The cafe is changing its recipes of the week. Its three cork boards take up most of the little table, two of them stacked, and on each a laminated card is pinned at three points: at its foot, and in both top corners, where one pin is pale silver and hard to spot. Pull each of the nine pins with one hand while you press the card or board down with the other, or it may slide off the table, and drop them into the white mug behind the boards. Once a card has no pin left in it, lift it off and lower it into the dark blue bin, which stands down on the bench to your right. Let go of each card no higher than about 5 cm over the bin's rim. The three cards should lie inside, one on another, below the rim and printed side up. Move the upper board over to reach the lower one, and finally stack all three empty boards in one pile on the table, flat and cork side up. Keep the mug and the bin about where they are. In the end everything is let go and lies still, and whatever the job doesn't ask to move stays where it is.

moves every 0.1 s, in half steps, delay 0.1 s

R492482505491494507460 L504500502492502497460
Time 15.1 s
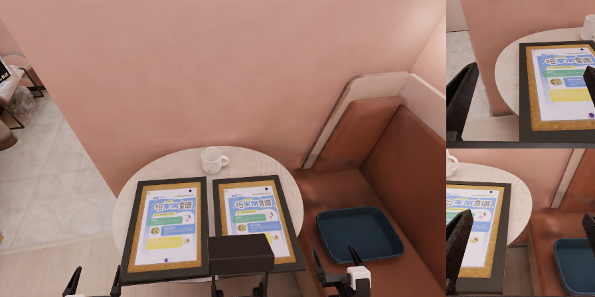C547 R574673313494505600600497507100 L413668300495502600600506505100

R483464509485488515460 L508496507486506495460
R464434527472480522460 L513494511476510492460
R451416545464476527460 L519494515469514490460
R433418567458476525460 L521496520465512491470
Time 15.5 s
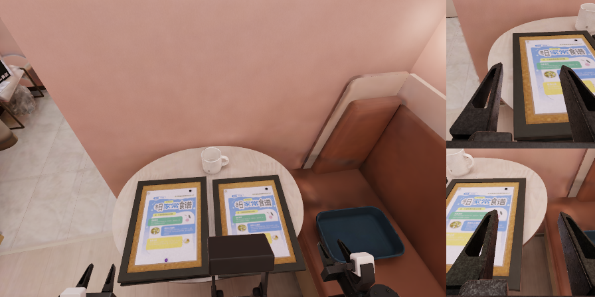C547 R570666317484518597598511514047 L415668302500513599600502500047

R416428580456474523462 L524496522462514493486
R403452587455482519478 L522500522462512493500
R380468583459476515500 L528502524462514495500
R376492577461480509500 L530506526462512497500
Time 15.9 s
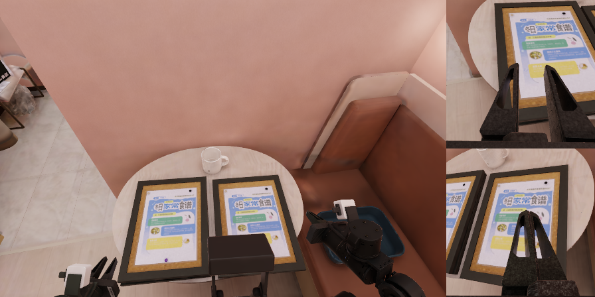C547 R553654333465542584592533522000 L419669306510538592600496491026

R376506573464484505500 L530508528462510497500
R369526559466486504500 L536514527462512501500
R368536551470488502500 L538518529462512503500
R369552535472488498500 L542526527464512505500
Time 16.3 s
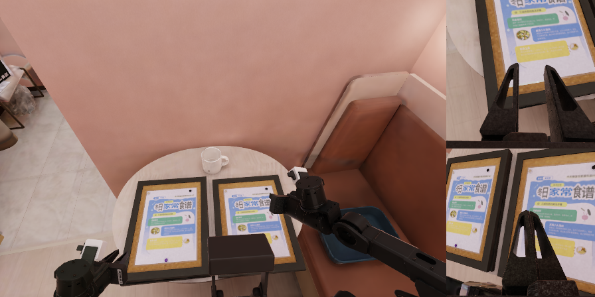C547 R529656347456559567588542520000 L425672311516561578599492485026

R372560527474490498500 L542530529463510507500
R375572513476492496500 L548540526461512509500
R377580505476494496500 L548546526463512511500
R384588494478492496500 L551560520465512513500
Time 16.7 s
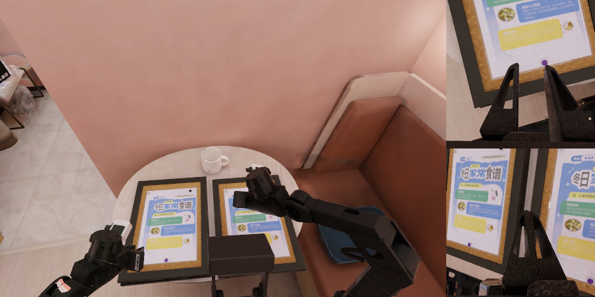C547 R505669352454571553588545517000 L434679316518579558598492480026

R391594488482492495500 L551570518465510515500
R401604479484494495500 L545582509469510516500
R410610473484496495500 L538586505475508514500
R436600475488496495500 L524576498483506511500
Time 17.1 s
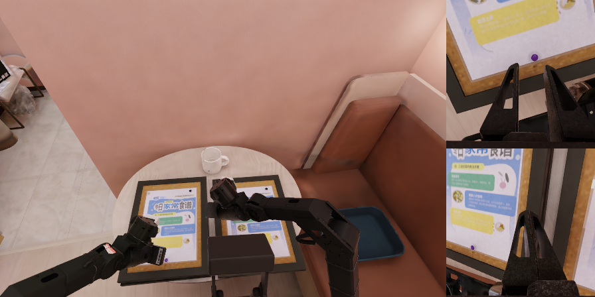C547 R485689349455579542589543514000 L443693319513591539597497475026

R455586479492496495500 L509570491487504507500
R479558484 L501548490494500504500
R493540487 L497530492
R499520492 L498514496
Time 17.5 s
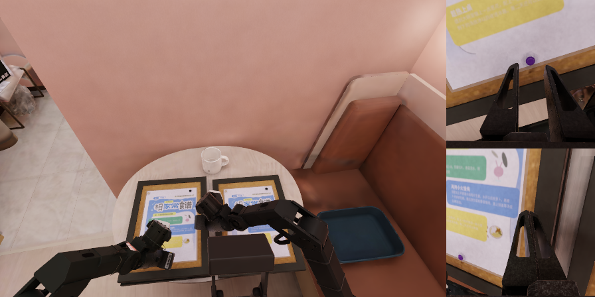C547 R477704347456582537590542514000 L445704318510594532596499473026

R498504496 L498506500
R496498496
R498496496
R498496496
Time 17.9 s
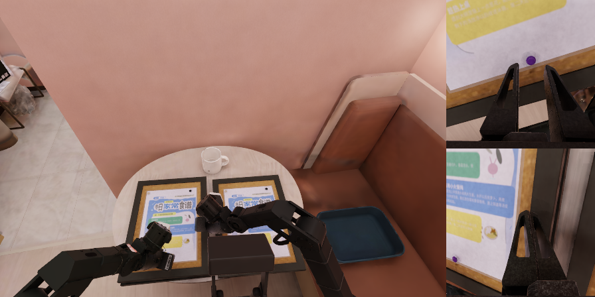C547 R477706346456582537590542514000 L445706317510594532596499473026

R498498496
hold
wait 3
R494514500 L502512504
R490528497 L504524506
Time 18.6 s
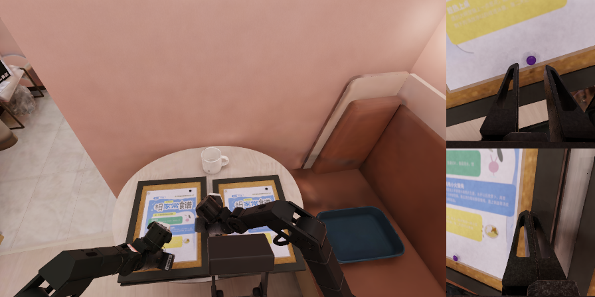C547 R477706346456582537590542514000 L445706318510594532596499473026

R494528496 L500522502
R500528496 L498510498
R502522498
R504522498
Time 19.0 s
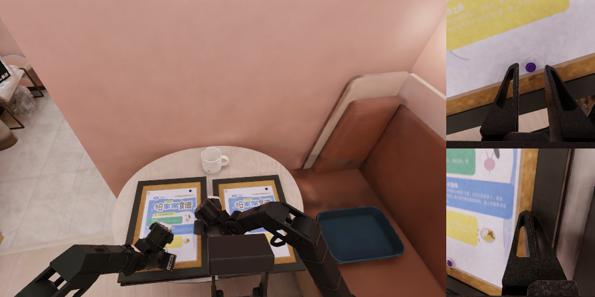C547 R476710345455581537589543514000 L446709318510594532596499473026

R508522495
R508522495
R513526493
R515528491
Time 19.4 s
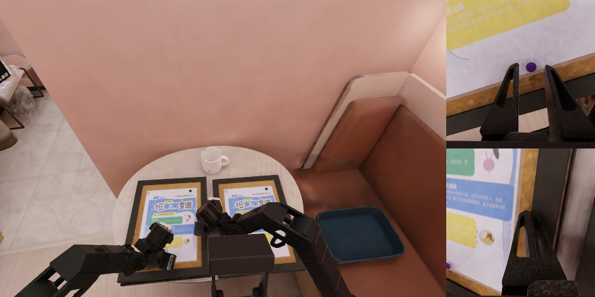C547 R475711345454580539588544514000 L446709318510594532596499473026

R517532489496500494500
R517532489495500492500
R517532489495500492500
R517532489495500492500
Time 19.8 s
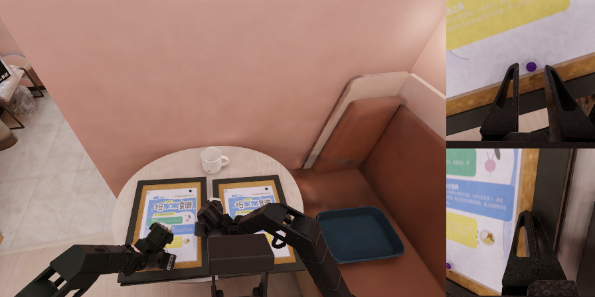C547 R475711345452578540588546515000 L446709318510594532596499473026

R517532489493500489500
R517532489493500489500
R517532491493500489500
R517532489495498490500
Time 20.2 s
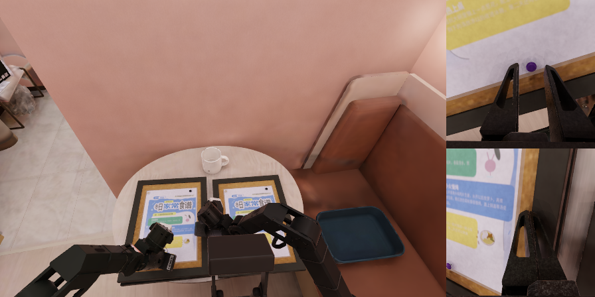C547 R475711345452578540587546514000 L446709318510594532596499473026

R517532489495498490500
R517532489493500489500
R517532489493500489500 L500506500
R517532489495500490500 L500512500
R517532489495498490500 L498516498
R517532489493498489500 L496516496
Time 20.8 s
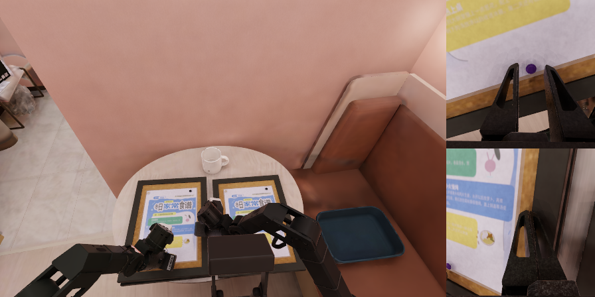C547 R475711345452578540588546515000 L446710318510594532596499473026

R517532491493500491500 L498514496
R517532489493500491500 L498514498
R515532489493498489500 L498514498
R515532489493498489500 L496514496
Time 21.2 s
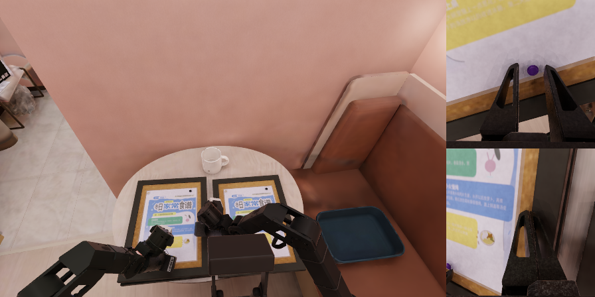C547 R475711345452578540588546515000 L446712318510594533596499473026

R515532489493498489500 L500500500500500500500
R515532487495498492500 L500500500
R515532487495500492500 L500500500
R517532489493500489500 L500498498
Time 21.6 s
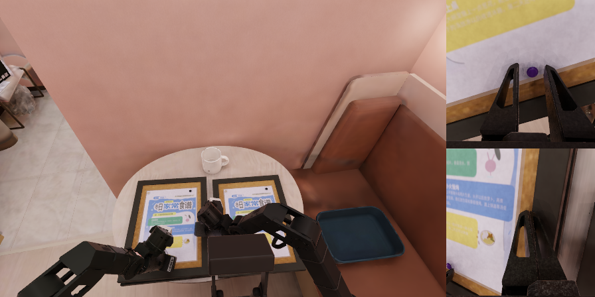C547 R475711345452578540587546515000 L446712318511594534596499473026

R517532489493498489500 L498498498
R517532489493498489500 L498498496
R517532489493500489500 L498500496
R515532489493500489500 L496504496496502504500
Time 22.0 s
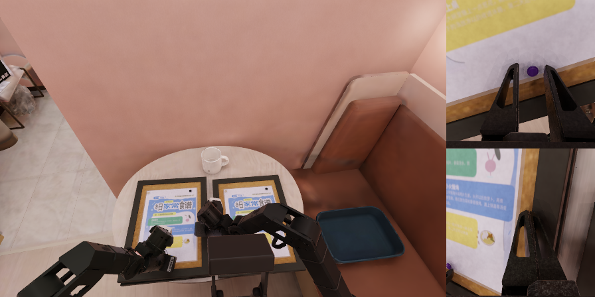C547 R475711345452578540588546515000 L446712318510594533596499473026

R517532489493498489500 L496504498496502504475
R517532489495498490500 L498502498498500502475
R517532489495500492500 L500502498498500500488
R517532489493500491500 L498502500498500502492
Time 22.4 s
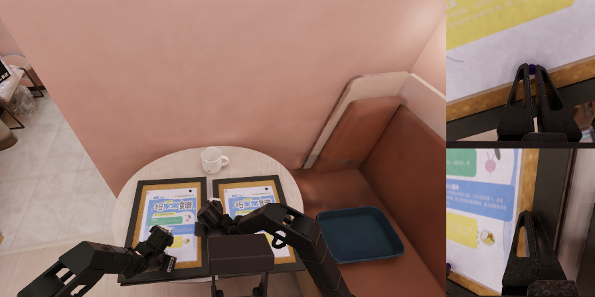C547 R475711345452578540588546515000 L446712318510594532596499472009

R517532489493498489500 L500500500500500502492
R517532489493498489500 L498502498500500502492
R517532489493500489500 L498490500
R515532489493500489500 L500480502
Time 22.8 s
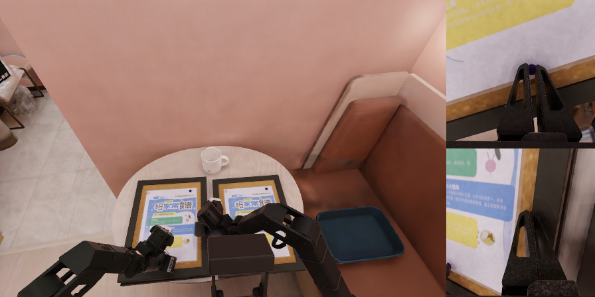C547 R475711345452578540587546515000 L446712318510594532596499472009

R515532489493498489500 L498464500
R517532489493498489500 L498450500
R517532489495500490500 L506462506
R517532489493500489500 L507482509
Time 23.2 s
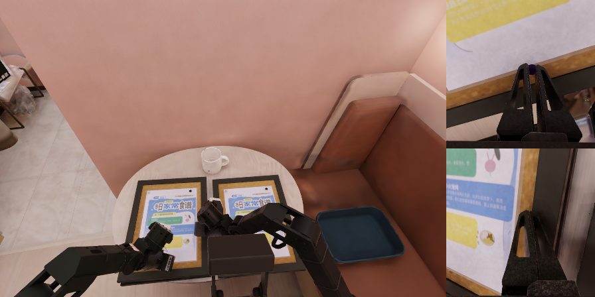C547 R475711345452578540588546514000 L445707317508595530596500473009

R517532489493498491500 L504496502
R517532489495498490500 L502496500
R515532487495498490500 L502496502
R517532489493500489500 L502496502
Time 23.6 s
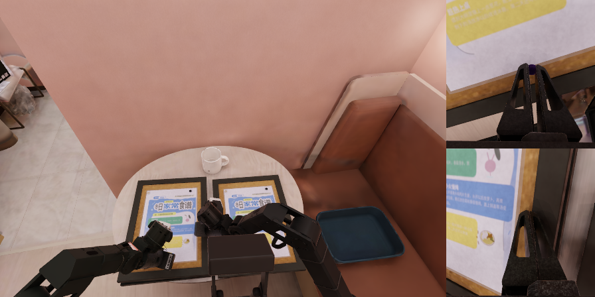C547 R475711345452578540588546514000 L445705318509595531596500473009

R517532489493500491500
R517532489493498489500
R517532489495498490500
R517532489493500489500 L498476530506500496492
R517532489493500489500 L496454560515502493492
R517532489495498490500 L507444599521502489492
R517532489495498490500 L518446618525502490492
R517532489493500491500 L529458628525502490492
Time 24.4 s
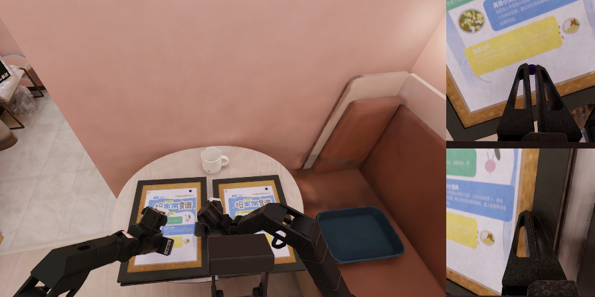C547 R475711345452578540588546514000 L446697331513590541595500470009

R517532489493500489500 L537468631525502490492
R517532489495498490500 L543480631523502492492
R517532489495498490500 L547486630523504492492
R517532491493500489500 L549490628525506490492
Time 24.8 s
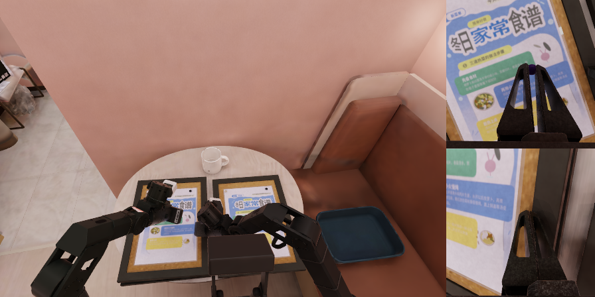C547 R475711345452578540587546514000 L453691356519581555595499469009

R517532491493500489500 L551492630525504490492
R517532489493500489500 L551498628523504492492
R517532489495498490500 L553502628525506492492
R517532489495498490500 L553504628525506490492
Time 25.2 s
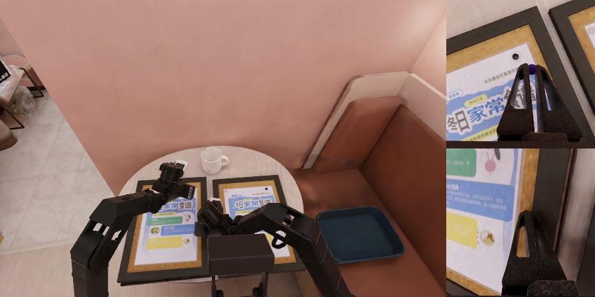C547 R475711345452578540588546514000 L463689382525569568594499466009

R517532489493500491500 L553508628525504490492
R517532489493500491500 L555510628525504492492
R517532489495498490500 L555512626525506492492
R517532489495498490500 L546512608521504491492
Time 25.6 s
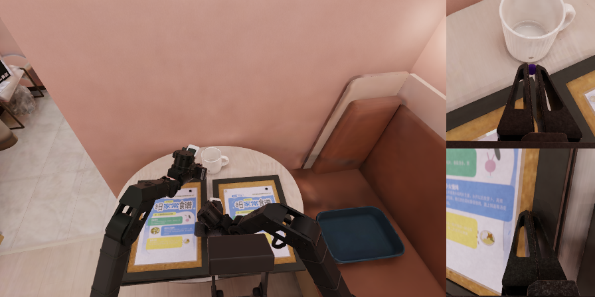C547 R475711345452578540587546514000 L473690406531555577593500463009

R517532489493500489500 L538510587517504493492
R517532489493500489500 L524506558512502495492
R517532489493498489500 L515504537508502497492
R517532489493498489500 L507506517504502498516
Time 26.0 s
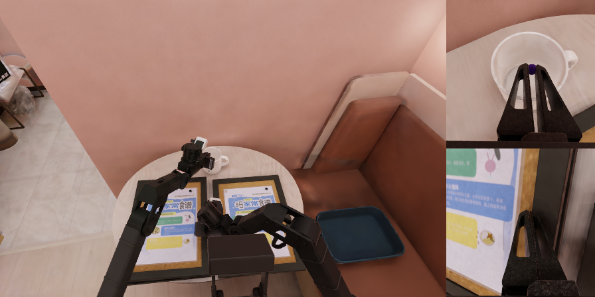C547 R475711345452578540588546514000 L480692422535546582592500461009

R517532489493500489500 L504502506502502500516
R517532489493500489500 L500504502500502500512
R517530489495498490500 L500502500
R517532489495498490500 L485496465488500505500
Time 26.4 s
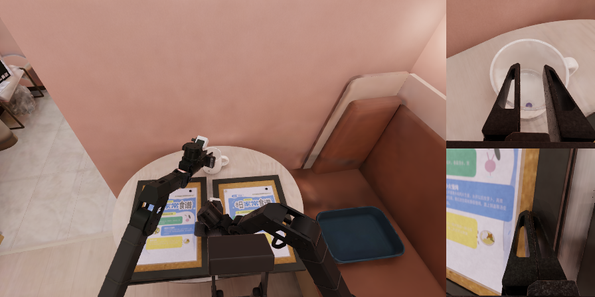C547 R475711345452578540588546514000 L481691423535544583592500461024

R517532489493500491500 L469492430473498510500
R517532489493500491500 L449488400465498513500
R517532489495498490500 L438494385461498515500
R517532489495498490500 L428530382455496517500
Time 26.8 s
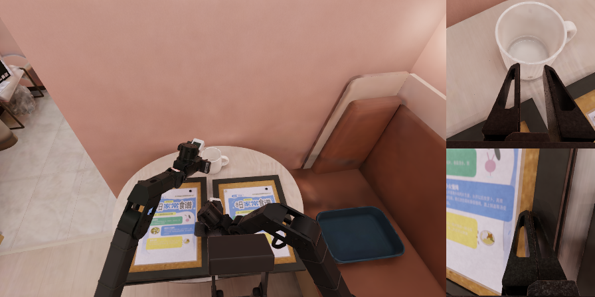C547 R475711345452578540587546514000 L474690409531561573592500462024

R517530489493500489500 L428556386455496517500
R517532489493500489500 L442572412459496515500
R517532489493498489500 L457574435467498514500
R517532489495498490500 L477554462481500507500
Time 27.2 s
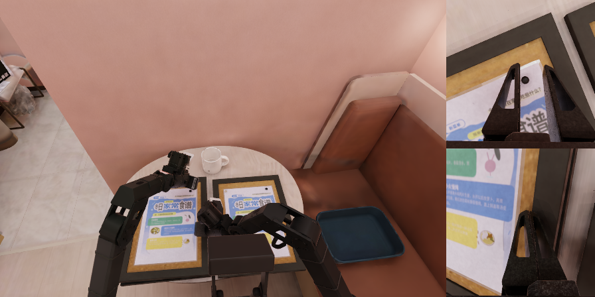C547 R475711345452578540588546514000 L461700390521581554594500465024

R517532489493500489500 L486542475490500503500
R517532489493500489500 L495522488
R517532489495498490500 L498510496
R517532489495498490500
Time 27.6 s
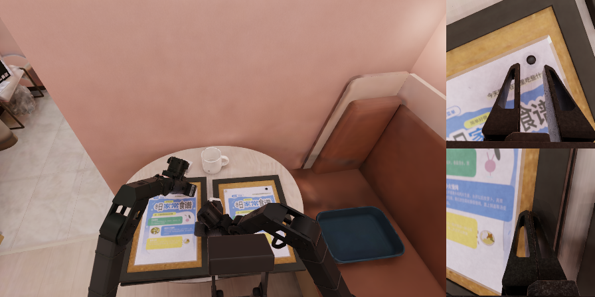C547 R475711345452578540588546514000 L459706386518585549594500465024

R517532489493500491500 L500504498
R517532489493500491500 L500504498
R517532489495498490500 L500504498
R517532489495498490500
R517532489493500489500
R517532489493500489500
R517532489493498489500 L503512508
R517532489493498489500 L507522517
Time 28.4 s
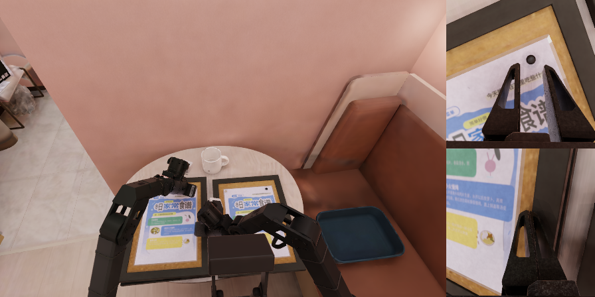C547 R475711345452578540588546514000 L459707386519585549594500465024

R517532489493500489500 L507528515
R517532489493500489500 L507522513
R517532489495498490500 L504514506
R517532489495498490500 L500512500
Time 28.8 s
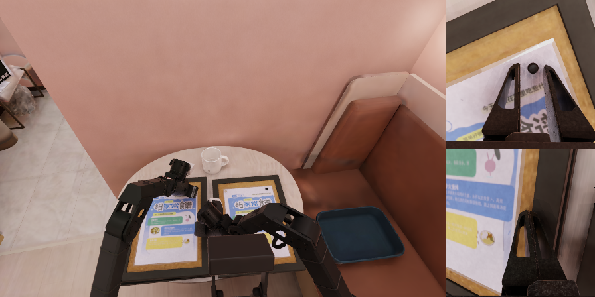C547 R475711345452578540588546514000 L460712388518586548594500465024

R517532489493500491500 L500506498502500500477
R517532489493500489500 L500504496500500500477
R517532489495498490500 L498502496498500500489
R517532489495498490500 L498502496498500502492
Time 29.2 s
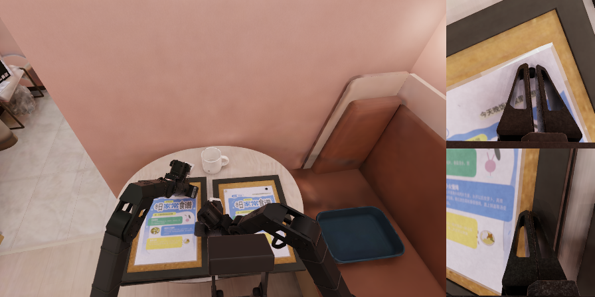C547 R475711345452578540588546514000 L460713389520584550593499464009

R517532489493500489500 L498504496498500502492
R517532489493500489500 L498502496498500502492
R517532491493498489500 L498490500
R517532489493498489500 L500478502
R517532489495500490500 L502462502
R517532489495500490500 L502452502
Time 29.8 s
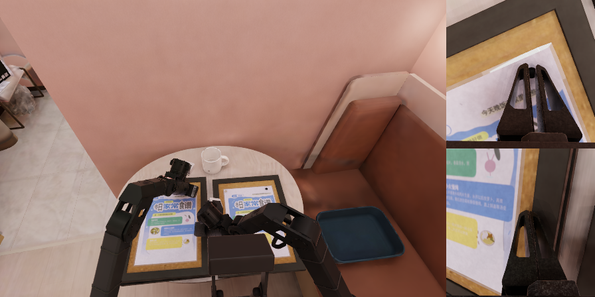C547 R475711345452578540587546515000 L460711388519586548593500464009

R517532491495500490500 L504460506
R517532491493500489500 L503474510506500496492
R517532491493500489500 L502490506
R517532489495498490500 L502492506
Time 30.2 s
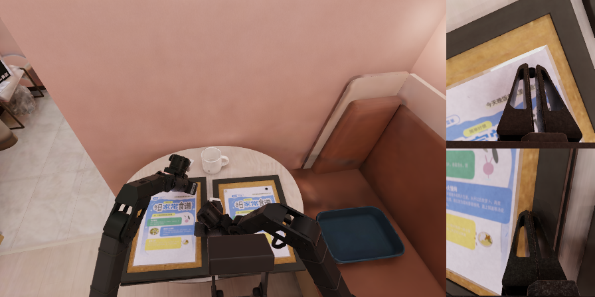C547 R475711345452578540588546514000 L460706388519586548593500464009

R517532489495498492500 L502494504
R517532491495500492500 L502494504
R517532491493500489500 L502496504
R517532489493500489500 L502496502
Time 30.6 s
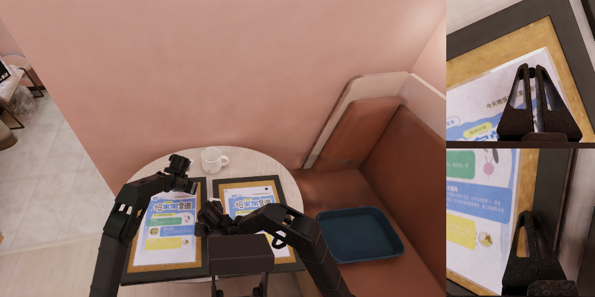C547 R475711345452578540587546515000 L460706388519586548593500464009

R517532489495498490500 L500496502
R517532489495498490500 L500496502
R517532489493500489500
R517532489493500489500
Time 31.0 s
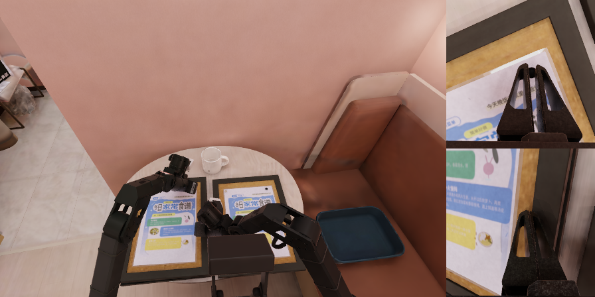C547 R475711345452578540587546515000 L460706388519585549593499464009

R517532489493498489500
R517532489493498489500 L513470519512500497492
R517532489495500490500 L525440536525502492492
R517530489495500490500 L545424565537502487492
R517532491493498489500 L560424587541504483492
R517532491493498489500 L569454603543504483492
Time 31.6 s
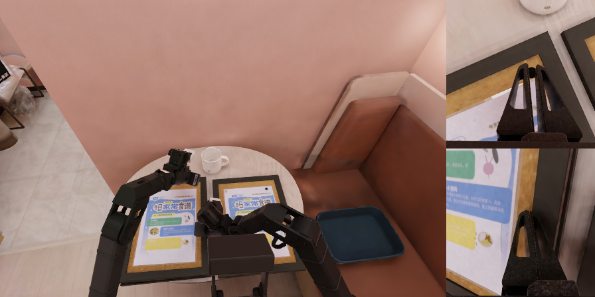C547 R475711345452578540588546515000 L465694398525573563593500463009

R517532489493500489500 L568486611541502485492
R517532489495500492500 L555514592531502488492
R517532489495498490500 L542520577527502490492
R517532489493498489500 L524512552519500493492
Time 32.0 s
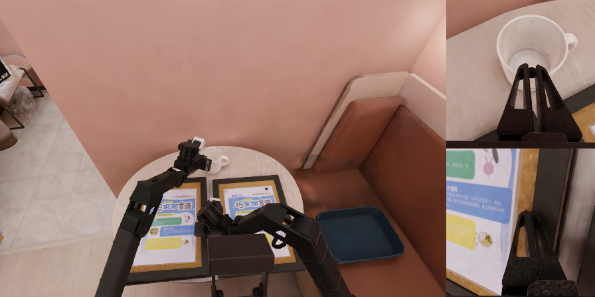C547 R475711345452578540587546515000 L477690417533552579592500461009

R517532489493500489500 L516510533512500495492
R517532489493500489500 L509506517506500498516
R517532489495498490500 L506502506502500500516
R517532489495498490500 L502500500500500500512
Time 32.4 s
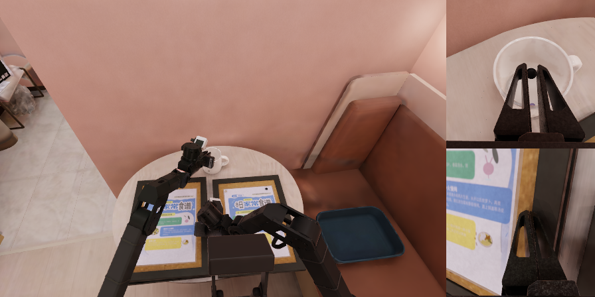C547 R475711345452578540587546515000 L480692423535544582592500461017

R517532489493500489500
R517532489493500489500 L484500469492494503500
R517532489493498489500 L468496438486490505500
R517532489493498489500 L444486414479486507500
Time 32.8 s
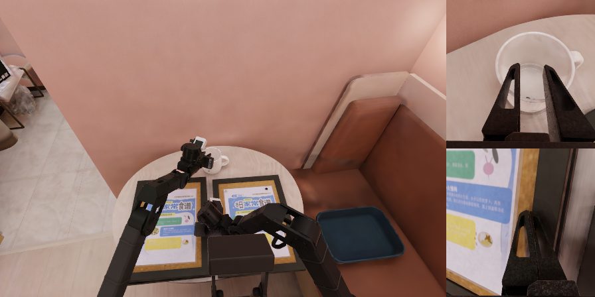C547 R475711345452578540588546515000 L478692420533548582593500463024

R517532489495500490500 L427484404477484506500
R517532489495500490500 L408494409475482508500
R517532489493498491500 L394504418473480510500
R517532491493498489500 L383512431473480510500
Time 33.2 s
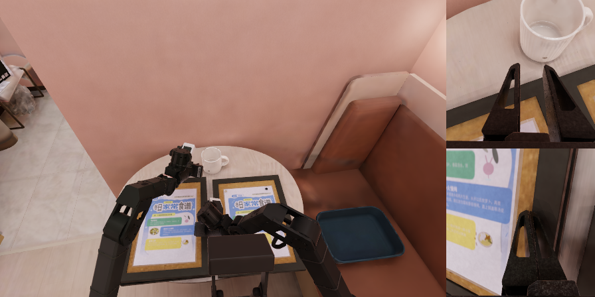C547 R475711345452578540588546515000 L464689403522560577596499473024

R517532489493500489500 L382516437473480508500
R515530487493498489500 L380522447473480508500
R517532489495498490500 L379528453473482508500
R517532489495500492500 L381540459473482508500
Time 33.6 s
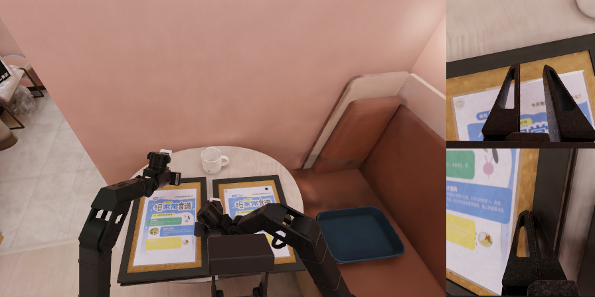C547 R475711345452578540588546515000 L441692392508574567599502486024

R517532489493500491500 L382548463473480508500
R517532489493498489500 L408552469477484506500
R517532489493498489500 L430554473484488505500
R517532489493498489500 L456548477490496503500
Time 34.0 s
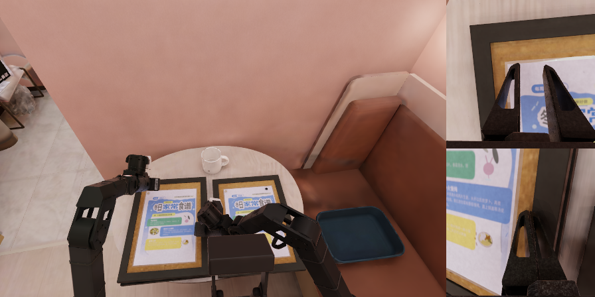C547 R475711345452578540587546515000 L420700386497583556600505498024

R515532487493498489500 L475536484
R515532487493498489500 L488518493
R517532489493498489500 L496510496
R517532489493500489500 L500504498
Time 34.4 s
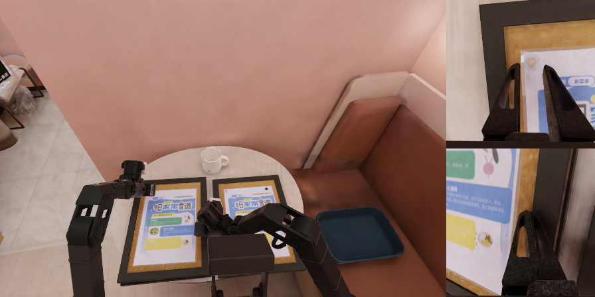C547 R475711345452578540587546515000 L416705384496585553600506498024

R515532487493500489500 L500504498
R517532489495498490500 L500504498
R517532489495498490500 L500504496
R517532489493500491500 L500504498
R517532489493500491500
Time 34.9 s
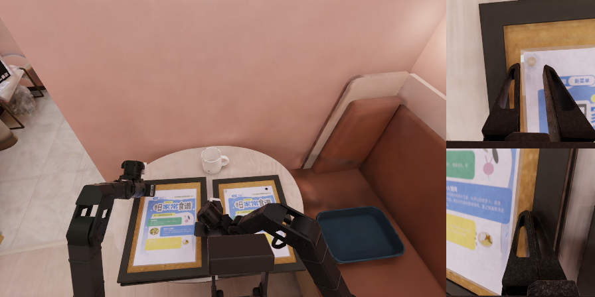C547 R475711345452578540588546515000 L416705383496585553600506498024

R517532489495498490500
R517532489493498489500
R517532489493500489500 L499512508
R517532489493500489500 L499522514
R517532489495498490500 L499528514
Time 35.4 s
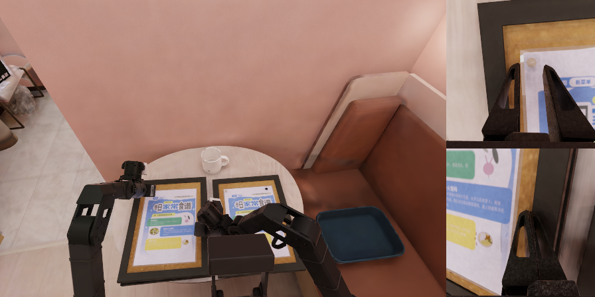C547 R475711345452578540587546515000 L416707384496585553600506498024

R517532489495498490500 L499524512
R517532489493500489500 L500516506
R517532489493500489500 L500514498
R517532489493498489500 L500508496500500500476
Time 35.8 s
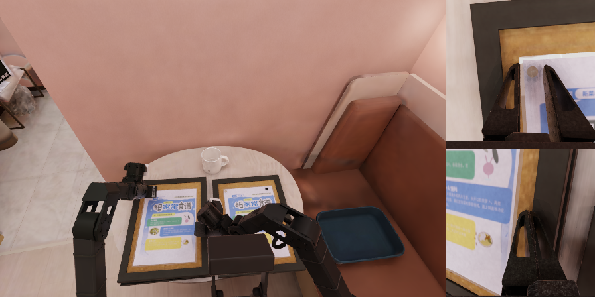C547 R475711345452578540587546515000 L416711386496585553600506498024

R517532489493498489500 L500506496498500500476
R517532489495500490500 L500502498498498500489
R517532489493500489500 L498502500500498500492
R517532489493498489500 L498502498500500500492
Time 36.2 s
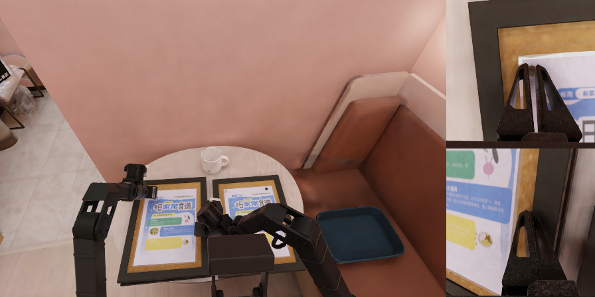C547 R475711345452578540588546515000 L416712386496585553600506497009

R517532489495498490500 L498502498500500500492
R517532489495500492500 L500490502
R517532489493500491500 L500478504
R517532489493498489500 L500462502
R517532489493498489500 L500448502
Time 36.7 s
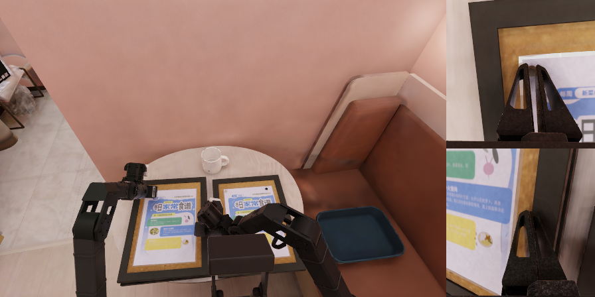C547 R475711345452578540587546515000 L416711385496585552600506498009

R517530489493498489500 L500458504
R517532489493500489500 L499476508
R515532487493498489500 L498492504
R515530489495498492500 L498494502
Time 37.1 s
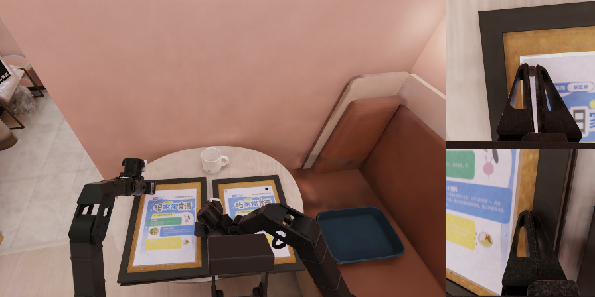C547 R475711345452578540587546515000 L416705385496585552600506498009

R515530489495500492500 L500494504
R515530489495498490500 L500496502
R515530489493498489500
R517530489493500489500
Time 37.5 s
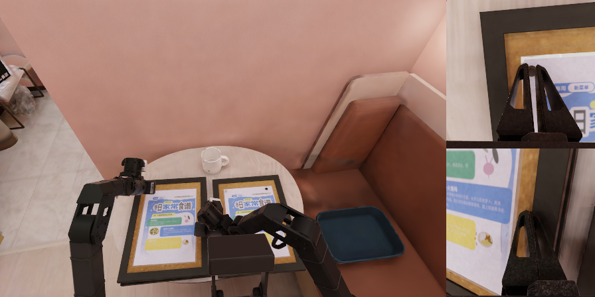C547 R475711345452578540587546515000 L416705386496585552600506498009

R515530489495500492500
R515530489495498492500
R517530491495498492500 L525476510506504498492
R517530489495500490500 L549452518512510497492
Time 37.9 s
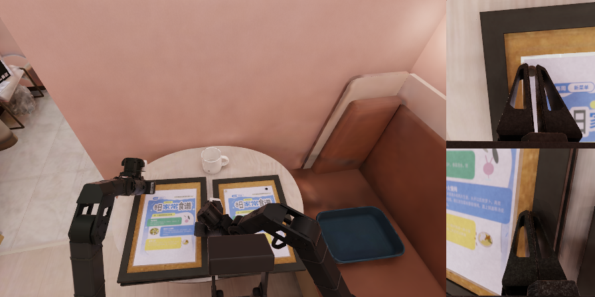C547 R475711345452578540587546515000 L416705386496585553600506498009

R515530489493500489500 L586438526521516493492
R515530489493498489500 L608438528525516492492
R517530491495498492500 L622454531525518492492
R517530489495500492500 L624464533525518492492
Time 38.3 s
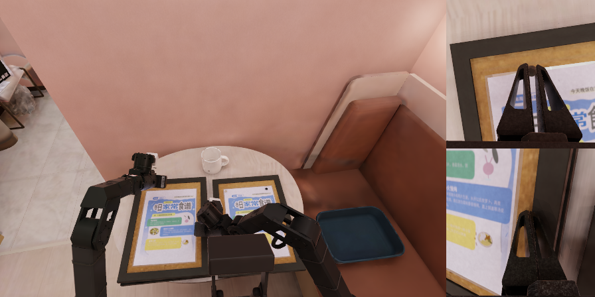C547 R475711345452578540588546515000 L432695390505577563599502489009

R515530487495500492500 L619476539525518492492
R515530489493498489500 L619488545525518494492
R517530491493498489500 L614498554523516494492
R517530489495500492500 L612502562523516492492
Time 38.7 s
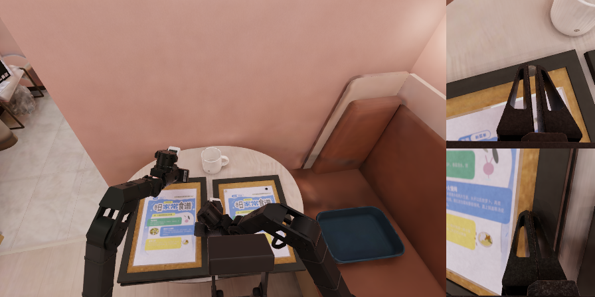C547 R475711345452578540588546515000 L455690399518565574597500476009

R515530487495498492500 L601506578525516492492
R515530489495498492500 L592510589525516492492
R515530489493500489500 L570512581521514493492
R515530489493500489500 L551510572516512495492
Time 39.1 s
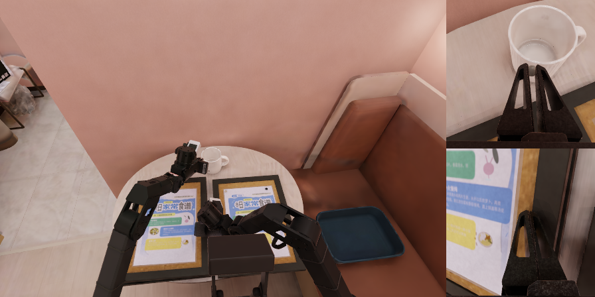C547 R475711345452578540587546515000 L474691414530551580594499466009

R515530489495498490500 L530504550512508497492
R517530489495498492500 L520500534508504497492
R517530491495500492500 L509502515502502498516
R515530489495500492500 L506500504502500500516
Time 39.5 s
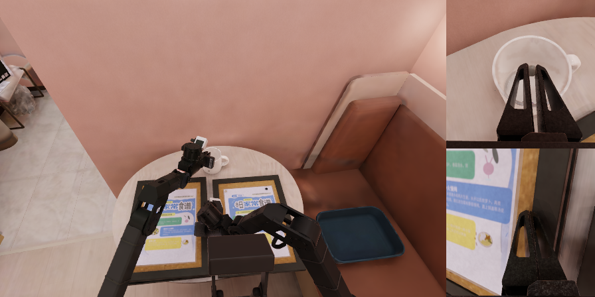C547 R475711345452578540587546515000 L480692423535545582592500461011

R515530489493498489500 L504500500500500500512
R517530489495498490500
R517530489495500492500 L481494462490498499500
R515530489495500492500 L461492423482494499500
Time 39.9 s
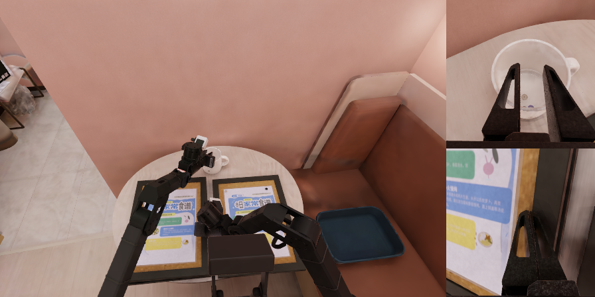C547 R475711345452578540587546515000 L480692422535546582592499461024

R517530489493500489500 L443484398476492496500
R517530489493498489500 L430482391472492494500
R517530491495498490500 L418492390470490496477
R515530489495500492500 L412498389468490498477
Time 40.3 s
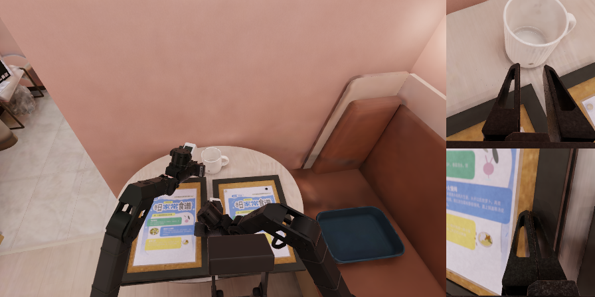C547 R475711345452578540587546515000 L469689404533557575594491466018

R506512494493500491500 L412502391468490496489
R500494502495498490500 L409502395470490496500
R500486500495498492500 L405506399470490496500
R498478502 L405508401470490496500
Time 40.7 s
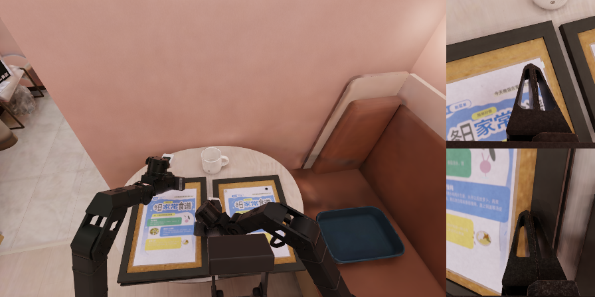C547 R476711345455581538589543514000 L452690383531571563595482475000

R492466501507504492500 L401512401470490496500
R484454503515508485500 L403516403470490496500
R458460497526510476536 L401522405470488496500
R442472496533512466536 L403526407470488496500
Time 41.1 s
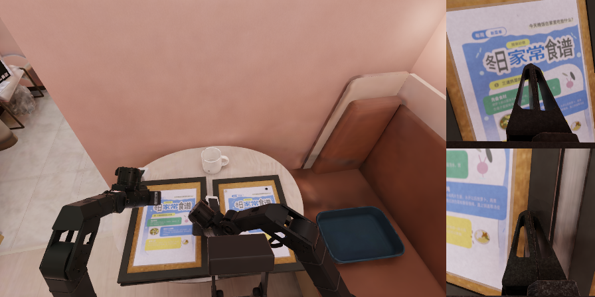C547 R476707345468584544595530511005 L433692364530582549595474485000

R445500490527508466526 L405534407468488496500
R456512493522506474507 L406542409468488496500
R474512500513506485500 L423546424476490496500
R482512503506504494500 L440544439484492497500
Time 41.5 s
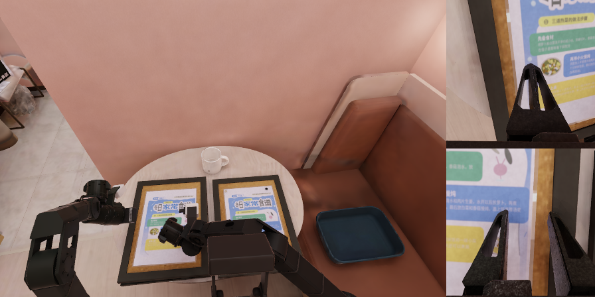C547 R469709343491580559600505508036 L414699347529589535596471496000

R490500505 L465538459490496497500
R492492505 L480528472494498498500
R494488506 L493514487
R496488506 L498506494
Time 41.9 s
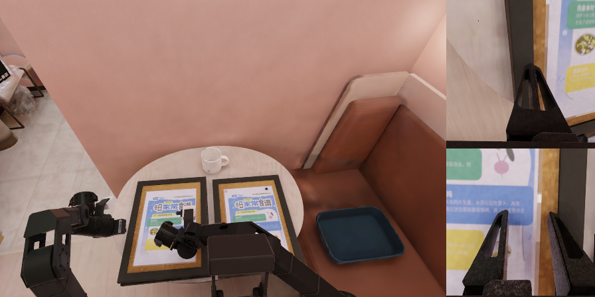C547 R468711343494579560600502507036 L407705340529591530595469500000

R496490506
R496490506
R496494504
R498494502
R498496502
hold
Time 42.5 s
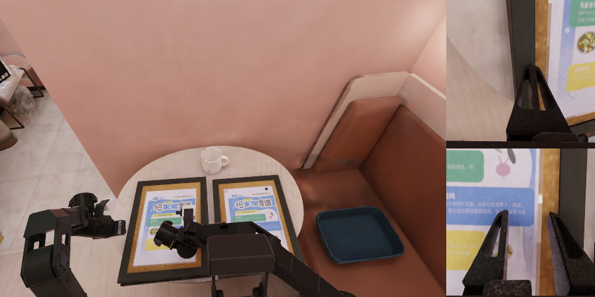C547 R467710343493579561600503507036 L407705339530591530595469500000

hold
hold
R500508500 L498520500
R500516498 L496538500
R502518496 L498540494
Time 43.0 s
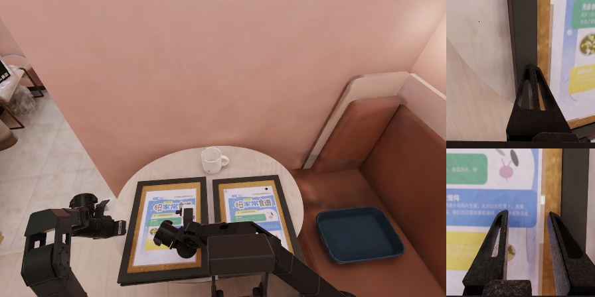C547 R467710344492579561600505507036 L407708340529591530595469500000

R506518494 L500530494
R502514496 L503520490
R494508496 L505518486
R478508494 L505514486
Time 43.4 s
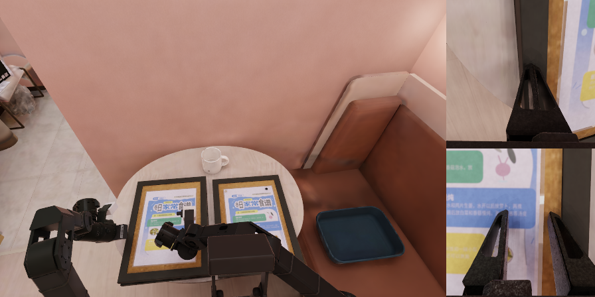C547 R467711344493578562600505506036 L407712339530590531595469499000

R466510494 L503514488
R461510491 L501512488494498500500
R459510491 L501512488494498500500
R470510494 L503514488494500500500
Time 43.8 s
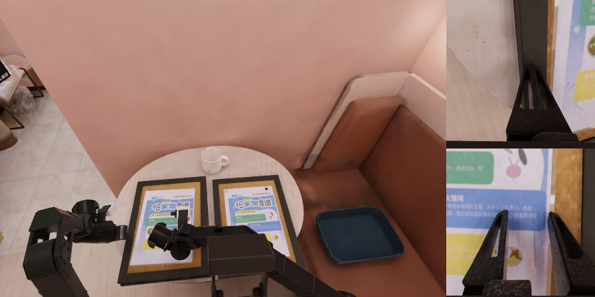C547 R462711344493578562600504506036 L407712339530590533595469499000

R480510495 L503512488494500500500
R488506493 L501512488492500499500
R490508493 L503512488492500499500
R488504493499500508500 L503512488492498499500
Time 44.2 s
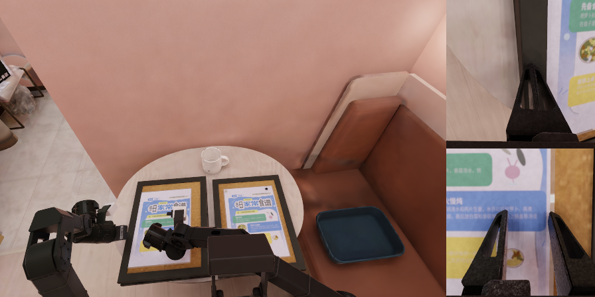C547 R460712344495578562600502506037 L407712339530589533595469499000

R488502495499500516500 L503512488492498499500
R484488495498498530500 L503512488492500499500
R486480495495498540500 L503512488492500499500
R486468495495498544500 L503512488492500499500
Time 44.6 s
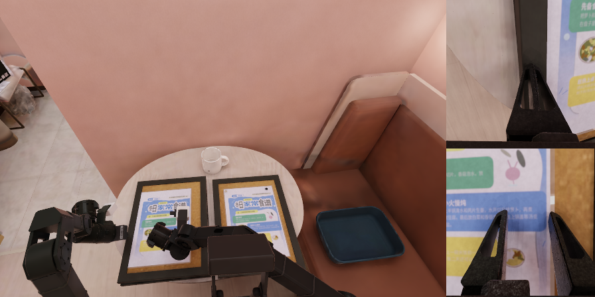C547 R460711344486577562599514505037 L407712339530589533595469499000

R488458493497498542500 L503512486492500499500
R486446493497498544500 L503512486492500499500
R484444495497496544500 L503512486492498499500
R480444495497496544500 L503514486492498499500
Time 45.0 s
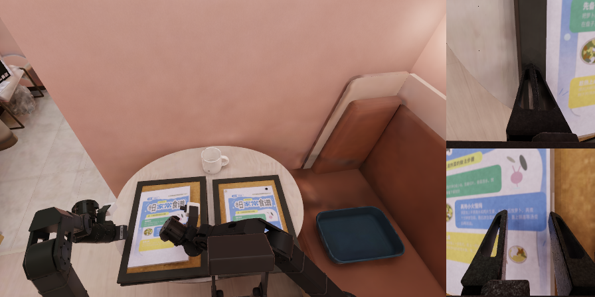C547 R460704344467573560592538504037 L407712339530590533595469499000

R480444495497498544500 L503512486492500499500
R478444492499496544500 L503512486492500499500
R476446492499496544500 L505512486492500499500
R475450492497496542500 L505512486492500499500
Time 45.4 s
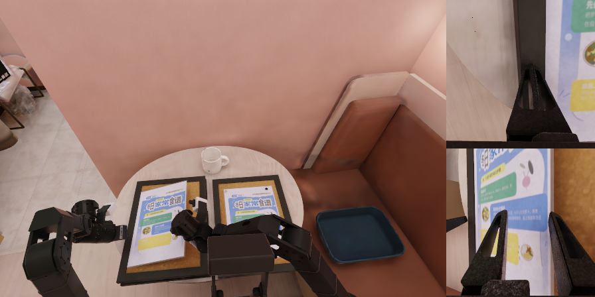C547 R458694344449561560578562503037 L406712339529590534595469499000

R475454490495496540500 L505512486492500499500
R475458488495496540500 L505514486492500499500
R475462488497494540500 L505512486492500499500
R475470488497494536500 L505512486492500499500
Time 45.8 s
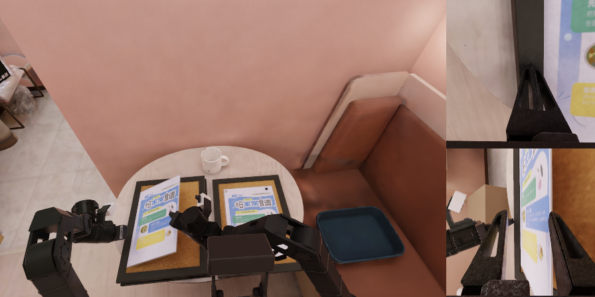C547 R453682344433544560556583503037 L406712339529590534595469499000

R477478490496496534500 L505512486492500499500
R477482490496496534500 L505512486492500499500
R475484490496496532500 L505512486492500499500
R478510492493484510500 L505512486492500499500
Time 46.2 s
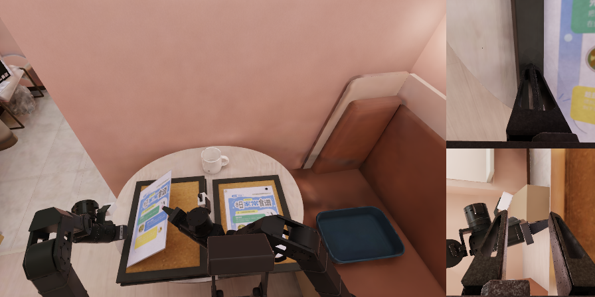C547 R448674343422524558531595502037 L406712339529590534595469499000

R482534493491472487500 L505512486492500499500
R492542501490470477500 L505512486492500499500
R499528512489472479500 L505512486492500499500
R503522510489470481500 L505512486492500499500
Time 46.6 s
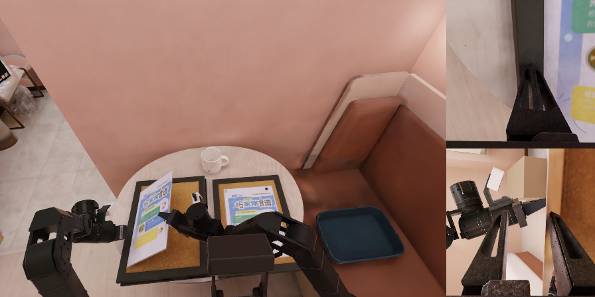C547 R445680340415533540537593502037 L406712339529590534595469499000

R509520511487470481500 L505512486492500499500
R513520511489478485464 L505512486492500499500
R513522509493486489464 L505512486492500499500
R510524505495490492478 L505512486492500499500
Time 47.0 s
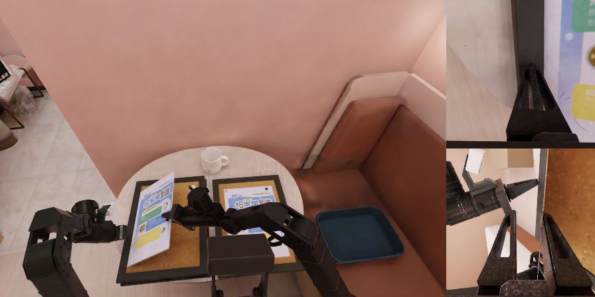C547 R447683342413545521547588503014 L406712339529590534595469499000

R508520503494492494500 L505512486492500499500
R504512504496490496500 L505512486492500499500
R500510500496490496500 L505512486492500499500
R500510500496494500500 L505512486492500499500
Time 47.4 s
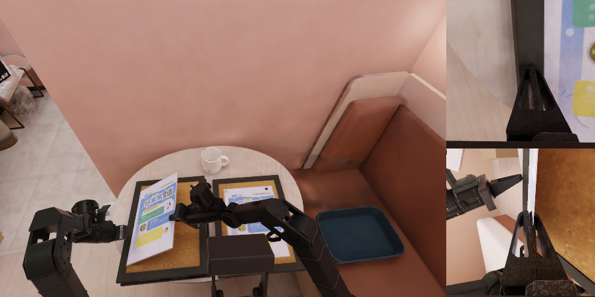C547 R450687343415551514552585502001 L406712339529590534595470499000

R500512498 L505512486492500499500
R500510498 L505512486492500499500
R498508498 L505512486494500500500
R498506498 L505512486492500499500
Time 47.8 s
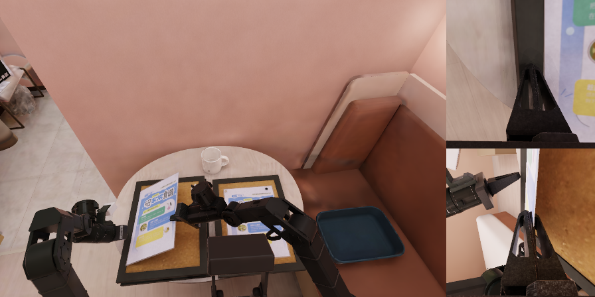C547 R451688343415551513552585502001 L406712339529590534595470499000

R498506498 L505512486492500499500
R496504498 L505512486492500499500
R496504498 L505512486492500499500
R498504498 L505512486492500499500
R498504498 L505512486492500499500
R515482493 L505512486492500499500
R531462488 L505512486492500499500
R577440488 L505512486492500499500
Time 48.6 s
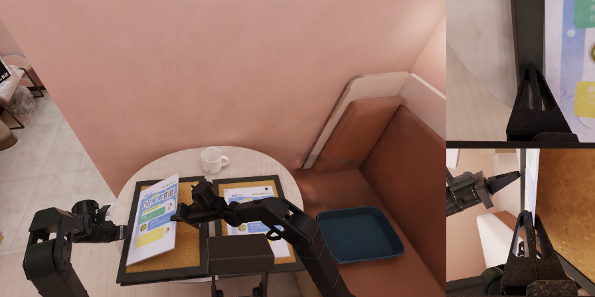C547 R452687342415551512552585502001 L406712339529590534595470499000

R613432492 L505512486492500499500
R640448502 L505512486492500499500
R646466503 L505512486492500499500
R648480501 L505512486492500499500
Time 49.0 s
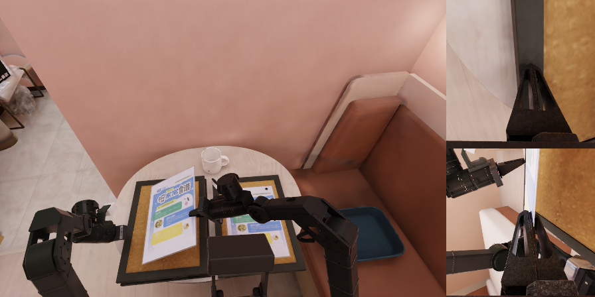C547 R472675341414549511550586504001 L406712339529590534595470499000

R646482503 L505512486492500499500
R646484507498516498500 L505512486492500499500
R648486509498526498500 L505512486492500499500
R648490505498534496500 L505512486492500499500
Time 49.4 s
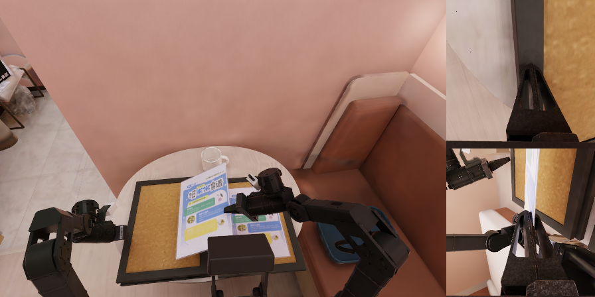C547 R500672342415550515551586501001 L406712339529590534595470499000

R648492507498540496500 L505512486492500499500
R646494505498542498500 L505512486492500499500
R646496507498542498500 L505512486492500499500
R648498507498542496500 L505512486492500499500
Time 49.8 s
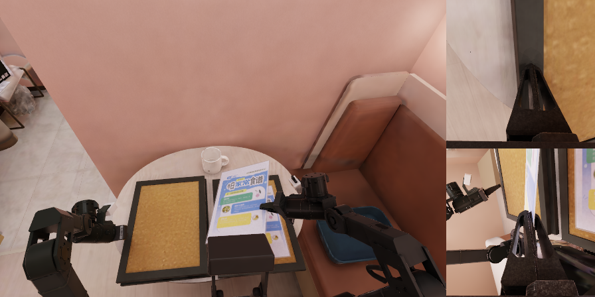C547 R529670343422551536551585487001 L406712339529590534595470499000

R648498509496544496500 L505512486492500499500
R646500509496544498500 L505512486492500499500
R646500511496544498500 L505512486492500499500
R648504511496546500500 L505512486492500499500
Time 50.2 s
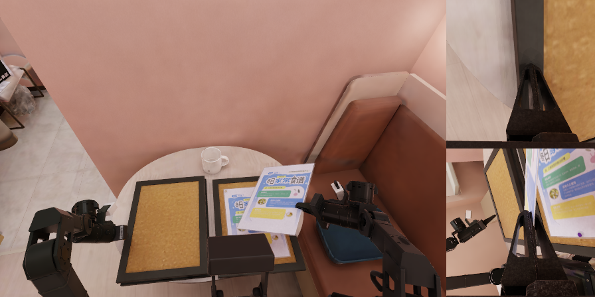C547 R557670345436554555547584473001 L406712339529590534595470499000

R648506511496546500500 L505512486492500499500
R648512511496544500500 L505512486492500499500
R646514511496544500500 L505512486492500499500
R644520508496542500500 L505512486492500499500
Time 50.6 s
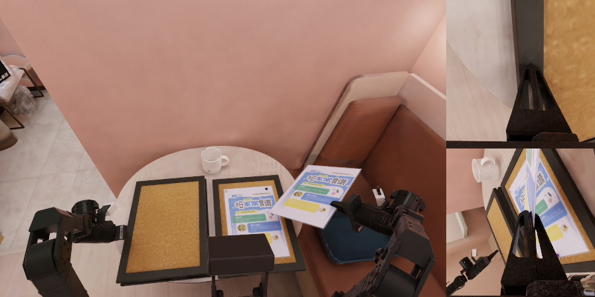C547 R586672347455555570538583459001 L406712339529590534595470499000

R644524508498542498500 L505512486492500499500
R642536510498542498500 L505512486492500499500
R638544508498540498500 L505512486492500499500
R626564507498540498500 L505512486492500499500
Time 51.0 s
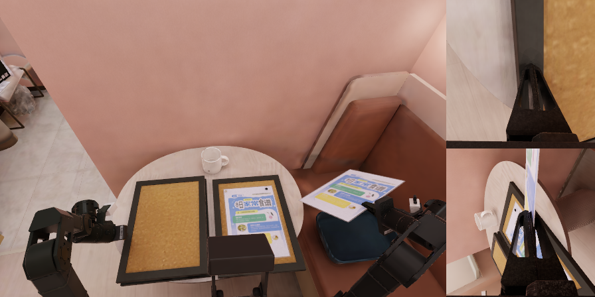C547 R614677349477556580525582449001 L406712339529590534595470499000

R618580507498540498500 L505512486492500499500
R592604505498538498500 L505512486492500499500
R576620504496538498500 L505512486492500499500
R544634501496526500500 L505512486492500499500
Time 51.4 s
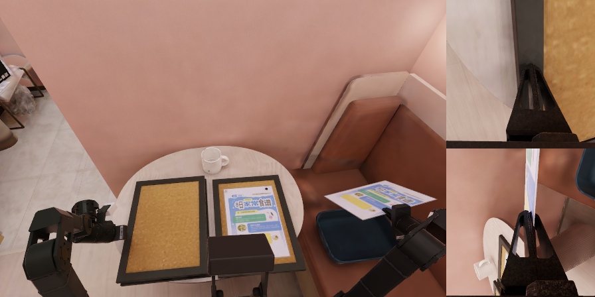C547 R637693352502556583512582444001 L406712339529590534595470499000

R526642502498516502500 L505512486492500499500
R506648502498506504500 L505512486492500499500
R498650502 L505512486492500499500
R494628502 L505512486492500499500
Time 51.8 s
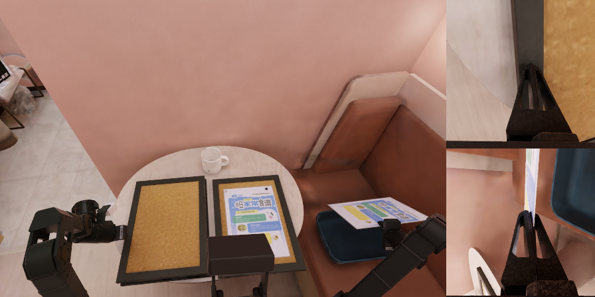C547 R644720352511556582507582443001 L406712339529590534595470499000

R494608500 L505512486492500499500
R496570502 L505512486492500499500
R496548502 L505512486492500499500
R500520502 L505512486492500499500
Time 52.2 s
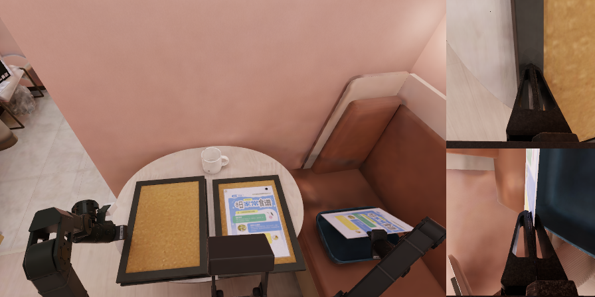C547 R642740352510558581505581441001 L406712340529590534595470499000

R502506502 L505512486492500499500
L505512486492500499500
L505512486492500499500
L505512486492500499500
L505512486492500499500
L505512486492500499500
L505512486492500499500
L505512486492500499500
R502516502 L505512486492500499500
R504534504 L505512486492500499500
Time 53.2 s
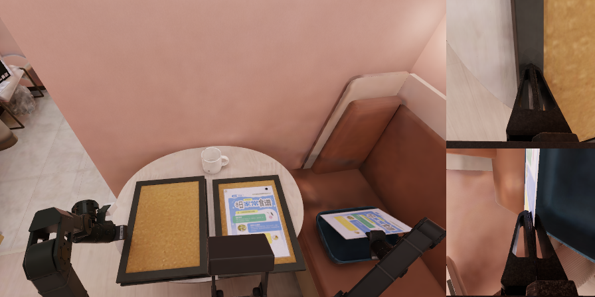C547 R642741353511558581506581442001 L406712340529590534595470499000

R502562504 L505512486492500499500
R502576504 L505512486492500497500
R500564504 L505512486492500499500
R500546504 L505512486492500499500
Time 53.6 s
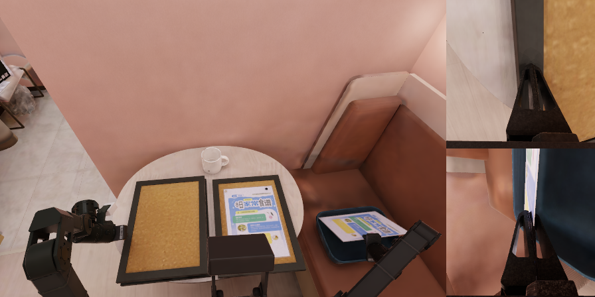C547 R643752354510558581505581441001 L406712340529590534595470499000

R502524504 L505512486492500499500
R500516502 L505512486492500499500
R500516504492500499526 L505512486492500499500
R497522508484500499526 L505512486492500499500
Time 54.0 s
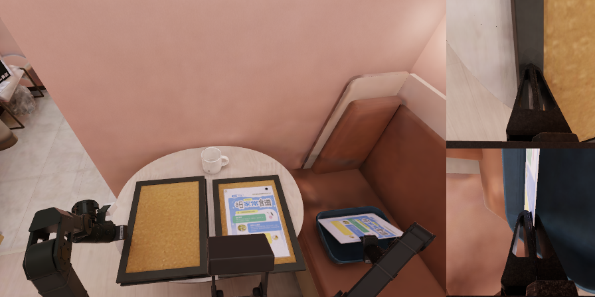C547 R643757354511559580505580441005 L406712340529590534595470499000

R498516504470498496518 L505512486492500499500
R500510496458498495500 L505512486492500499500
R503518482458498495500 L505512486492500499500
R502534468462498495500 L505512486492500499500
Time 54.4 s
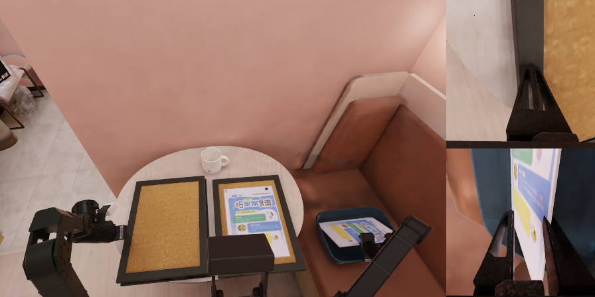C547 R644761353513575565508564424026 L406712340529590534595470499000

R501554458464500497500 L505512486492500499500
R499558458464500499500 L505512486492500499500
R499532462478500500500 L505512486492500499500
R500504468494500502500 L505512486492500499500
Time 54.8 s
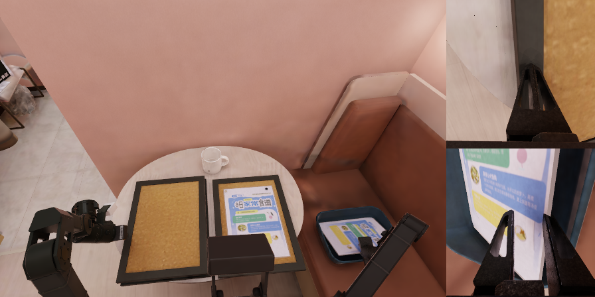C547 R644770346515588545509544411026 L406712340529590534595470499000

R500450476 L505512486492500499500
R499408480 L505512486492500499500
R495372490500490496500 L505512486492500499500
R489364487499478492500 L505512486492500499500
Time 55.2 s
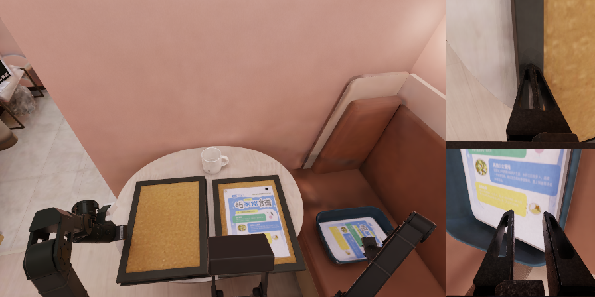C547 R644759343514589543511542410026 L406712340529590534595470499000

R477364484499468490500 L505512486492500499500
R469364484499460490500 L505512486492500499500
R455368481497456488500 L502504494492500499500
R447372482497456488500 L502496502492500499500
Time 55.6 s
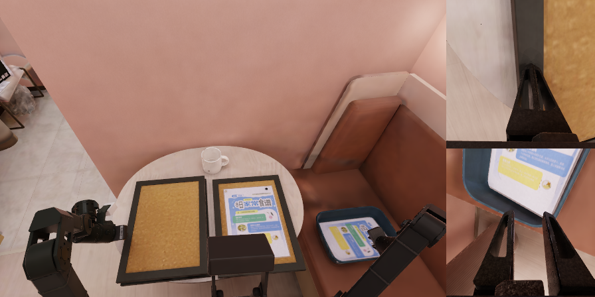C547 R638732340509589545538539416026 L406712339529590533595470499000

R431380483497456488500 L502486502494500498500
R419388482497456488500 L500478502
R403402481499454488500 L518454505
R393412482499452488500 L535432509
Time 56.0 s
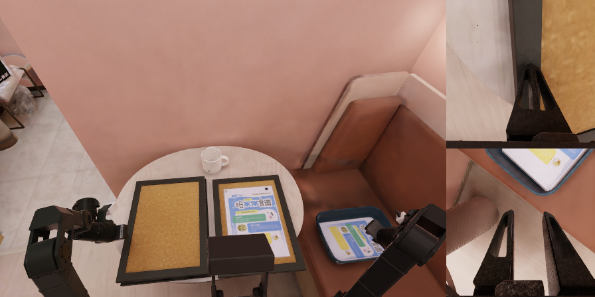C547 R625709336503590544566531432026 L408711338531591527595468501000

R379430479497452488500 L581428516510502501500
R373442479497452486500 L615438518512502499500
R365460476497452486500 L639456514512506497500
R363470476497450488500 L641466514512506495500
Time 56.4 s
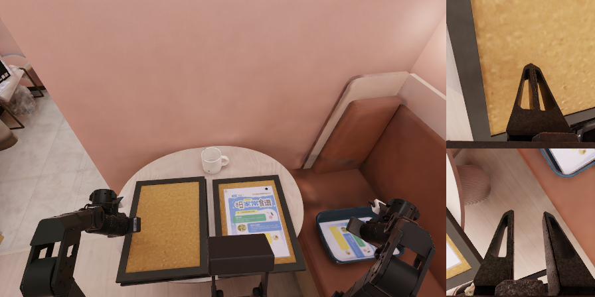C547 R602695333498590543587523457026 L425700340532590530594466503000

R360482474495450488500 L646480511512506495500
R360490474497450488500 L646488511512504495500
R356502473497446488500 L648496509513506493500
R356510471495444488500 L648504509511506493500
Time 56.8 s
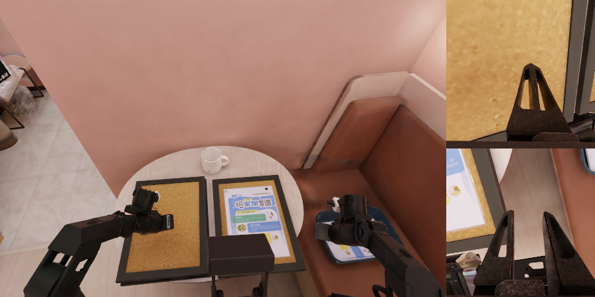C547 R575691330494591540598513486026 L452698341534587535593463501000

R356522471495442488500 L647514513511504493500
R354530473495442486500 L647524513511504491500
R362546474493448487500 L618536509509504493500
R369556476495452488500 L590542509506504494500
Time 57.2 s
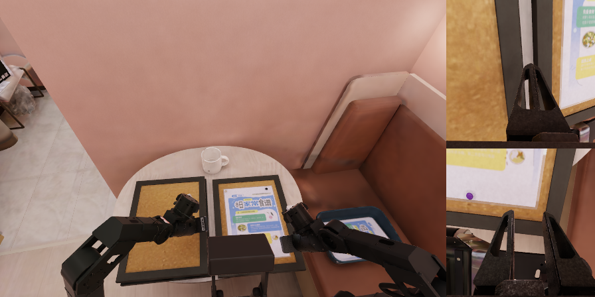C547 R548695325489593534598504521026 L480703342539584539591459497000

R403564481497472492500 L550536508
R431568485498490496500 L525526508
R467556492 L510508507
R491544491 L506496504
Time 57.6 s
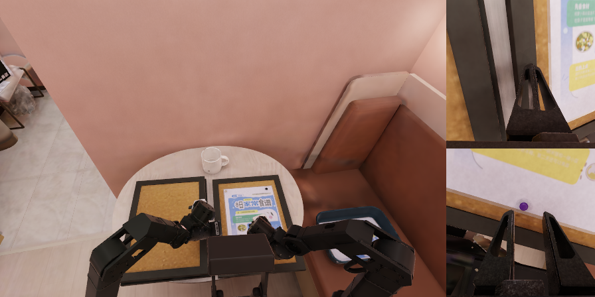C547 R529706323487594532593501536026 L488711343540583539591458495000

R502522496 L504492504
R502510496 L504492504
R502504498 L504492504
R502504498 L504492504
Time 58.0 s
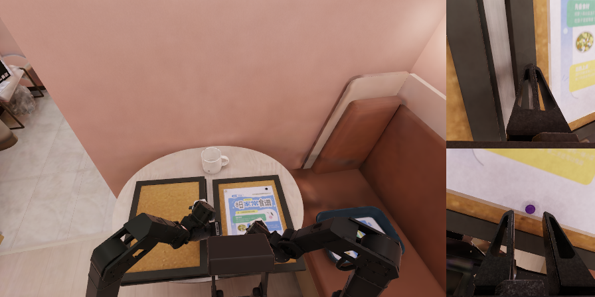C547 R528710322488594531593500536026 L489711343540582540591458495000

R502504498 L502492504
R504504498 L502494502
R502504498 L502496502
L502496502
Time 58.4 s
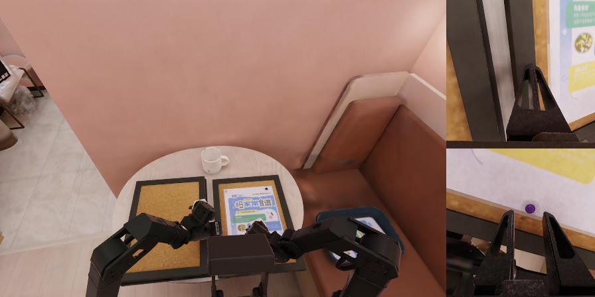C547 R528710322488594531593500536026 L489711344540582540591458495000

hold
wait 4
R504512504 L502512502
R509526509 L504526502
R508530507 L502532500
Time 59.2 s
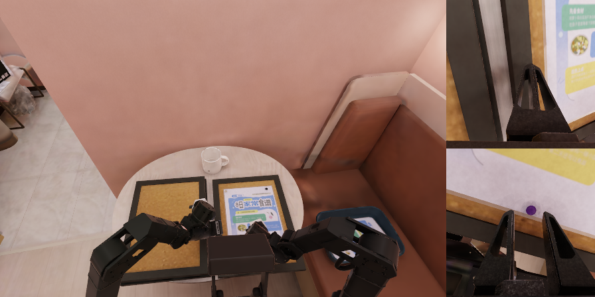C547 R528712323487594531593500537026 L490711344542581541590457495000

R502526506 L496536494
R500520502 L489536489
R504518498 L483540483
R506510496 L485532485
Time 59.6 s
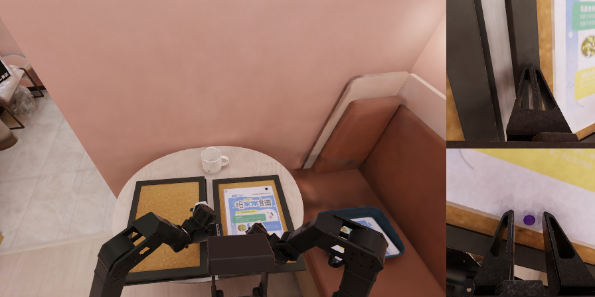C547 R529716323488594531593500537026 L490715344542580542589456494000

R504506498498498500474 L487526487496500506500
R506506498498498500474 L487526487493500508500
R506506496496500498487 L487526487493500508500
R506506496496500498492 L487526487491500507500
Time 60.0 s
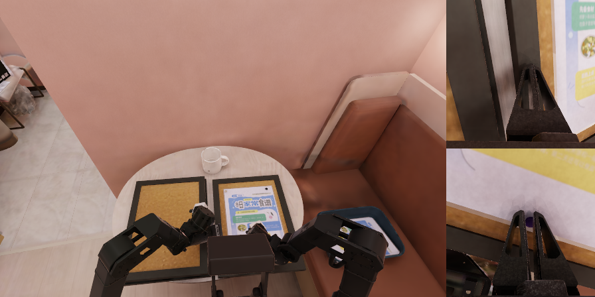C547 R528717324486594532593501537009 L490715344543579544589454494000

R506506496496500498492 L487526487491500507500
R506506496498500498492 L487524487493500508500
R504494498 L487524487493500508500
R502484500 L487524487493500508500
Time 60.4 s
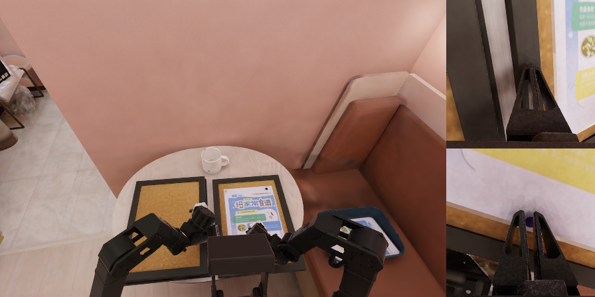C547 R528716324486594532593501537009 L490716344543579544589455494000

R502484500 L487524487491500507500
R502482498 L487526487491500507500
R500480500 L487524487494500506500
R498478504 L487524487494500506500
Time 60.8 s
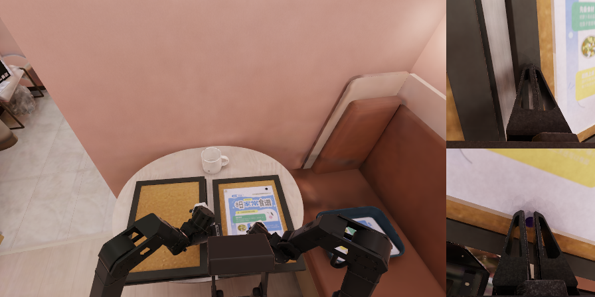C547 R530715323489595530593499538009 L490716344543579544589455494000

R496478506 L487526487491500507500
R496480504 L487524487491500507500
R496480504 L487524487491500507500
R496484504 L487524487491500507500
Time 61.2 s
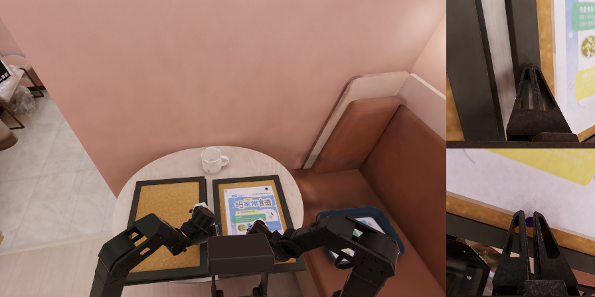C547 R530712323489595530593499538009 L490716344543579544589455494000

R496488504 L487524487491500507500
R496492504 L487524485491500507500
R496494504 L487524485492500505500
R496496504 L487524487492500505500
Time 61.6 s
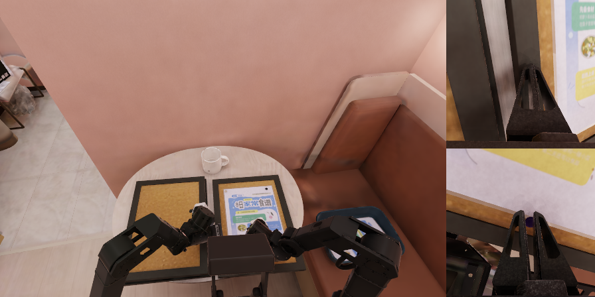C547 R530710323488595530593500538009 L490716344543579544589455494000

R498496502 L487524487493500508500
R498496502 L487524485493500508500
L487524487491500507500
L487524487491500507500
L487524487491500507500
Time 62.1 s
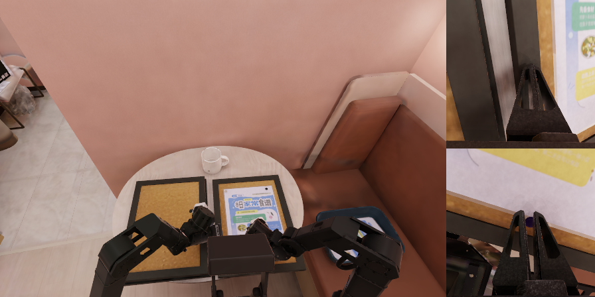C547 R529710323488595530593500537009 L490716344543579544589455494000

L487524487494500506500
R510476529506500502492 L487524487494500506500
R522454558514498507492 L487524487491500507500
R509442597519498511492 L487524487491500507500
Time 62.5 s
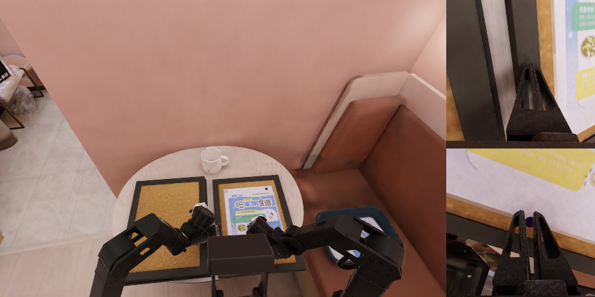C547 R530707326486594532592500539009 L490716344543579544589454494000

R493442618521498514492 L487524487491500507500
R470450630523498514492 L487524487491500507500
R458460631525498514492 L487524485493500508500
R447472628523496512492 L487524485494500506500
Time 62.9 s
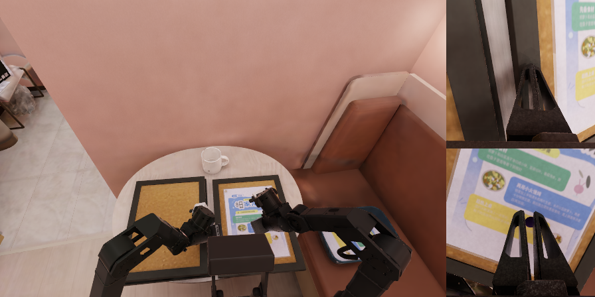C547 R528696349477586546591502542009 L490716344543579544589455494000

R441478626523496512492 L487524487492500505500
R435482626523496512492 L487524487491500507500
R433486623523494512492 L487524487491500507500
R429492623523494512492 L487524485491500507500
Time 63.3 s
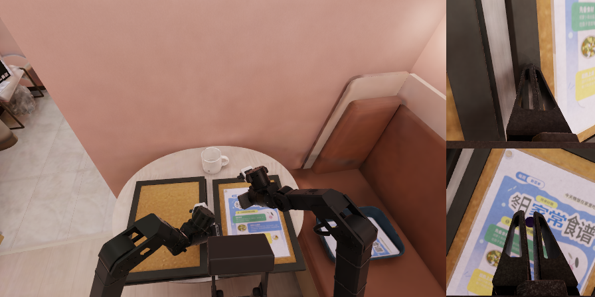C547 R515692373468575558589502546009 L490716344543579544589455494000

R429496621523496512492 L487524485491500507500
R425498621523494512492 L487524487491500507500
R425500621523494512492 L487524487491500507500
R425504621523494514492 L487524487492500505500
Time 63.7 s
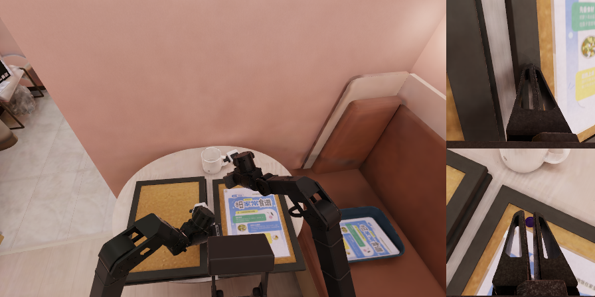C547 R501691397460562567587502550009 L490716344543579544589455494000

R423508619525494514492 L487524485492500505500
R436510602521496510492 L487526487493500508500
R450510583518496507492 L487524485493500508500
R468506556512498505492 L487524485491500507500
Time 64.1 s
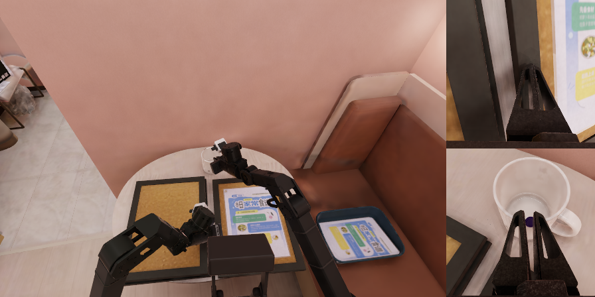C547 R487692418453548574585501553009 L490716344543579544589455494000

R481504537508500505492 L487524487491500507500
R493502518504500502516 L487524487492500505500
R500504506500500500516 L487524487492500505500
R502504502500500498512 L487524487493500508500
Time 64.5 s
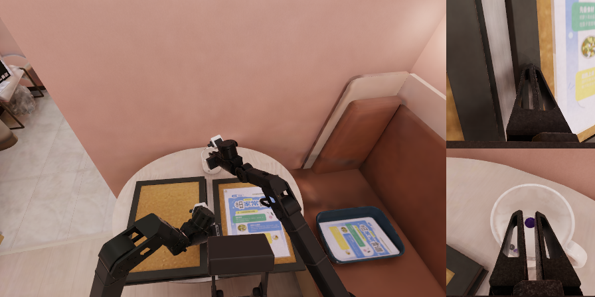C547 R483692424451543576584501554017 L490716344543579544589455494000

R502504502 L487524485493500508500
R524502472490504495500 L487524485492500505500
R548498441482508493500 L487524487492500505500
R578492417477510488500 L487524487491500507500
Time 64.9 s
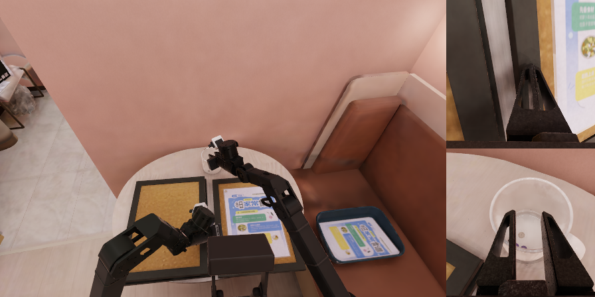C547 R486692421453547575585501552024 L490716344543579544589455494000

R595494409475512486500 L487524487493500508500
R612510416471514486500 L487524487491500507500
R622524427469516486500 L487524487491500507500
R629536439471516486500 L487524487491500507500
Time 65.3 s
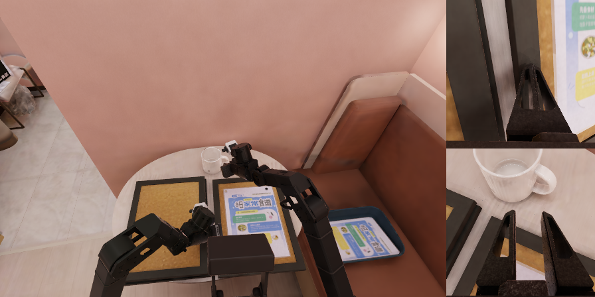C547 R504690405464562570590503544024 L490716344543579544589455494000

R630544447471514486500 L487524485494500506500
R627556457469514486500 L487524485494500506500
R625566463471516486500 L487524487491500507500
R598566471475512488500 L487524487491500507500
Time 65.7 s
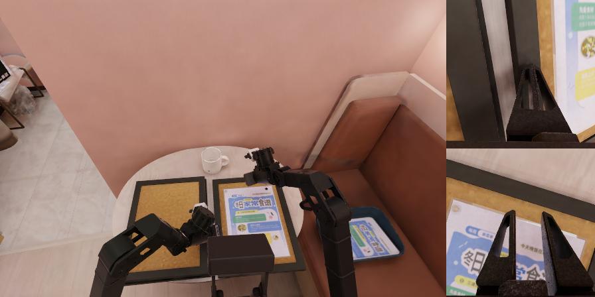C547 R528698396477577559594502534024 L490716344543578544589454494000

R576566473479510490500 L487524487491500507500
R545550481488504493500 L487524487491500507500
R527540484494500498500 L487526487491500507500
R513522493 L487524487491500507500
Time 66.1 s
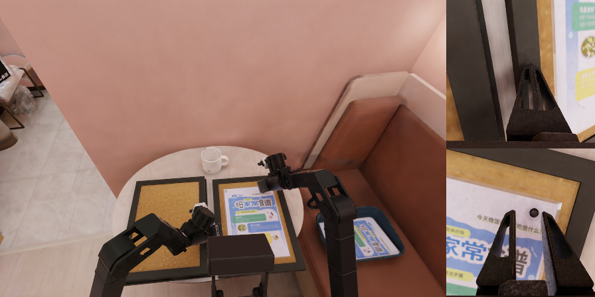C547 R541709392484584552596500529024 L490716344543579544589455494000

R506512496 L487524487491500507500
R502504498 L487524487492500505500
R502504498 L487524485494500506500
R502504498 L487524485493500508500
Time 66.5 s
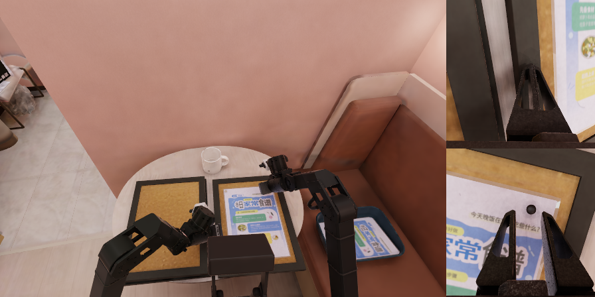C547 R542710391484584551596501529024 L490716344543579544589455494000

R502504498 L487524485491500507500
R502504498 L487526487491500507500
L487524487491500507500
L487524487491500507500
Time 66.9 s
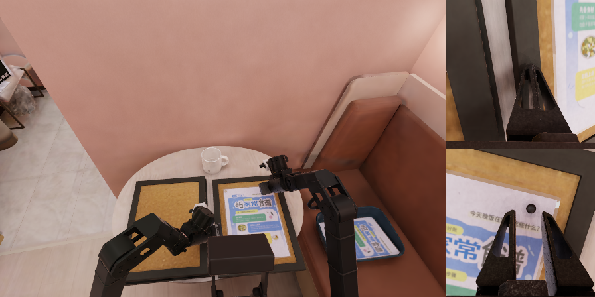C547 R542710391484585551596501529024 L490716344543579544589455494000

R503512508 L487524487491500507500
R505524518500504500500 L487524487491500507500
R505528516 L487524487491500507500
R499524514 L487524487492500505500
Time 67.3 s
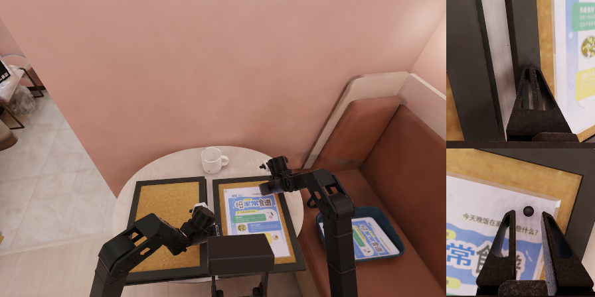C547 R543714392484585550596501528024 L490716344543579544589455494000

R500516506 L487524487494500506500
R500512500 L487524487493500508500
R502510496500500500477 L487524485491500507500
R502508494498500498477 L487524487491500507500
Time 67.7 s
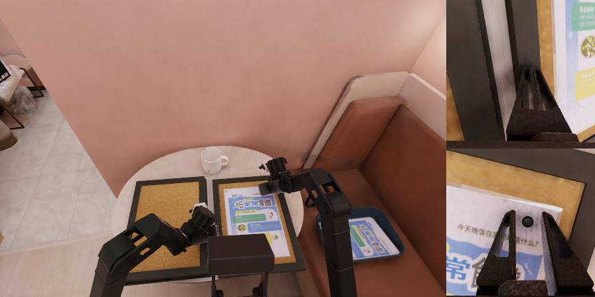C547 R542716394484584552596501528018 L490716344543579544589455494000

R504508494498502498489 L487524487491500507500
R506508494498502498493 L487524487491500507500
R506508494498502498493 L487524487491500507500
R506506494498502498493 L487524487494500506500
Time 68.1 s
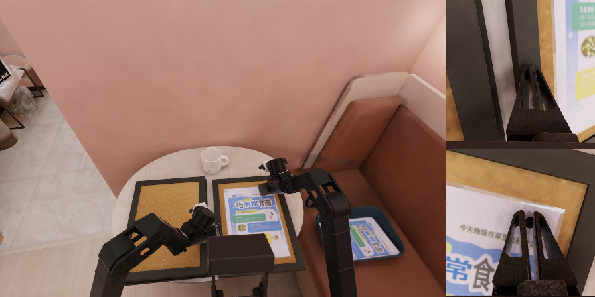C547 R542716394483583553596501529009 L490716344543579544589455494000

R504494498 L487526487494500506500
R504482502 L487524485491500507500
R502464504 L487524485491500507500
R498448504 L487524487491500507500
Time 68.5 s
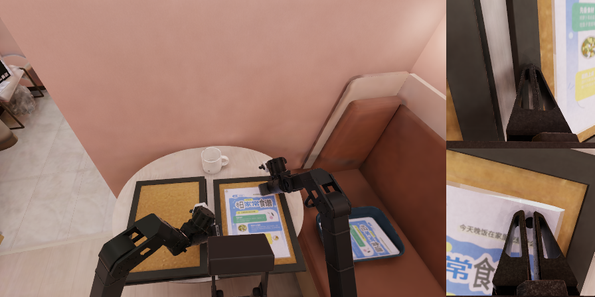C547 R543716393485585551596500528009 L490716344543579544589454494000

R496456506 L487524487493500508500
R493472510 L487524487493500508500
R493486508 L487524487494500506500
R494490506 L487524489494500506500
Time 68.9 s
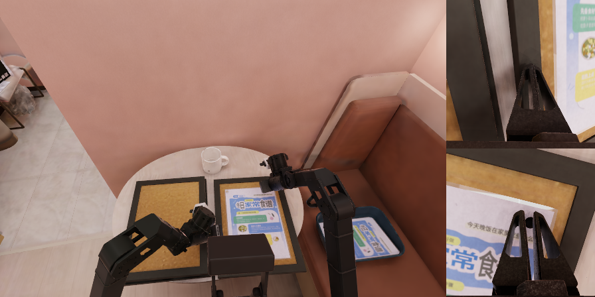C547 R543711393486585550596500528009 L490716344543579544589454494000

R494490506 L487524487493500508500
R493488508 L487524487491500507500
R494492504 L487524487491500507500
R496494504 L487524487493500508500
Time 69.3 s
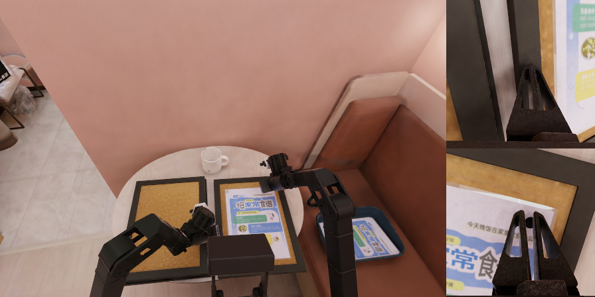C547 R543711393486585550596500528009 L490716344543579544589454494000

R496496502 L487524487494500506500
L487524487494500506500
L487524487493500508500
R473470508508496503493 L487524487491500507500
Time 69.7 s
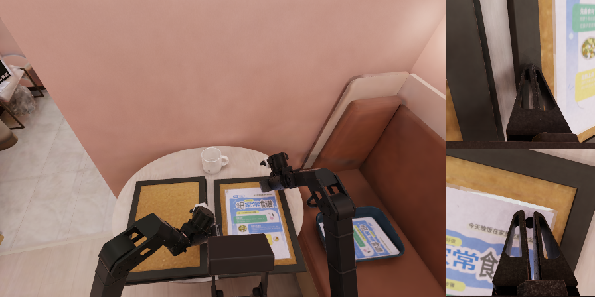C547 R543710393485585551596500528009 L490716344544578544589454494000

R451444516514492507493 L487524487491500507500
R412428522523486510493 L487524487493500508500
R390430522527484512493 L487524487494500506500
R374446525527484512493 L487524487494500506500
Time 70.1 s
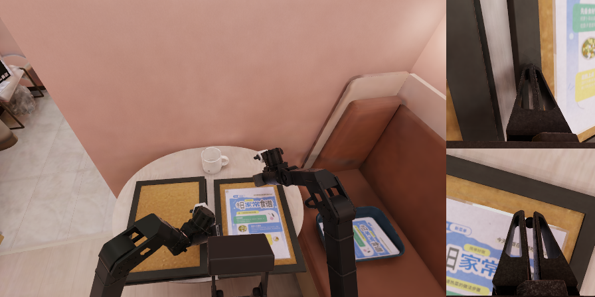C547 R532700397478578559594502533009 L490716344543579544589455494000

R371458531525486512493 L487524487493500508500
R373476543525484510493 L487524487491500507500
R374488551525484510493 L487524487491500507500
R383498568525486510493 L487524487493500508500
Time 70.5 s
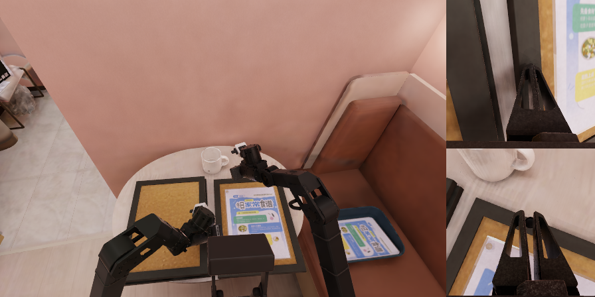C547 R508691405465563569590503543009 L490716344543579544589454494000

R388504578525484512493 L487524487494500506500
R414510576523488510493 L487524489494500506500
R437512568520490507493 L487524487493500508500
R458508547512494505493 L487524487491500507500
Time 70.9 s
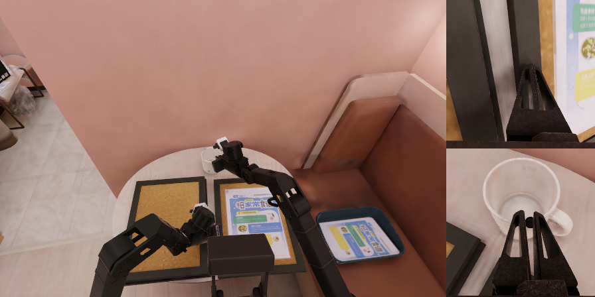C547 R489692419455548575586501551009 L490716344543579544589454494000

R476504530508496503493 L487524487491500507500
R489504513504498500517 L487524487493500508500
R496504506502500500517 L487524487494500506500
R500504502500500500512 L487524487494500506500
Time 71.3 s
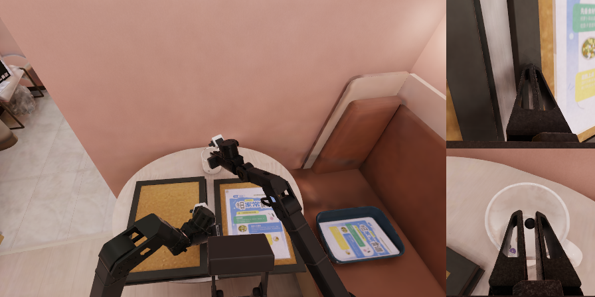C547 R484692424452543576585501553018 L490716344543579544589455494000

R500506500 L487524487493500508500
R518500467486498493500 L487524487491500507500
R537496436475496486500 L487524487491500507500
R551500405465496481500 L487524487493500508500
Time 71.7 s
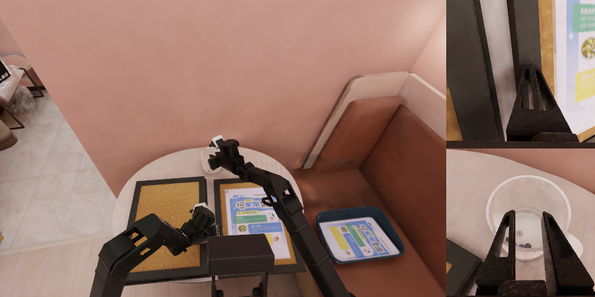C547 R486693421452549573584501554024 L490716344543579544589455494000

R554512388461496479500 L487524487494500506500
R550550385458494477500 L487524487494500506500
R540578389456494477500 L487524487493500508500
R530586412459496479500 L487524487491500507500
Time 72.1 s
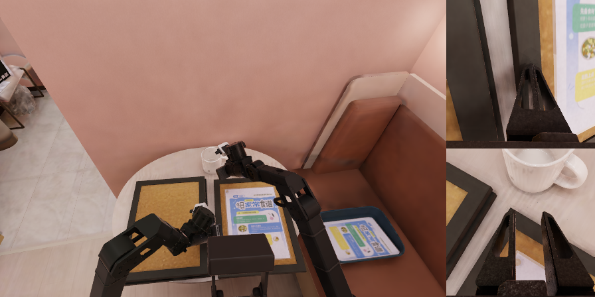C547 R496696401458571557583504556024 L490716344543579544589454494000

R521578435467496482500 L487524487493500508500
R513554463483498491500 L487524487493500508500
R506540476492498495500 L487524487493500508500
R503522486 L485524489493500508500
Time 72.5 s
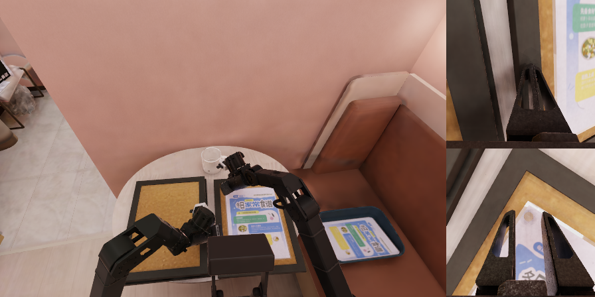C547 R500709390465584542582506556024 L490716344543579544589454494000

R498510494 L485524489494500506500
R498502498 L485524487492500505500
L487524487491500507500
R498502496 L487524487493500508500
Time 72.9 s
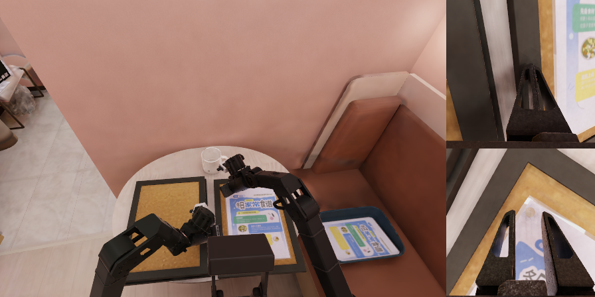C547 R500710389465584541582506557024 L490716344543579544589454494000

R498502496 L487524487493500508500
L487524487493500508500
L487524487493500508500
L487524487493500508500
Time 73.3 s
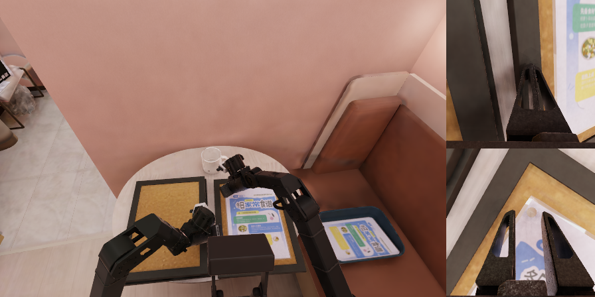C547 R500710389465584541582506557024 L490716344543579544589454494000

R502512506 L487524489493500508500
R503524512500502500500 L485524489494500506500
R503530512 L485524489494500506500
R499528510 L487524487493500508500
R502520504 L487524487491500507500
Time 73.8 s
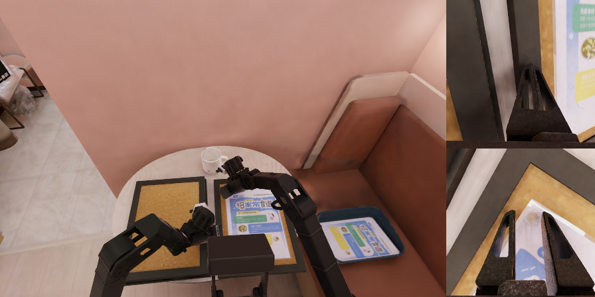C547 R499714390465584541582506557024 L490716344544578544589454494000

R506518500 L487524487491500507500
R506512498500502500476 L487524487493500508500
R506510498498502500476 L487524487493500508500
R506508496498500500489 L487524487493500508500
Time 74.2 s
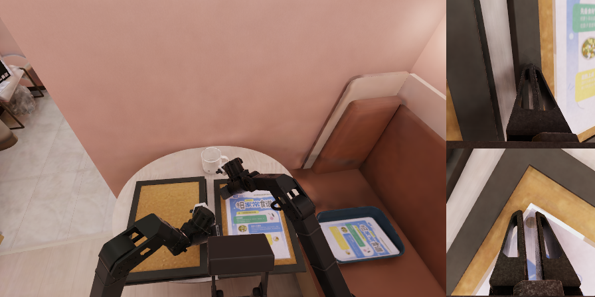C547 R499716391465583543582506557011 L490716344543579544589454494000

R504508496496500500492 L487524487493500508500
R504508496496500500492 L487524487493500508500
R504508496496500498492 L485524489493500508500
R502496498 L485524489493500508500
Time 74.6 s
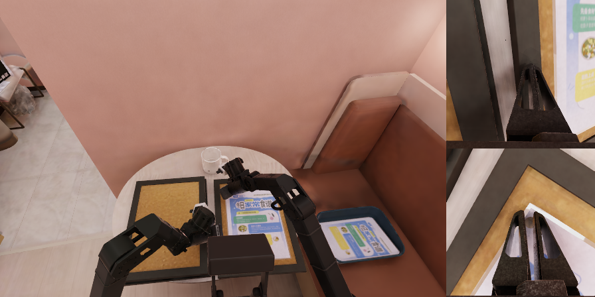C547 R499716391464583542582506557009 L490716344543579544589454494000

R500484500 L487524487494500506500
R500464500 L487524487492500505500
R500448502 L487524487491500507500
R500460504 L487524487493500508500
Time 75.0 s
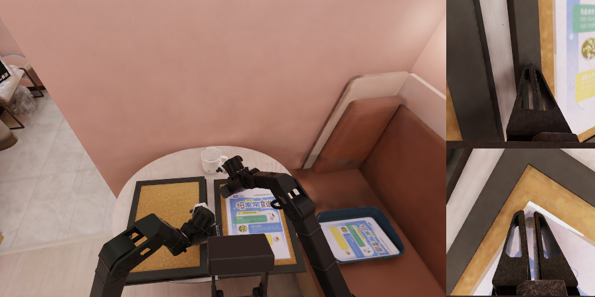C547 R500714390467586539582506556009 L490716344544579544589454494000

R495474510506502504492 L487524487493500508500
R497486508 L487524487493500508500
R497488508 L487524487493500508500
R499490508 L485524487493500508500
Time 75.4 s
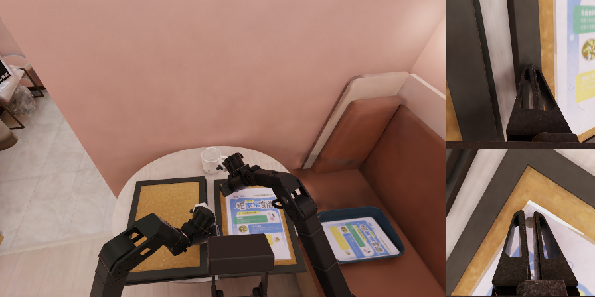C547 R500711390466585540583507556009 L490716344543579544589454494000

R497490508 L485524489494500506500
R498492506 L485524489493500508500
R500494504 L487524487493500508500
R500496502 L487524487491500507500
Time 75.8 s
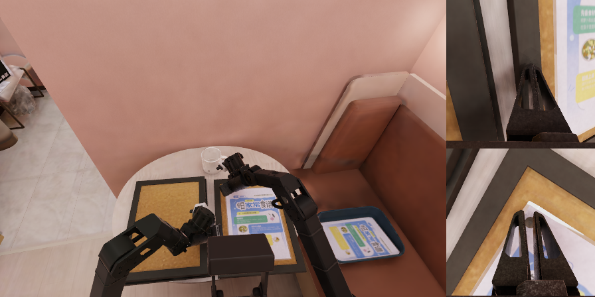C547 R499710390466585540583507556009 L490716344544578544589454494000

L487524487491500507500
L487524487493500508500
L487524487494500506500
L487524487494500506500
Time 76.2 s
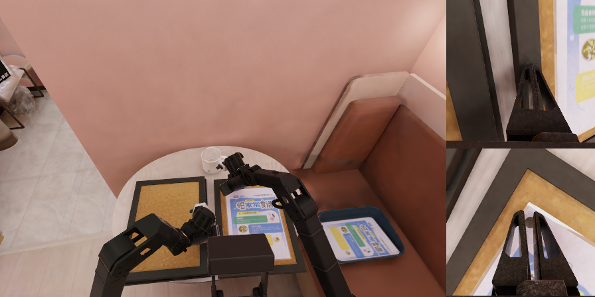C547 R499710391466585541583507556009 L490716344543579544589454494000

R493470518512500505492 L487524487493500508500
R485438535523502512492 L487524487491500507500
R473418564535502519492 L487524487493500508500
R466414584539504521492 L487524487493500508500
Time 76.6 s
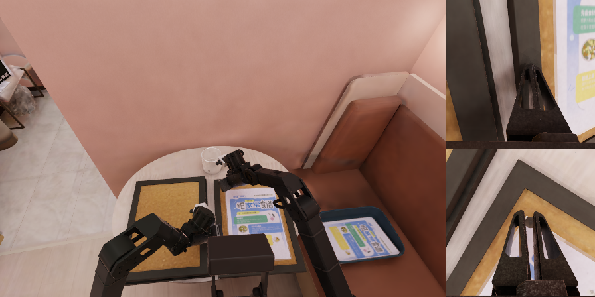C547 R497702396461578549583506556009 L490716344543579544589454494000

R459442599541504519492 L487524487493500508500
R454466611541504519492 L485524489493500508500
R457496595533504516492 L485524489493500508500
R462512575527504512492 L487524487494500506500
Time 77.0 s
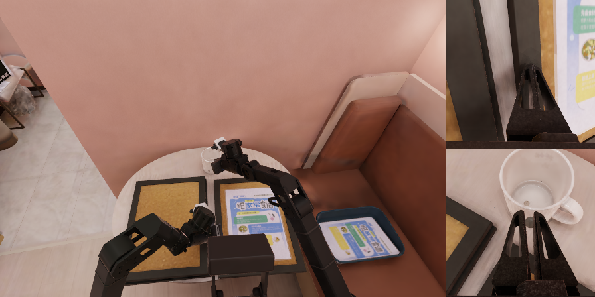C547 R488691414453555569583502555009 L490716344543579544589454494000

R474512550518502507492 L487524487492500505500
R482508531512500505492 L487524487491500507500
R493504516506500502516 L487524487493500508500
R498500506504500502516 L487524487493500508500
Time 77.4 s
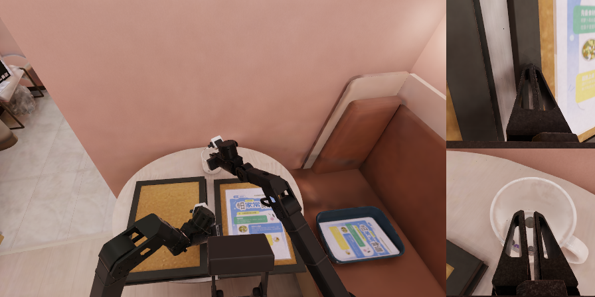C547 R483693423451545575584501554011 L490716344543579544589454494000

R502500502500500500512 L487524487493500508500
L487524487493500508500
R526498468490506495513 L485524487493500508500
R551492434484512495512 L485524489493500508500
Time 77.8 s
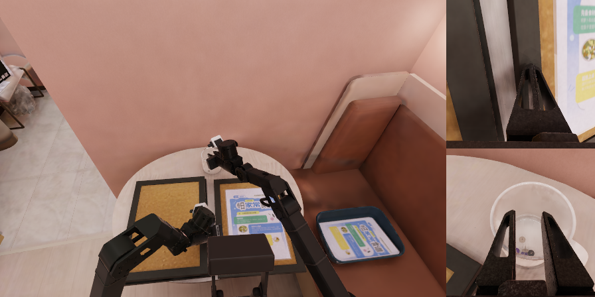C547 R484693423452545575584501553027 L490716344543579544589454494000

R569488407478516494507 L485524489494500506500
R580494398475516492500 L487524487494500506500
R584508394473514490500 L487524487491500507500
R588514394471516490500 L487524487491500507500
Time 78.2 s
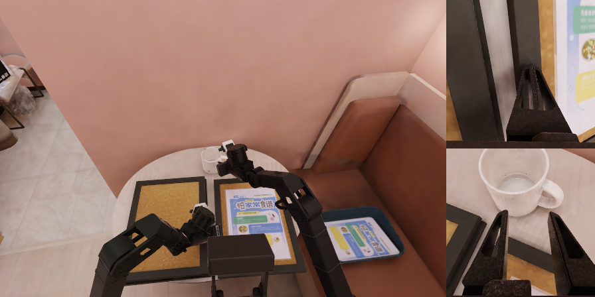C547 R498690407462556574590505543036 L490716344544578544589454494000

R592520396471516490500 L487524487493500508500
R595520401473516490500 L487524487493500508500
R597526403473518492500 L487524487493500508500
R601530405473518492500 L487524487494500506500
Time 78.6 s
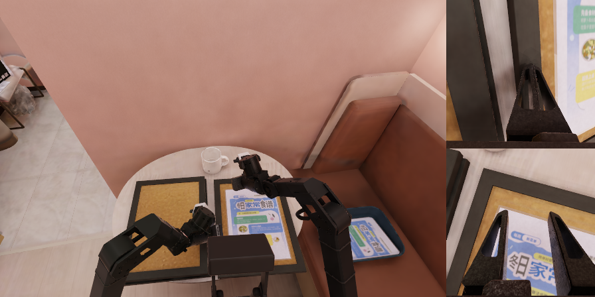C547 R515693387473571565595507531036 L490716344543579544589454494000

R599538407473518490500 L487524487494500506500
R597542409473518490500 L487524487493500508500
R595552411471518492500 L487524487491500507500
R593558411471518492500 L485524487491500507500
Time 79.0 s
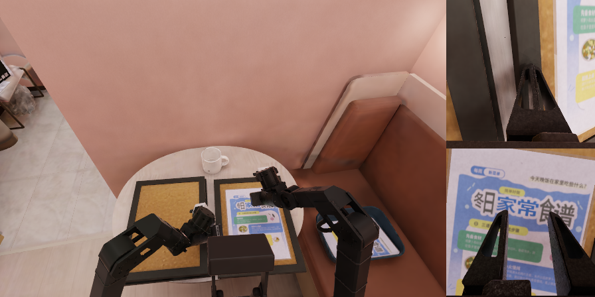C547 R533700370484583554598507518036 L490716344544579544589454494000

R574560425476514492500 L487524487493500508500
R553558438482510495500 L487524487493500508500
R531544460492504497500 L487524487493500508500
R520532473 L485524489493500508500
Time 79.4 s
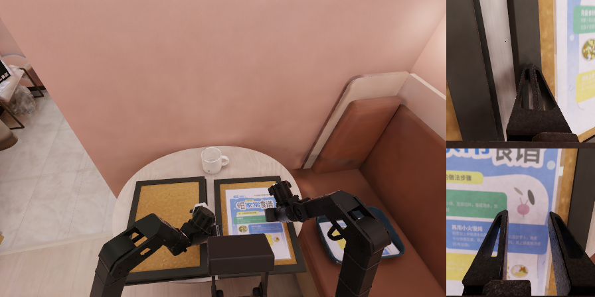C547 R546710357492590543600504508036 L490716344543579544589454494000

R509516487 L485524489493500508500
R504508494 L487524487493500508500
L487524487492500505500
L485524487493500508500
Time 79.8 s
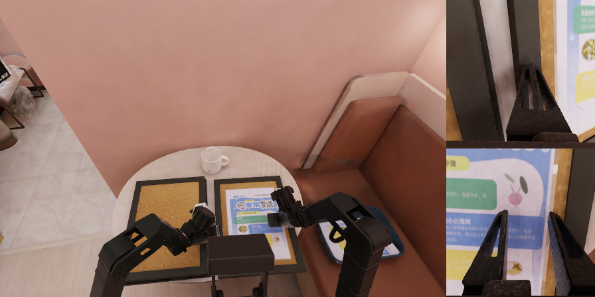C547 R548713355493590543600504508036 L490716344543579544589454494000

L487524487493500508500
L487524487494500506500
L487524487493500508500
L487524487493500508500
L487524487491500507500
R508512495498502500500 L485526487491500507500
R517522489498506502500 L487528483493500508500
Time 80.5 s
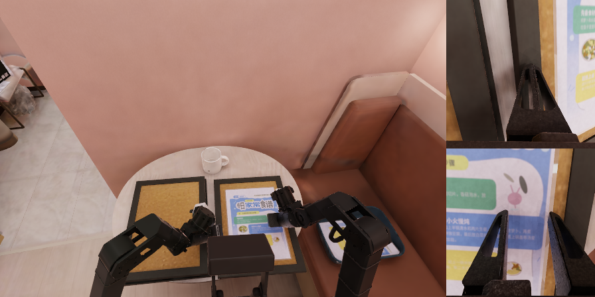C547 R548713355493590543600504508036 L490716344543579544589454494000

R515524487 L487528483493500508500
R509518489 L485528485493500508500
R497508492 L485528485491500507500
R490506493 L485528485491500507500
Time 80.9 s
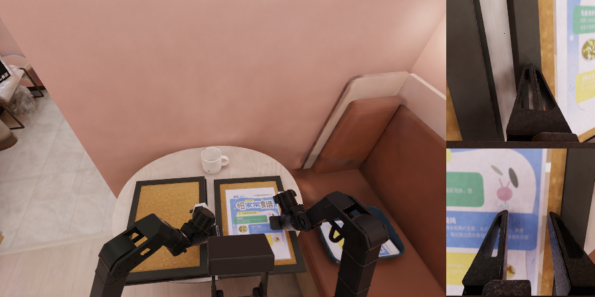C547 R550716353493590543600505506036 L490716344543578544589454494000

R476504492 L485528485491500507500
R462504493 L487528485491500507500
R455506491 L487528485491500507500
R457506491 L485528485491500507500
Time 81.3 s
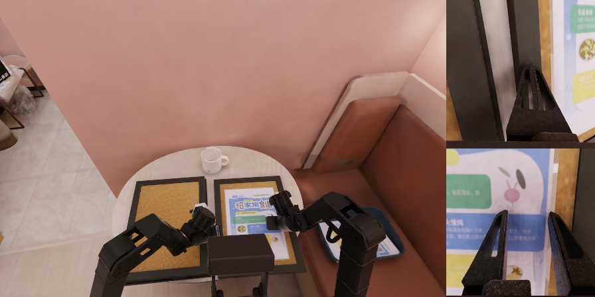C547 R546716353494590544600505504037 L490716344543578544589454494000

R471504492 L485528485491500507500
R482504493 L487528485491500507500
R486504493 L487528485491500507500
R489504491 L485528485491500507500
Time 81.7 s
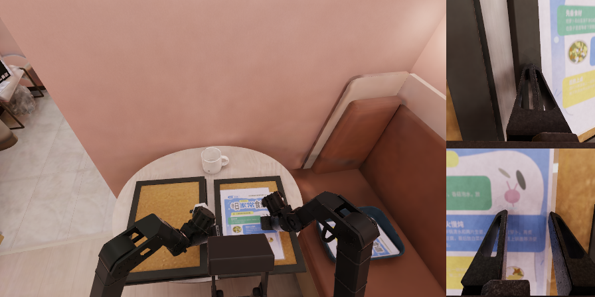C547 R542716353495590544600504504037 L490716344543578544589454494000

R488502493497496508500 L485528485491500507500
R486498495497496516500 L487528485491500507500
R486486497496496530500 L487528485491500507500
R486476497497496538500 L485528485491500507500
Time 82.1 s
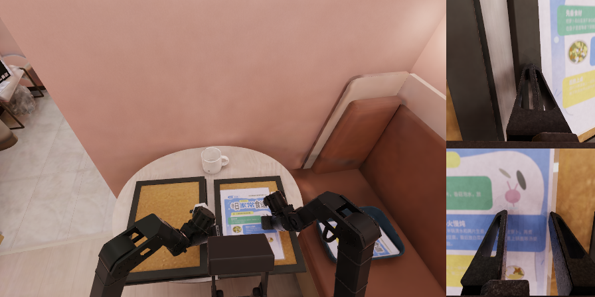C547 R542716353490590543599510504038 L490716344543578544589454494000

R486464497497498542500 L485528485491500507500
R486454497499498542500 L487528485491500507500
R484450497499496542500 L487528485491500507500
R482446497499496542500 L487528485491500507500
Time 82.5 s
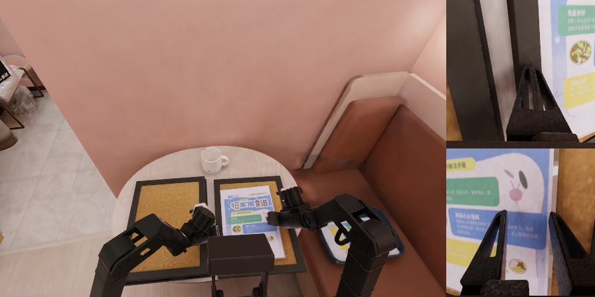C547 R542710353468585541594535502038 L490716344543578544589454494000

R480444497499496542500 L487528485491500507500
R478444496499494542500 L487528485491500507500
R476446496499496540500 L487528485491500507500
R476446494499496540500 L487528485492502505500
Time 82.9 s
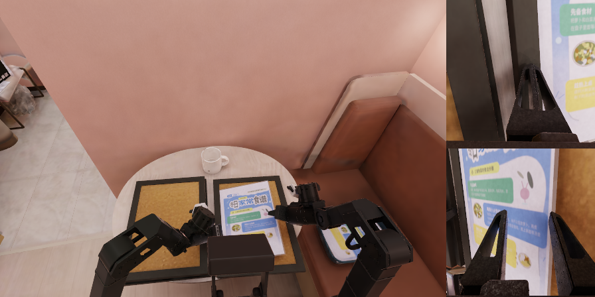C547 R541701353446574540581558502038 L490716344543578545589455494000

R474448494499496540500 L487528485492502505500
R476452494497496540500 L489528485491500507500
R476456492497496538500 L489528483491500507500
R476460492497496538500 L489528483491502507500
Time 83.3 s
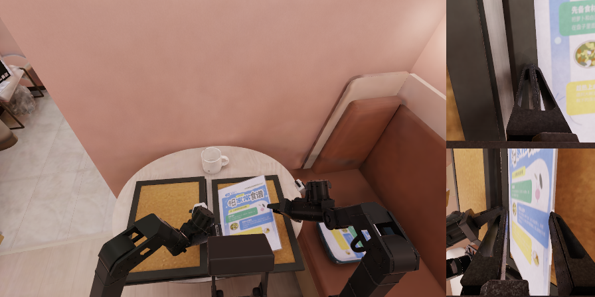C547 R537690354428556540562578503038 L490716344543578545589455494000

R473462490497496538500 L489528483491502507500
R473466492495498536500 L489528483491502507500
R473472490496498534500 L489528483491502507500
R473476490496498534500 L489528483491502507500
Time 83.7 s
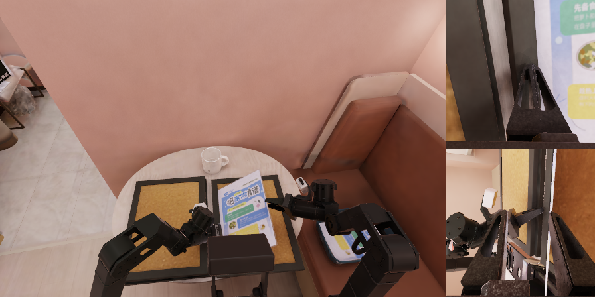C547 R533681354415534540539592503038 L490716344543578545589455494000

R477506490493488510500 L489528483492502505500
R485534491493478485500 L489528483492502505500
R490540495486476477500 L489528483491502507500
R496528504490478477500 L489528483491502507500
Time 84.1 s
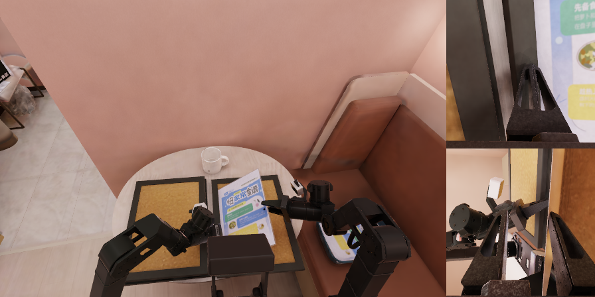C547 R529684352411534530537593502037 L489716344543578545589454494000

R502526504489482481463 L489528483491502507500
R508522505491488487463 L489528483491502507500
R510520505493494491478 L489528483491502507500
R508516503496496494500 L489528483491502507500
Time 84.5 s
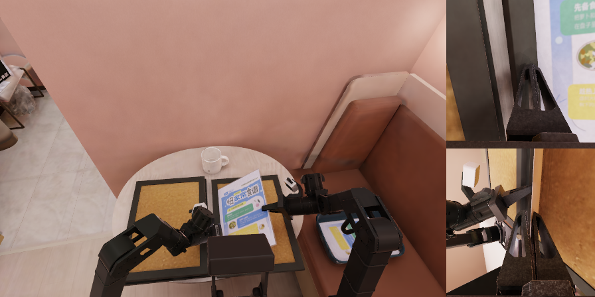C547 R530689352413546518548588503004 L489716344543578545589454494000

R504510500496494496500 L489528483491502507500
R502510498496492496500 L489528483491502507500
R500506500496494498500 L489528483491502507500
R500506500 L489528483491502507500
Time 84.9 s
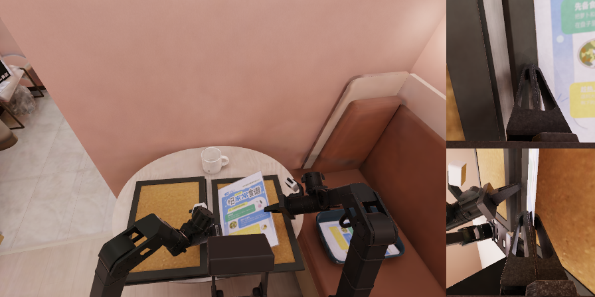C547 R533692353415551514551586502001 L489716344543578545589454494000

R502508498 L489528483491502507500
R500506498 L489528483491502507500
L489528483491502507500
L489528483491502507500
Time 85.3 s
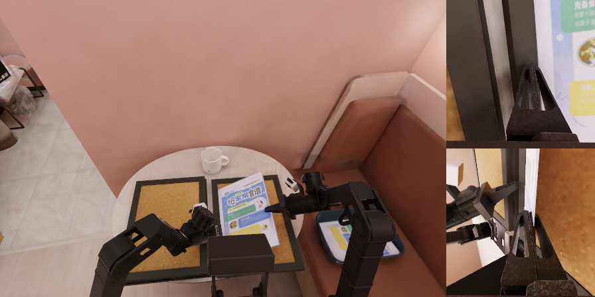C547 R533693353415551513551586503001 L489716344543578545589454494000

L489528483491502507500
L489528483491502507500
L489528483491502507500
L489528483491502507500
L489528483491502507500
R516480495 L489528483491502507500
R533460492 L489528483491502507500
R575444495500510500500 L489528483491502507500
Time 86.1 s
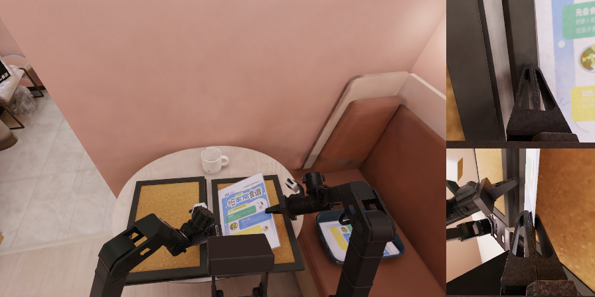C547 R534692351414551511551586502001 L489716344543578545589454494000

R612440502502520498500 L489528483491502507500
R634450504500538498500 L489528483491502507500
R636460504500550498500 L489528483491502507500
R638470500500552498500 L489528483491502507500
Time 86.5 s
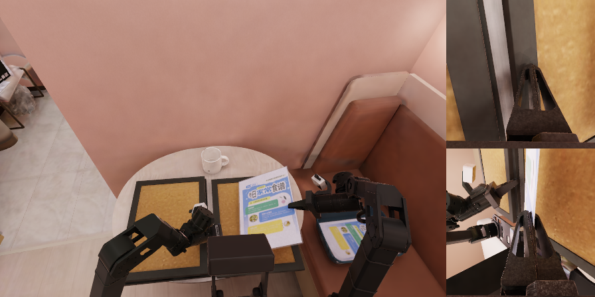C547 R555682351417550525551586495001 L489716344543578545589454494000

R639478498500552498500 L489528483491500507500
R642484500500554498500 L489528483491502507500
R642490500500554498500 L489528483491502507500
R642498500498552498500 L489528483491502507500
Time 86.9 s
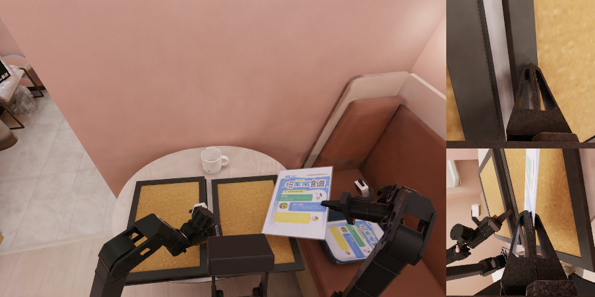C547 R582678351431551552546586478001 L489716344543578545589455494000

R642504498498552498500 L489528483491502507500
R642512498500552496500 L489528483491502507500
R642518498502550494500 L489528483491502507500
R639530496500550496500 L489528483491502507500
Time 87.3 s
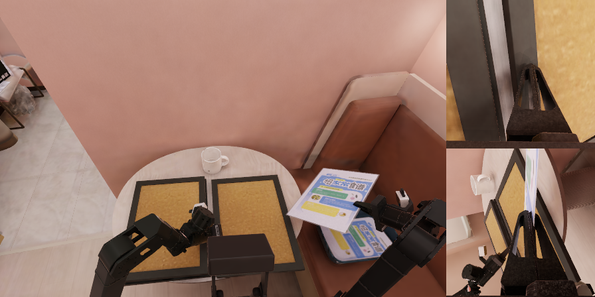C547 R609679351454551572536585462001 L489716344543578545589455494000

R637540496500550496500 L489528483491502507500
R625562495500550496500 L489528483491502507500
R617576494500550496500 L489528483491502507500
R591600493498548496500 L489528483491502507500
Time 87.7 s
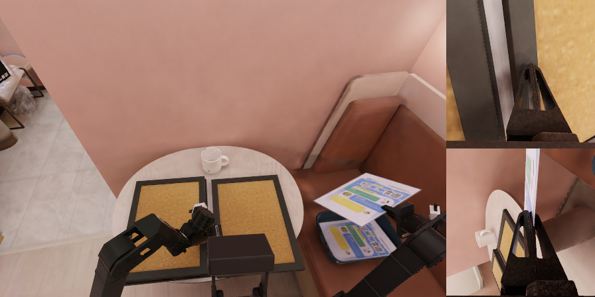C547 R635688351482551584521586453001 L489716344543578545589455494000

R575614493498548496500 L489528483491502507500
R549628494500538498500 L489528483491502507500
R532640494500530498500 L489528483491502507500
R512650497498516502500 L489528483491502507500
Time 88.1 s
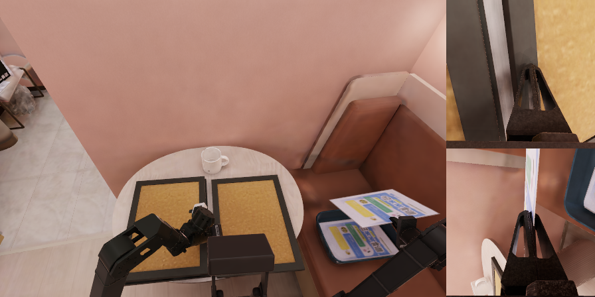C547 R649709351508551586508585449001 L489716344543578545589455494000

R500646500 L489528483491502507500
R500620500 L489528483491502507500
R500600500 L489528483491502507500
R504566500 L489528483491502507500
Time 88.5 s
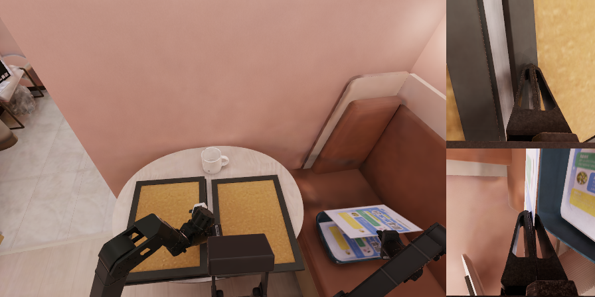C547 R649736351510552585504585447001 L489716344543578545589455494000

R506542502 L489528483491502507500
R508516501 L489528483491502507500
R506504500 L489528483491502507500
R508498501 L489528483491502507500
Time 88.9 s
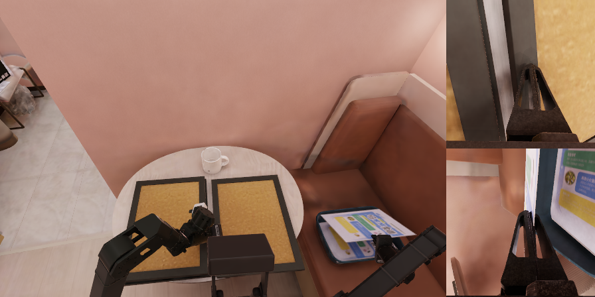C547 R649744351510552585504585447001 L489716344543578545589455494000

R508496501 L489528483491502507500
R506496500 L489528483491502507500
R506498500 L489528483491502507500
R504498498 L489528483491502507500
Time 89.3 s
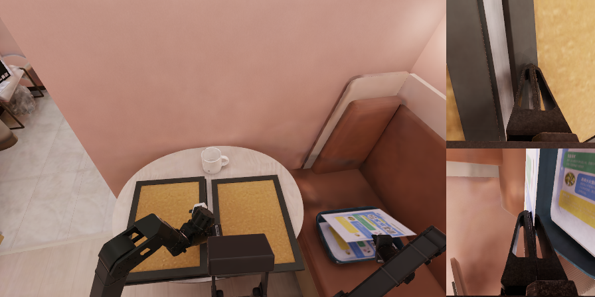C547 R649744351511552585504585447001 L489716344543578545589455494000

R504498500 L489528483491502507500
L489528483491502507500
L489528483491502507500
L489528483491502507500
L489528483491502507500
R500518502 L489528483492502505500
R498536504 L489528483491502507500
R494562504 L489528483491502507500
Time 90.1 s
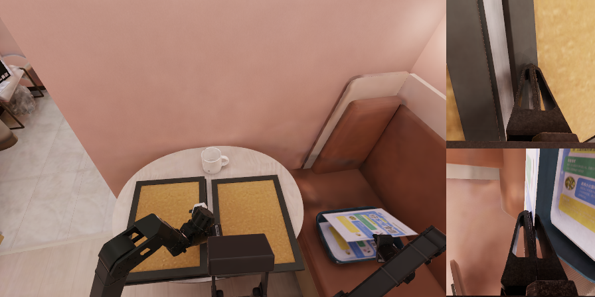C547 R650745351512551585505585448001 L489716344543578545589455494000

R489574507 L489528483489502507500
R494564506 L489528483489502507500
R494546506 L489528483492502505500
R498526504 L489528483492502505500
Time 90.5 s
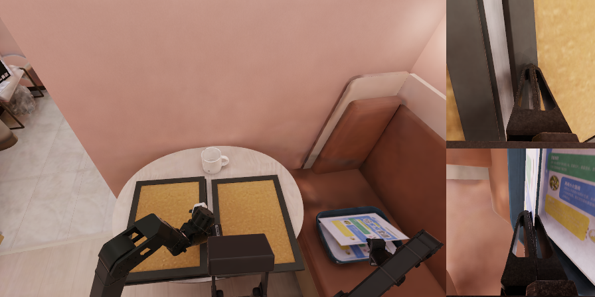C547 R649757352511552584504585447001 L489716344543578545589455494000

R498516504 L489528483491502507500
R497520510492498497526 L489528483491502507500
R497526514484498499526 L489528483491502507500
R493522510468498498518 L489528483491502507500
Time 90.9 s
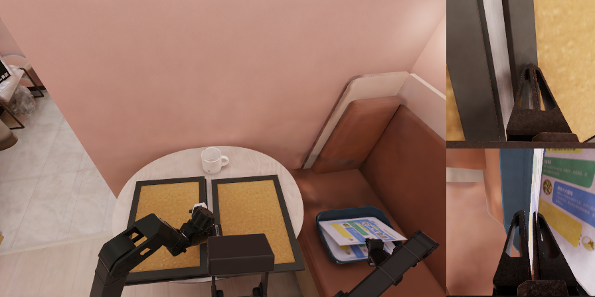C547 R649761353512555583505583444016 L489716344543578545589455494000

R498512500458498495500 L489528483491502507500
R499514488456498495500 L489528483491502507500
R500526476454498497500 L489528483491502507500
R498538470454500499500 L489528483491502507500
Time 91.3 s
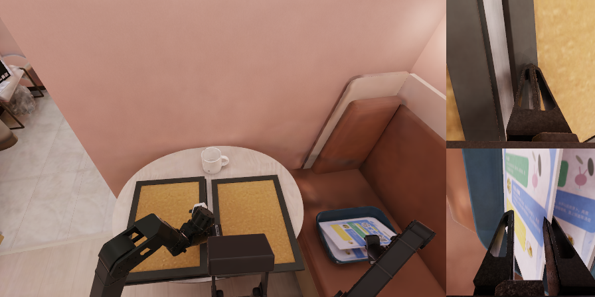C547 R650765351515576563508563423026 L489716344543578545589455494000

R498540472456498497500 L489528483491502507500
R500518474474498498500 L489528483491502507500
R500496474492498501500 L489528483491502507500
R499448480 L489528483491502507500
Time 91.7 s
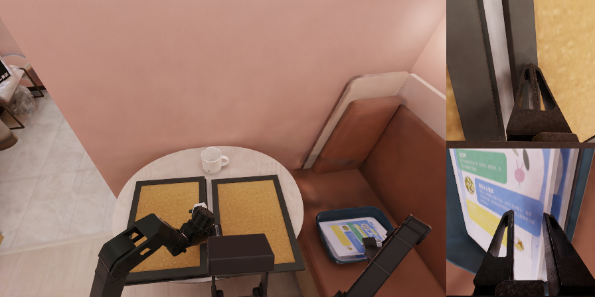C547 R650770346516589543510542410026 L489716344543578545589455494000

R497410484 L489528483491502507500
R490378493502498498500 L489528483491502507500
R484366495 L489528483491500507500
R470366494502486494513 L489528483491502507500
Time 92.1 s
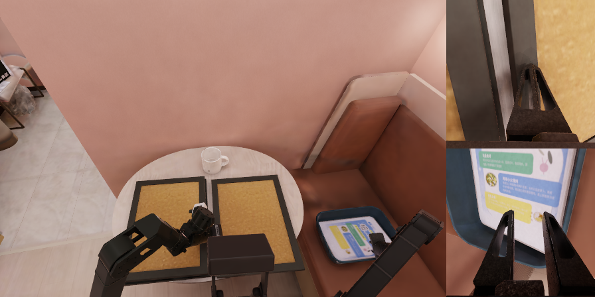C547 R649752344516588544510542410026 L489716344543578545589455494000

R462366499503476486513 L489528483491502507500
R446374500503474486507 L489528483491502507500
R434378503503472486500 L489528483491502507500
R413390508503472486500 L489528483491502507500
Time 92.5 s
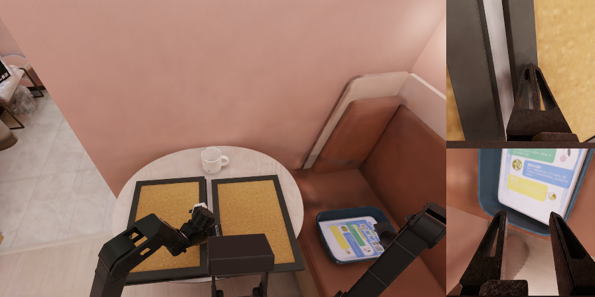C547 R642725343518586548527542414039 L489716344543578545589455494000

R403400511503472486500 L489528483491502507500
R389416512503470486500 L489528483491502507500
R383424512503470486500 L489528483491502507500
R373438511503470486500 L489528483491502507500
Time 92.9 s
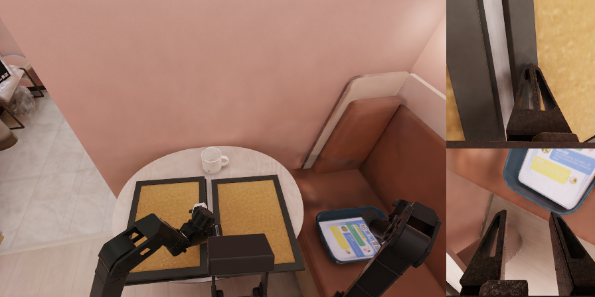C547 R624706346517583553548541422039 L489716344543578545589455494000

R369446511503470486500 L489528483491502507500
R363458510501468486500 L497510492491502507500
R361464512503468486500 L502492502492502505500
R359474512503468486500 L502484502494502504500
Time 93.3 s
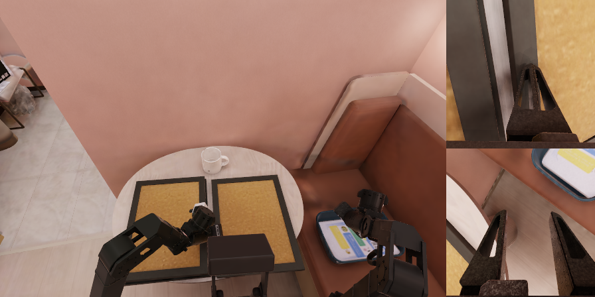C547 R599695349516580558566536434039 L489716344541580544590456495000

R357478510503466486500 L502476500
R355484507501466486500 L488448505
R355488509501466486500 L475422510
R353490511503464486500 L434408523510496501539
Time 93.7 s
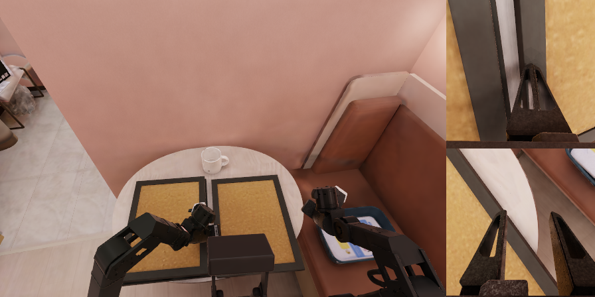C547 R572690352513577563580529448039 L486713342538584538592460496000

R353498509501466486500 L398412527513494509539
R355502507501468486500 L370434525515490515528
R353504507501468484500 L362452520515490519509
R355508507501468484500 L356468518513490521500
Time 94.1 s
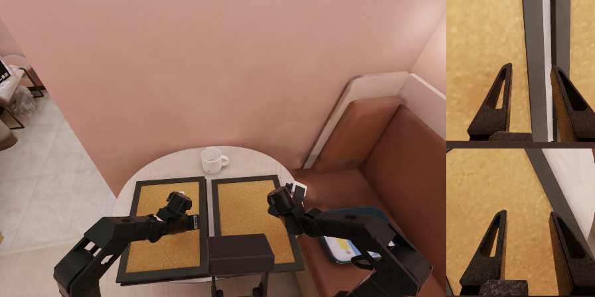C547 R545689354507574566592521467039 L465701346529585544595470497038

R355512507501468484500 L356474520515488519500
R357516508501470484500 L354484521515488519500
R357518506501470484500 L356492522515488521500
R357522506503470484500 L356502522516488521500
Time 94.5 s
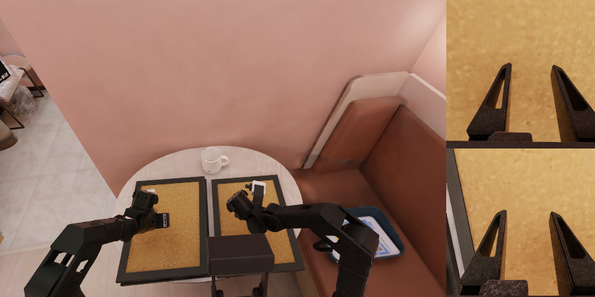C547 R517691356501573568598511486039 L436699348511586550599486501038

R359528506503470484500 L356510522516488521500
R361538504501476488500 L380522517513490515500
R365546504501482490500 L409530513510492507500
R392552502500490494500 L449530508506496502500
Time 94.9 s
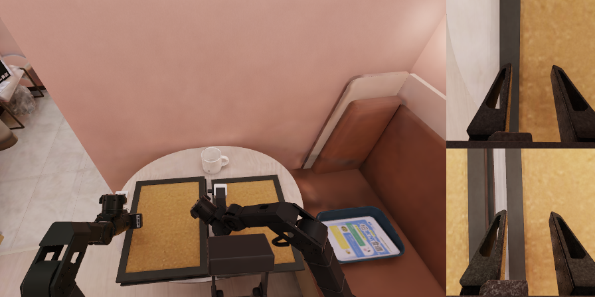C547 R490696358496572569600502504039 L411703351497582557600499507038

R416554500 L473522508
R454546501 L493506510
R476536500 L497494510
R494518500 L499488512506502500500
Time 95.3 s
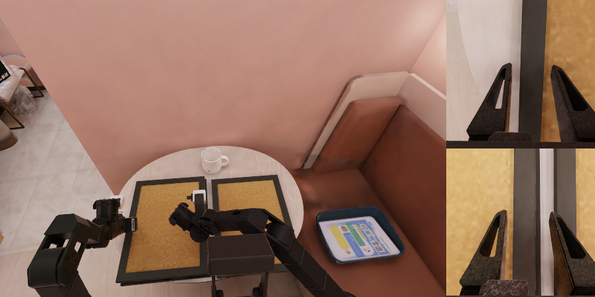C547 R476706358495572569600500507039 L406709351495583556600500508038

R498510498 L499488512506502500500
R500504498 L499488512506502500500
R500504498 L499488512506502500500
R500504498 L499490510
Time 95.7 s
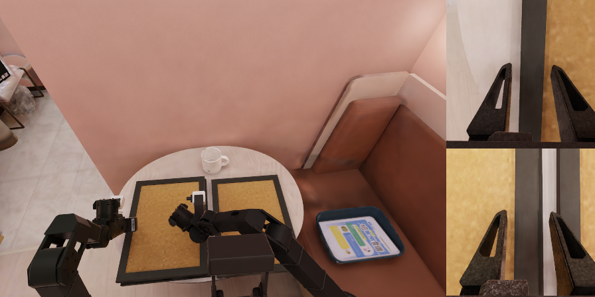C547 R476707359495572569600500507039 L406709351496583556600500508038

R500504498 L499492508
L500494506
L500496504
hold
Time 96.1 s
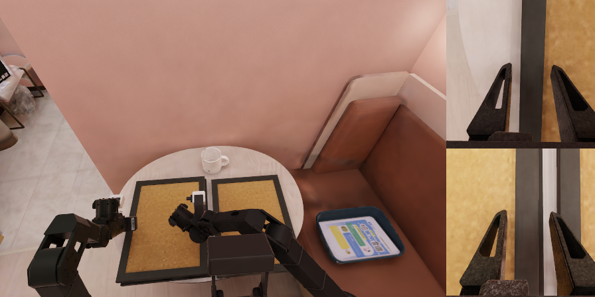C547 R476707359495572569600500507039 L406708352496582557600500507038

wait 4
R502510500 L500510500
R504520498 L500520500
R504526498 L502526498
R504524500 L503532490
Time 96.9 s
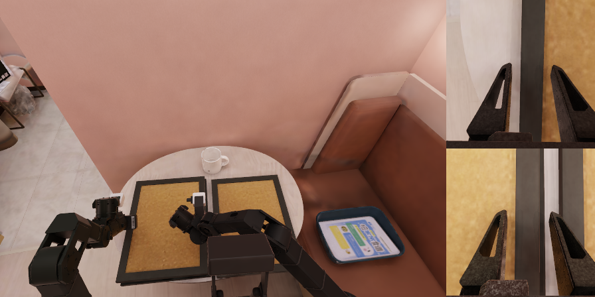C547 R476709358495572570600501507039 L405708353496580559600500507038

R504520500 L501526490
R506518498 L501524488
R504512498500500500462 L501516490498500500462
R504506500500500498462 L501510492498500500462
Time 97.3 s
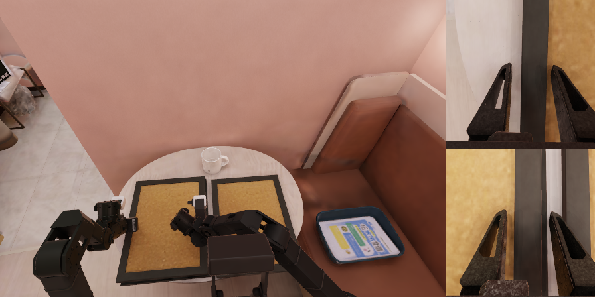C547 R476712358494571570600502507032 L406712353496580559600499507032

R508506499498500496476 L496508494496498502476
R508508499498500496476 L498508494496500500495
R508508499498500496476 L498508494
R508506499 L501508492
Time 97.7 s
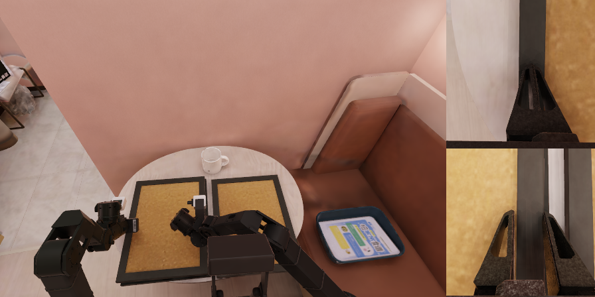C547 R475712358493571570600502507026 L406712353497580559600499506000

R508506499 L498506494
R504494498 L500496498
R502482500 L500486500
R500468502 L500468500
R498456502 L498454504
R496464504 L499460512508500501500
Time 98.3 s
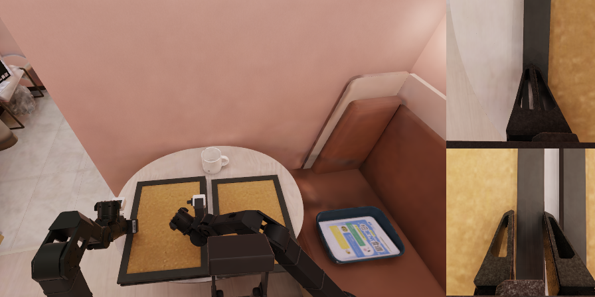C547 R477710357496572569600498507026 L406711351497583555600499507000

R494474506502500506490 L499476512508500501500
R489478507503500508490 L502488506
R489478507503500508490 L500490506
R489478507504500506490 L500492506
R489478507504500506490 L500492506
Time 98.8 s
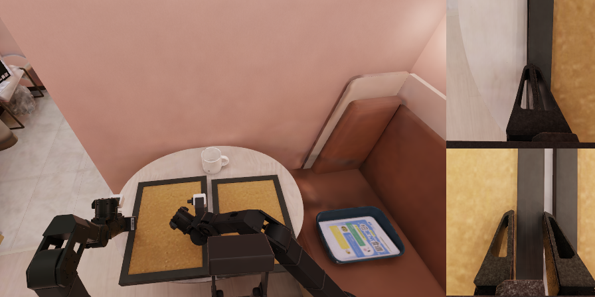C547 R478709357497573568600497508026 L406708351497582557600500507000

R490482505504500506490 L502494504
R490484505504502506490 L500494504
R492486505504502506490 L500496504
R494488506504502506490
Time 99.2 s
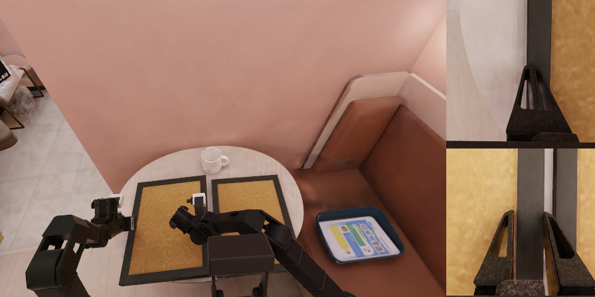C547 R477708357497573568600497508026 L406707352496582558600500507000

R496492504
hold
hold
R500514500 L500514500
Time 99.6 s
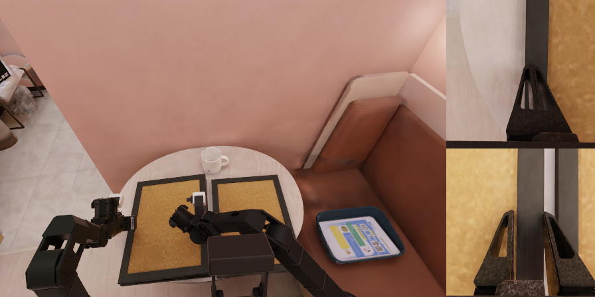C547 R476707358495572569600499508026 L406707352497582558600500507000

R500526500 L500526500
R502534498 L500534494
R504528498 L503528490494500500500
R508524497496500494515 L502516494496500500539
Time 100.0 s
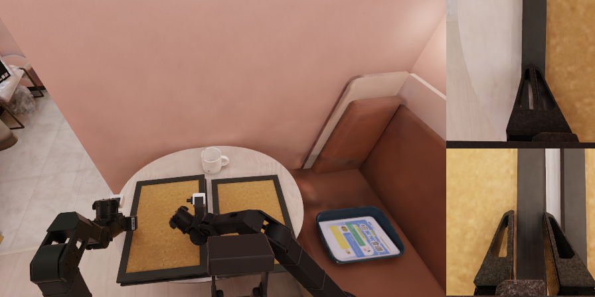C547 R475709358494571570600502507026 L405709353496580559600500506000

R508522495496498494515 L500510494498500502539
R508520495496498494512 L500510494498498502529
R509522491495498492500 L500510494496500500509
R511508491495498490500 L500492494
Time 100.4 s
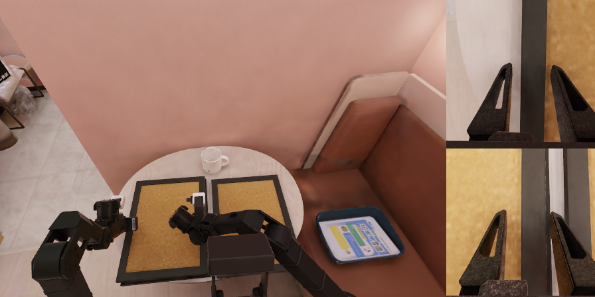C547 R474708359492570571600504506039 L405710353496580559600500507038

R511494491495496490500 L500474494
R509498493497498492500 L500474500
R509510493497498492500 L500488502
R511522491495498492500
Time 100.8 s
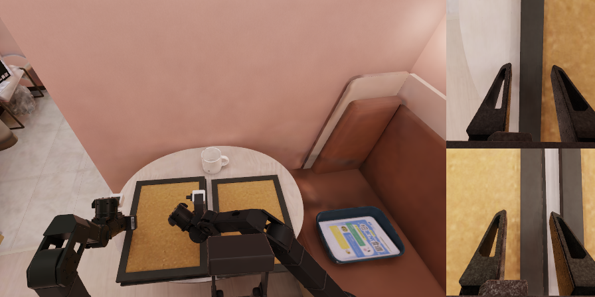C547 R475704359493570571600504506039 L406707353496581559600500507039

R511526491495496490500 L500504496
R511526491495496490500 L500504496
R511524491495498490500 L500504496
R509520493495498492500
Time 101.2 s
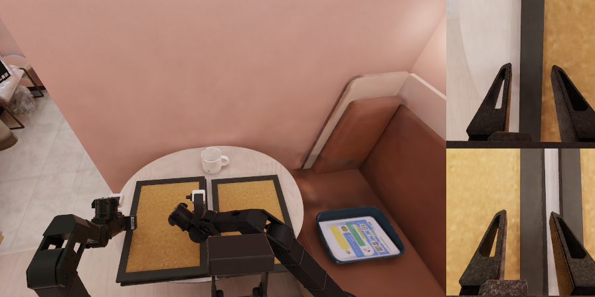C547 R475705359493570571600503506039 L406707352496581558600500507039

R504512496
R502504498
hold
hold
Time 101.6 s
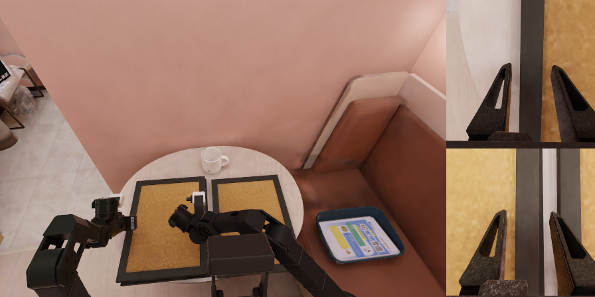C547 R476707358495571570600500507039 L406707352497581558600500507039

R502510500 L500512500
R502520500 L500522502
R502526500 L500526500
R502526500 L500524498
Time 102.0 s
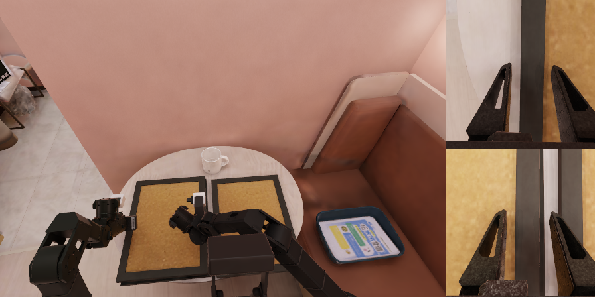C547 R476709358495572570600500507039 L405709353497581558600500507039

R504524498 L500520496
R506522496 L500518494
R506516498500500500461 L500512494500498500462
R506510498500500500461 L500506496500498500462
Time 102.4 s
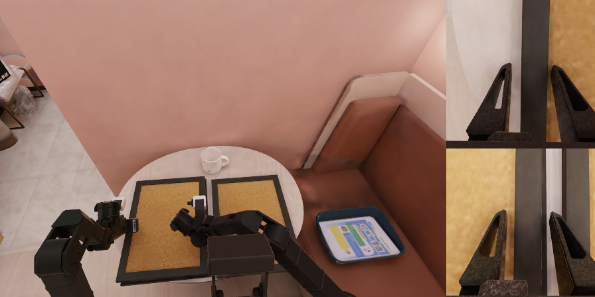C547 R476712358494571570600501508032 L406713352497581558600499506032

R508510499498500496476 L496504496500498502475
R508508499498500496476 L496504496498498502475
R508508499498502496476 L498504496498498502475
R506496500 L496492500
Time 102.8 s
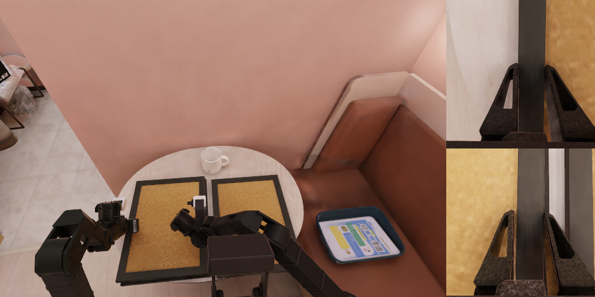C547 R475712358493571570600503508026 L406713352497581559600499506026

R502482502 L496480502
R502468502 L496466500
R502454504 L498452504
R503464508 L497460510
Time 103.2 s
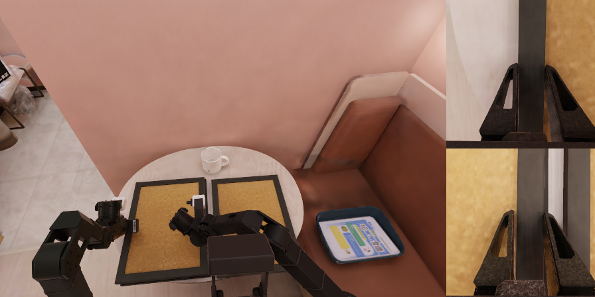C547 R475710357494573568600500508026 L406711351497583555600499507026

R503478510 L497472514508500501490
R503488508 L497486510506500500490
R504490506 L497486510506500500490
R503490508 L497486510506500500490
R504492506 L497486510506500500490
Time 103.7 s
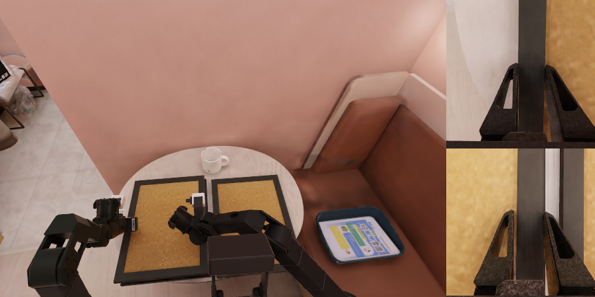C547 R475708357494573568600500508026 L406708351497583555600499507026

R504492506 L497488510
R504494506 L497490508
R504498504 L498494504
R504498502 L498496502
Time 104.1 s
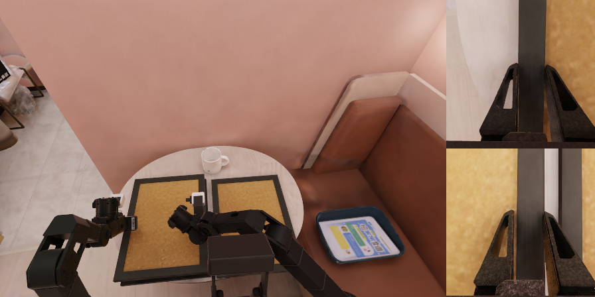C547 R475706357494572569600500508026 L406707352497582557600499507026

R502498504
hold
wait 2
R526492502 L522492502
R550482504 L546484501
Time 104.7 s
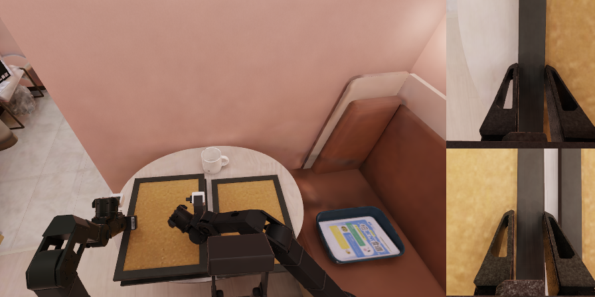C547 R476706358494572569600501508026 L407706352497582558600499507026

R592478505 L588480504
R618480505 L616482504
R634486504 L632488506
R634492502 L632492504
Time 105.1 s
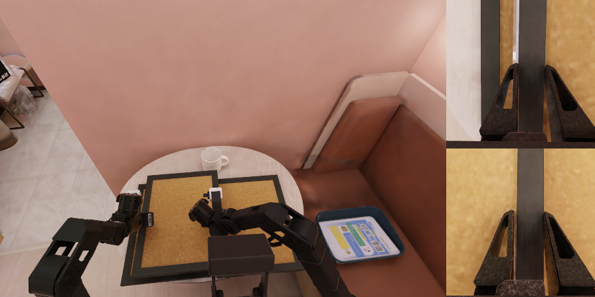C547 R493702359494571570600500508026 L424703353496581558600499508026

R634500502 L632502504
R636502502 L632506502
R636506502 L632510502
R634508500 L630512501
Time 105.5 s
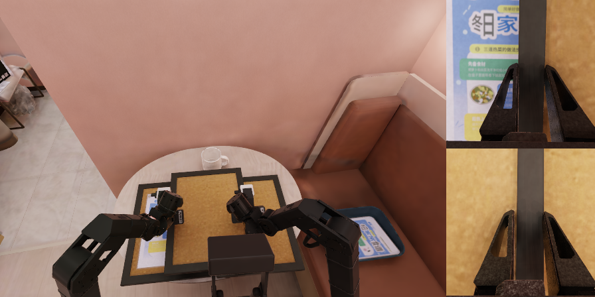C547 R519701361494571570600500508026 L450702355497581559600498508026

R632514500 L630518499
R632516502 L628522499
R614522500 L610526500
R598524499 L594530499
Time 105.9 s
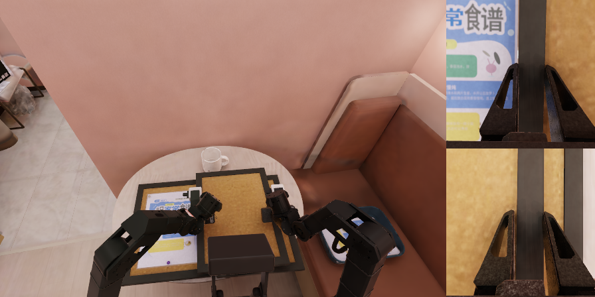C547 R545703362494572569600500508026 L476704356498581559600498507026

R566530501 L562536497
R544534501 L540540497
R518532501 L512538495498500506490
R504526500 L500532494
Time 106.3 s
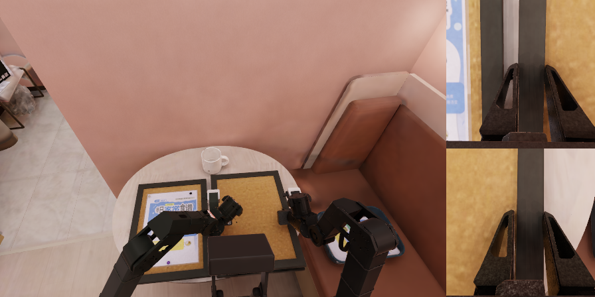C547 R558709362495572569600501507026 L488710357498581558600497506026

R498516502 L492524493
R496512502 L492520493
R496506502 L492514493
R496504500 L493510491
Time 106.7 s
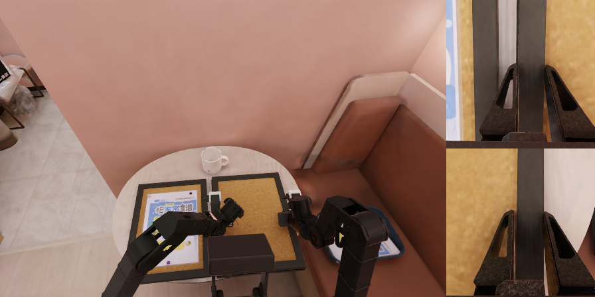C547 R558712362495572570600501507026 L489712357498581559600498506026

R496498500500498500514 L493504491498500504514
R496496500500496500514 L493498491498500504513
R496492502500498500511 L493494491498500504511
R486488501502496502500 L499500488496500504500
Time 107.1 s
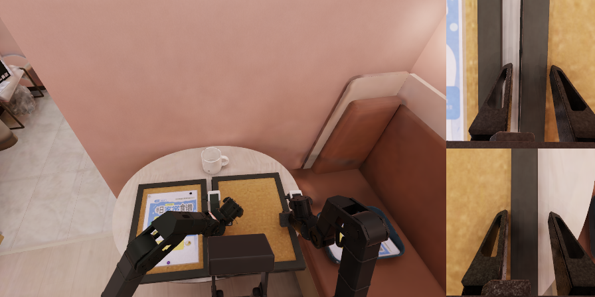C547 R560712362497572569600499506038 L488711358497580560600498507037

R484470503502494504500 L501486488496502504500
R484452503502494504500 L503466488
R483460507506494504500 L505474488
R483482507504494504500 L505494488
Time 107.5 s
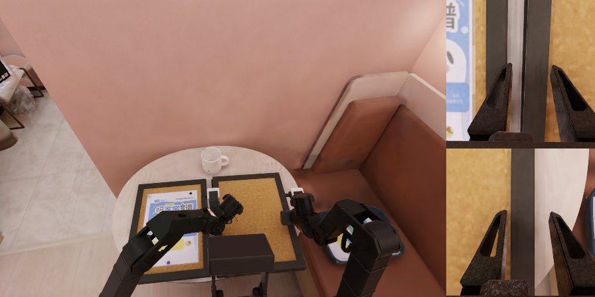C547 R560707362497572569600499505038 L487705357497580560600498508038

R484498501 L501512486494502504500
R484498501 L501516486494502504500
R484498503502494502500 L503516488496502504500
R484498501502494502500 L503516488496502504500
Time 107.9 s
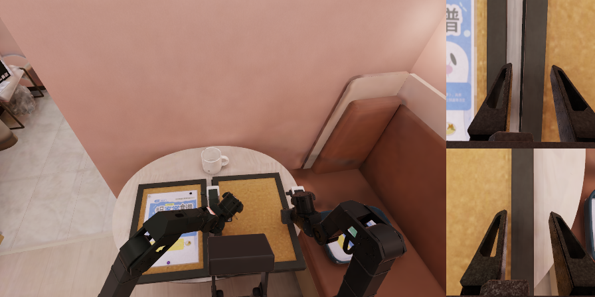C547 R560706362497572569600499506038 L487704358497580560600498508038

R488498501 L501512490
R490500499 L501508492
R494500500 L502504496
hold
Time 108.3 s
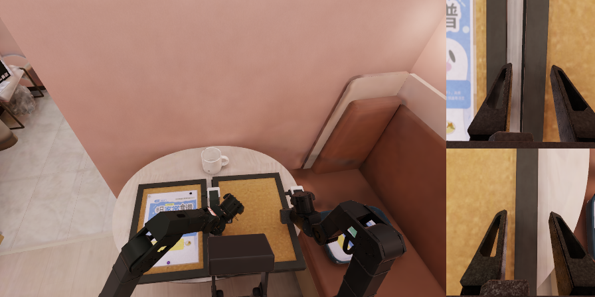C547 R559706362495572569600500507038 L487705357496581559600499508038

hold
hold
hold
R480474497500500500462 L489474489500500500487
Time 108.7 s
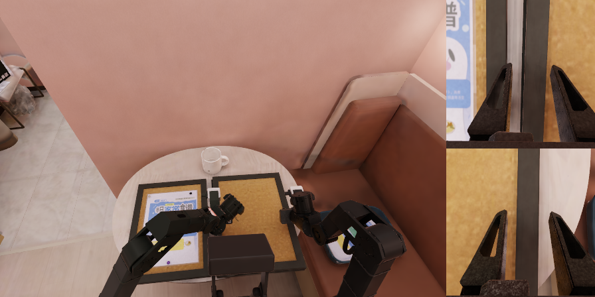C547 R559706362495572569600500507038 L487706356496581558600500508038

R463448491500500500462 L479446480500500500487
R415436486497498510477 L451434454494510500492
R379440481491494517500 L427440431486518499500
R359460476485488519500 L406464413482520501500
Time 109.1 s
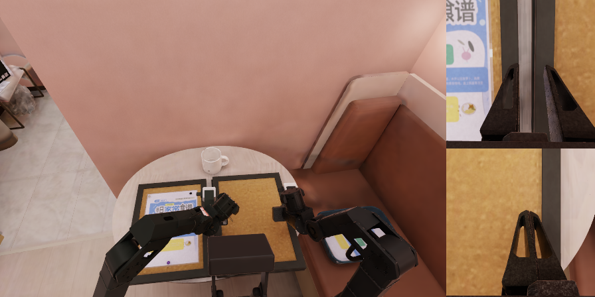C547 R548698359492574567600504507000 L482697350499583556600500502026

R357472476483490519500 L400482411482520503500
R356490473481490519500 L400504409482522503500
R356498471481490519500 L400514411482522501500
R356508471482490521500 L402534413482520503500
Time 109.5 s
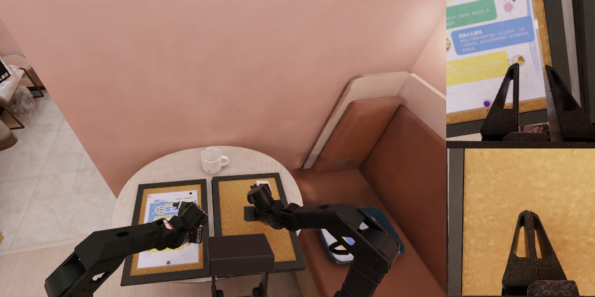C547 R519694354478580556597520511000 L464695332506590544599501485025

R356516471482490521500 L408548415482520503500
R362532472481490519500 L430562437486516501500
R366544472481490519500 L451566456492508501500
R397556478485494513500 L476552478
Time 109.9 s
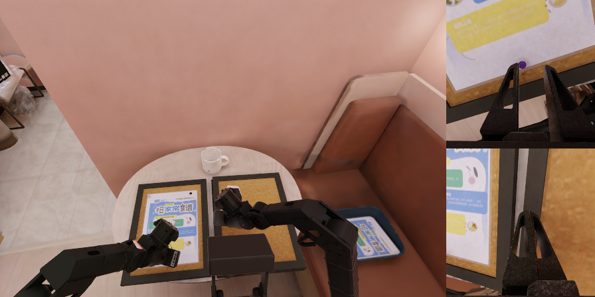C547 R491699348462582543592536513000 L449704319510594533596499473025

R425562486491496509500 L487540487
R462550495 L496520498
R484538499 L496508498
R496516500
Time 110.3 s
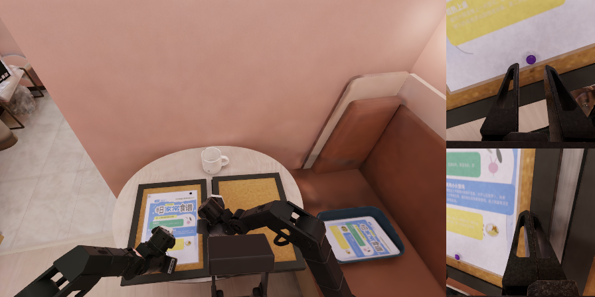C547 R478709346456582537590541514000 L446710316509594532596500472025

R500506500
hold
hold
hold
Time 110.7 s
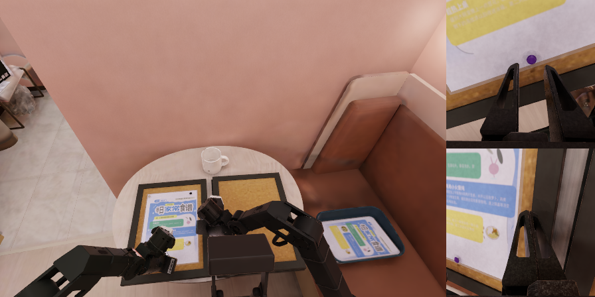C547 R478710346456582537590542514000 L446711316510594532596500472025

R506514502 L502512504
R508526503 L503526508
R510532501 L502532506
R508530499 L500528504
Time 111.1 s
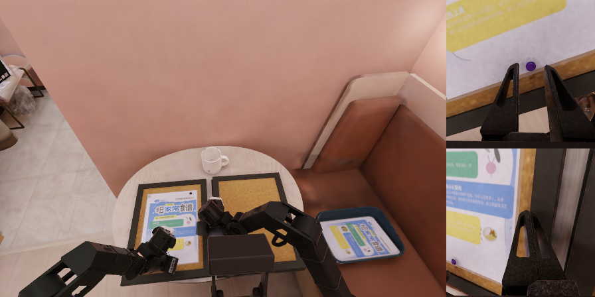C547 R478713345455581537589542514000 L447713318510594533596499472025

R512532495 L498522498
R519538491 L496518494
R521532491 L496510494
R521532489495500492500 L498506496498500500475
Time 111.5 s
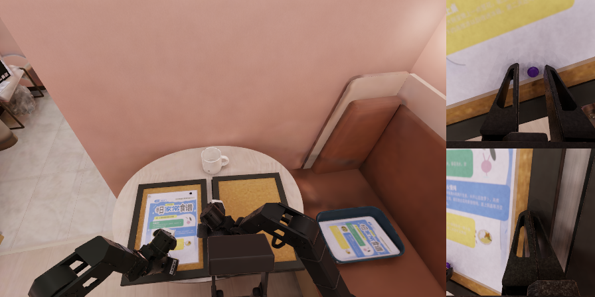C547 R477715346452579539588546515000 L447717318510594533596499472025

R521532489495500490500 L498506496498500502475
R521532489495500490500 L498506496498500502488
R521532489493500489500 L496504496498500502492
R521532489493500489500 L496504496498500502492
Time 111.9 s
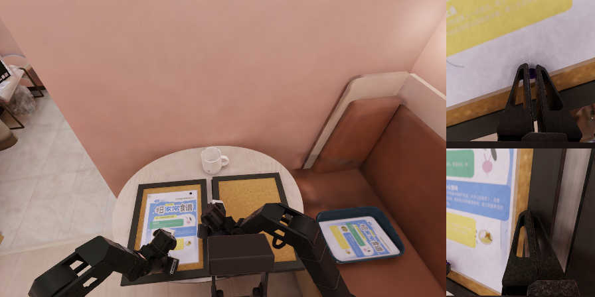C547 R477715346452578540587546515000 L447717318511594533596499472009

R523532490493500489500 L496504496498500502492
R523532490493500489500 L498492498
R521532489493500489500 L500482500
R521532489493500489500 L500482500
R523532492495500490500 L500480500
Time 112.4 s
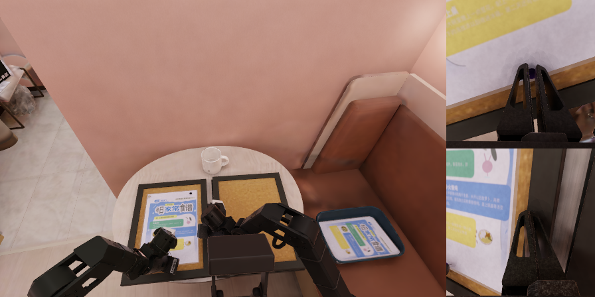C547 R477715345451578540587547515000 L447716318510594532596500472009

R523532492495500490500 L502478502
R521532491493500489500 L505476508
R521530489493500489500 L507474511
R523532490493500487500 L507476509
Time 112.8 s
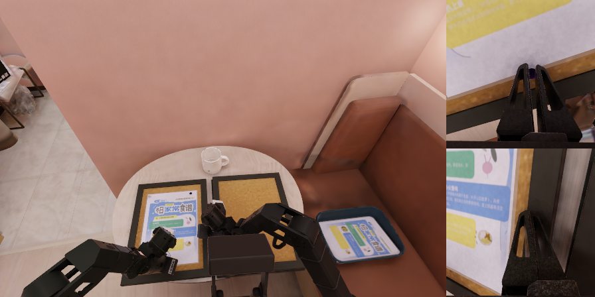C547 R477715345451578540587547515000 L446714316508595530596500472009

R523532492493500489500 L505476508
R521532489493500489500 L505478508
R521532489493500489500 L507484509
R523532492495500488500 L505490508
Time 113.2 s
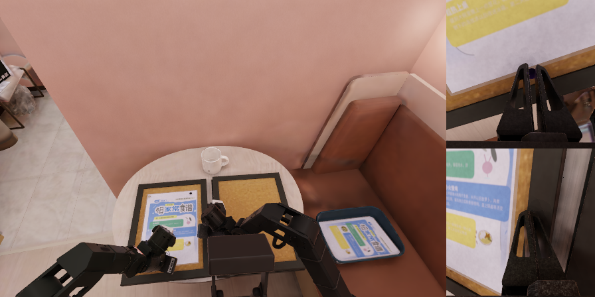C547 R477715346451578540587547515000 L446711317509595530596500472009

R523532492493500487500 L505490508
R521532489493500489500 L505490508
R521532489493500489500 L505492508
R523532492495502490500 L504494506
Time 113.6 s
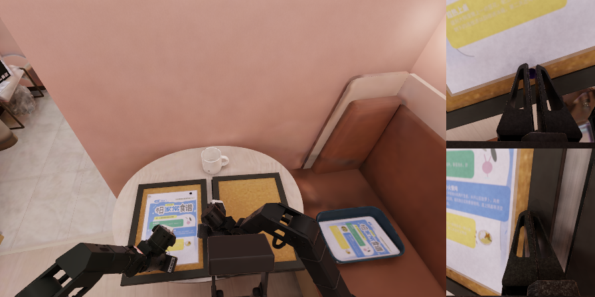C547 R477715346451578540587547516000 L446711317509595531596500472009

R523532492495502490500 L502496502
R521532489493500489500 L502496502
R521532489493500487500
R521532489493500487500
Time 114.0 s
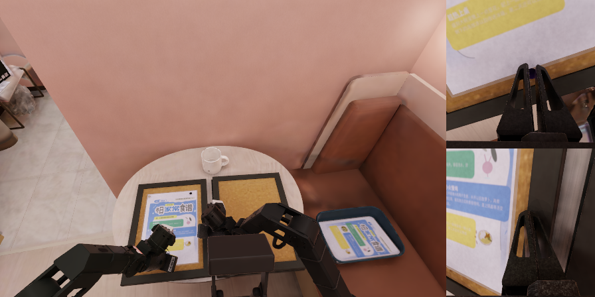C547 R477715346451578540587547516000 L447710317510594532596500472009

R521532489493500489500
R521532489493500489500 L496478530506502498492
R521532489495500490500 L492454560512502495492
R523532492495500490500 L501440596521500491492
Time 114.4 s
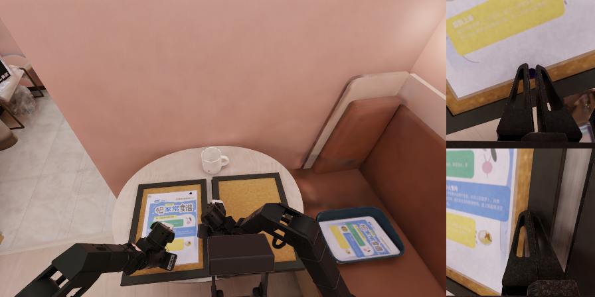C547 R477715346451578540587547516000 L446708321511594533595500470009

R521532489493500489500 L512440617525500490492
R521532489493500489500 L525452628525500490492
R523532492493502487500 L533464631525502492492
R523532492493502487500 L539472629523504492492
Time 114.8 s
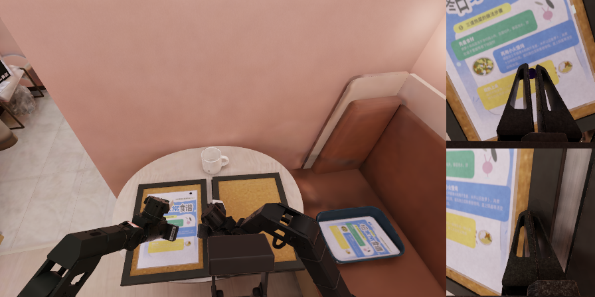C547 R477715346451578540587547516000 L449696343517586548595499468009

R521532489493500489500 L541478629523502492492
R521532489495500490500 L545482632525502492492
R523532490495500490500 L549488630525504492492
R521532489493500489500 L551492628523504490492
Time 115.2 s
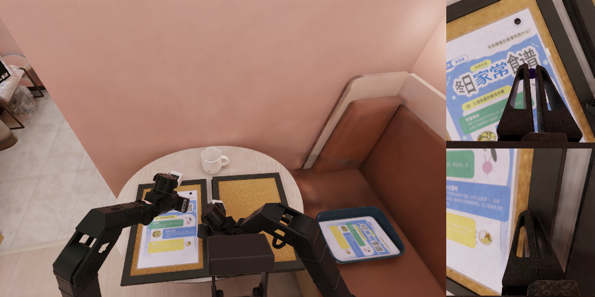C547 R477715346451578540587547516000 L458691369523575562594499466009

R521532489493500489500 L551496628523504490492
R521532489493500487500 L551500628525502492492
R523532490493500487500 L553502628525502492492
R523532490493500489500 L555506628525504492492
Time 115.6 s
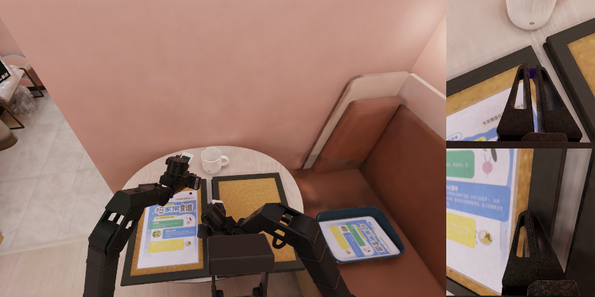C547 R477715346451578540587547516000 L468690394529562573593499464009

R521532489493500489500 L555510628525504492492
R523532492493502489500 L546512608521504491492
R523532492493502489500 L536514589517502493492
R523532490495500488500 L522508558510502497492
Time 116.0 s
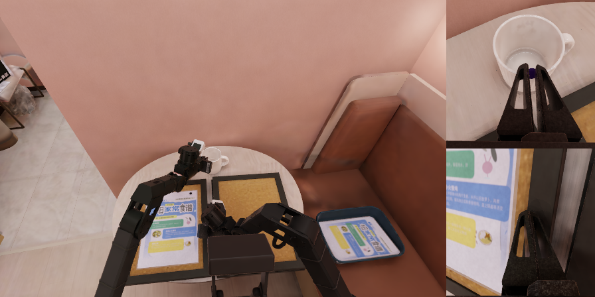C547 R477715346451578540587547516000 L478691416534549580592499461009

R523532490495500490500 L513504537506502498492
R521532489493500489500 L507506517502500500516
R521532489493500487500 L502504506502500500516
R521532489493500487500 L500508500500500500512
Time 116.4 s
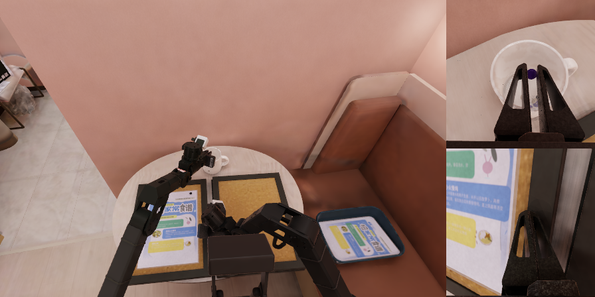C547 R477715346451578540587547516000 L481691423536544582592500460017

R521532489493500489500 L500508500
R521532489493500489500 L483504463486498505500
R523532490493500489500 L465500425473498510500
R523532490495502490500 L448500394463498515500
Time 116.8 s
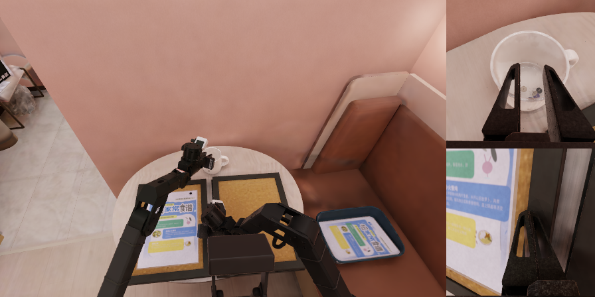C547 R477715346451578540587547516000 L479693419534550580592500461024

R521532491495502490500 L434504381461496515500
R521532489493500487500 L428546382457496517500
R521532489493500487500 L428574388455496519500
R521532489493500489500 L444588412459496517500
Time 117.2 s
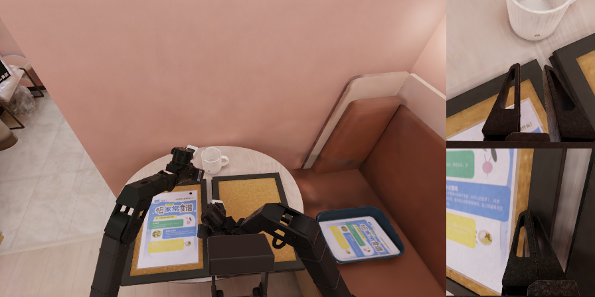C547 R477715346451578540587547516000 L467695398526572564593500463024

R521532489493500489500 L459580435465498513500
R523532490495500490500 L477556462481498507500
R523532490495500490500 L486542477492498503500
R521532489493500489500 L493524487
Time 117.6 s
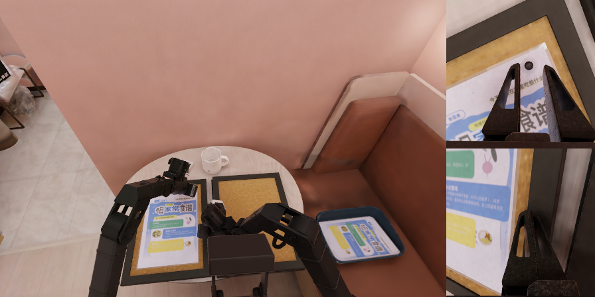C547 R477715346451578540587547516000 L460708387519584550593500464024

R521532489493500489500 L496512494
R523532490493500487500 L500504500
R523532490493500487500 L500504500
R523532490493500487500
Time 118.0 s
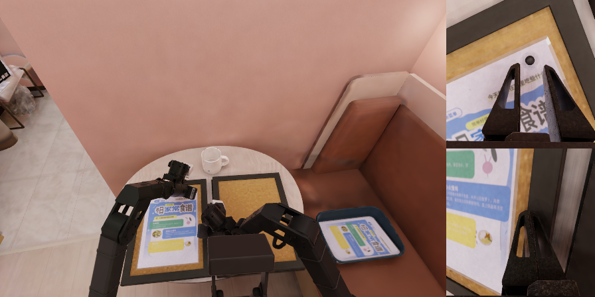C547 R477715346451578540587547516000 L459710386519585549593500464024

R521532489493500489500 L498504498
R521532489493500489500
R523532490493500489500
R523532492493502489500 L501512508
R521530491493502489500 L505524516
R523532490493500487500 L505530516
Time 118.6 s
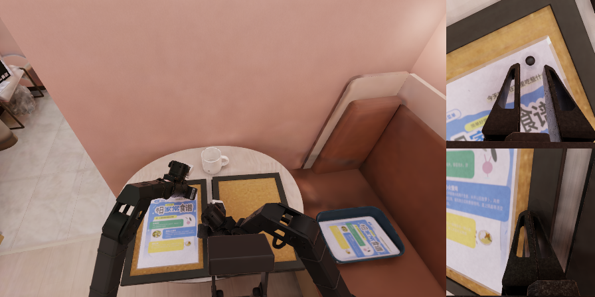C547 R477715346451578540587547516000 L459712386519585549593500464024

R521532489493500489500 L503524514
R521532489495500490500 L502516506
R523532490495500490500 L500512500
R521532489493500489500 L498506498500500498477
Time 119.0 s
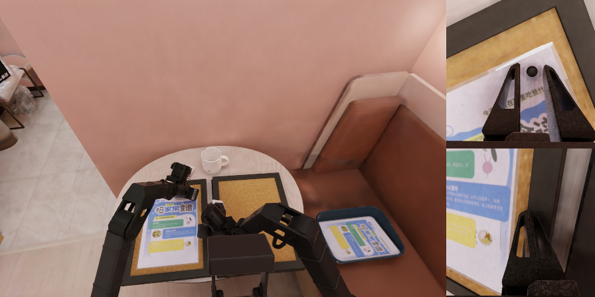C547 R477715346451578540587547516000 L460716388519585549593500464024

R521532489493500487500 L498504496500500500477
R523532490493500487500 L498502498500500500489
R521532489493500489500 L498502498500500500492
R521532489493500489500 L498502498498500500492
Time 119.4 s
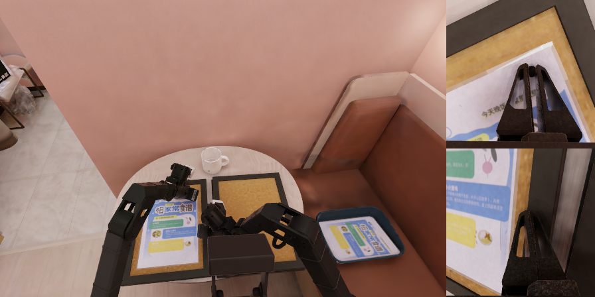C547 R477715346451578540587547516000 L460717388519585550593500464009

R523532490493500489500 L498502498498500500492
R523532490493500489500 L498490502
R521530491493502489500 L500478504
R523532492493502487500 L500462504
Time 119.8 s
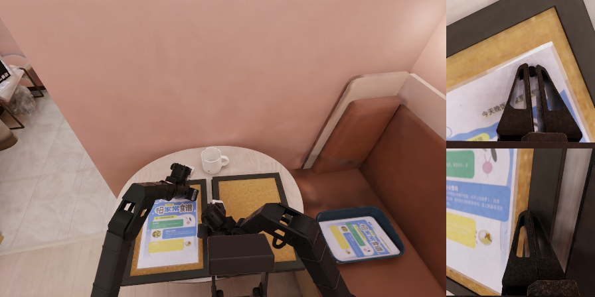C547 R477715345451578539587547516000 L460716388519585549593500464009

R523532490495500488500 L500448504
R523532490495500490500 L502458504
R523532490495500490500 L506476506
R523532490493500489500 L504492502
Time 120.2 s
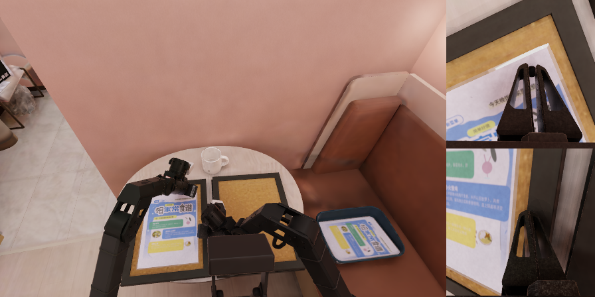C547 R477715345451578540587547516000 L459710388518586548594500465009

R523532490493500487500 L504498502
R523532492493502487500 L504496502
R523532490493500487500 L504498502
R523532490493500487500 L504498502
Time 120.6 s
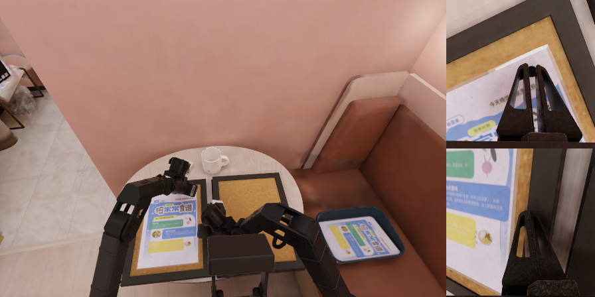C547 R477715345451578540587547516000 L459710388519585549594500465009

R523532490493500489500
R523532490493500489500
R523532492495502490500
R523532492495502490500
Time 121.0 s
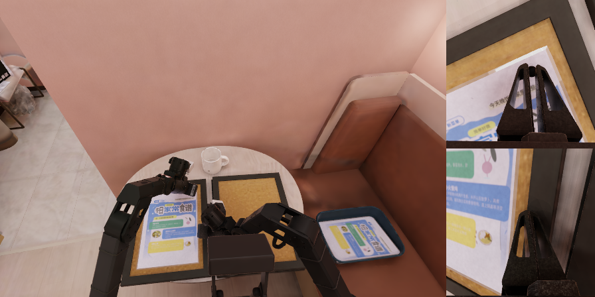C547 R477715345451578540587547516000 L459709388519585549594499465009

R523532490493500487500 L513466517512500495492
R523532490493500487500 L523434536525502492492
R523532490493500487500 L543414565537502487492
R523532490493500489500 L560406587543504483492
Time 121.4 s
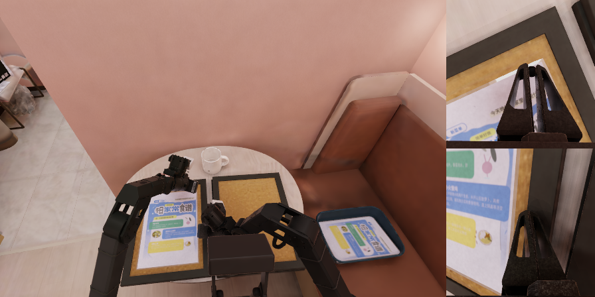C547 R477715345451578540587547516000 L462703393522580556593499464009

R523532490493500489500 L569432603545504483492
R523530492495502490500 L568464611543502483492
R523532492493502487500 L555496596533502486492
R523532490493500487500 L542510581527502490492
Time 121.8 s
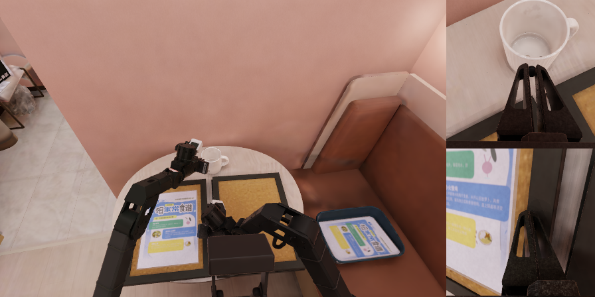C547 R477715345451578540587547516000 L475690413532556576592500461009

R523532490493500489500 L526506556519500493492
R523532490493500489500 L515504535512500495492
R523532492495500488500 L509500517508500499516
R523532492495502488500 L504496506504500498516
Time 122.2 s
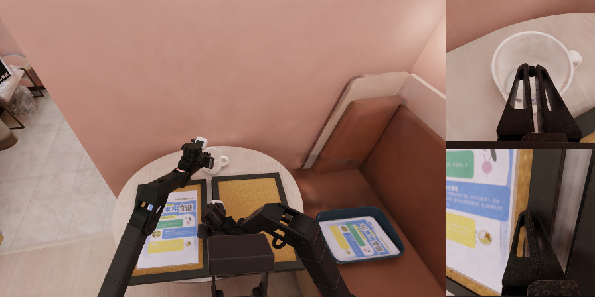C547 R477715345451578539587547516000 L480693423535546581592500461011

R523532490493500489500 L502496502502500500512
R523532490493500489500 L500494500
R523532490493502489500 L482490469494494502500
R523532492493502489500 L466490437488488505500
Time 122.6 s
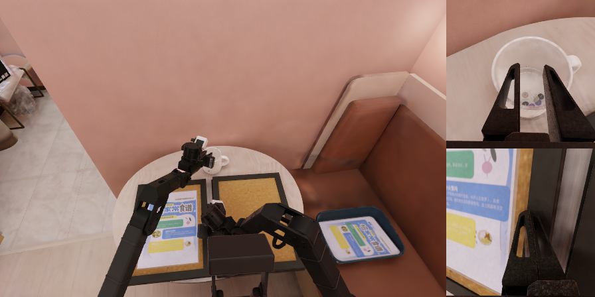C547 R477715345451578540587547516000 L479693422535546582592500461024

R523532492493500489500 L442484414481484507500
R523532492493500487500 L427488402477484506500
R523532492495500488500 L405500407473482508500
R523532490493502489500 L390510416473482510500
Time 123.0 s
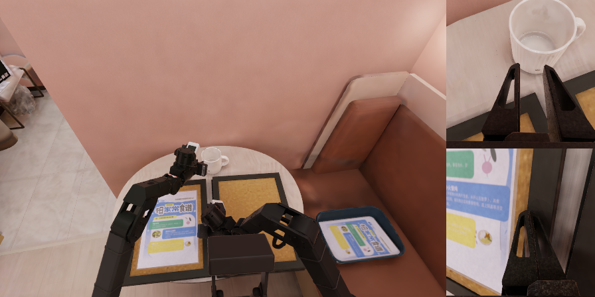C547 R477715345451578539587547516000 L469690406526557578595499470024

R521532489493500489500 L381518429473480510500
R523532490495500490500 L380524435473480508500
R523530492495500490500 L378530445475480508500
R523532490493500489500 L377536451475480508500
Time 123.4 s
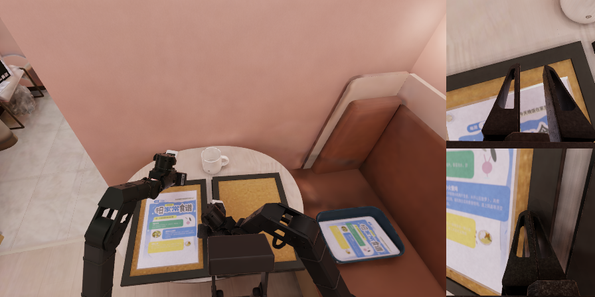C547 R477715345451578540587547516000 L447694393512571569598501482024

R523532490493500487500 L381550457473480508500
R523532492493502487500 L385558460473482508500
R523532490493502487500 L408558467479486507500
R523532490493500489500 L428560471482488505500
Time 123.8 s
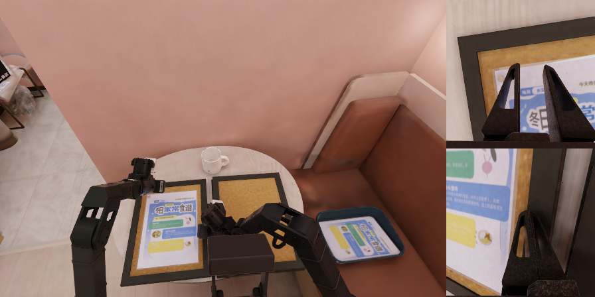C547 R477715345451578540587547516000 L424702386500581558600504494024

R523532490493500489500 L456546477490494503500
R523532490495500490500 L475532484
R523532492495500490500 L491516491
R523532490493500487500 L494508496
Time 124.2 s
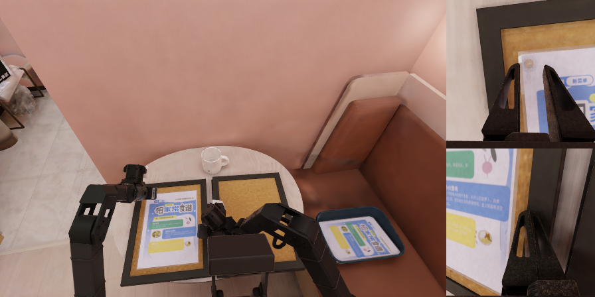C547 R477715345451578540587547516000 L416710383496585553600506498024

R523532490493500487500 L498504496
R523532490493500487500 L498502496
R523532490493500489500 L498502496
R521532489493500489500
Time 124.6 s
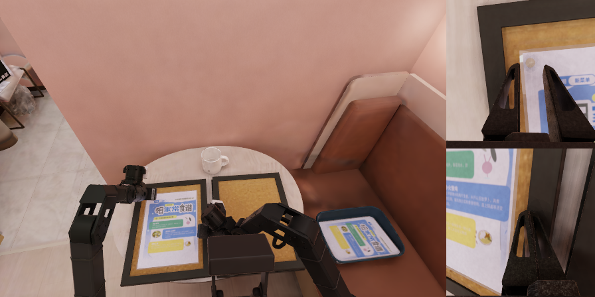C547 R477715345451578540587547516000 L416710382496585553600506498024

R523532492493502487500
R523532492493502487500
R523532490493500489500
R523532490495500490500 L499512508
R523532490495500490500 L497524516
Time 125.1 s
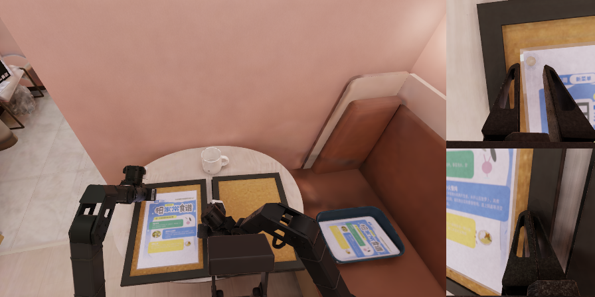C547 R477715345451578540587547516000 L416711382496585553600506498024

R523532490493500489500 L497530514
R523532490493500487500 L499524512
R523532492493502487500 L502516506
R523532490493500487500 L500514500
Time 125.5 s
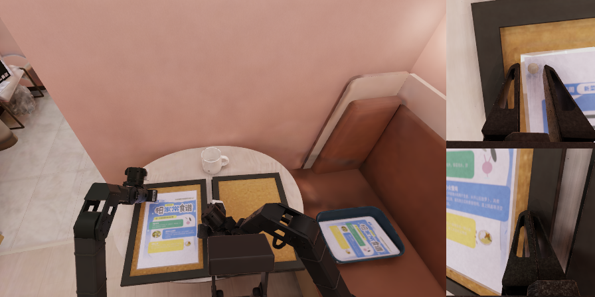C547 R477715345451578540587547516000 L415716384496585552600506498024

R523532490493500489500 L500508498500500500476
R523532490493500489500 L502508496498500500476
R523532492493502489500 L500504498498498500489
R523532492493502487500 L500502498498498500492
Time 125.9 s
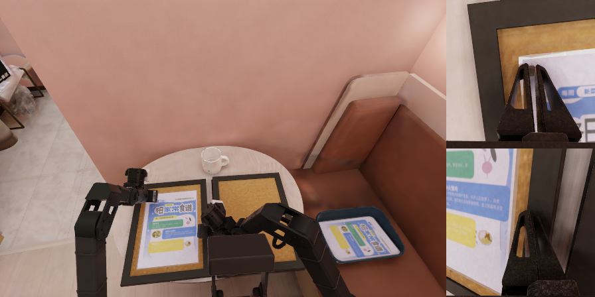C547 R477715345451578540587547516000 L416716384497585553600506497009

R523532492495500488500 L500502500500500500492
R523532490495500490500 L500504498500500500492
R523532490493500489500 L500490502
R521532489493500489500 L500478504
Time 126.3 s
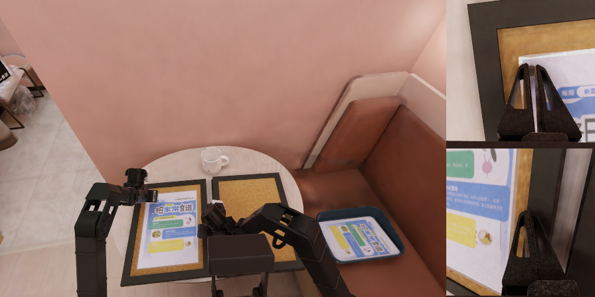C547 R477715345451578540587547516000 L416717384497585553600506497009

R523532492493502487500 L500462504
R523532492493502487500 L500448504
R523532490493500489500 L499458508
R523532490495500490500 L499476508
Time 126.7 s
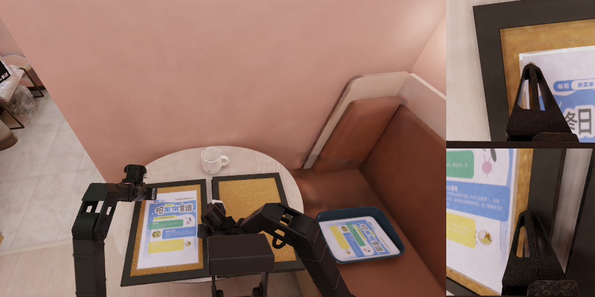C547 R477715345451578539587547516000 L416711384497586551600505497000

R523532492495500490500 L500500500500500500500
R523532490493500487500 L500500500
R523532490493500487500
R523532490493500489500 L500496502
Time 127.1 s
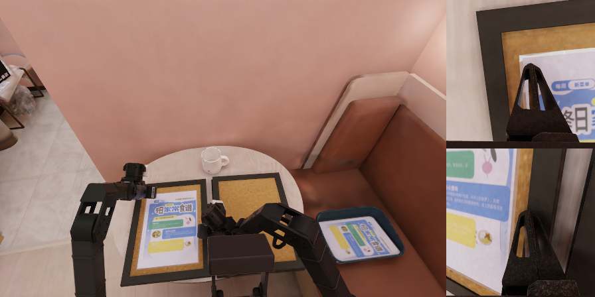C547 R477715345451578540587547516000 L416710384497586552600505497000

R523532490493500489500 L500496498504500500524
R523532492493502487500 L501498492506500500524
R523532492493502487500 L501500488504500500517
R523532490493500489500 L500496494
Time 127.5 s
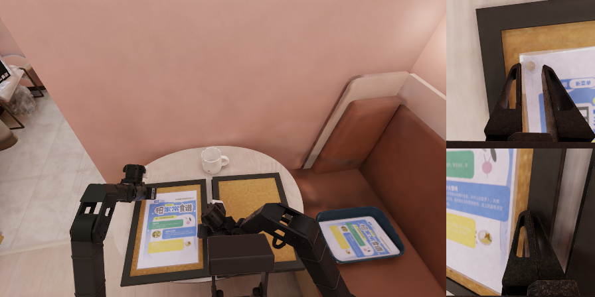C547 R477715345451578539587547516000 L416711383497585553600506497022

R523532490495500490500 L500494500
R523532490495500490500 L500494502
R523532490493500489500 L500494502
R523532490493500487500 L500494502
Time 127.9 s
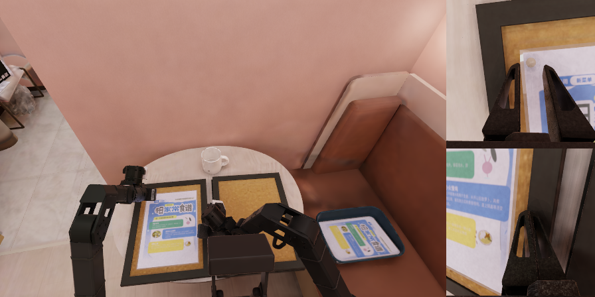C547 R477715345451577540587547516000 L416711382497585553600506497023

R523532492493502487500 L498494502
R523532490493500487500 L498496500
R523532490493500489500
R523532490493500489500
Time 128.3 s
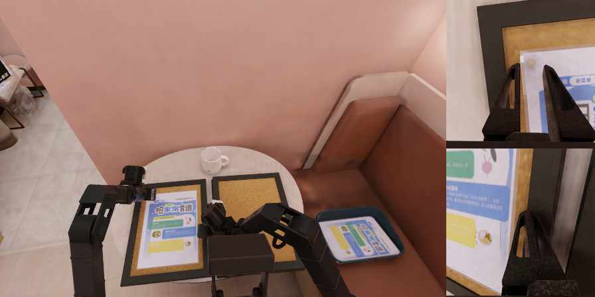C547 R477715345451578540587547516000 L416710383497584553600506498023

R523532492493502487500
R523532492493502487500 L499510508
R523532490495500490500 L499522516
R521532489495500490500 L499528516
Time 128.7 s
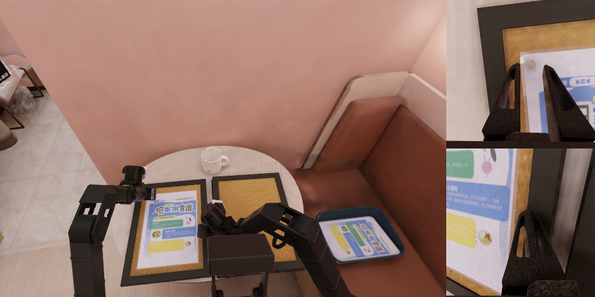C547 R477715345451578539587547516000 L416711383497584554600506498023

R523532490493500489500 L501530512
R523532490493500487500 L500522504
R523532492493502487500 L498522496
R521532489493500489500 L500514494500500500477
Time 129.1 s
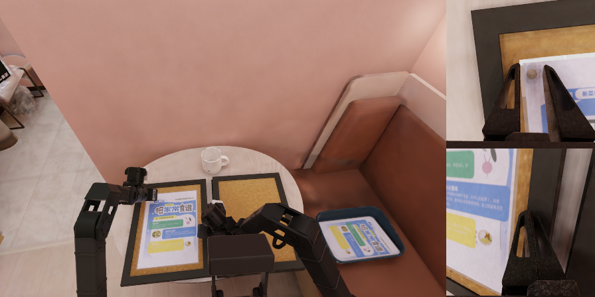C547 R477715345451578540587547516000 L416715385497584554600506498023

R523532490493500489500 L500512494498500500477
R523530492493500489500 L500506498498498500489
R523532492495500488500 L500504498498498500492
R523532492495502488500 L498504500500500500492
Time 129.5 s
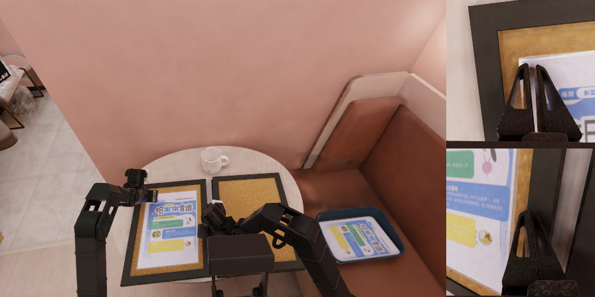C547 R477715345451578539587547516000 L416716384496584554600506498009

R523532490493502489500 L498506498498500500492
R523532490493500489500 L500490502
R523532490493500489500 L501476508
R523532492493500489500 L500460506
R523532492493500487500 L500448504
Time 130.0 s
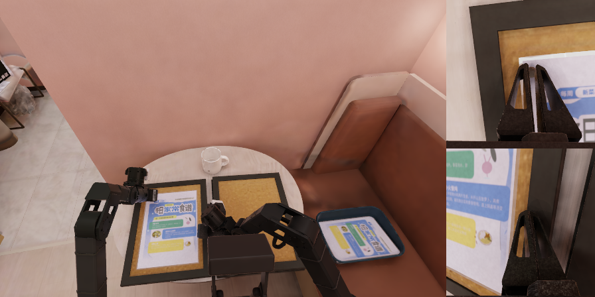C547 R477715345451578540587547516000 L416715384496585552600506498009

R523532492493502487500 L502458506
R523532490495502490500 L502478506
R523532490495500490500 L500494502
R523532490493500489500
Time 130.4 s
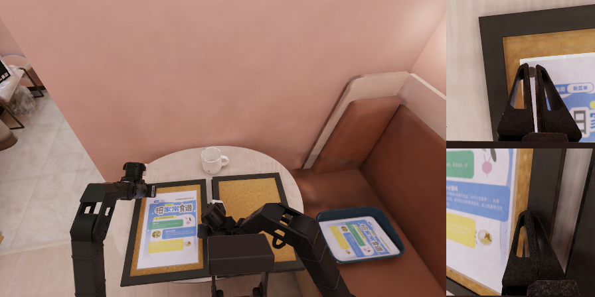C547 R477715345451578540587547516000 L416709385496585553600506498009

R523532490493500487500 L500496502
R523532492493502487500 L500496502
R523532490493502487500 L500496502
R523532490493500489500
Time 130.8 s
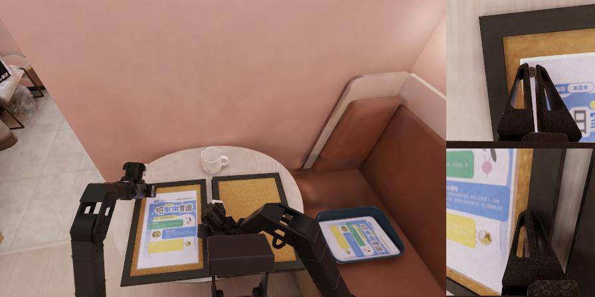C547 R477715345451578539587547516000 L416709385496585553600506498009

R523532490493500489500
R523532490495500490500 L525474510508506499492
R523530492495500490500 L549450520514510495492
R523532490493500487500 L584434528521514493492
R523532490493502487500 L606430532525518492492
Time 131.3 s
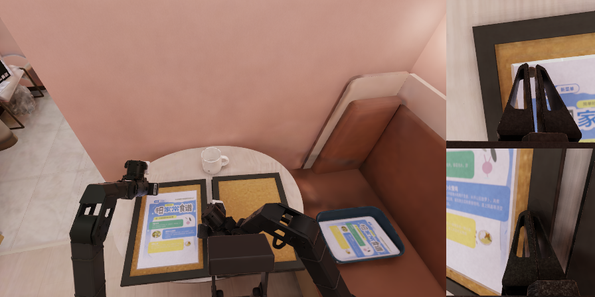C547 R477715345451578540587547516000 L421704387500582557600504495009

R523532490493500487500 L620444533527520492492
R523532490493500487500 L622454535527518492492
R523530490493502489500 L623466541525516492492
R523532490493500489500 L621474547523516492492
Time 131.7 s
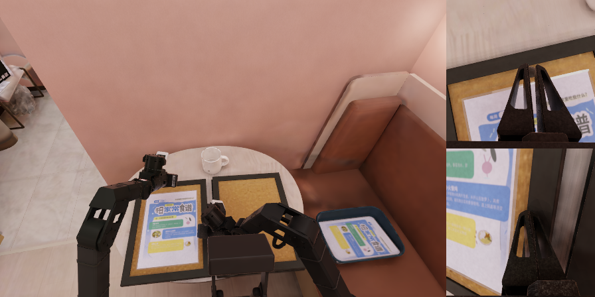C547 R477715345451578540587547516000 L444693394512570570598501482009

R523532490493500489500 L616488557523518494492
R523532492493502489500 L613492566525518494492
R523532492495502488500 L602500580525516492492
R523532490495500488500 L596504589525516492492
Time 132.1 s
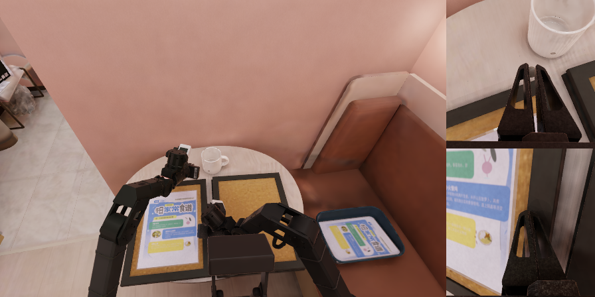C547 R477715345451578540587547516000 L466690406524557579596499471009

R523532490493500489500 L572508583521514493492
R523532490493500489500 L553510574517512493492
R523532492493500489500 L532506550510508495492
R523532492493502489500 L520504534506504498492
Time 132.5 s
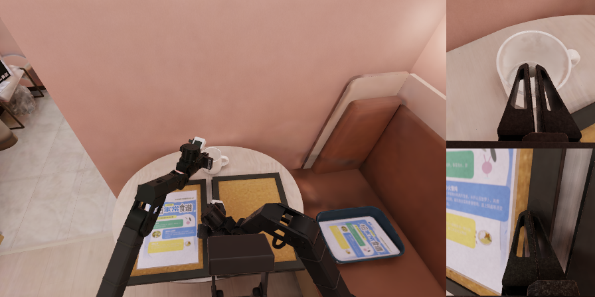C547 R477715345451578540587547516000 L479691421534545583593499462009

R523532492493502489500 L509504515504502500516
R523532490495500488500 L506500504502502498516
R523532490493500487500 L504500500500502500513
R523532490493500489500 L502498500
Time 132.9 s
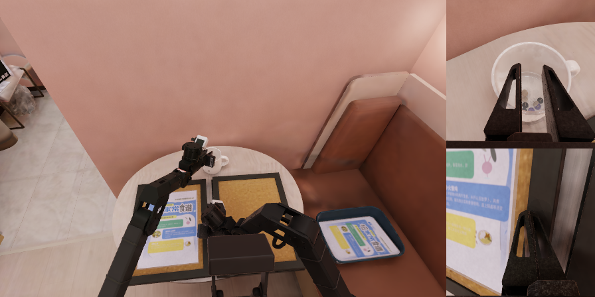C547 R477715345451578539587547516000 L481691424535543583592500461023

R523532490493500489500 L483496461490498497500
R523532492495502490500 L463492423482494497500
R523532492493502487500 L441488395474492496500
R523532490493500487500 L430486389472492494500
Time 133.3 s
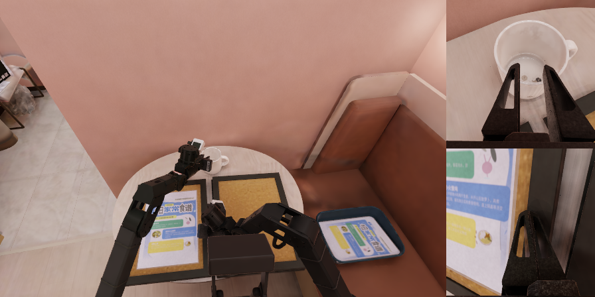C547 R477715345451578540587547516000 L476691415534550580593496463024

R523532490493500487500 L418498386470490496476
R523532490493500489500 L414506387470490496476
R512514497493500489500 L412512389468490496489
R506498502495502490500 L410512391468490496500
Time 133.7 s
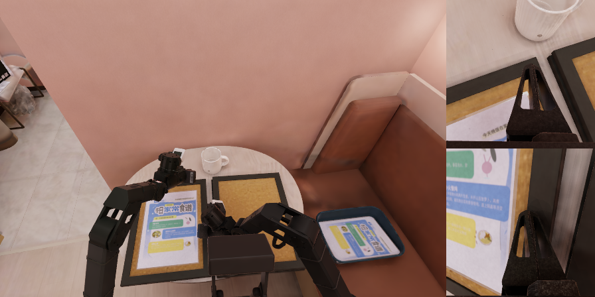C547 R477715345452578539587546515000 L461690394532563571594486470000

R506488502497502492500 L407514395468490496500
R504480504 L405518397470490496500
R494468502505504490500 L403524399470490496500
R484454501513506483500 L403526399468490496500
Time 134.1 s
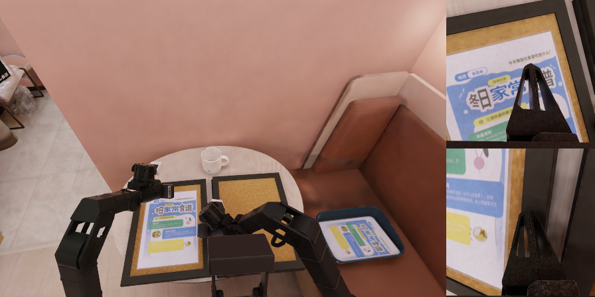C547 R479715345458583538591540513000 L443692374531575558595477480000

R457462491522508472536 L405530403468488496500
R441478486529510462536 L405534405470488496500
R443504484527508464526 L407544405470490496500
R457520487522506470507 L409550405468488496500
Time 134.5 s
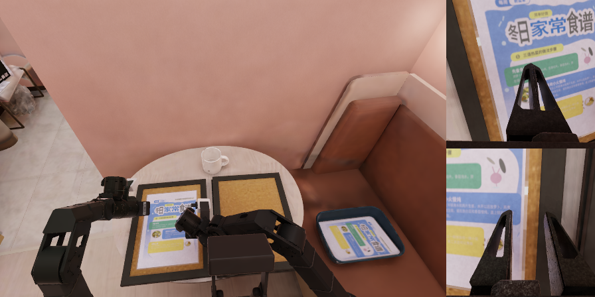C547 R472709345480582554598517511033 L424698355530585543595472490000

R476522494513504483500 L426552420474490496500
R488522499507502492500 L444550438482492497500
R498510504 L467542457490496497500
L482530473
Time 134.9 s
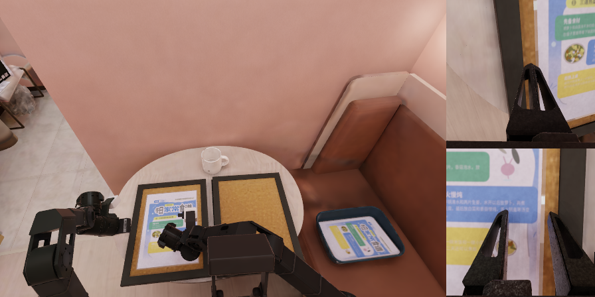C547 R468713343490578561599505510036 L410707342529590532595470499000

L493516487
L499508492
L500504496
hold
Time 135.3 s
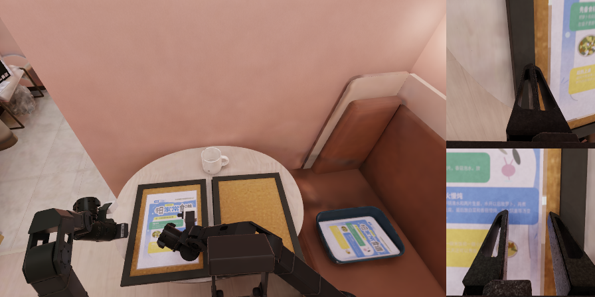C547 R468713343491578562599505509036 L408710339529590532595469500000

hold
hold
R502510498 L500518494496500500500
R504522496 L501532492
R506522496 L501536492
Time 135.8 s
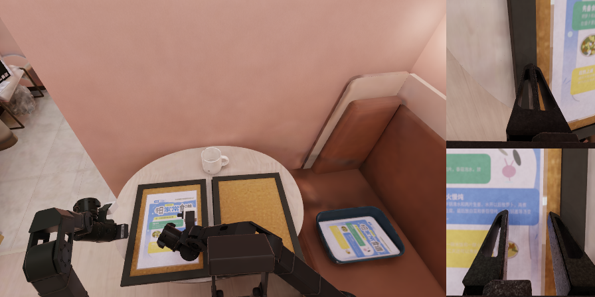C547 R468714343490578562599505509036 L408712339530590531595469500000

R508520495 L501530492
R500512496 L503522488
R492506497 L505520484
R476506496 L503514486
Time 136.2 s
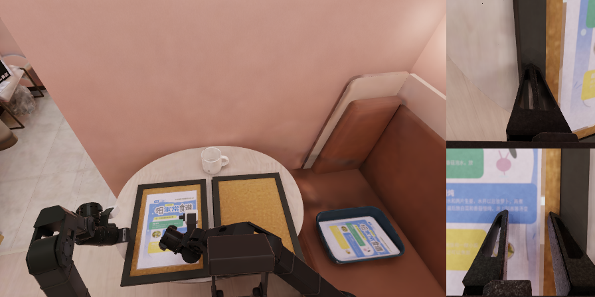C547 R468716343491578562600505509036 L408716338530590532595469500000

R466508496 L503514486492500499500
R458508493 L503514486492500499500
R457506491 L503514486492500499500
R469506492 L501514486492500499500
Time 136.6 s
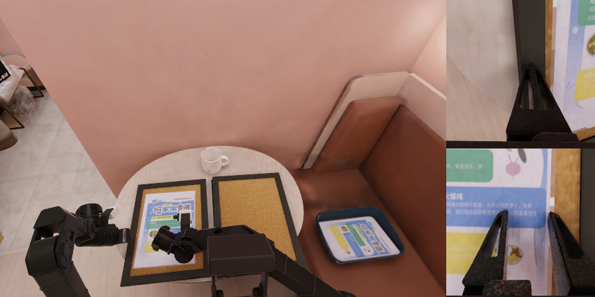C547 R463716343492578563600504508036 L408716338529590533595469499000

R480506493 L501514486492500499500
R488504493 L503514486492500499500
R490506493 L503514486492500499500
R490502493497500510500 L503514486492498499500
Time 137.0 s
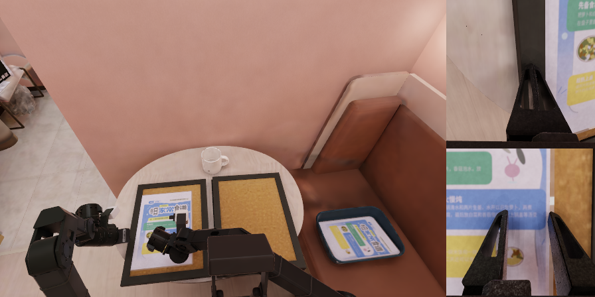C547 R461716343493578562600503508036 L408716338530590533595469499000

R488500495497500516500 L503514486492498499500
R486486495496498530500 L503514486492500499500
R488478495495498538500 L501514486492500499500
R488466495495498544500 L503514486492500499500
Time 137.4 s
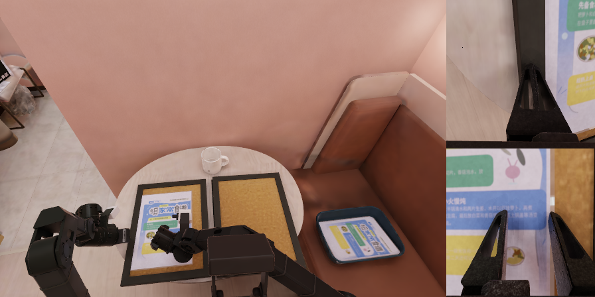C547 R461716343485577562599514507037 L408716338530590533595469499000

R488454495497498544500 L503514486492500499500
R484444495497498544500 L503514486492500499500
R482442495497498544500 L503514486492500499500
R480440495497496544500 L503514486492500499500
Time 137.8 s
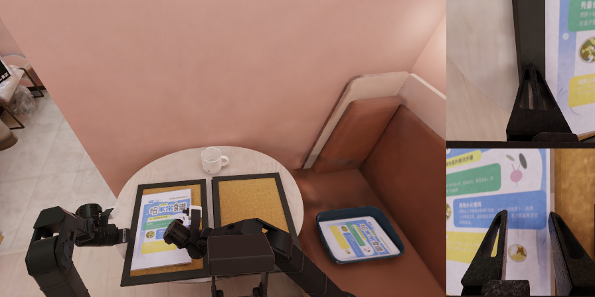C547 R461709343466573560592538505037 L408716338530589533595469499000

R476438492497496546500 L503514486492500499500
R475438492497496546500 L503514486492500499500
R473438492497496546500 L503514486492500499500
R471442490497496546500 L503514486492500499500
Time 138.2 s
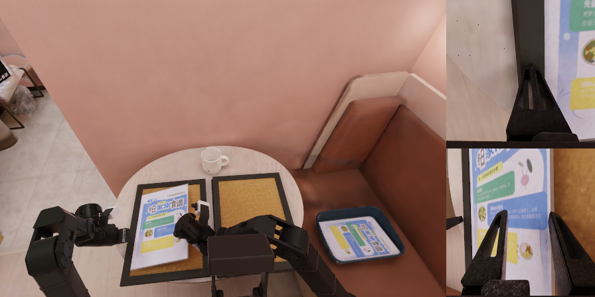C547 R459699344449562559579561504037 L408716338529589534595469499000

R471446490497494544500 L505514486492500499500
R471454488497494540500 L505514484492500499500
R473458486497494540500 L505514484490500499500
R473464486497494538500 L505514484490500497500
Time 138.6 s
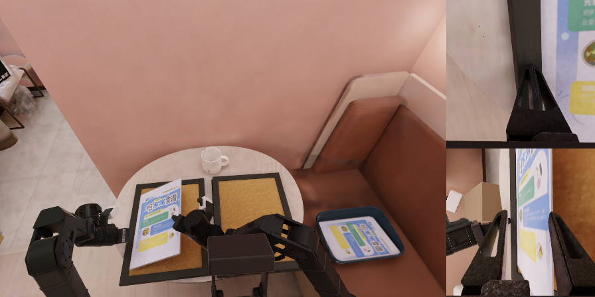C547 R455688344433545559557582503037 L408716339529589534595469499000

R473470486495494536500 L505514484490500497500
R475480488496496534500 L505514484492500497500
R475482488496496534500 L505514484492500499500
R479510488493484510500 L505514484492500499500
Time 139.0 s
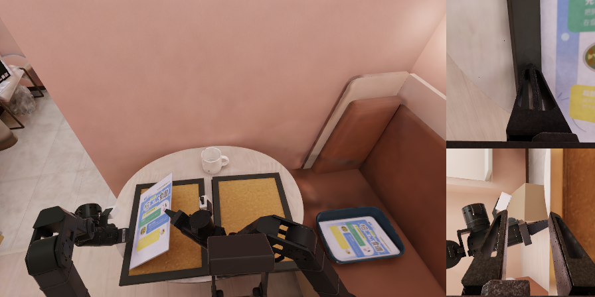C547 R449678343422524558531595503037 L408716339529589534595469499000

R483534489491470485500 L505514484492500499500
R492534501489468479500 L505514484492500499500
R499522514491472481500 L505514484492500499500
R505518512489472481500 L505514484492500499500
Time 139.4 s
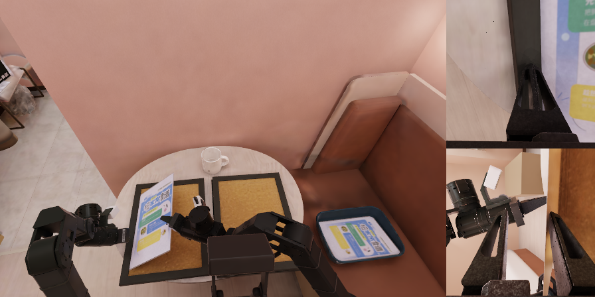C547 R446685340414534538538593502037 L408716339529589534595469499000

R509516509487472481500 L505514484492500499500
R513516511491478485464 L505514484490500499500
R511516511493484491464 L505514484492500499500
R510516507494488494478 L505514484492500499500
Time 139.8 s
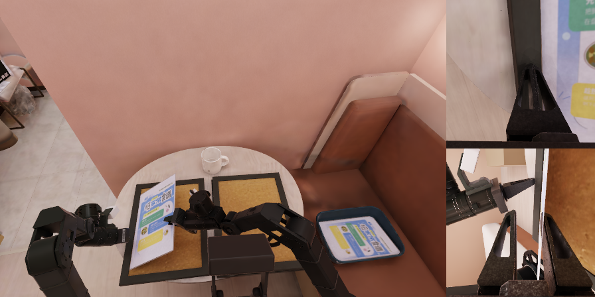C547 R448688341413546519547588503013 L408716339529589534595469499000

R510518505496492494500 L505514484492500499500
R504508502498492496500 L505514484490500499500
R504508500496492496500 L505514484490500499500
R506508500 L505514484490500499500
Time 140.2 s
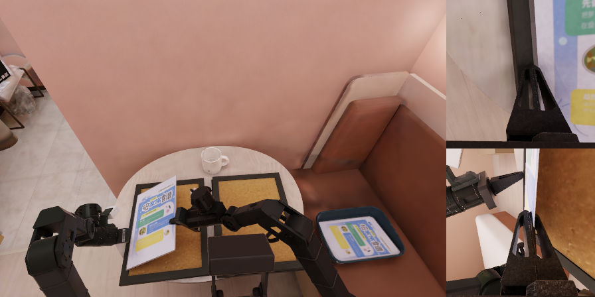C547 R450691342415551512551586504001 L407716339529589534595469499000

R508516501 L505514484492500499500
R506512500 L505514484492500499500
R504510500 L505514484492500499500
R504508500 L505514484492500499500
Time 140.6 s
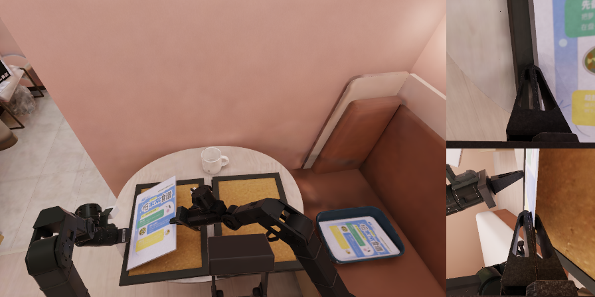C547 R450692342414550511551586504001 L407716339529589534595469499000

R504508500 L505514484492500499500
R504508500 L505514484492500499500
R504508500 L505514484490500499500
R502508500 L505514484490500499500
R502506500 L505514484492500499500
R502506498 L505514484492500497500
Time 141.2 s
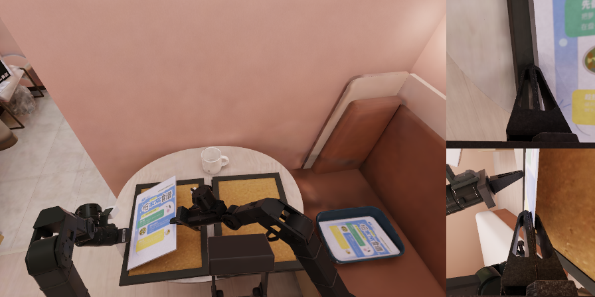C547 R450692342414550511551586505001 L407716339529589534595469499000

R502504498 L505514484492500497500
R502504498 L505514484492500499500
L505514484492500499500
L505514484490500499500
L505514484490500499500
R516480495 L505514484492500499500
R533458490 L505514484492500499500
R575440491 L505514484492500499500
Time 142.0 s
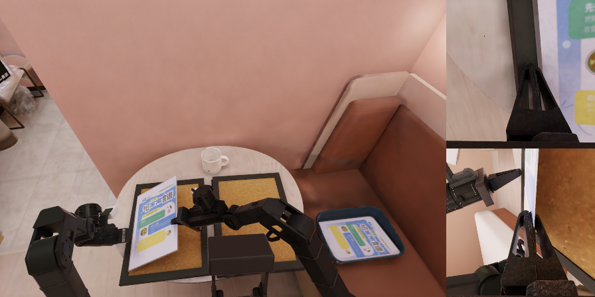C547 R452691341415551510552585504001 L408716339529589534595469499000

R607428494 L505514484492500499500
R626428503506502506500 L505514484492500499500
R630438505506502506500 L505514484490500499500
R634452508504502504500 L505514484490500499500
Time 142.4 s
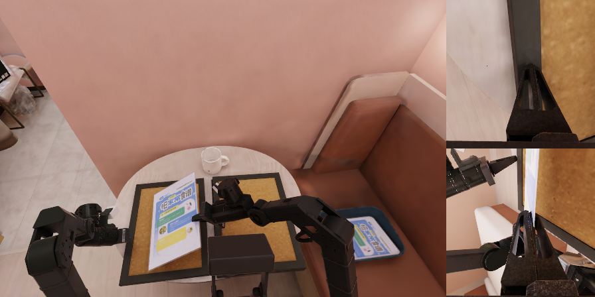C547 R474681340415552509553585503001 L408716339529589534595469499000

R636460508 L505514484492500499500
R635462512506514502500 L505514484492500499500
R637466514504526500500 L505514484492500499500
R637468512504534500500 L505514484492500499500
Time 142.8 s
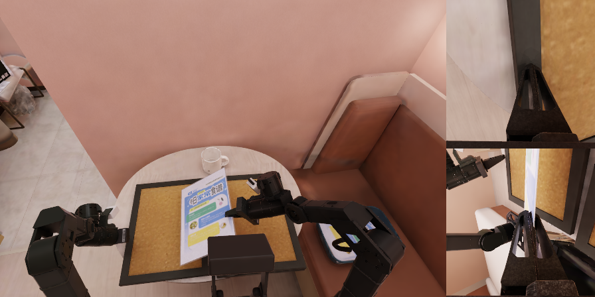C547 R501677341416553513554584499001 L408716339529589534595469499000

R637470516506540500500 L505514484492500497500
R637472514506540498500 L505514484492500499500
R637474514504540496500 L505514484490500499500
R637478516504542496500 L505514484490500499500
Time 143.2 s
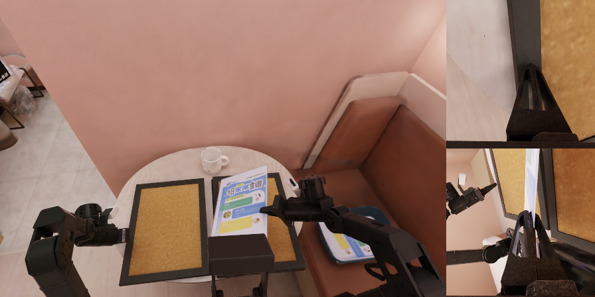C547 R529674342424556534553583484001 L408716339529589534595469499000

R641478520506544496500 L505514484492500499500
R641482520506544496500 L505514484492500499500
R643484520504544494500 L505514484492500499500
R645486523504544494500 L505514484492500499500
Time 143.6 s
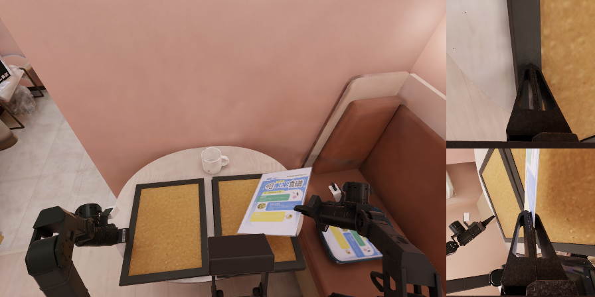C547 R557673344438558553549581468001 L408716339529589534595469499000

R645488523504544494500 L505514484492500499500
R647494521503544492500 L505514484490500499500
R647496521503542492500 L505514484490500499500
R647504521505542492500 L505514484492500499500
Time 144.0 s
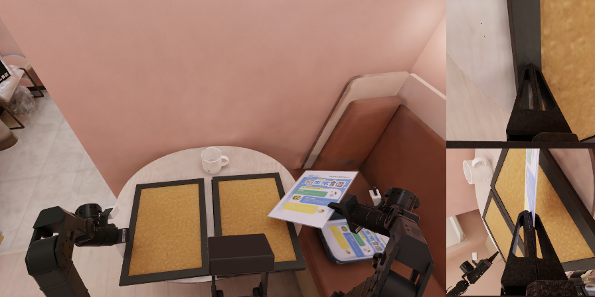C547 R584673346458560568539580453001 L408716339529589534595469499000

R647510521505542490500 L505514484492500497500
R645518521503540490500 L505514484492500499500
R643526520503540488500 L505514484490500499500
R637544518503540488500 L505514484492500499500
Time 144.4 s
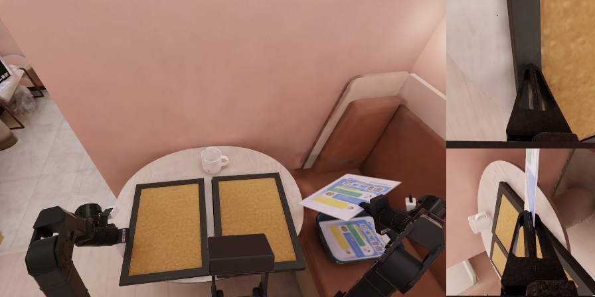C547 R612677349481562576525578443001 L408716339529589534595469499000

R627558517503538488500 L505514484492500499500
R603586516501540490500 L505514484492500499500
R585604514501538490500 L505514484490500499500
R553618512501524492500 L505514484492500499500
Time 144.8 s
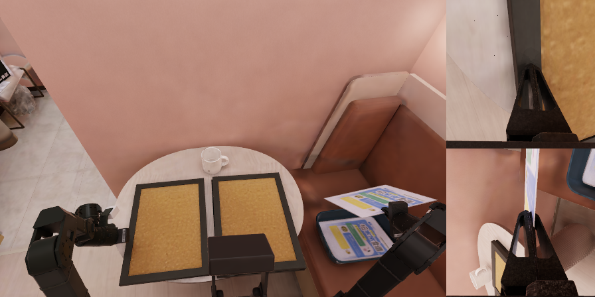C547 R636692351508563577510577437001 L408716339529589534595469499000

R533628514500512494500 L505514484492500499500
R515632513 L505514484492500499500
R505634512 L505514484490500499500
R501614512 L505514484490500499500
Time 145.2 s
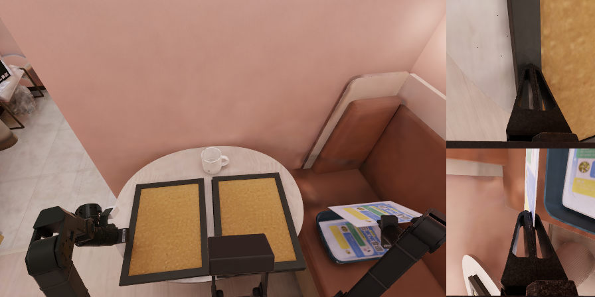C547 R642718353517563576505576435001 L408716339529589534595469499000

R499594510 L505514484492500497500
R503558512504498494500 L505514484492500497500
R503536512504498494500 L505514484492500499500
R505510512504498494500 L505514484490500499500
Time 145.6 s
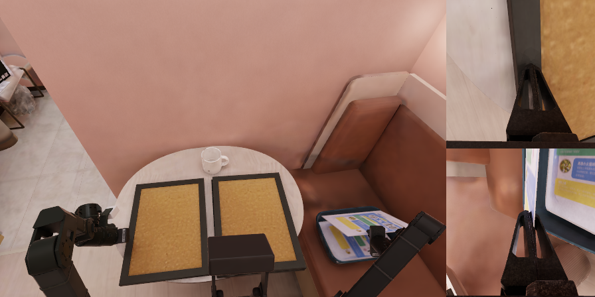C547 R641737353516564575504576435001 L408716339529589534595469499000

R507494513504498494500 L505514484490500499500
R509486513504500494500 L505514484492500499500
R509486513504500494500 L505514484492500499500
R507486513505498492500 L505514484492500499500
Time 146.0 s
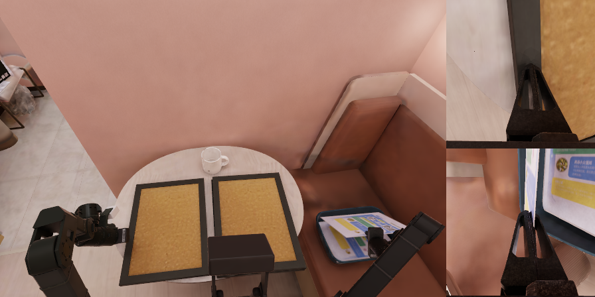C547 R641740352516565575503575434001 L408716339529589534595469499000

R507484513505498492500 L505514484492500499500
R505488508 L505514484492500499500
R504494504 L505514484490500499500
R502498502 L505514484492500499500
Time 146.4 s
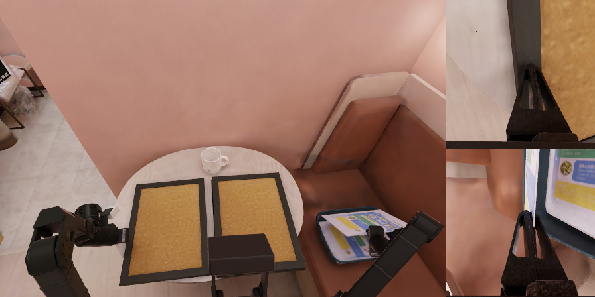C547 R642738354517563576505576436001 L408716339529589534595469499000

L505514484492500499500
L505514484492500499500
L505514484492500499500
R500518504 L505514484490500499500
R497536508 L505514484490500499500
R495560508 L505514484492500499500
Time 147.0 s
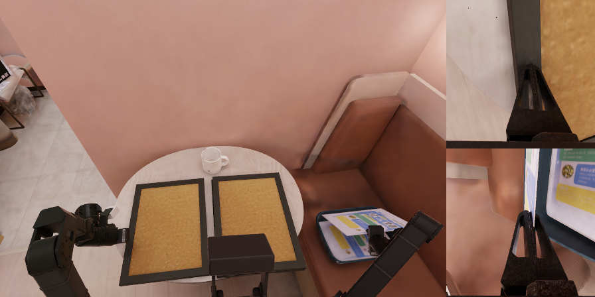C547 R642739354518562576507577436001 L408716339529589534595469499000

R497572510 L505514484492500499500
R499562508 L505514484492500499500
R498546506 L505514484490500499500
R502524504 L505514484492500499500
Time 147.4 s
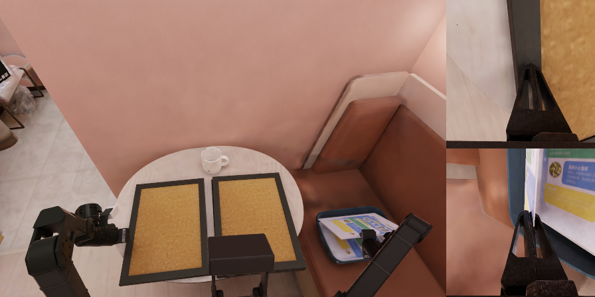C547 R641751356517563576506576435001 L408716339529589534595469499000

R502514504 L505514484492500499500
R501518510492500499526 L505514484492500499500
R499528518484500499526 L505514484490500499500
R497522510470498498517 L505514484490500499500
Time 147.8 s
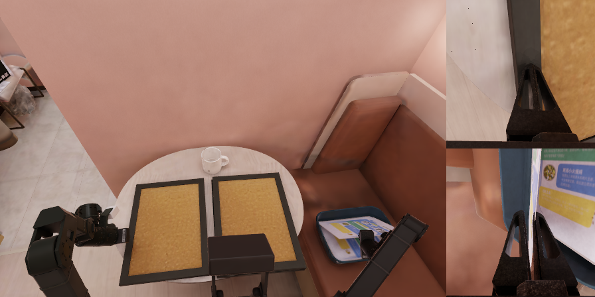C547 R641756357518566573506574433016 L408716339529589534595469499000

R500510500458498495500 L505514484492500499500
R506520478464498495500 L505514484492500499500
R505540462472498496500 L505514484492500497500
R502568444472502500500 L505514484492500499500
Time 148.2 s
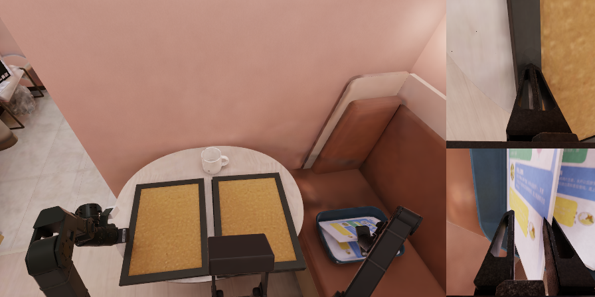C547 R642759356520580556511555417026 L408716339529589534595469499000

R504576442472502500500 L505514484490500499500
R505542452484502501500 L505514484492500499500
R507506462 L505514484492500499500
R506448476 L505514484492500499500
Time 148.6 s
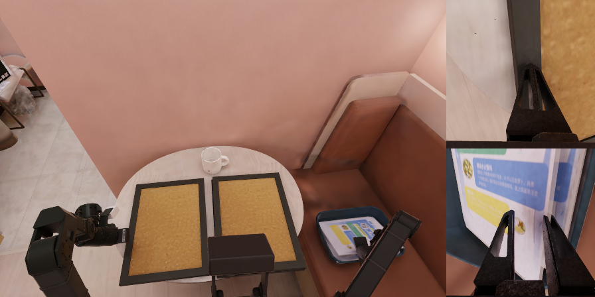C547 R642770346520588543510542410026 L408716339529589534595469499000

R501406486 L505514484490500499500
R494370496502496496500 L505514484490500499500
R488360495502494496500 L505514484492500499500
R470360494501484492514 L505514484492500499500
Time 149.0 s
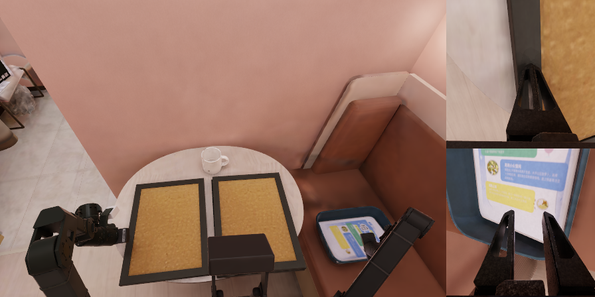C547 R642751344521587544512542410026 L408716339529589534595469499000

R464360497503476486514 L505514484492500499500
R444368502503472486508 L505514484492500497500
R431374505503472486500 L505514484492500497500
R411388510503470486500 L505514484490500499500
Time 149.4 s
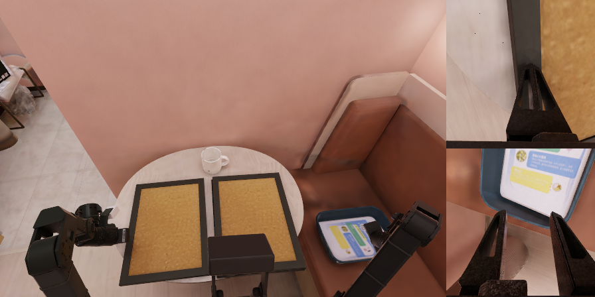C547 R634724344521585549530542414039 L408716339529589534595469499000

R401396511505470486500 L505514484490500499500
R385414512503468486500 L505514484492500499500
R379424513503468484500 L505514484492500499500
R369440512503466486500 L505514484492500499500
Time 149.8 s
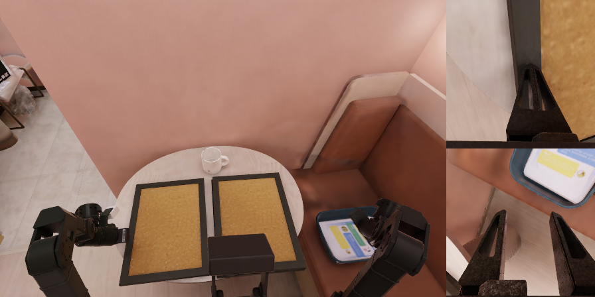C547 R614705347519581555552539424040 L408716339529589534595469499000

R365448512503466486500 L505514484492500499500
R359462512503466486500 L505514484492500499500
R357468514503466486500 L505514484490500499500
R353476513503464486500 L505514484490500499500
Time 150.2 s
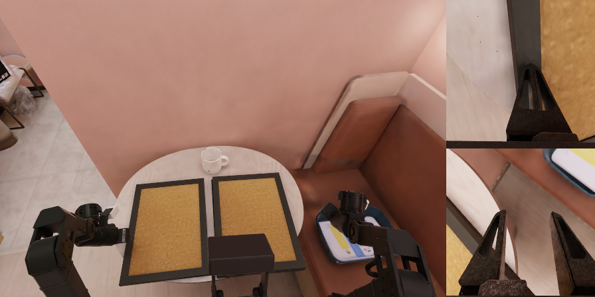C547 R588695350516578560570533437040 L408716339529589534595469499000

R352480515503464486500 L505514484492500499500
R351486513503464486500 L503506492492500499500
R351494511501464484500 L502498500492500497500
R351500511501466484500 L502488498492500499500
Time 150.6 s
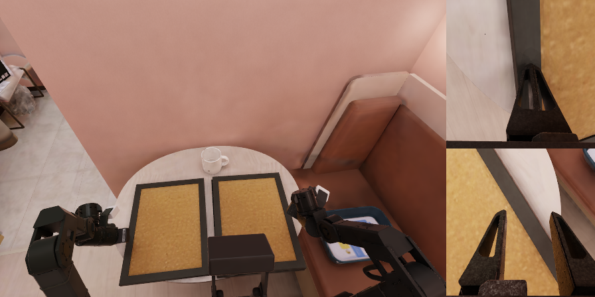C547 R560692353511575565586526455040 L408716338530590532595469500000

R351504511501466486500 L500480500
R353508509501466486500 L497470510504498506500
R353512509501468484500 L497462518511496511500
R353516509501468484500 L496464530521492520539
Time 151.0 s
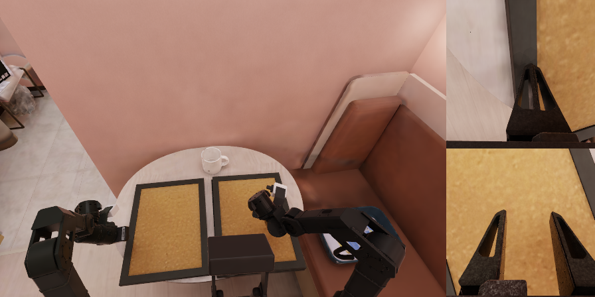C547 R532692355504573568596517476040 L408713338528591531595470501000

R355520509501468484500 L495472540526488528539
R357526510503468486500 L499488540528488530528
R357530508503470486500 L501498540526490530509
R361540506503476488500 L502510530522492524500
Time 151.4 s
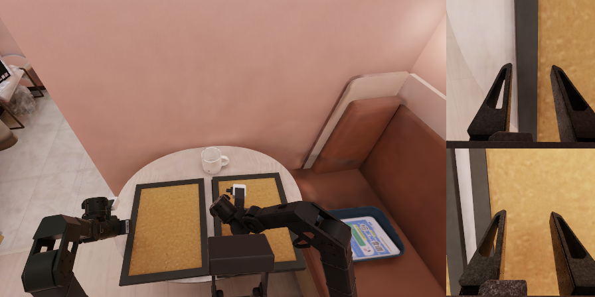C547 R504696357497572569600506498040 L406708347507587548599488506038

R363548506501480490500 L502516524519494519500
R391556506500488494500 L501522508507494511500
R417556506 L504522502502498504500
R456546503 L500512502
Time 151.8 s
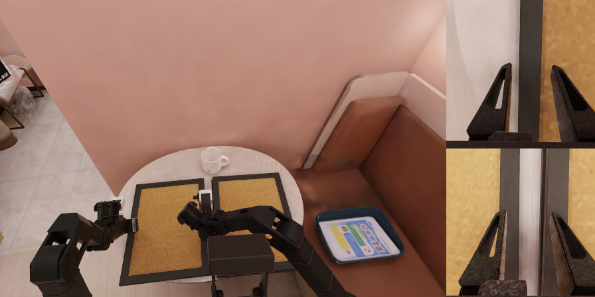C547 R480706359493572569600501510040 L406711351496582558600498510038

R478536500 L500506500
R494518502
R498506502
hold
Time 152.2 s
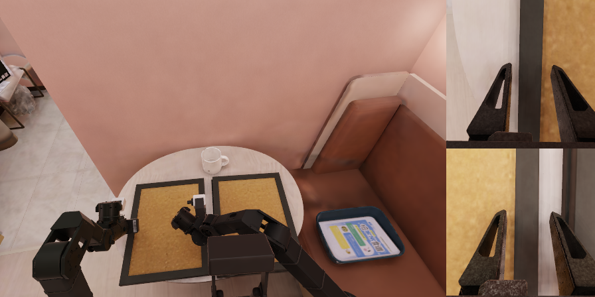C547 R476712358493572569599500510040 L406712351495582558600499510038

hold
hold
hold
R502510500 L500510500
R502520500 L502520500
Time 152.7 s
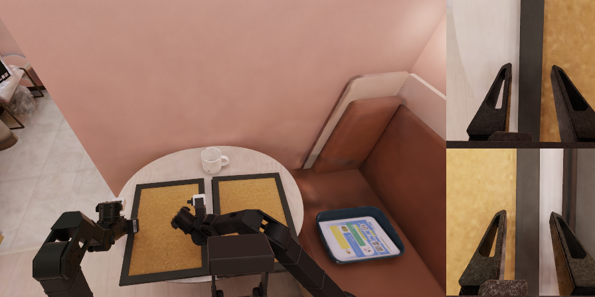C547 R476712359493572569599500510040 L406712351495581558600499510038

R502526500 L502526498
R506530498 L500524498
R506524498 L500520496
R508520497 L500518494
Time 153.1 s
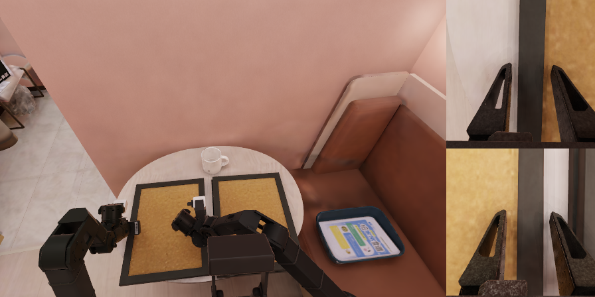C547 R475715359492571570599501510040 L406716351495581558600499510038

R506514496498500498461 L500510494500500500462
R506510498498500498461 L500504496500500500462
R504508498498500498476 L500504496498500500475
R504508498498500498476 L500504496498500500475
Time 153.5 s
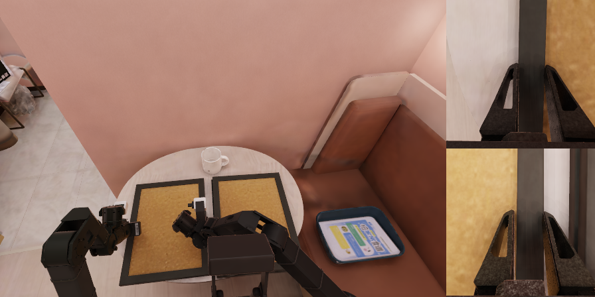C547 R475716359492571570599501510026 L406717351495581559600499510026

R504508498498500498476 L500504496498500500475
R502496500 L500494498
R500484502 L500482500
R500470502 L500466502
R500456502 L500452506
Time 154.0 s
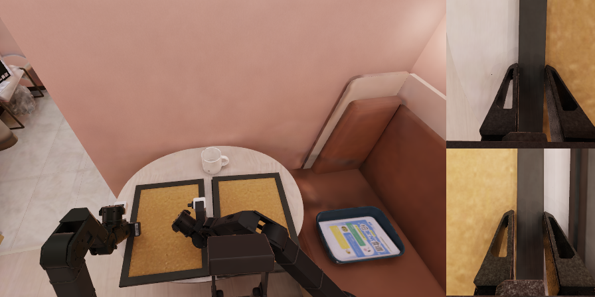C547 R475716358493573568599500510026 L406717350495583556599499510026

R500464506 L499460512
R499476508 L499474514508502501490
R500488506 L499486512
R500488506 L501486512
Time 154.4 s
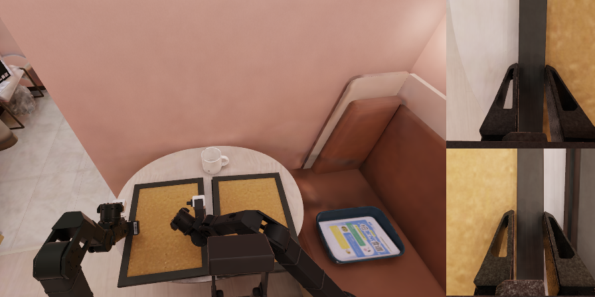C547 R475712357493573568599500511026 L406713349495583555599499511026

R500490506 L501486512
R500490506 L499486512
R500490504 L499488510
R500494502 L499490508
L500494506
L500496504
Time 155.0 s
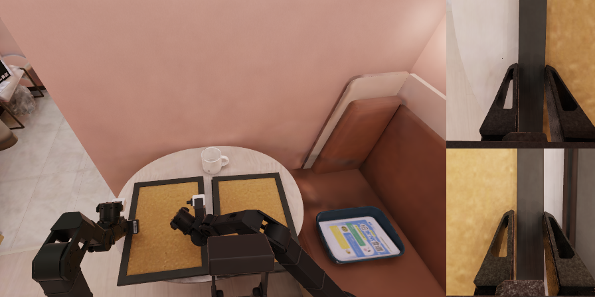C547 R475711358493572569599500510026 L406712350495582557600499510026

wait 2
R518484501 L518484503
R534470502 L534468502
R570458505 L570458507
R596460505 L596458509
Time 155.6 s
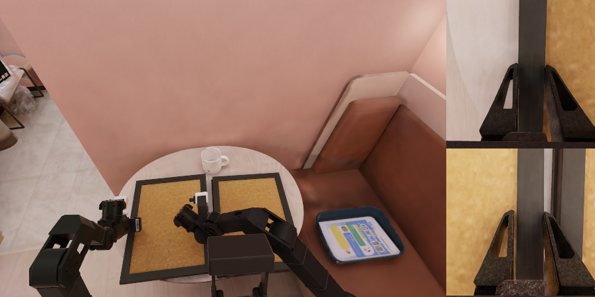C547 R480707359493572569599500511026 L411708351495582557599499510026

R614468502500504500490 L614468510
R616476500 L616476510500504502490
R616484500 L616484508
R618490501500504500490 L616490510500504502490
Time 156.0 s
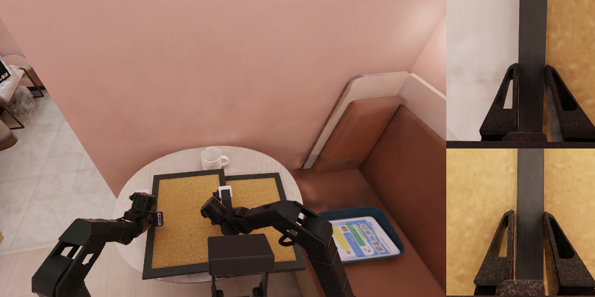C547 R501700360493572569600500510026 L432701353495582557600499510026

R618494501 L618496509
R618498501 L618500509498504502490
R618502501500504502490 L618504509
R618504501 L616506508
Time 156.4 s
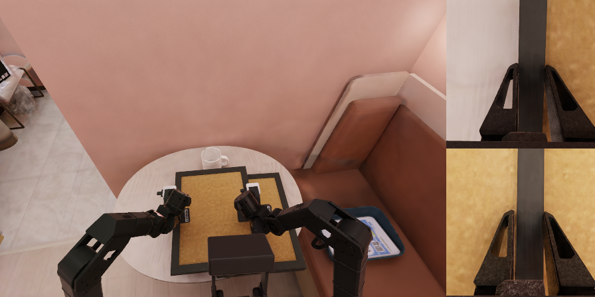C547 R524699361494572570600499509026 L455700355496582558600498508026

R618510503 L616512508500504502490
R618512503500504502490 L616516508
R602518501 L600522505
R586522500 L586524504
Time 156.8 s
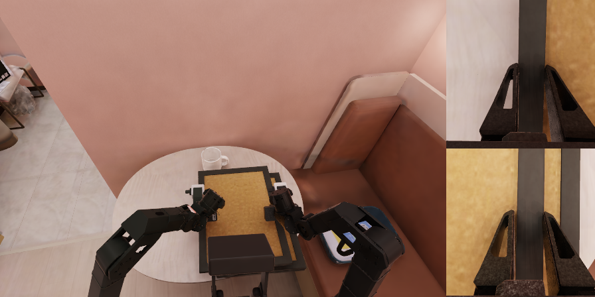C547 R547701362495572569600500508026 L478702357498582557600498506026

R560528500 L558530502
R540532501 L538534503
R518530501 L514534499
R504526498 L502530498
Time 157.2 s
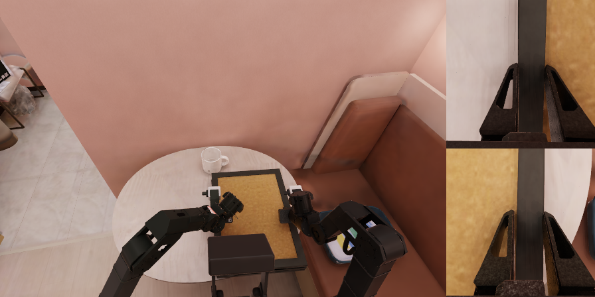C547 R558706362495572569600500507026 L489707357499582557600498505026

R498518500 L494522498
R498514500 L494518498
R498508500 L494512498
R498506500 L496510498
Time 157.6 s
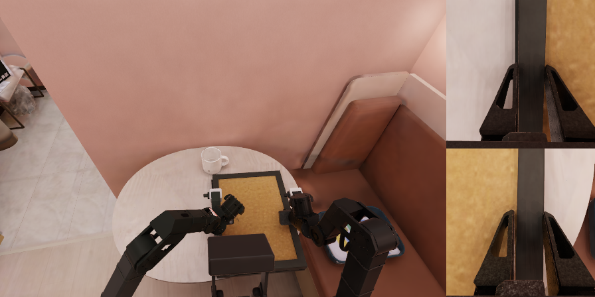C547 R559709362495572569600500507026 L489709358498582558600498505026

R498500500500500500514 L496504498500498502514
R498498500500500500514 L496498498500498502513
R498496498498500500511 L496496496500498504511
R498494498 L492496493
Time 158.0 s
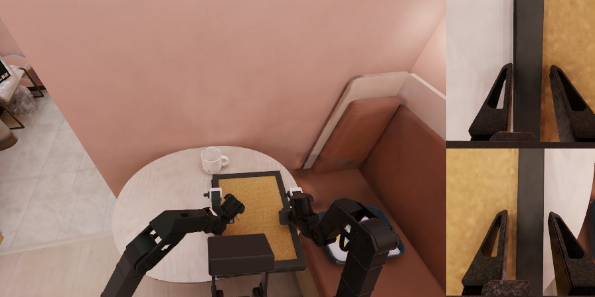C547 R559708362495572570600500507037 L490708358499581559600497506037

R498474498 L493484491498498506500
R498458498 L492466493
R502430496 L491436489
R507414490 L485418483
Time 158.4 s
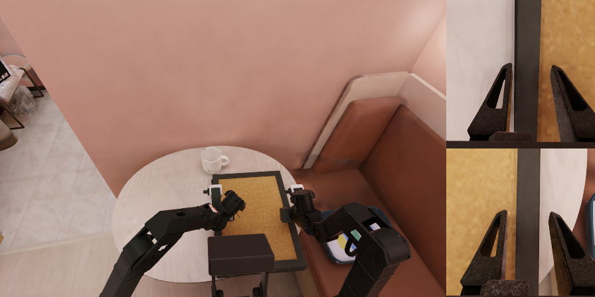C547 R559702362496572569600500507038 L489702358498581558600498506038

R516412477 L478420468
R522420468 L475430458
R522448472 L475460460
R516470479 L480480470
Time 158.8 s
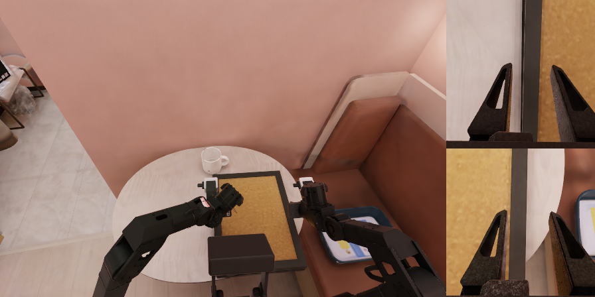C547 R562686357496572570600500507038 L487685353499581559600497506038

R507492488 L485498481
R502502494 L489512487496500506500
R498504498 L491516491496500506500
R498506498 L490518493495498508500
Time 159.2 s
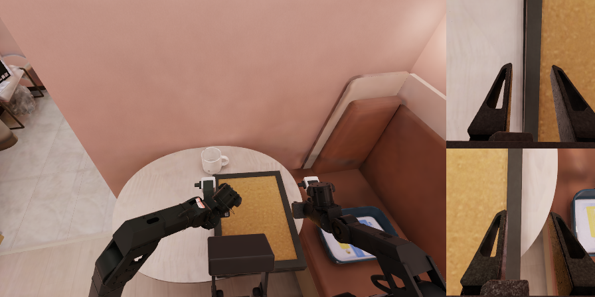C547 R564683355496571570600500507038 L486682351499581559600496506038

R498506498 L490514493496498506500
R498504498 L490514493496500506500
R498504498 L494510496
L496508496
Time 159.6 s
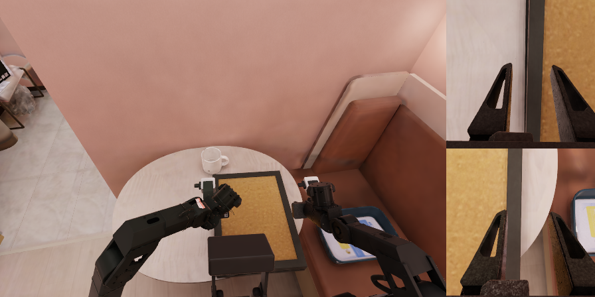C547 R564683355496572570600500507038 L485683350499581559600497506038

L496506498
L498504498
hold
hold
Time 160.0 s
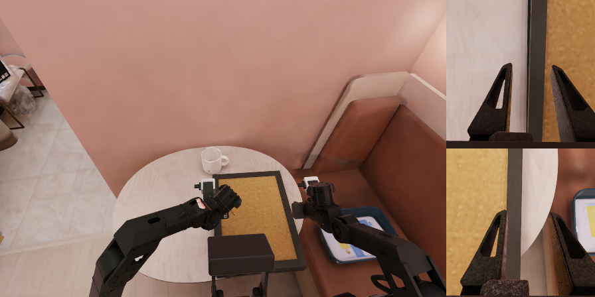C547 R564683355496572570600500507038 L485683350498582558600499506038

hold
R528500500500500500463
R556500500500500500463
R604504498490504497477
R635506496480506495500
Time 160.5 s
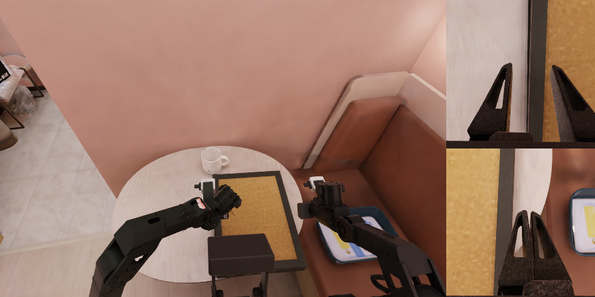C547 R571684355493573568600500510002 L485683350498582558600499506038

R651510497476510492500
R651514497476508492500
R647526493476508494500
R645534491476508494500
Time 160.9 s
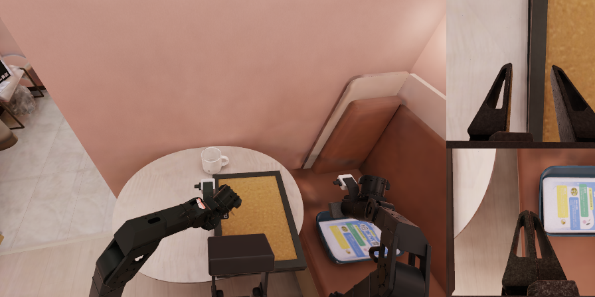C547 R598687354498583556600496509000 L484683350498582558600499506038

R637548488474506494500
R633558490474504494500
R623574487474504494500
R617584486476504492500
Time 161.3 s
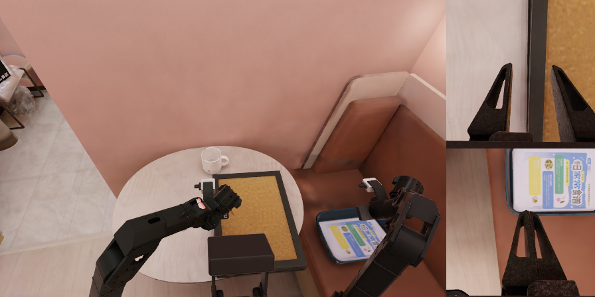C547 R624697352503591541599493509000 L484683350498582558600499506038

R599600485474502494500
R589610486474502494500
R573622489474502494500
R563628491476502492500
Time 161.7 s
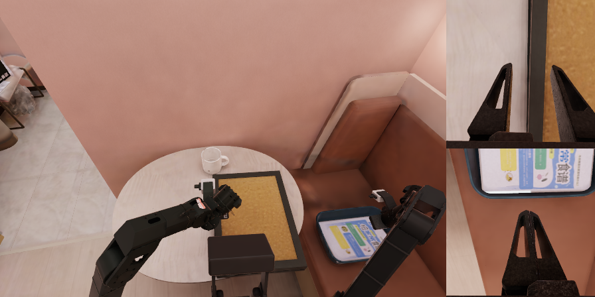C547 R643717349508597524599490509000 L484683350498582558600499506038

R545634493484500495500
R534638494490500497500
R525640492
R517642491
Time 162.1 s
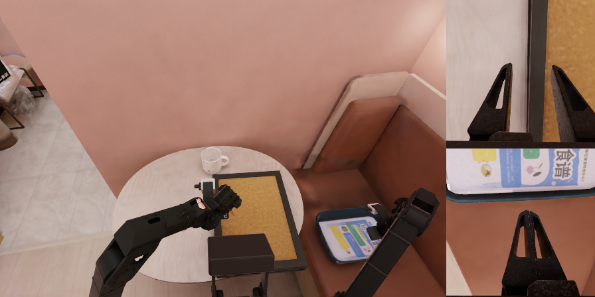C547 R651743348511598514599487509000 L484683350498582558600499506038

R511620493
R504600494
R506564500
R506542502
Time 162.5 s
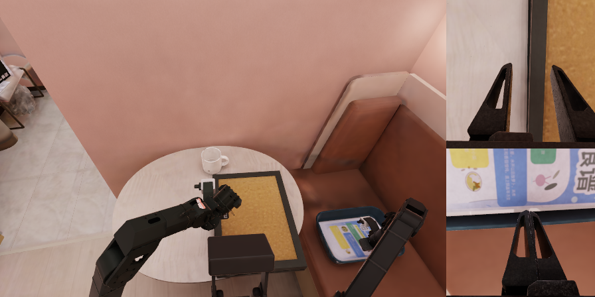C547 R653766346510599513599488509000 L484683350498582558600499506038

R506518502
R506504502
R504498502
R504498502
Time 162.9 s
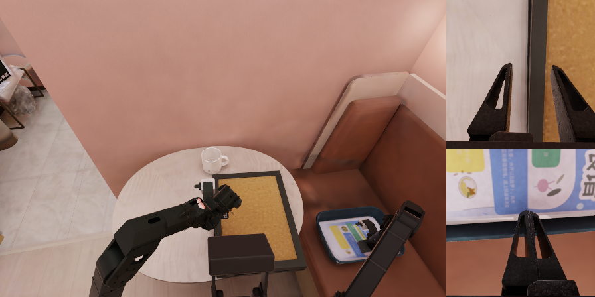C547 R653770346511599513599488509000 L484683350498582558600499506038

hold
hold
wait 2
R500506500
R500512502
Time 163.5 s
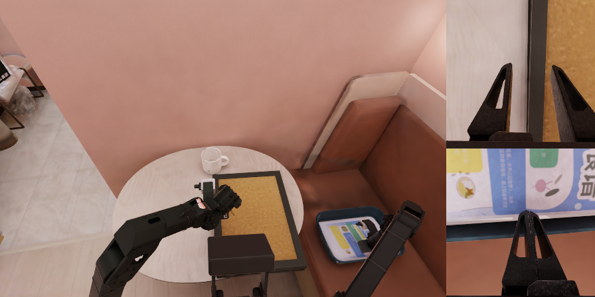C547 R654770347511598513599487509000 L484683350498582558600499506038

R498516502
R498518502
R498516504
R498516506
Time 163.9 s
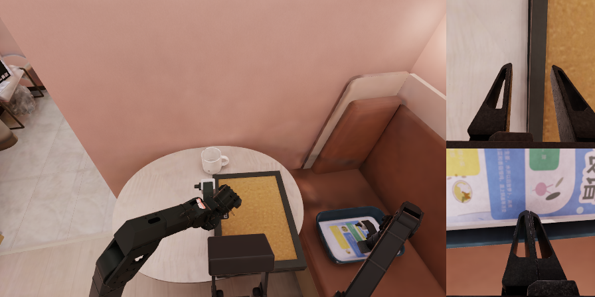C547 R654772347512598513599487509000 L484683350498582558600499506038

R498516506
R496516506
R496516506
R498514504
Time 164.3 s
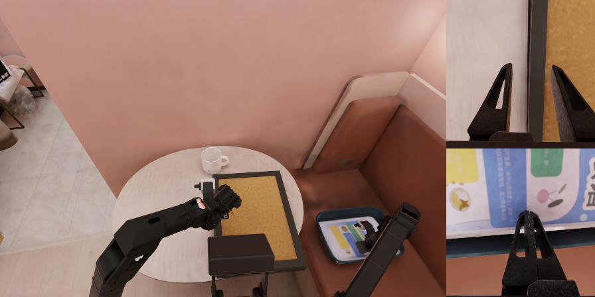C547 R654775348512598513599487509000 L484683350498582558600499506038

R498516504
R498516504
R496516506
R496516506
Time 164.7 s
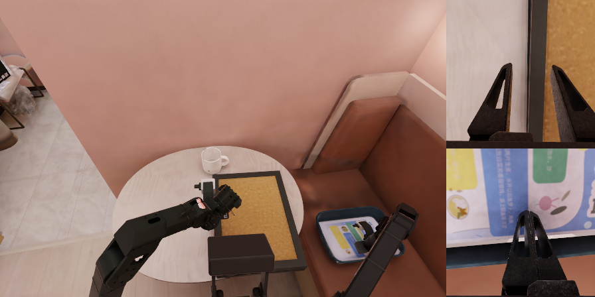C547 R654778348512598513599487509000 L484683350498582558600499506038

R498516506
R498514506
R498516504
R494520502
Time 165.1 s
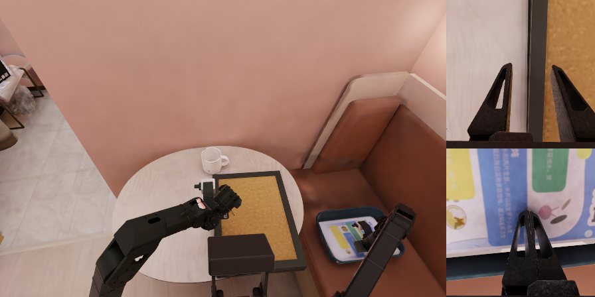C547 R655779350512598514599486509000 L484683350498582558600499506038

R492522499
R488526495
R488530493
R500500500500500500500
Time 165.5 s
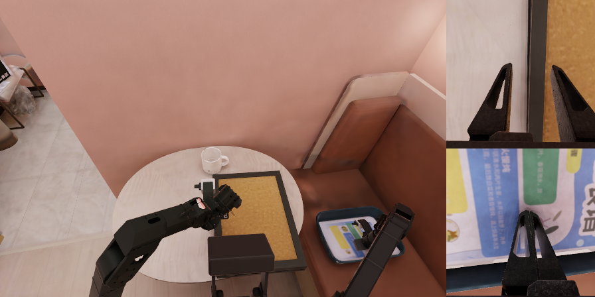C547 R656780353514598516598484509000 L484683350498582558600499506038

R500500500
R496502496
R496504496
R494504496
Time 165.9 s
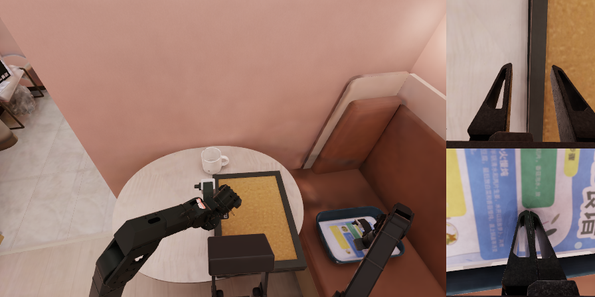C547 R656780353514598516598484509000 L484683350498582558600499506038

R494476496
R494448494
R496398494500500500540
R494366494502500498540
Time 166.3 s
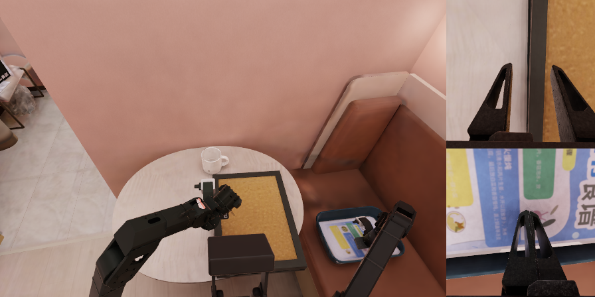C547 R655774353513598515598485509006 L484683350498582558600499506038

R491350489502500500529
R487352483500500500510
R485378481
R485402483
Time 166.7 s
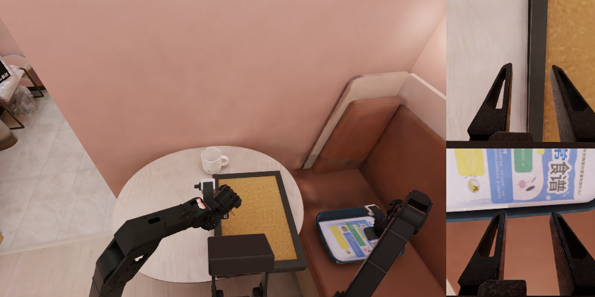C547 R654745352515598517598484509040 L484683350498582558600499506038

R489436485
R491460487
R494482494
R496496496
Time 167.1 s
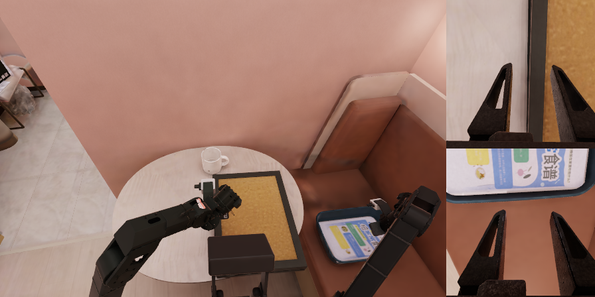C547 R652733350515598516598483509040 L484683350498582558600499506038

R498500496
R498500496
R498500496
R498500496
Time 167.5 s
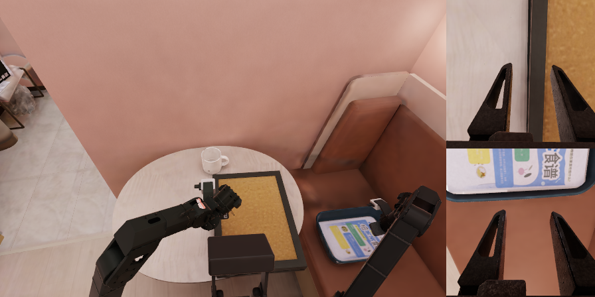C547 R652733350515598516598484509040 L484683350498582558600499506038

hold
hold
hold
hold
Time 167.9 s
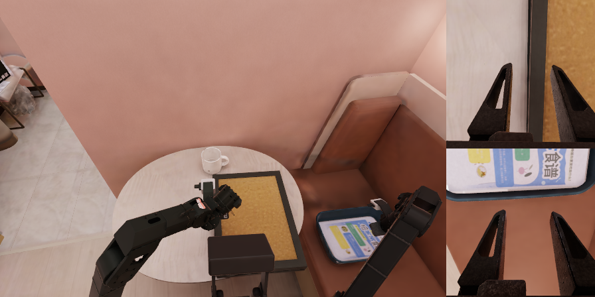C547 R652733349514598516598484509040 L484683350498582558600499506038

hold
hold
hold
hold
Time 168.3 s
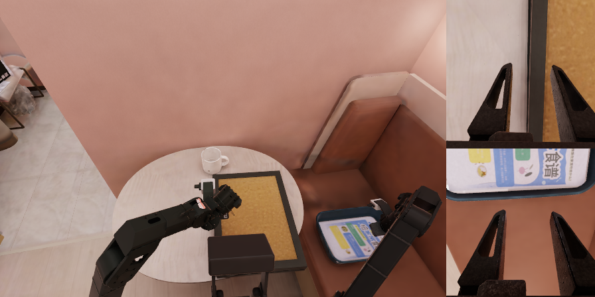C547 R652733349514598516598484509040 L484683350498582558600499506038

done
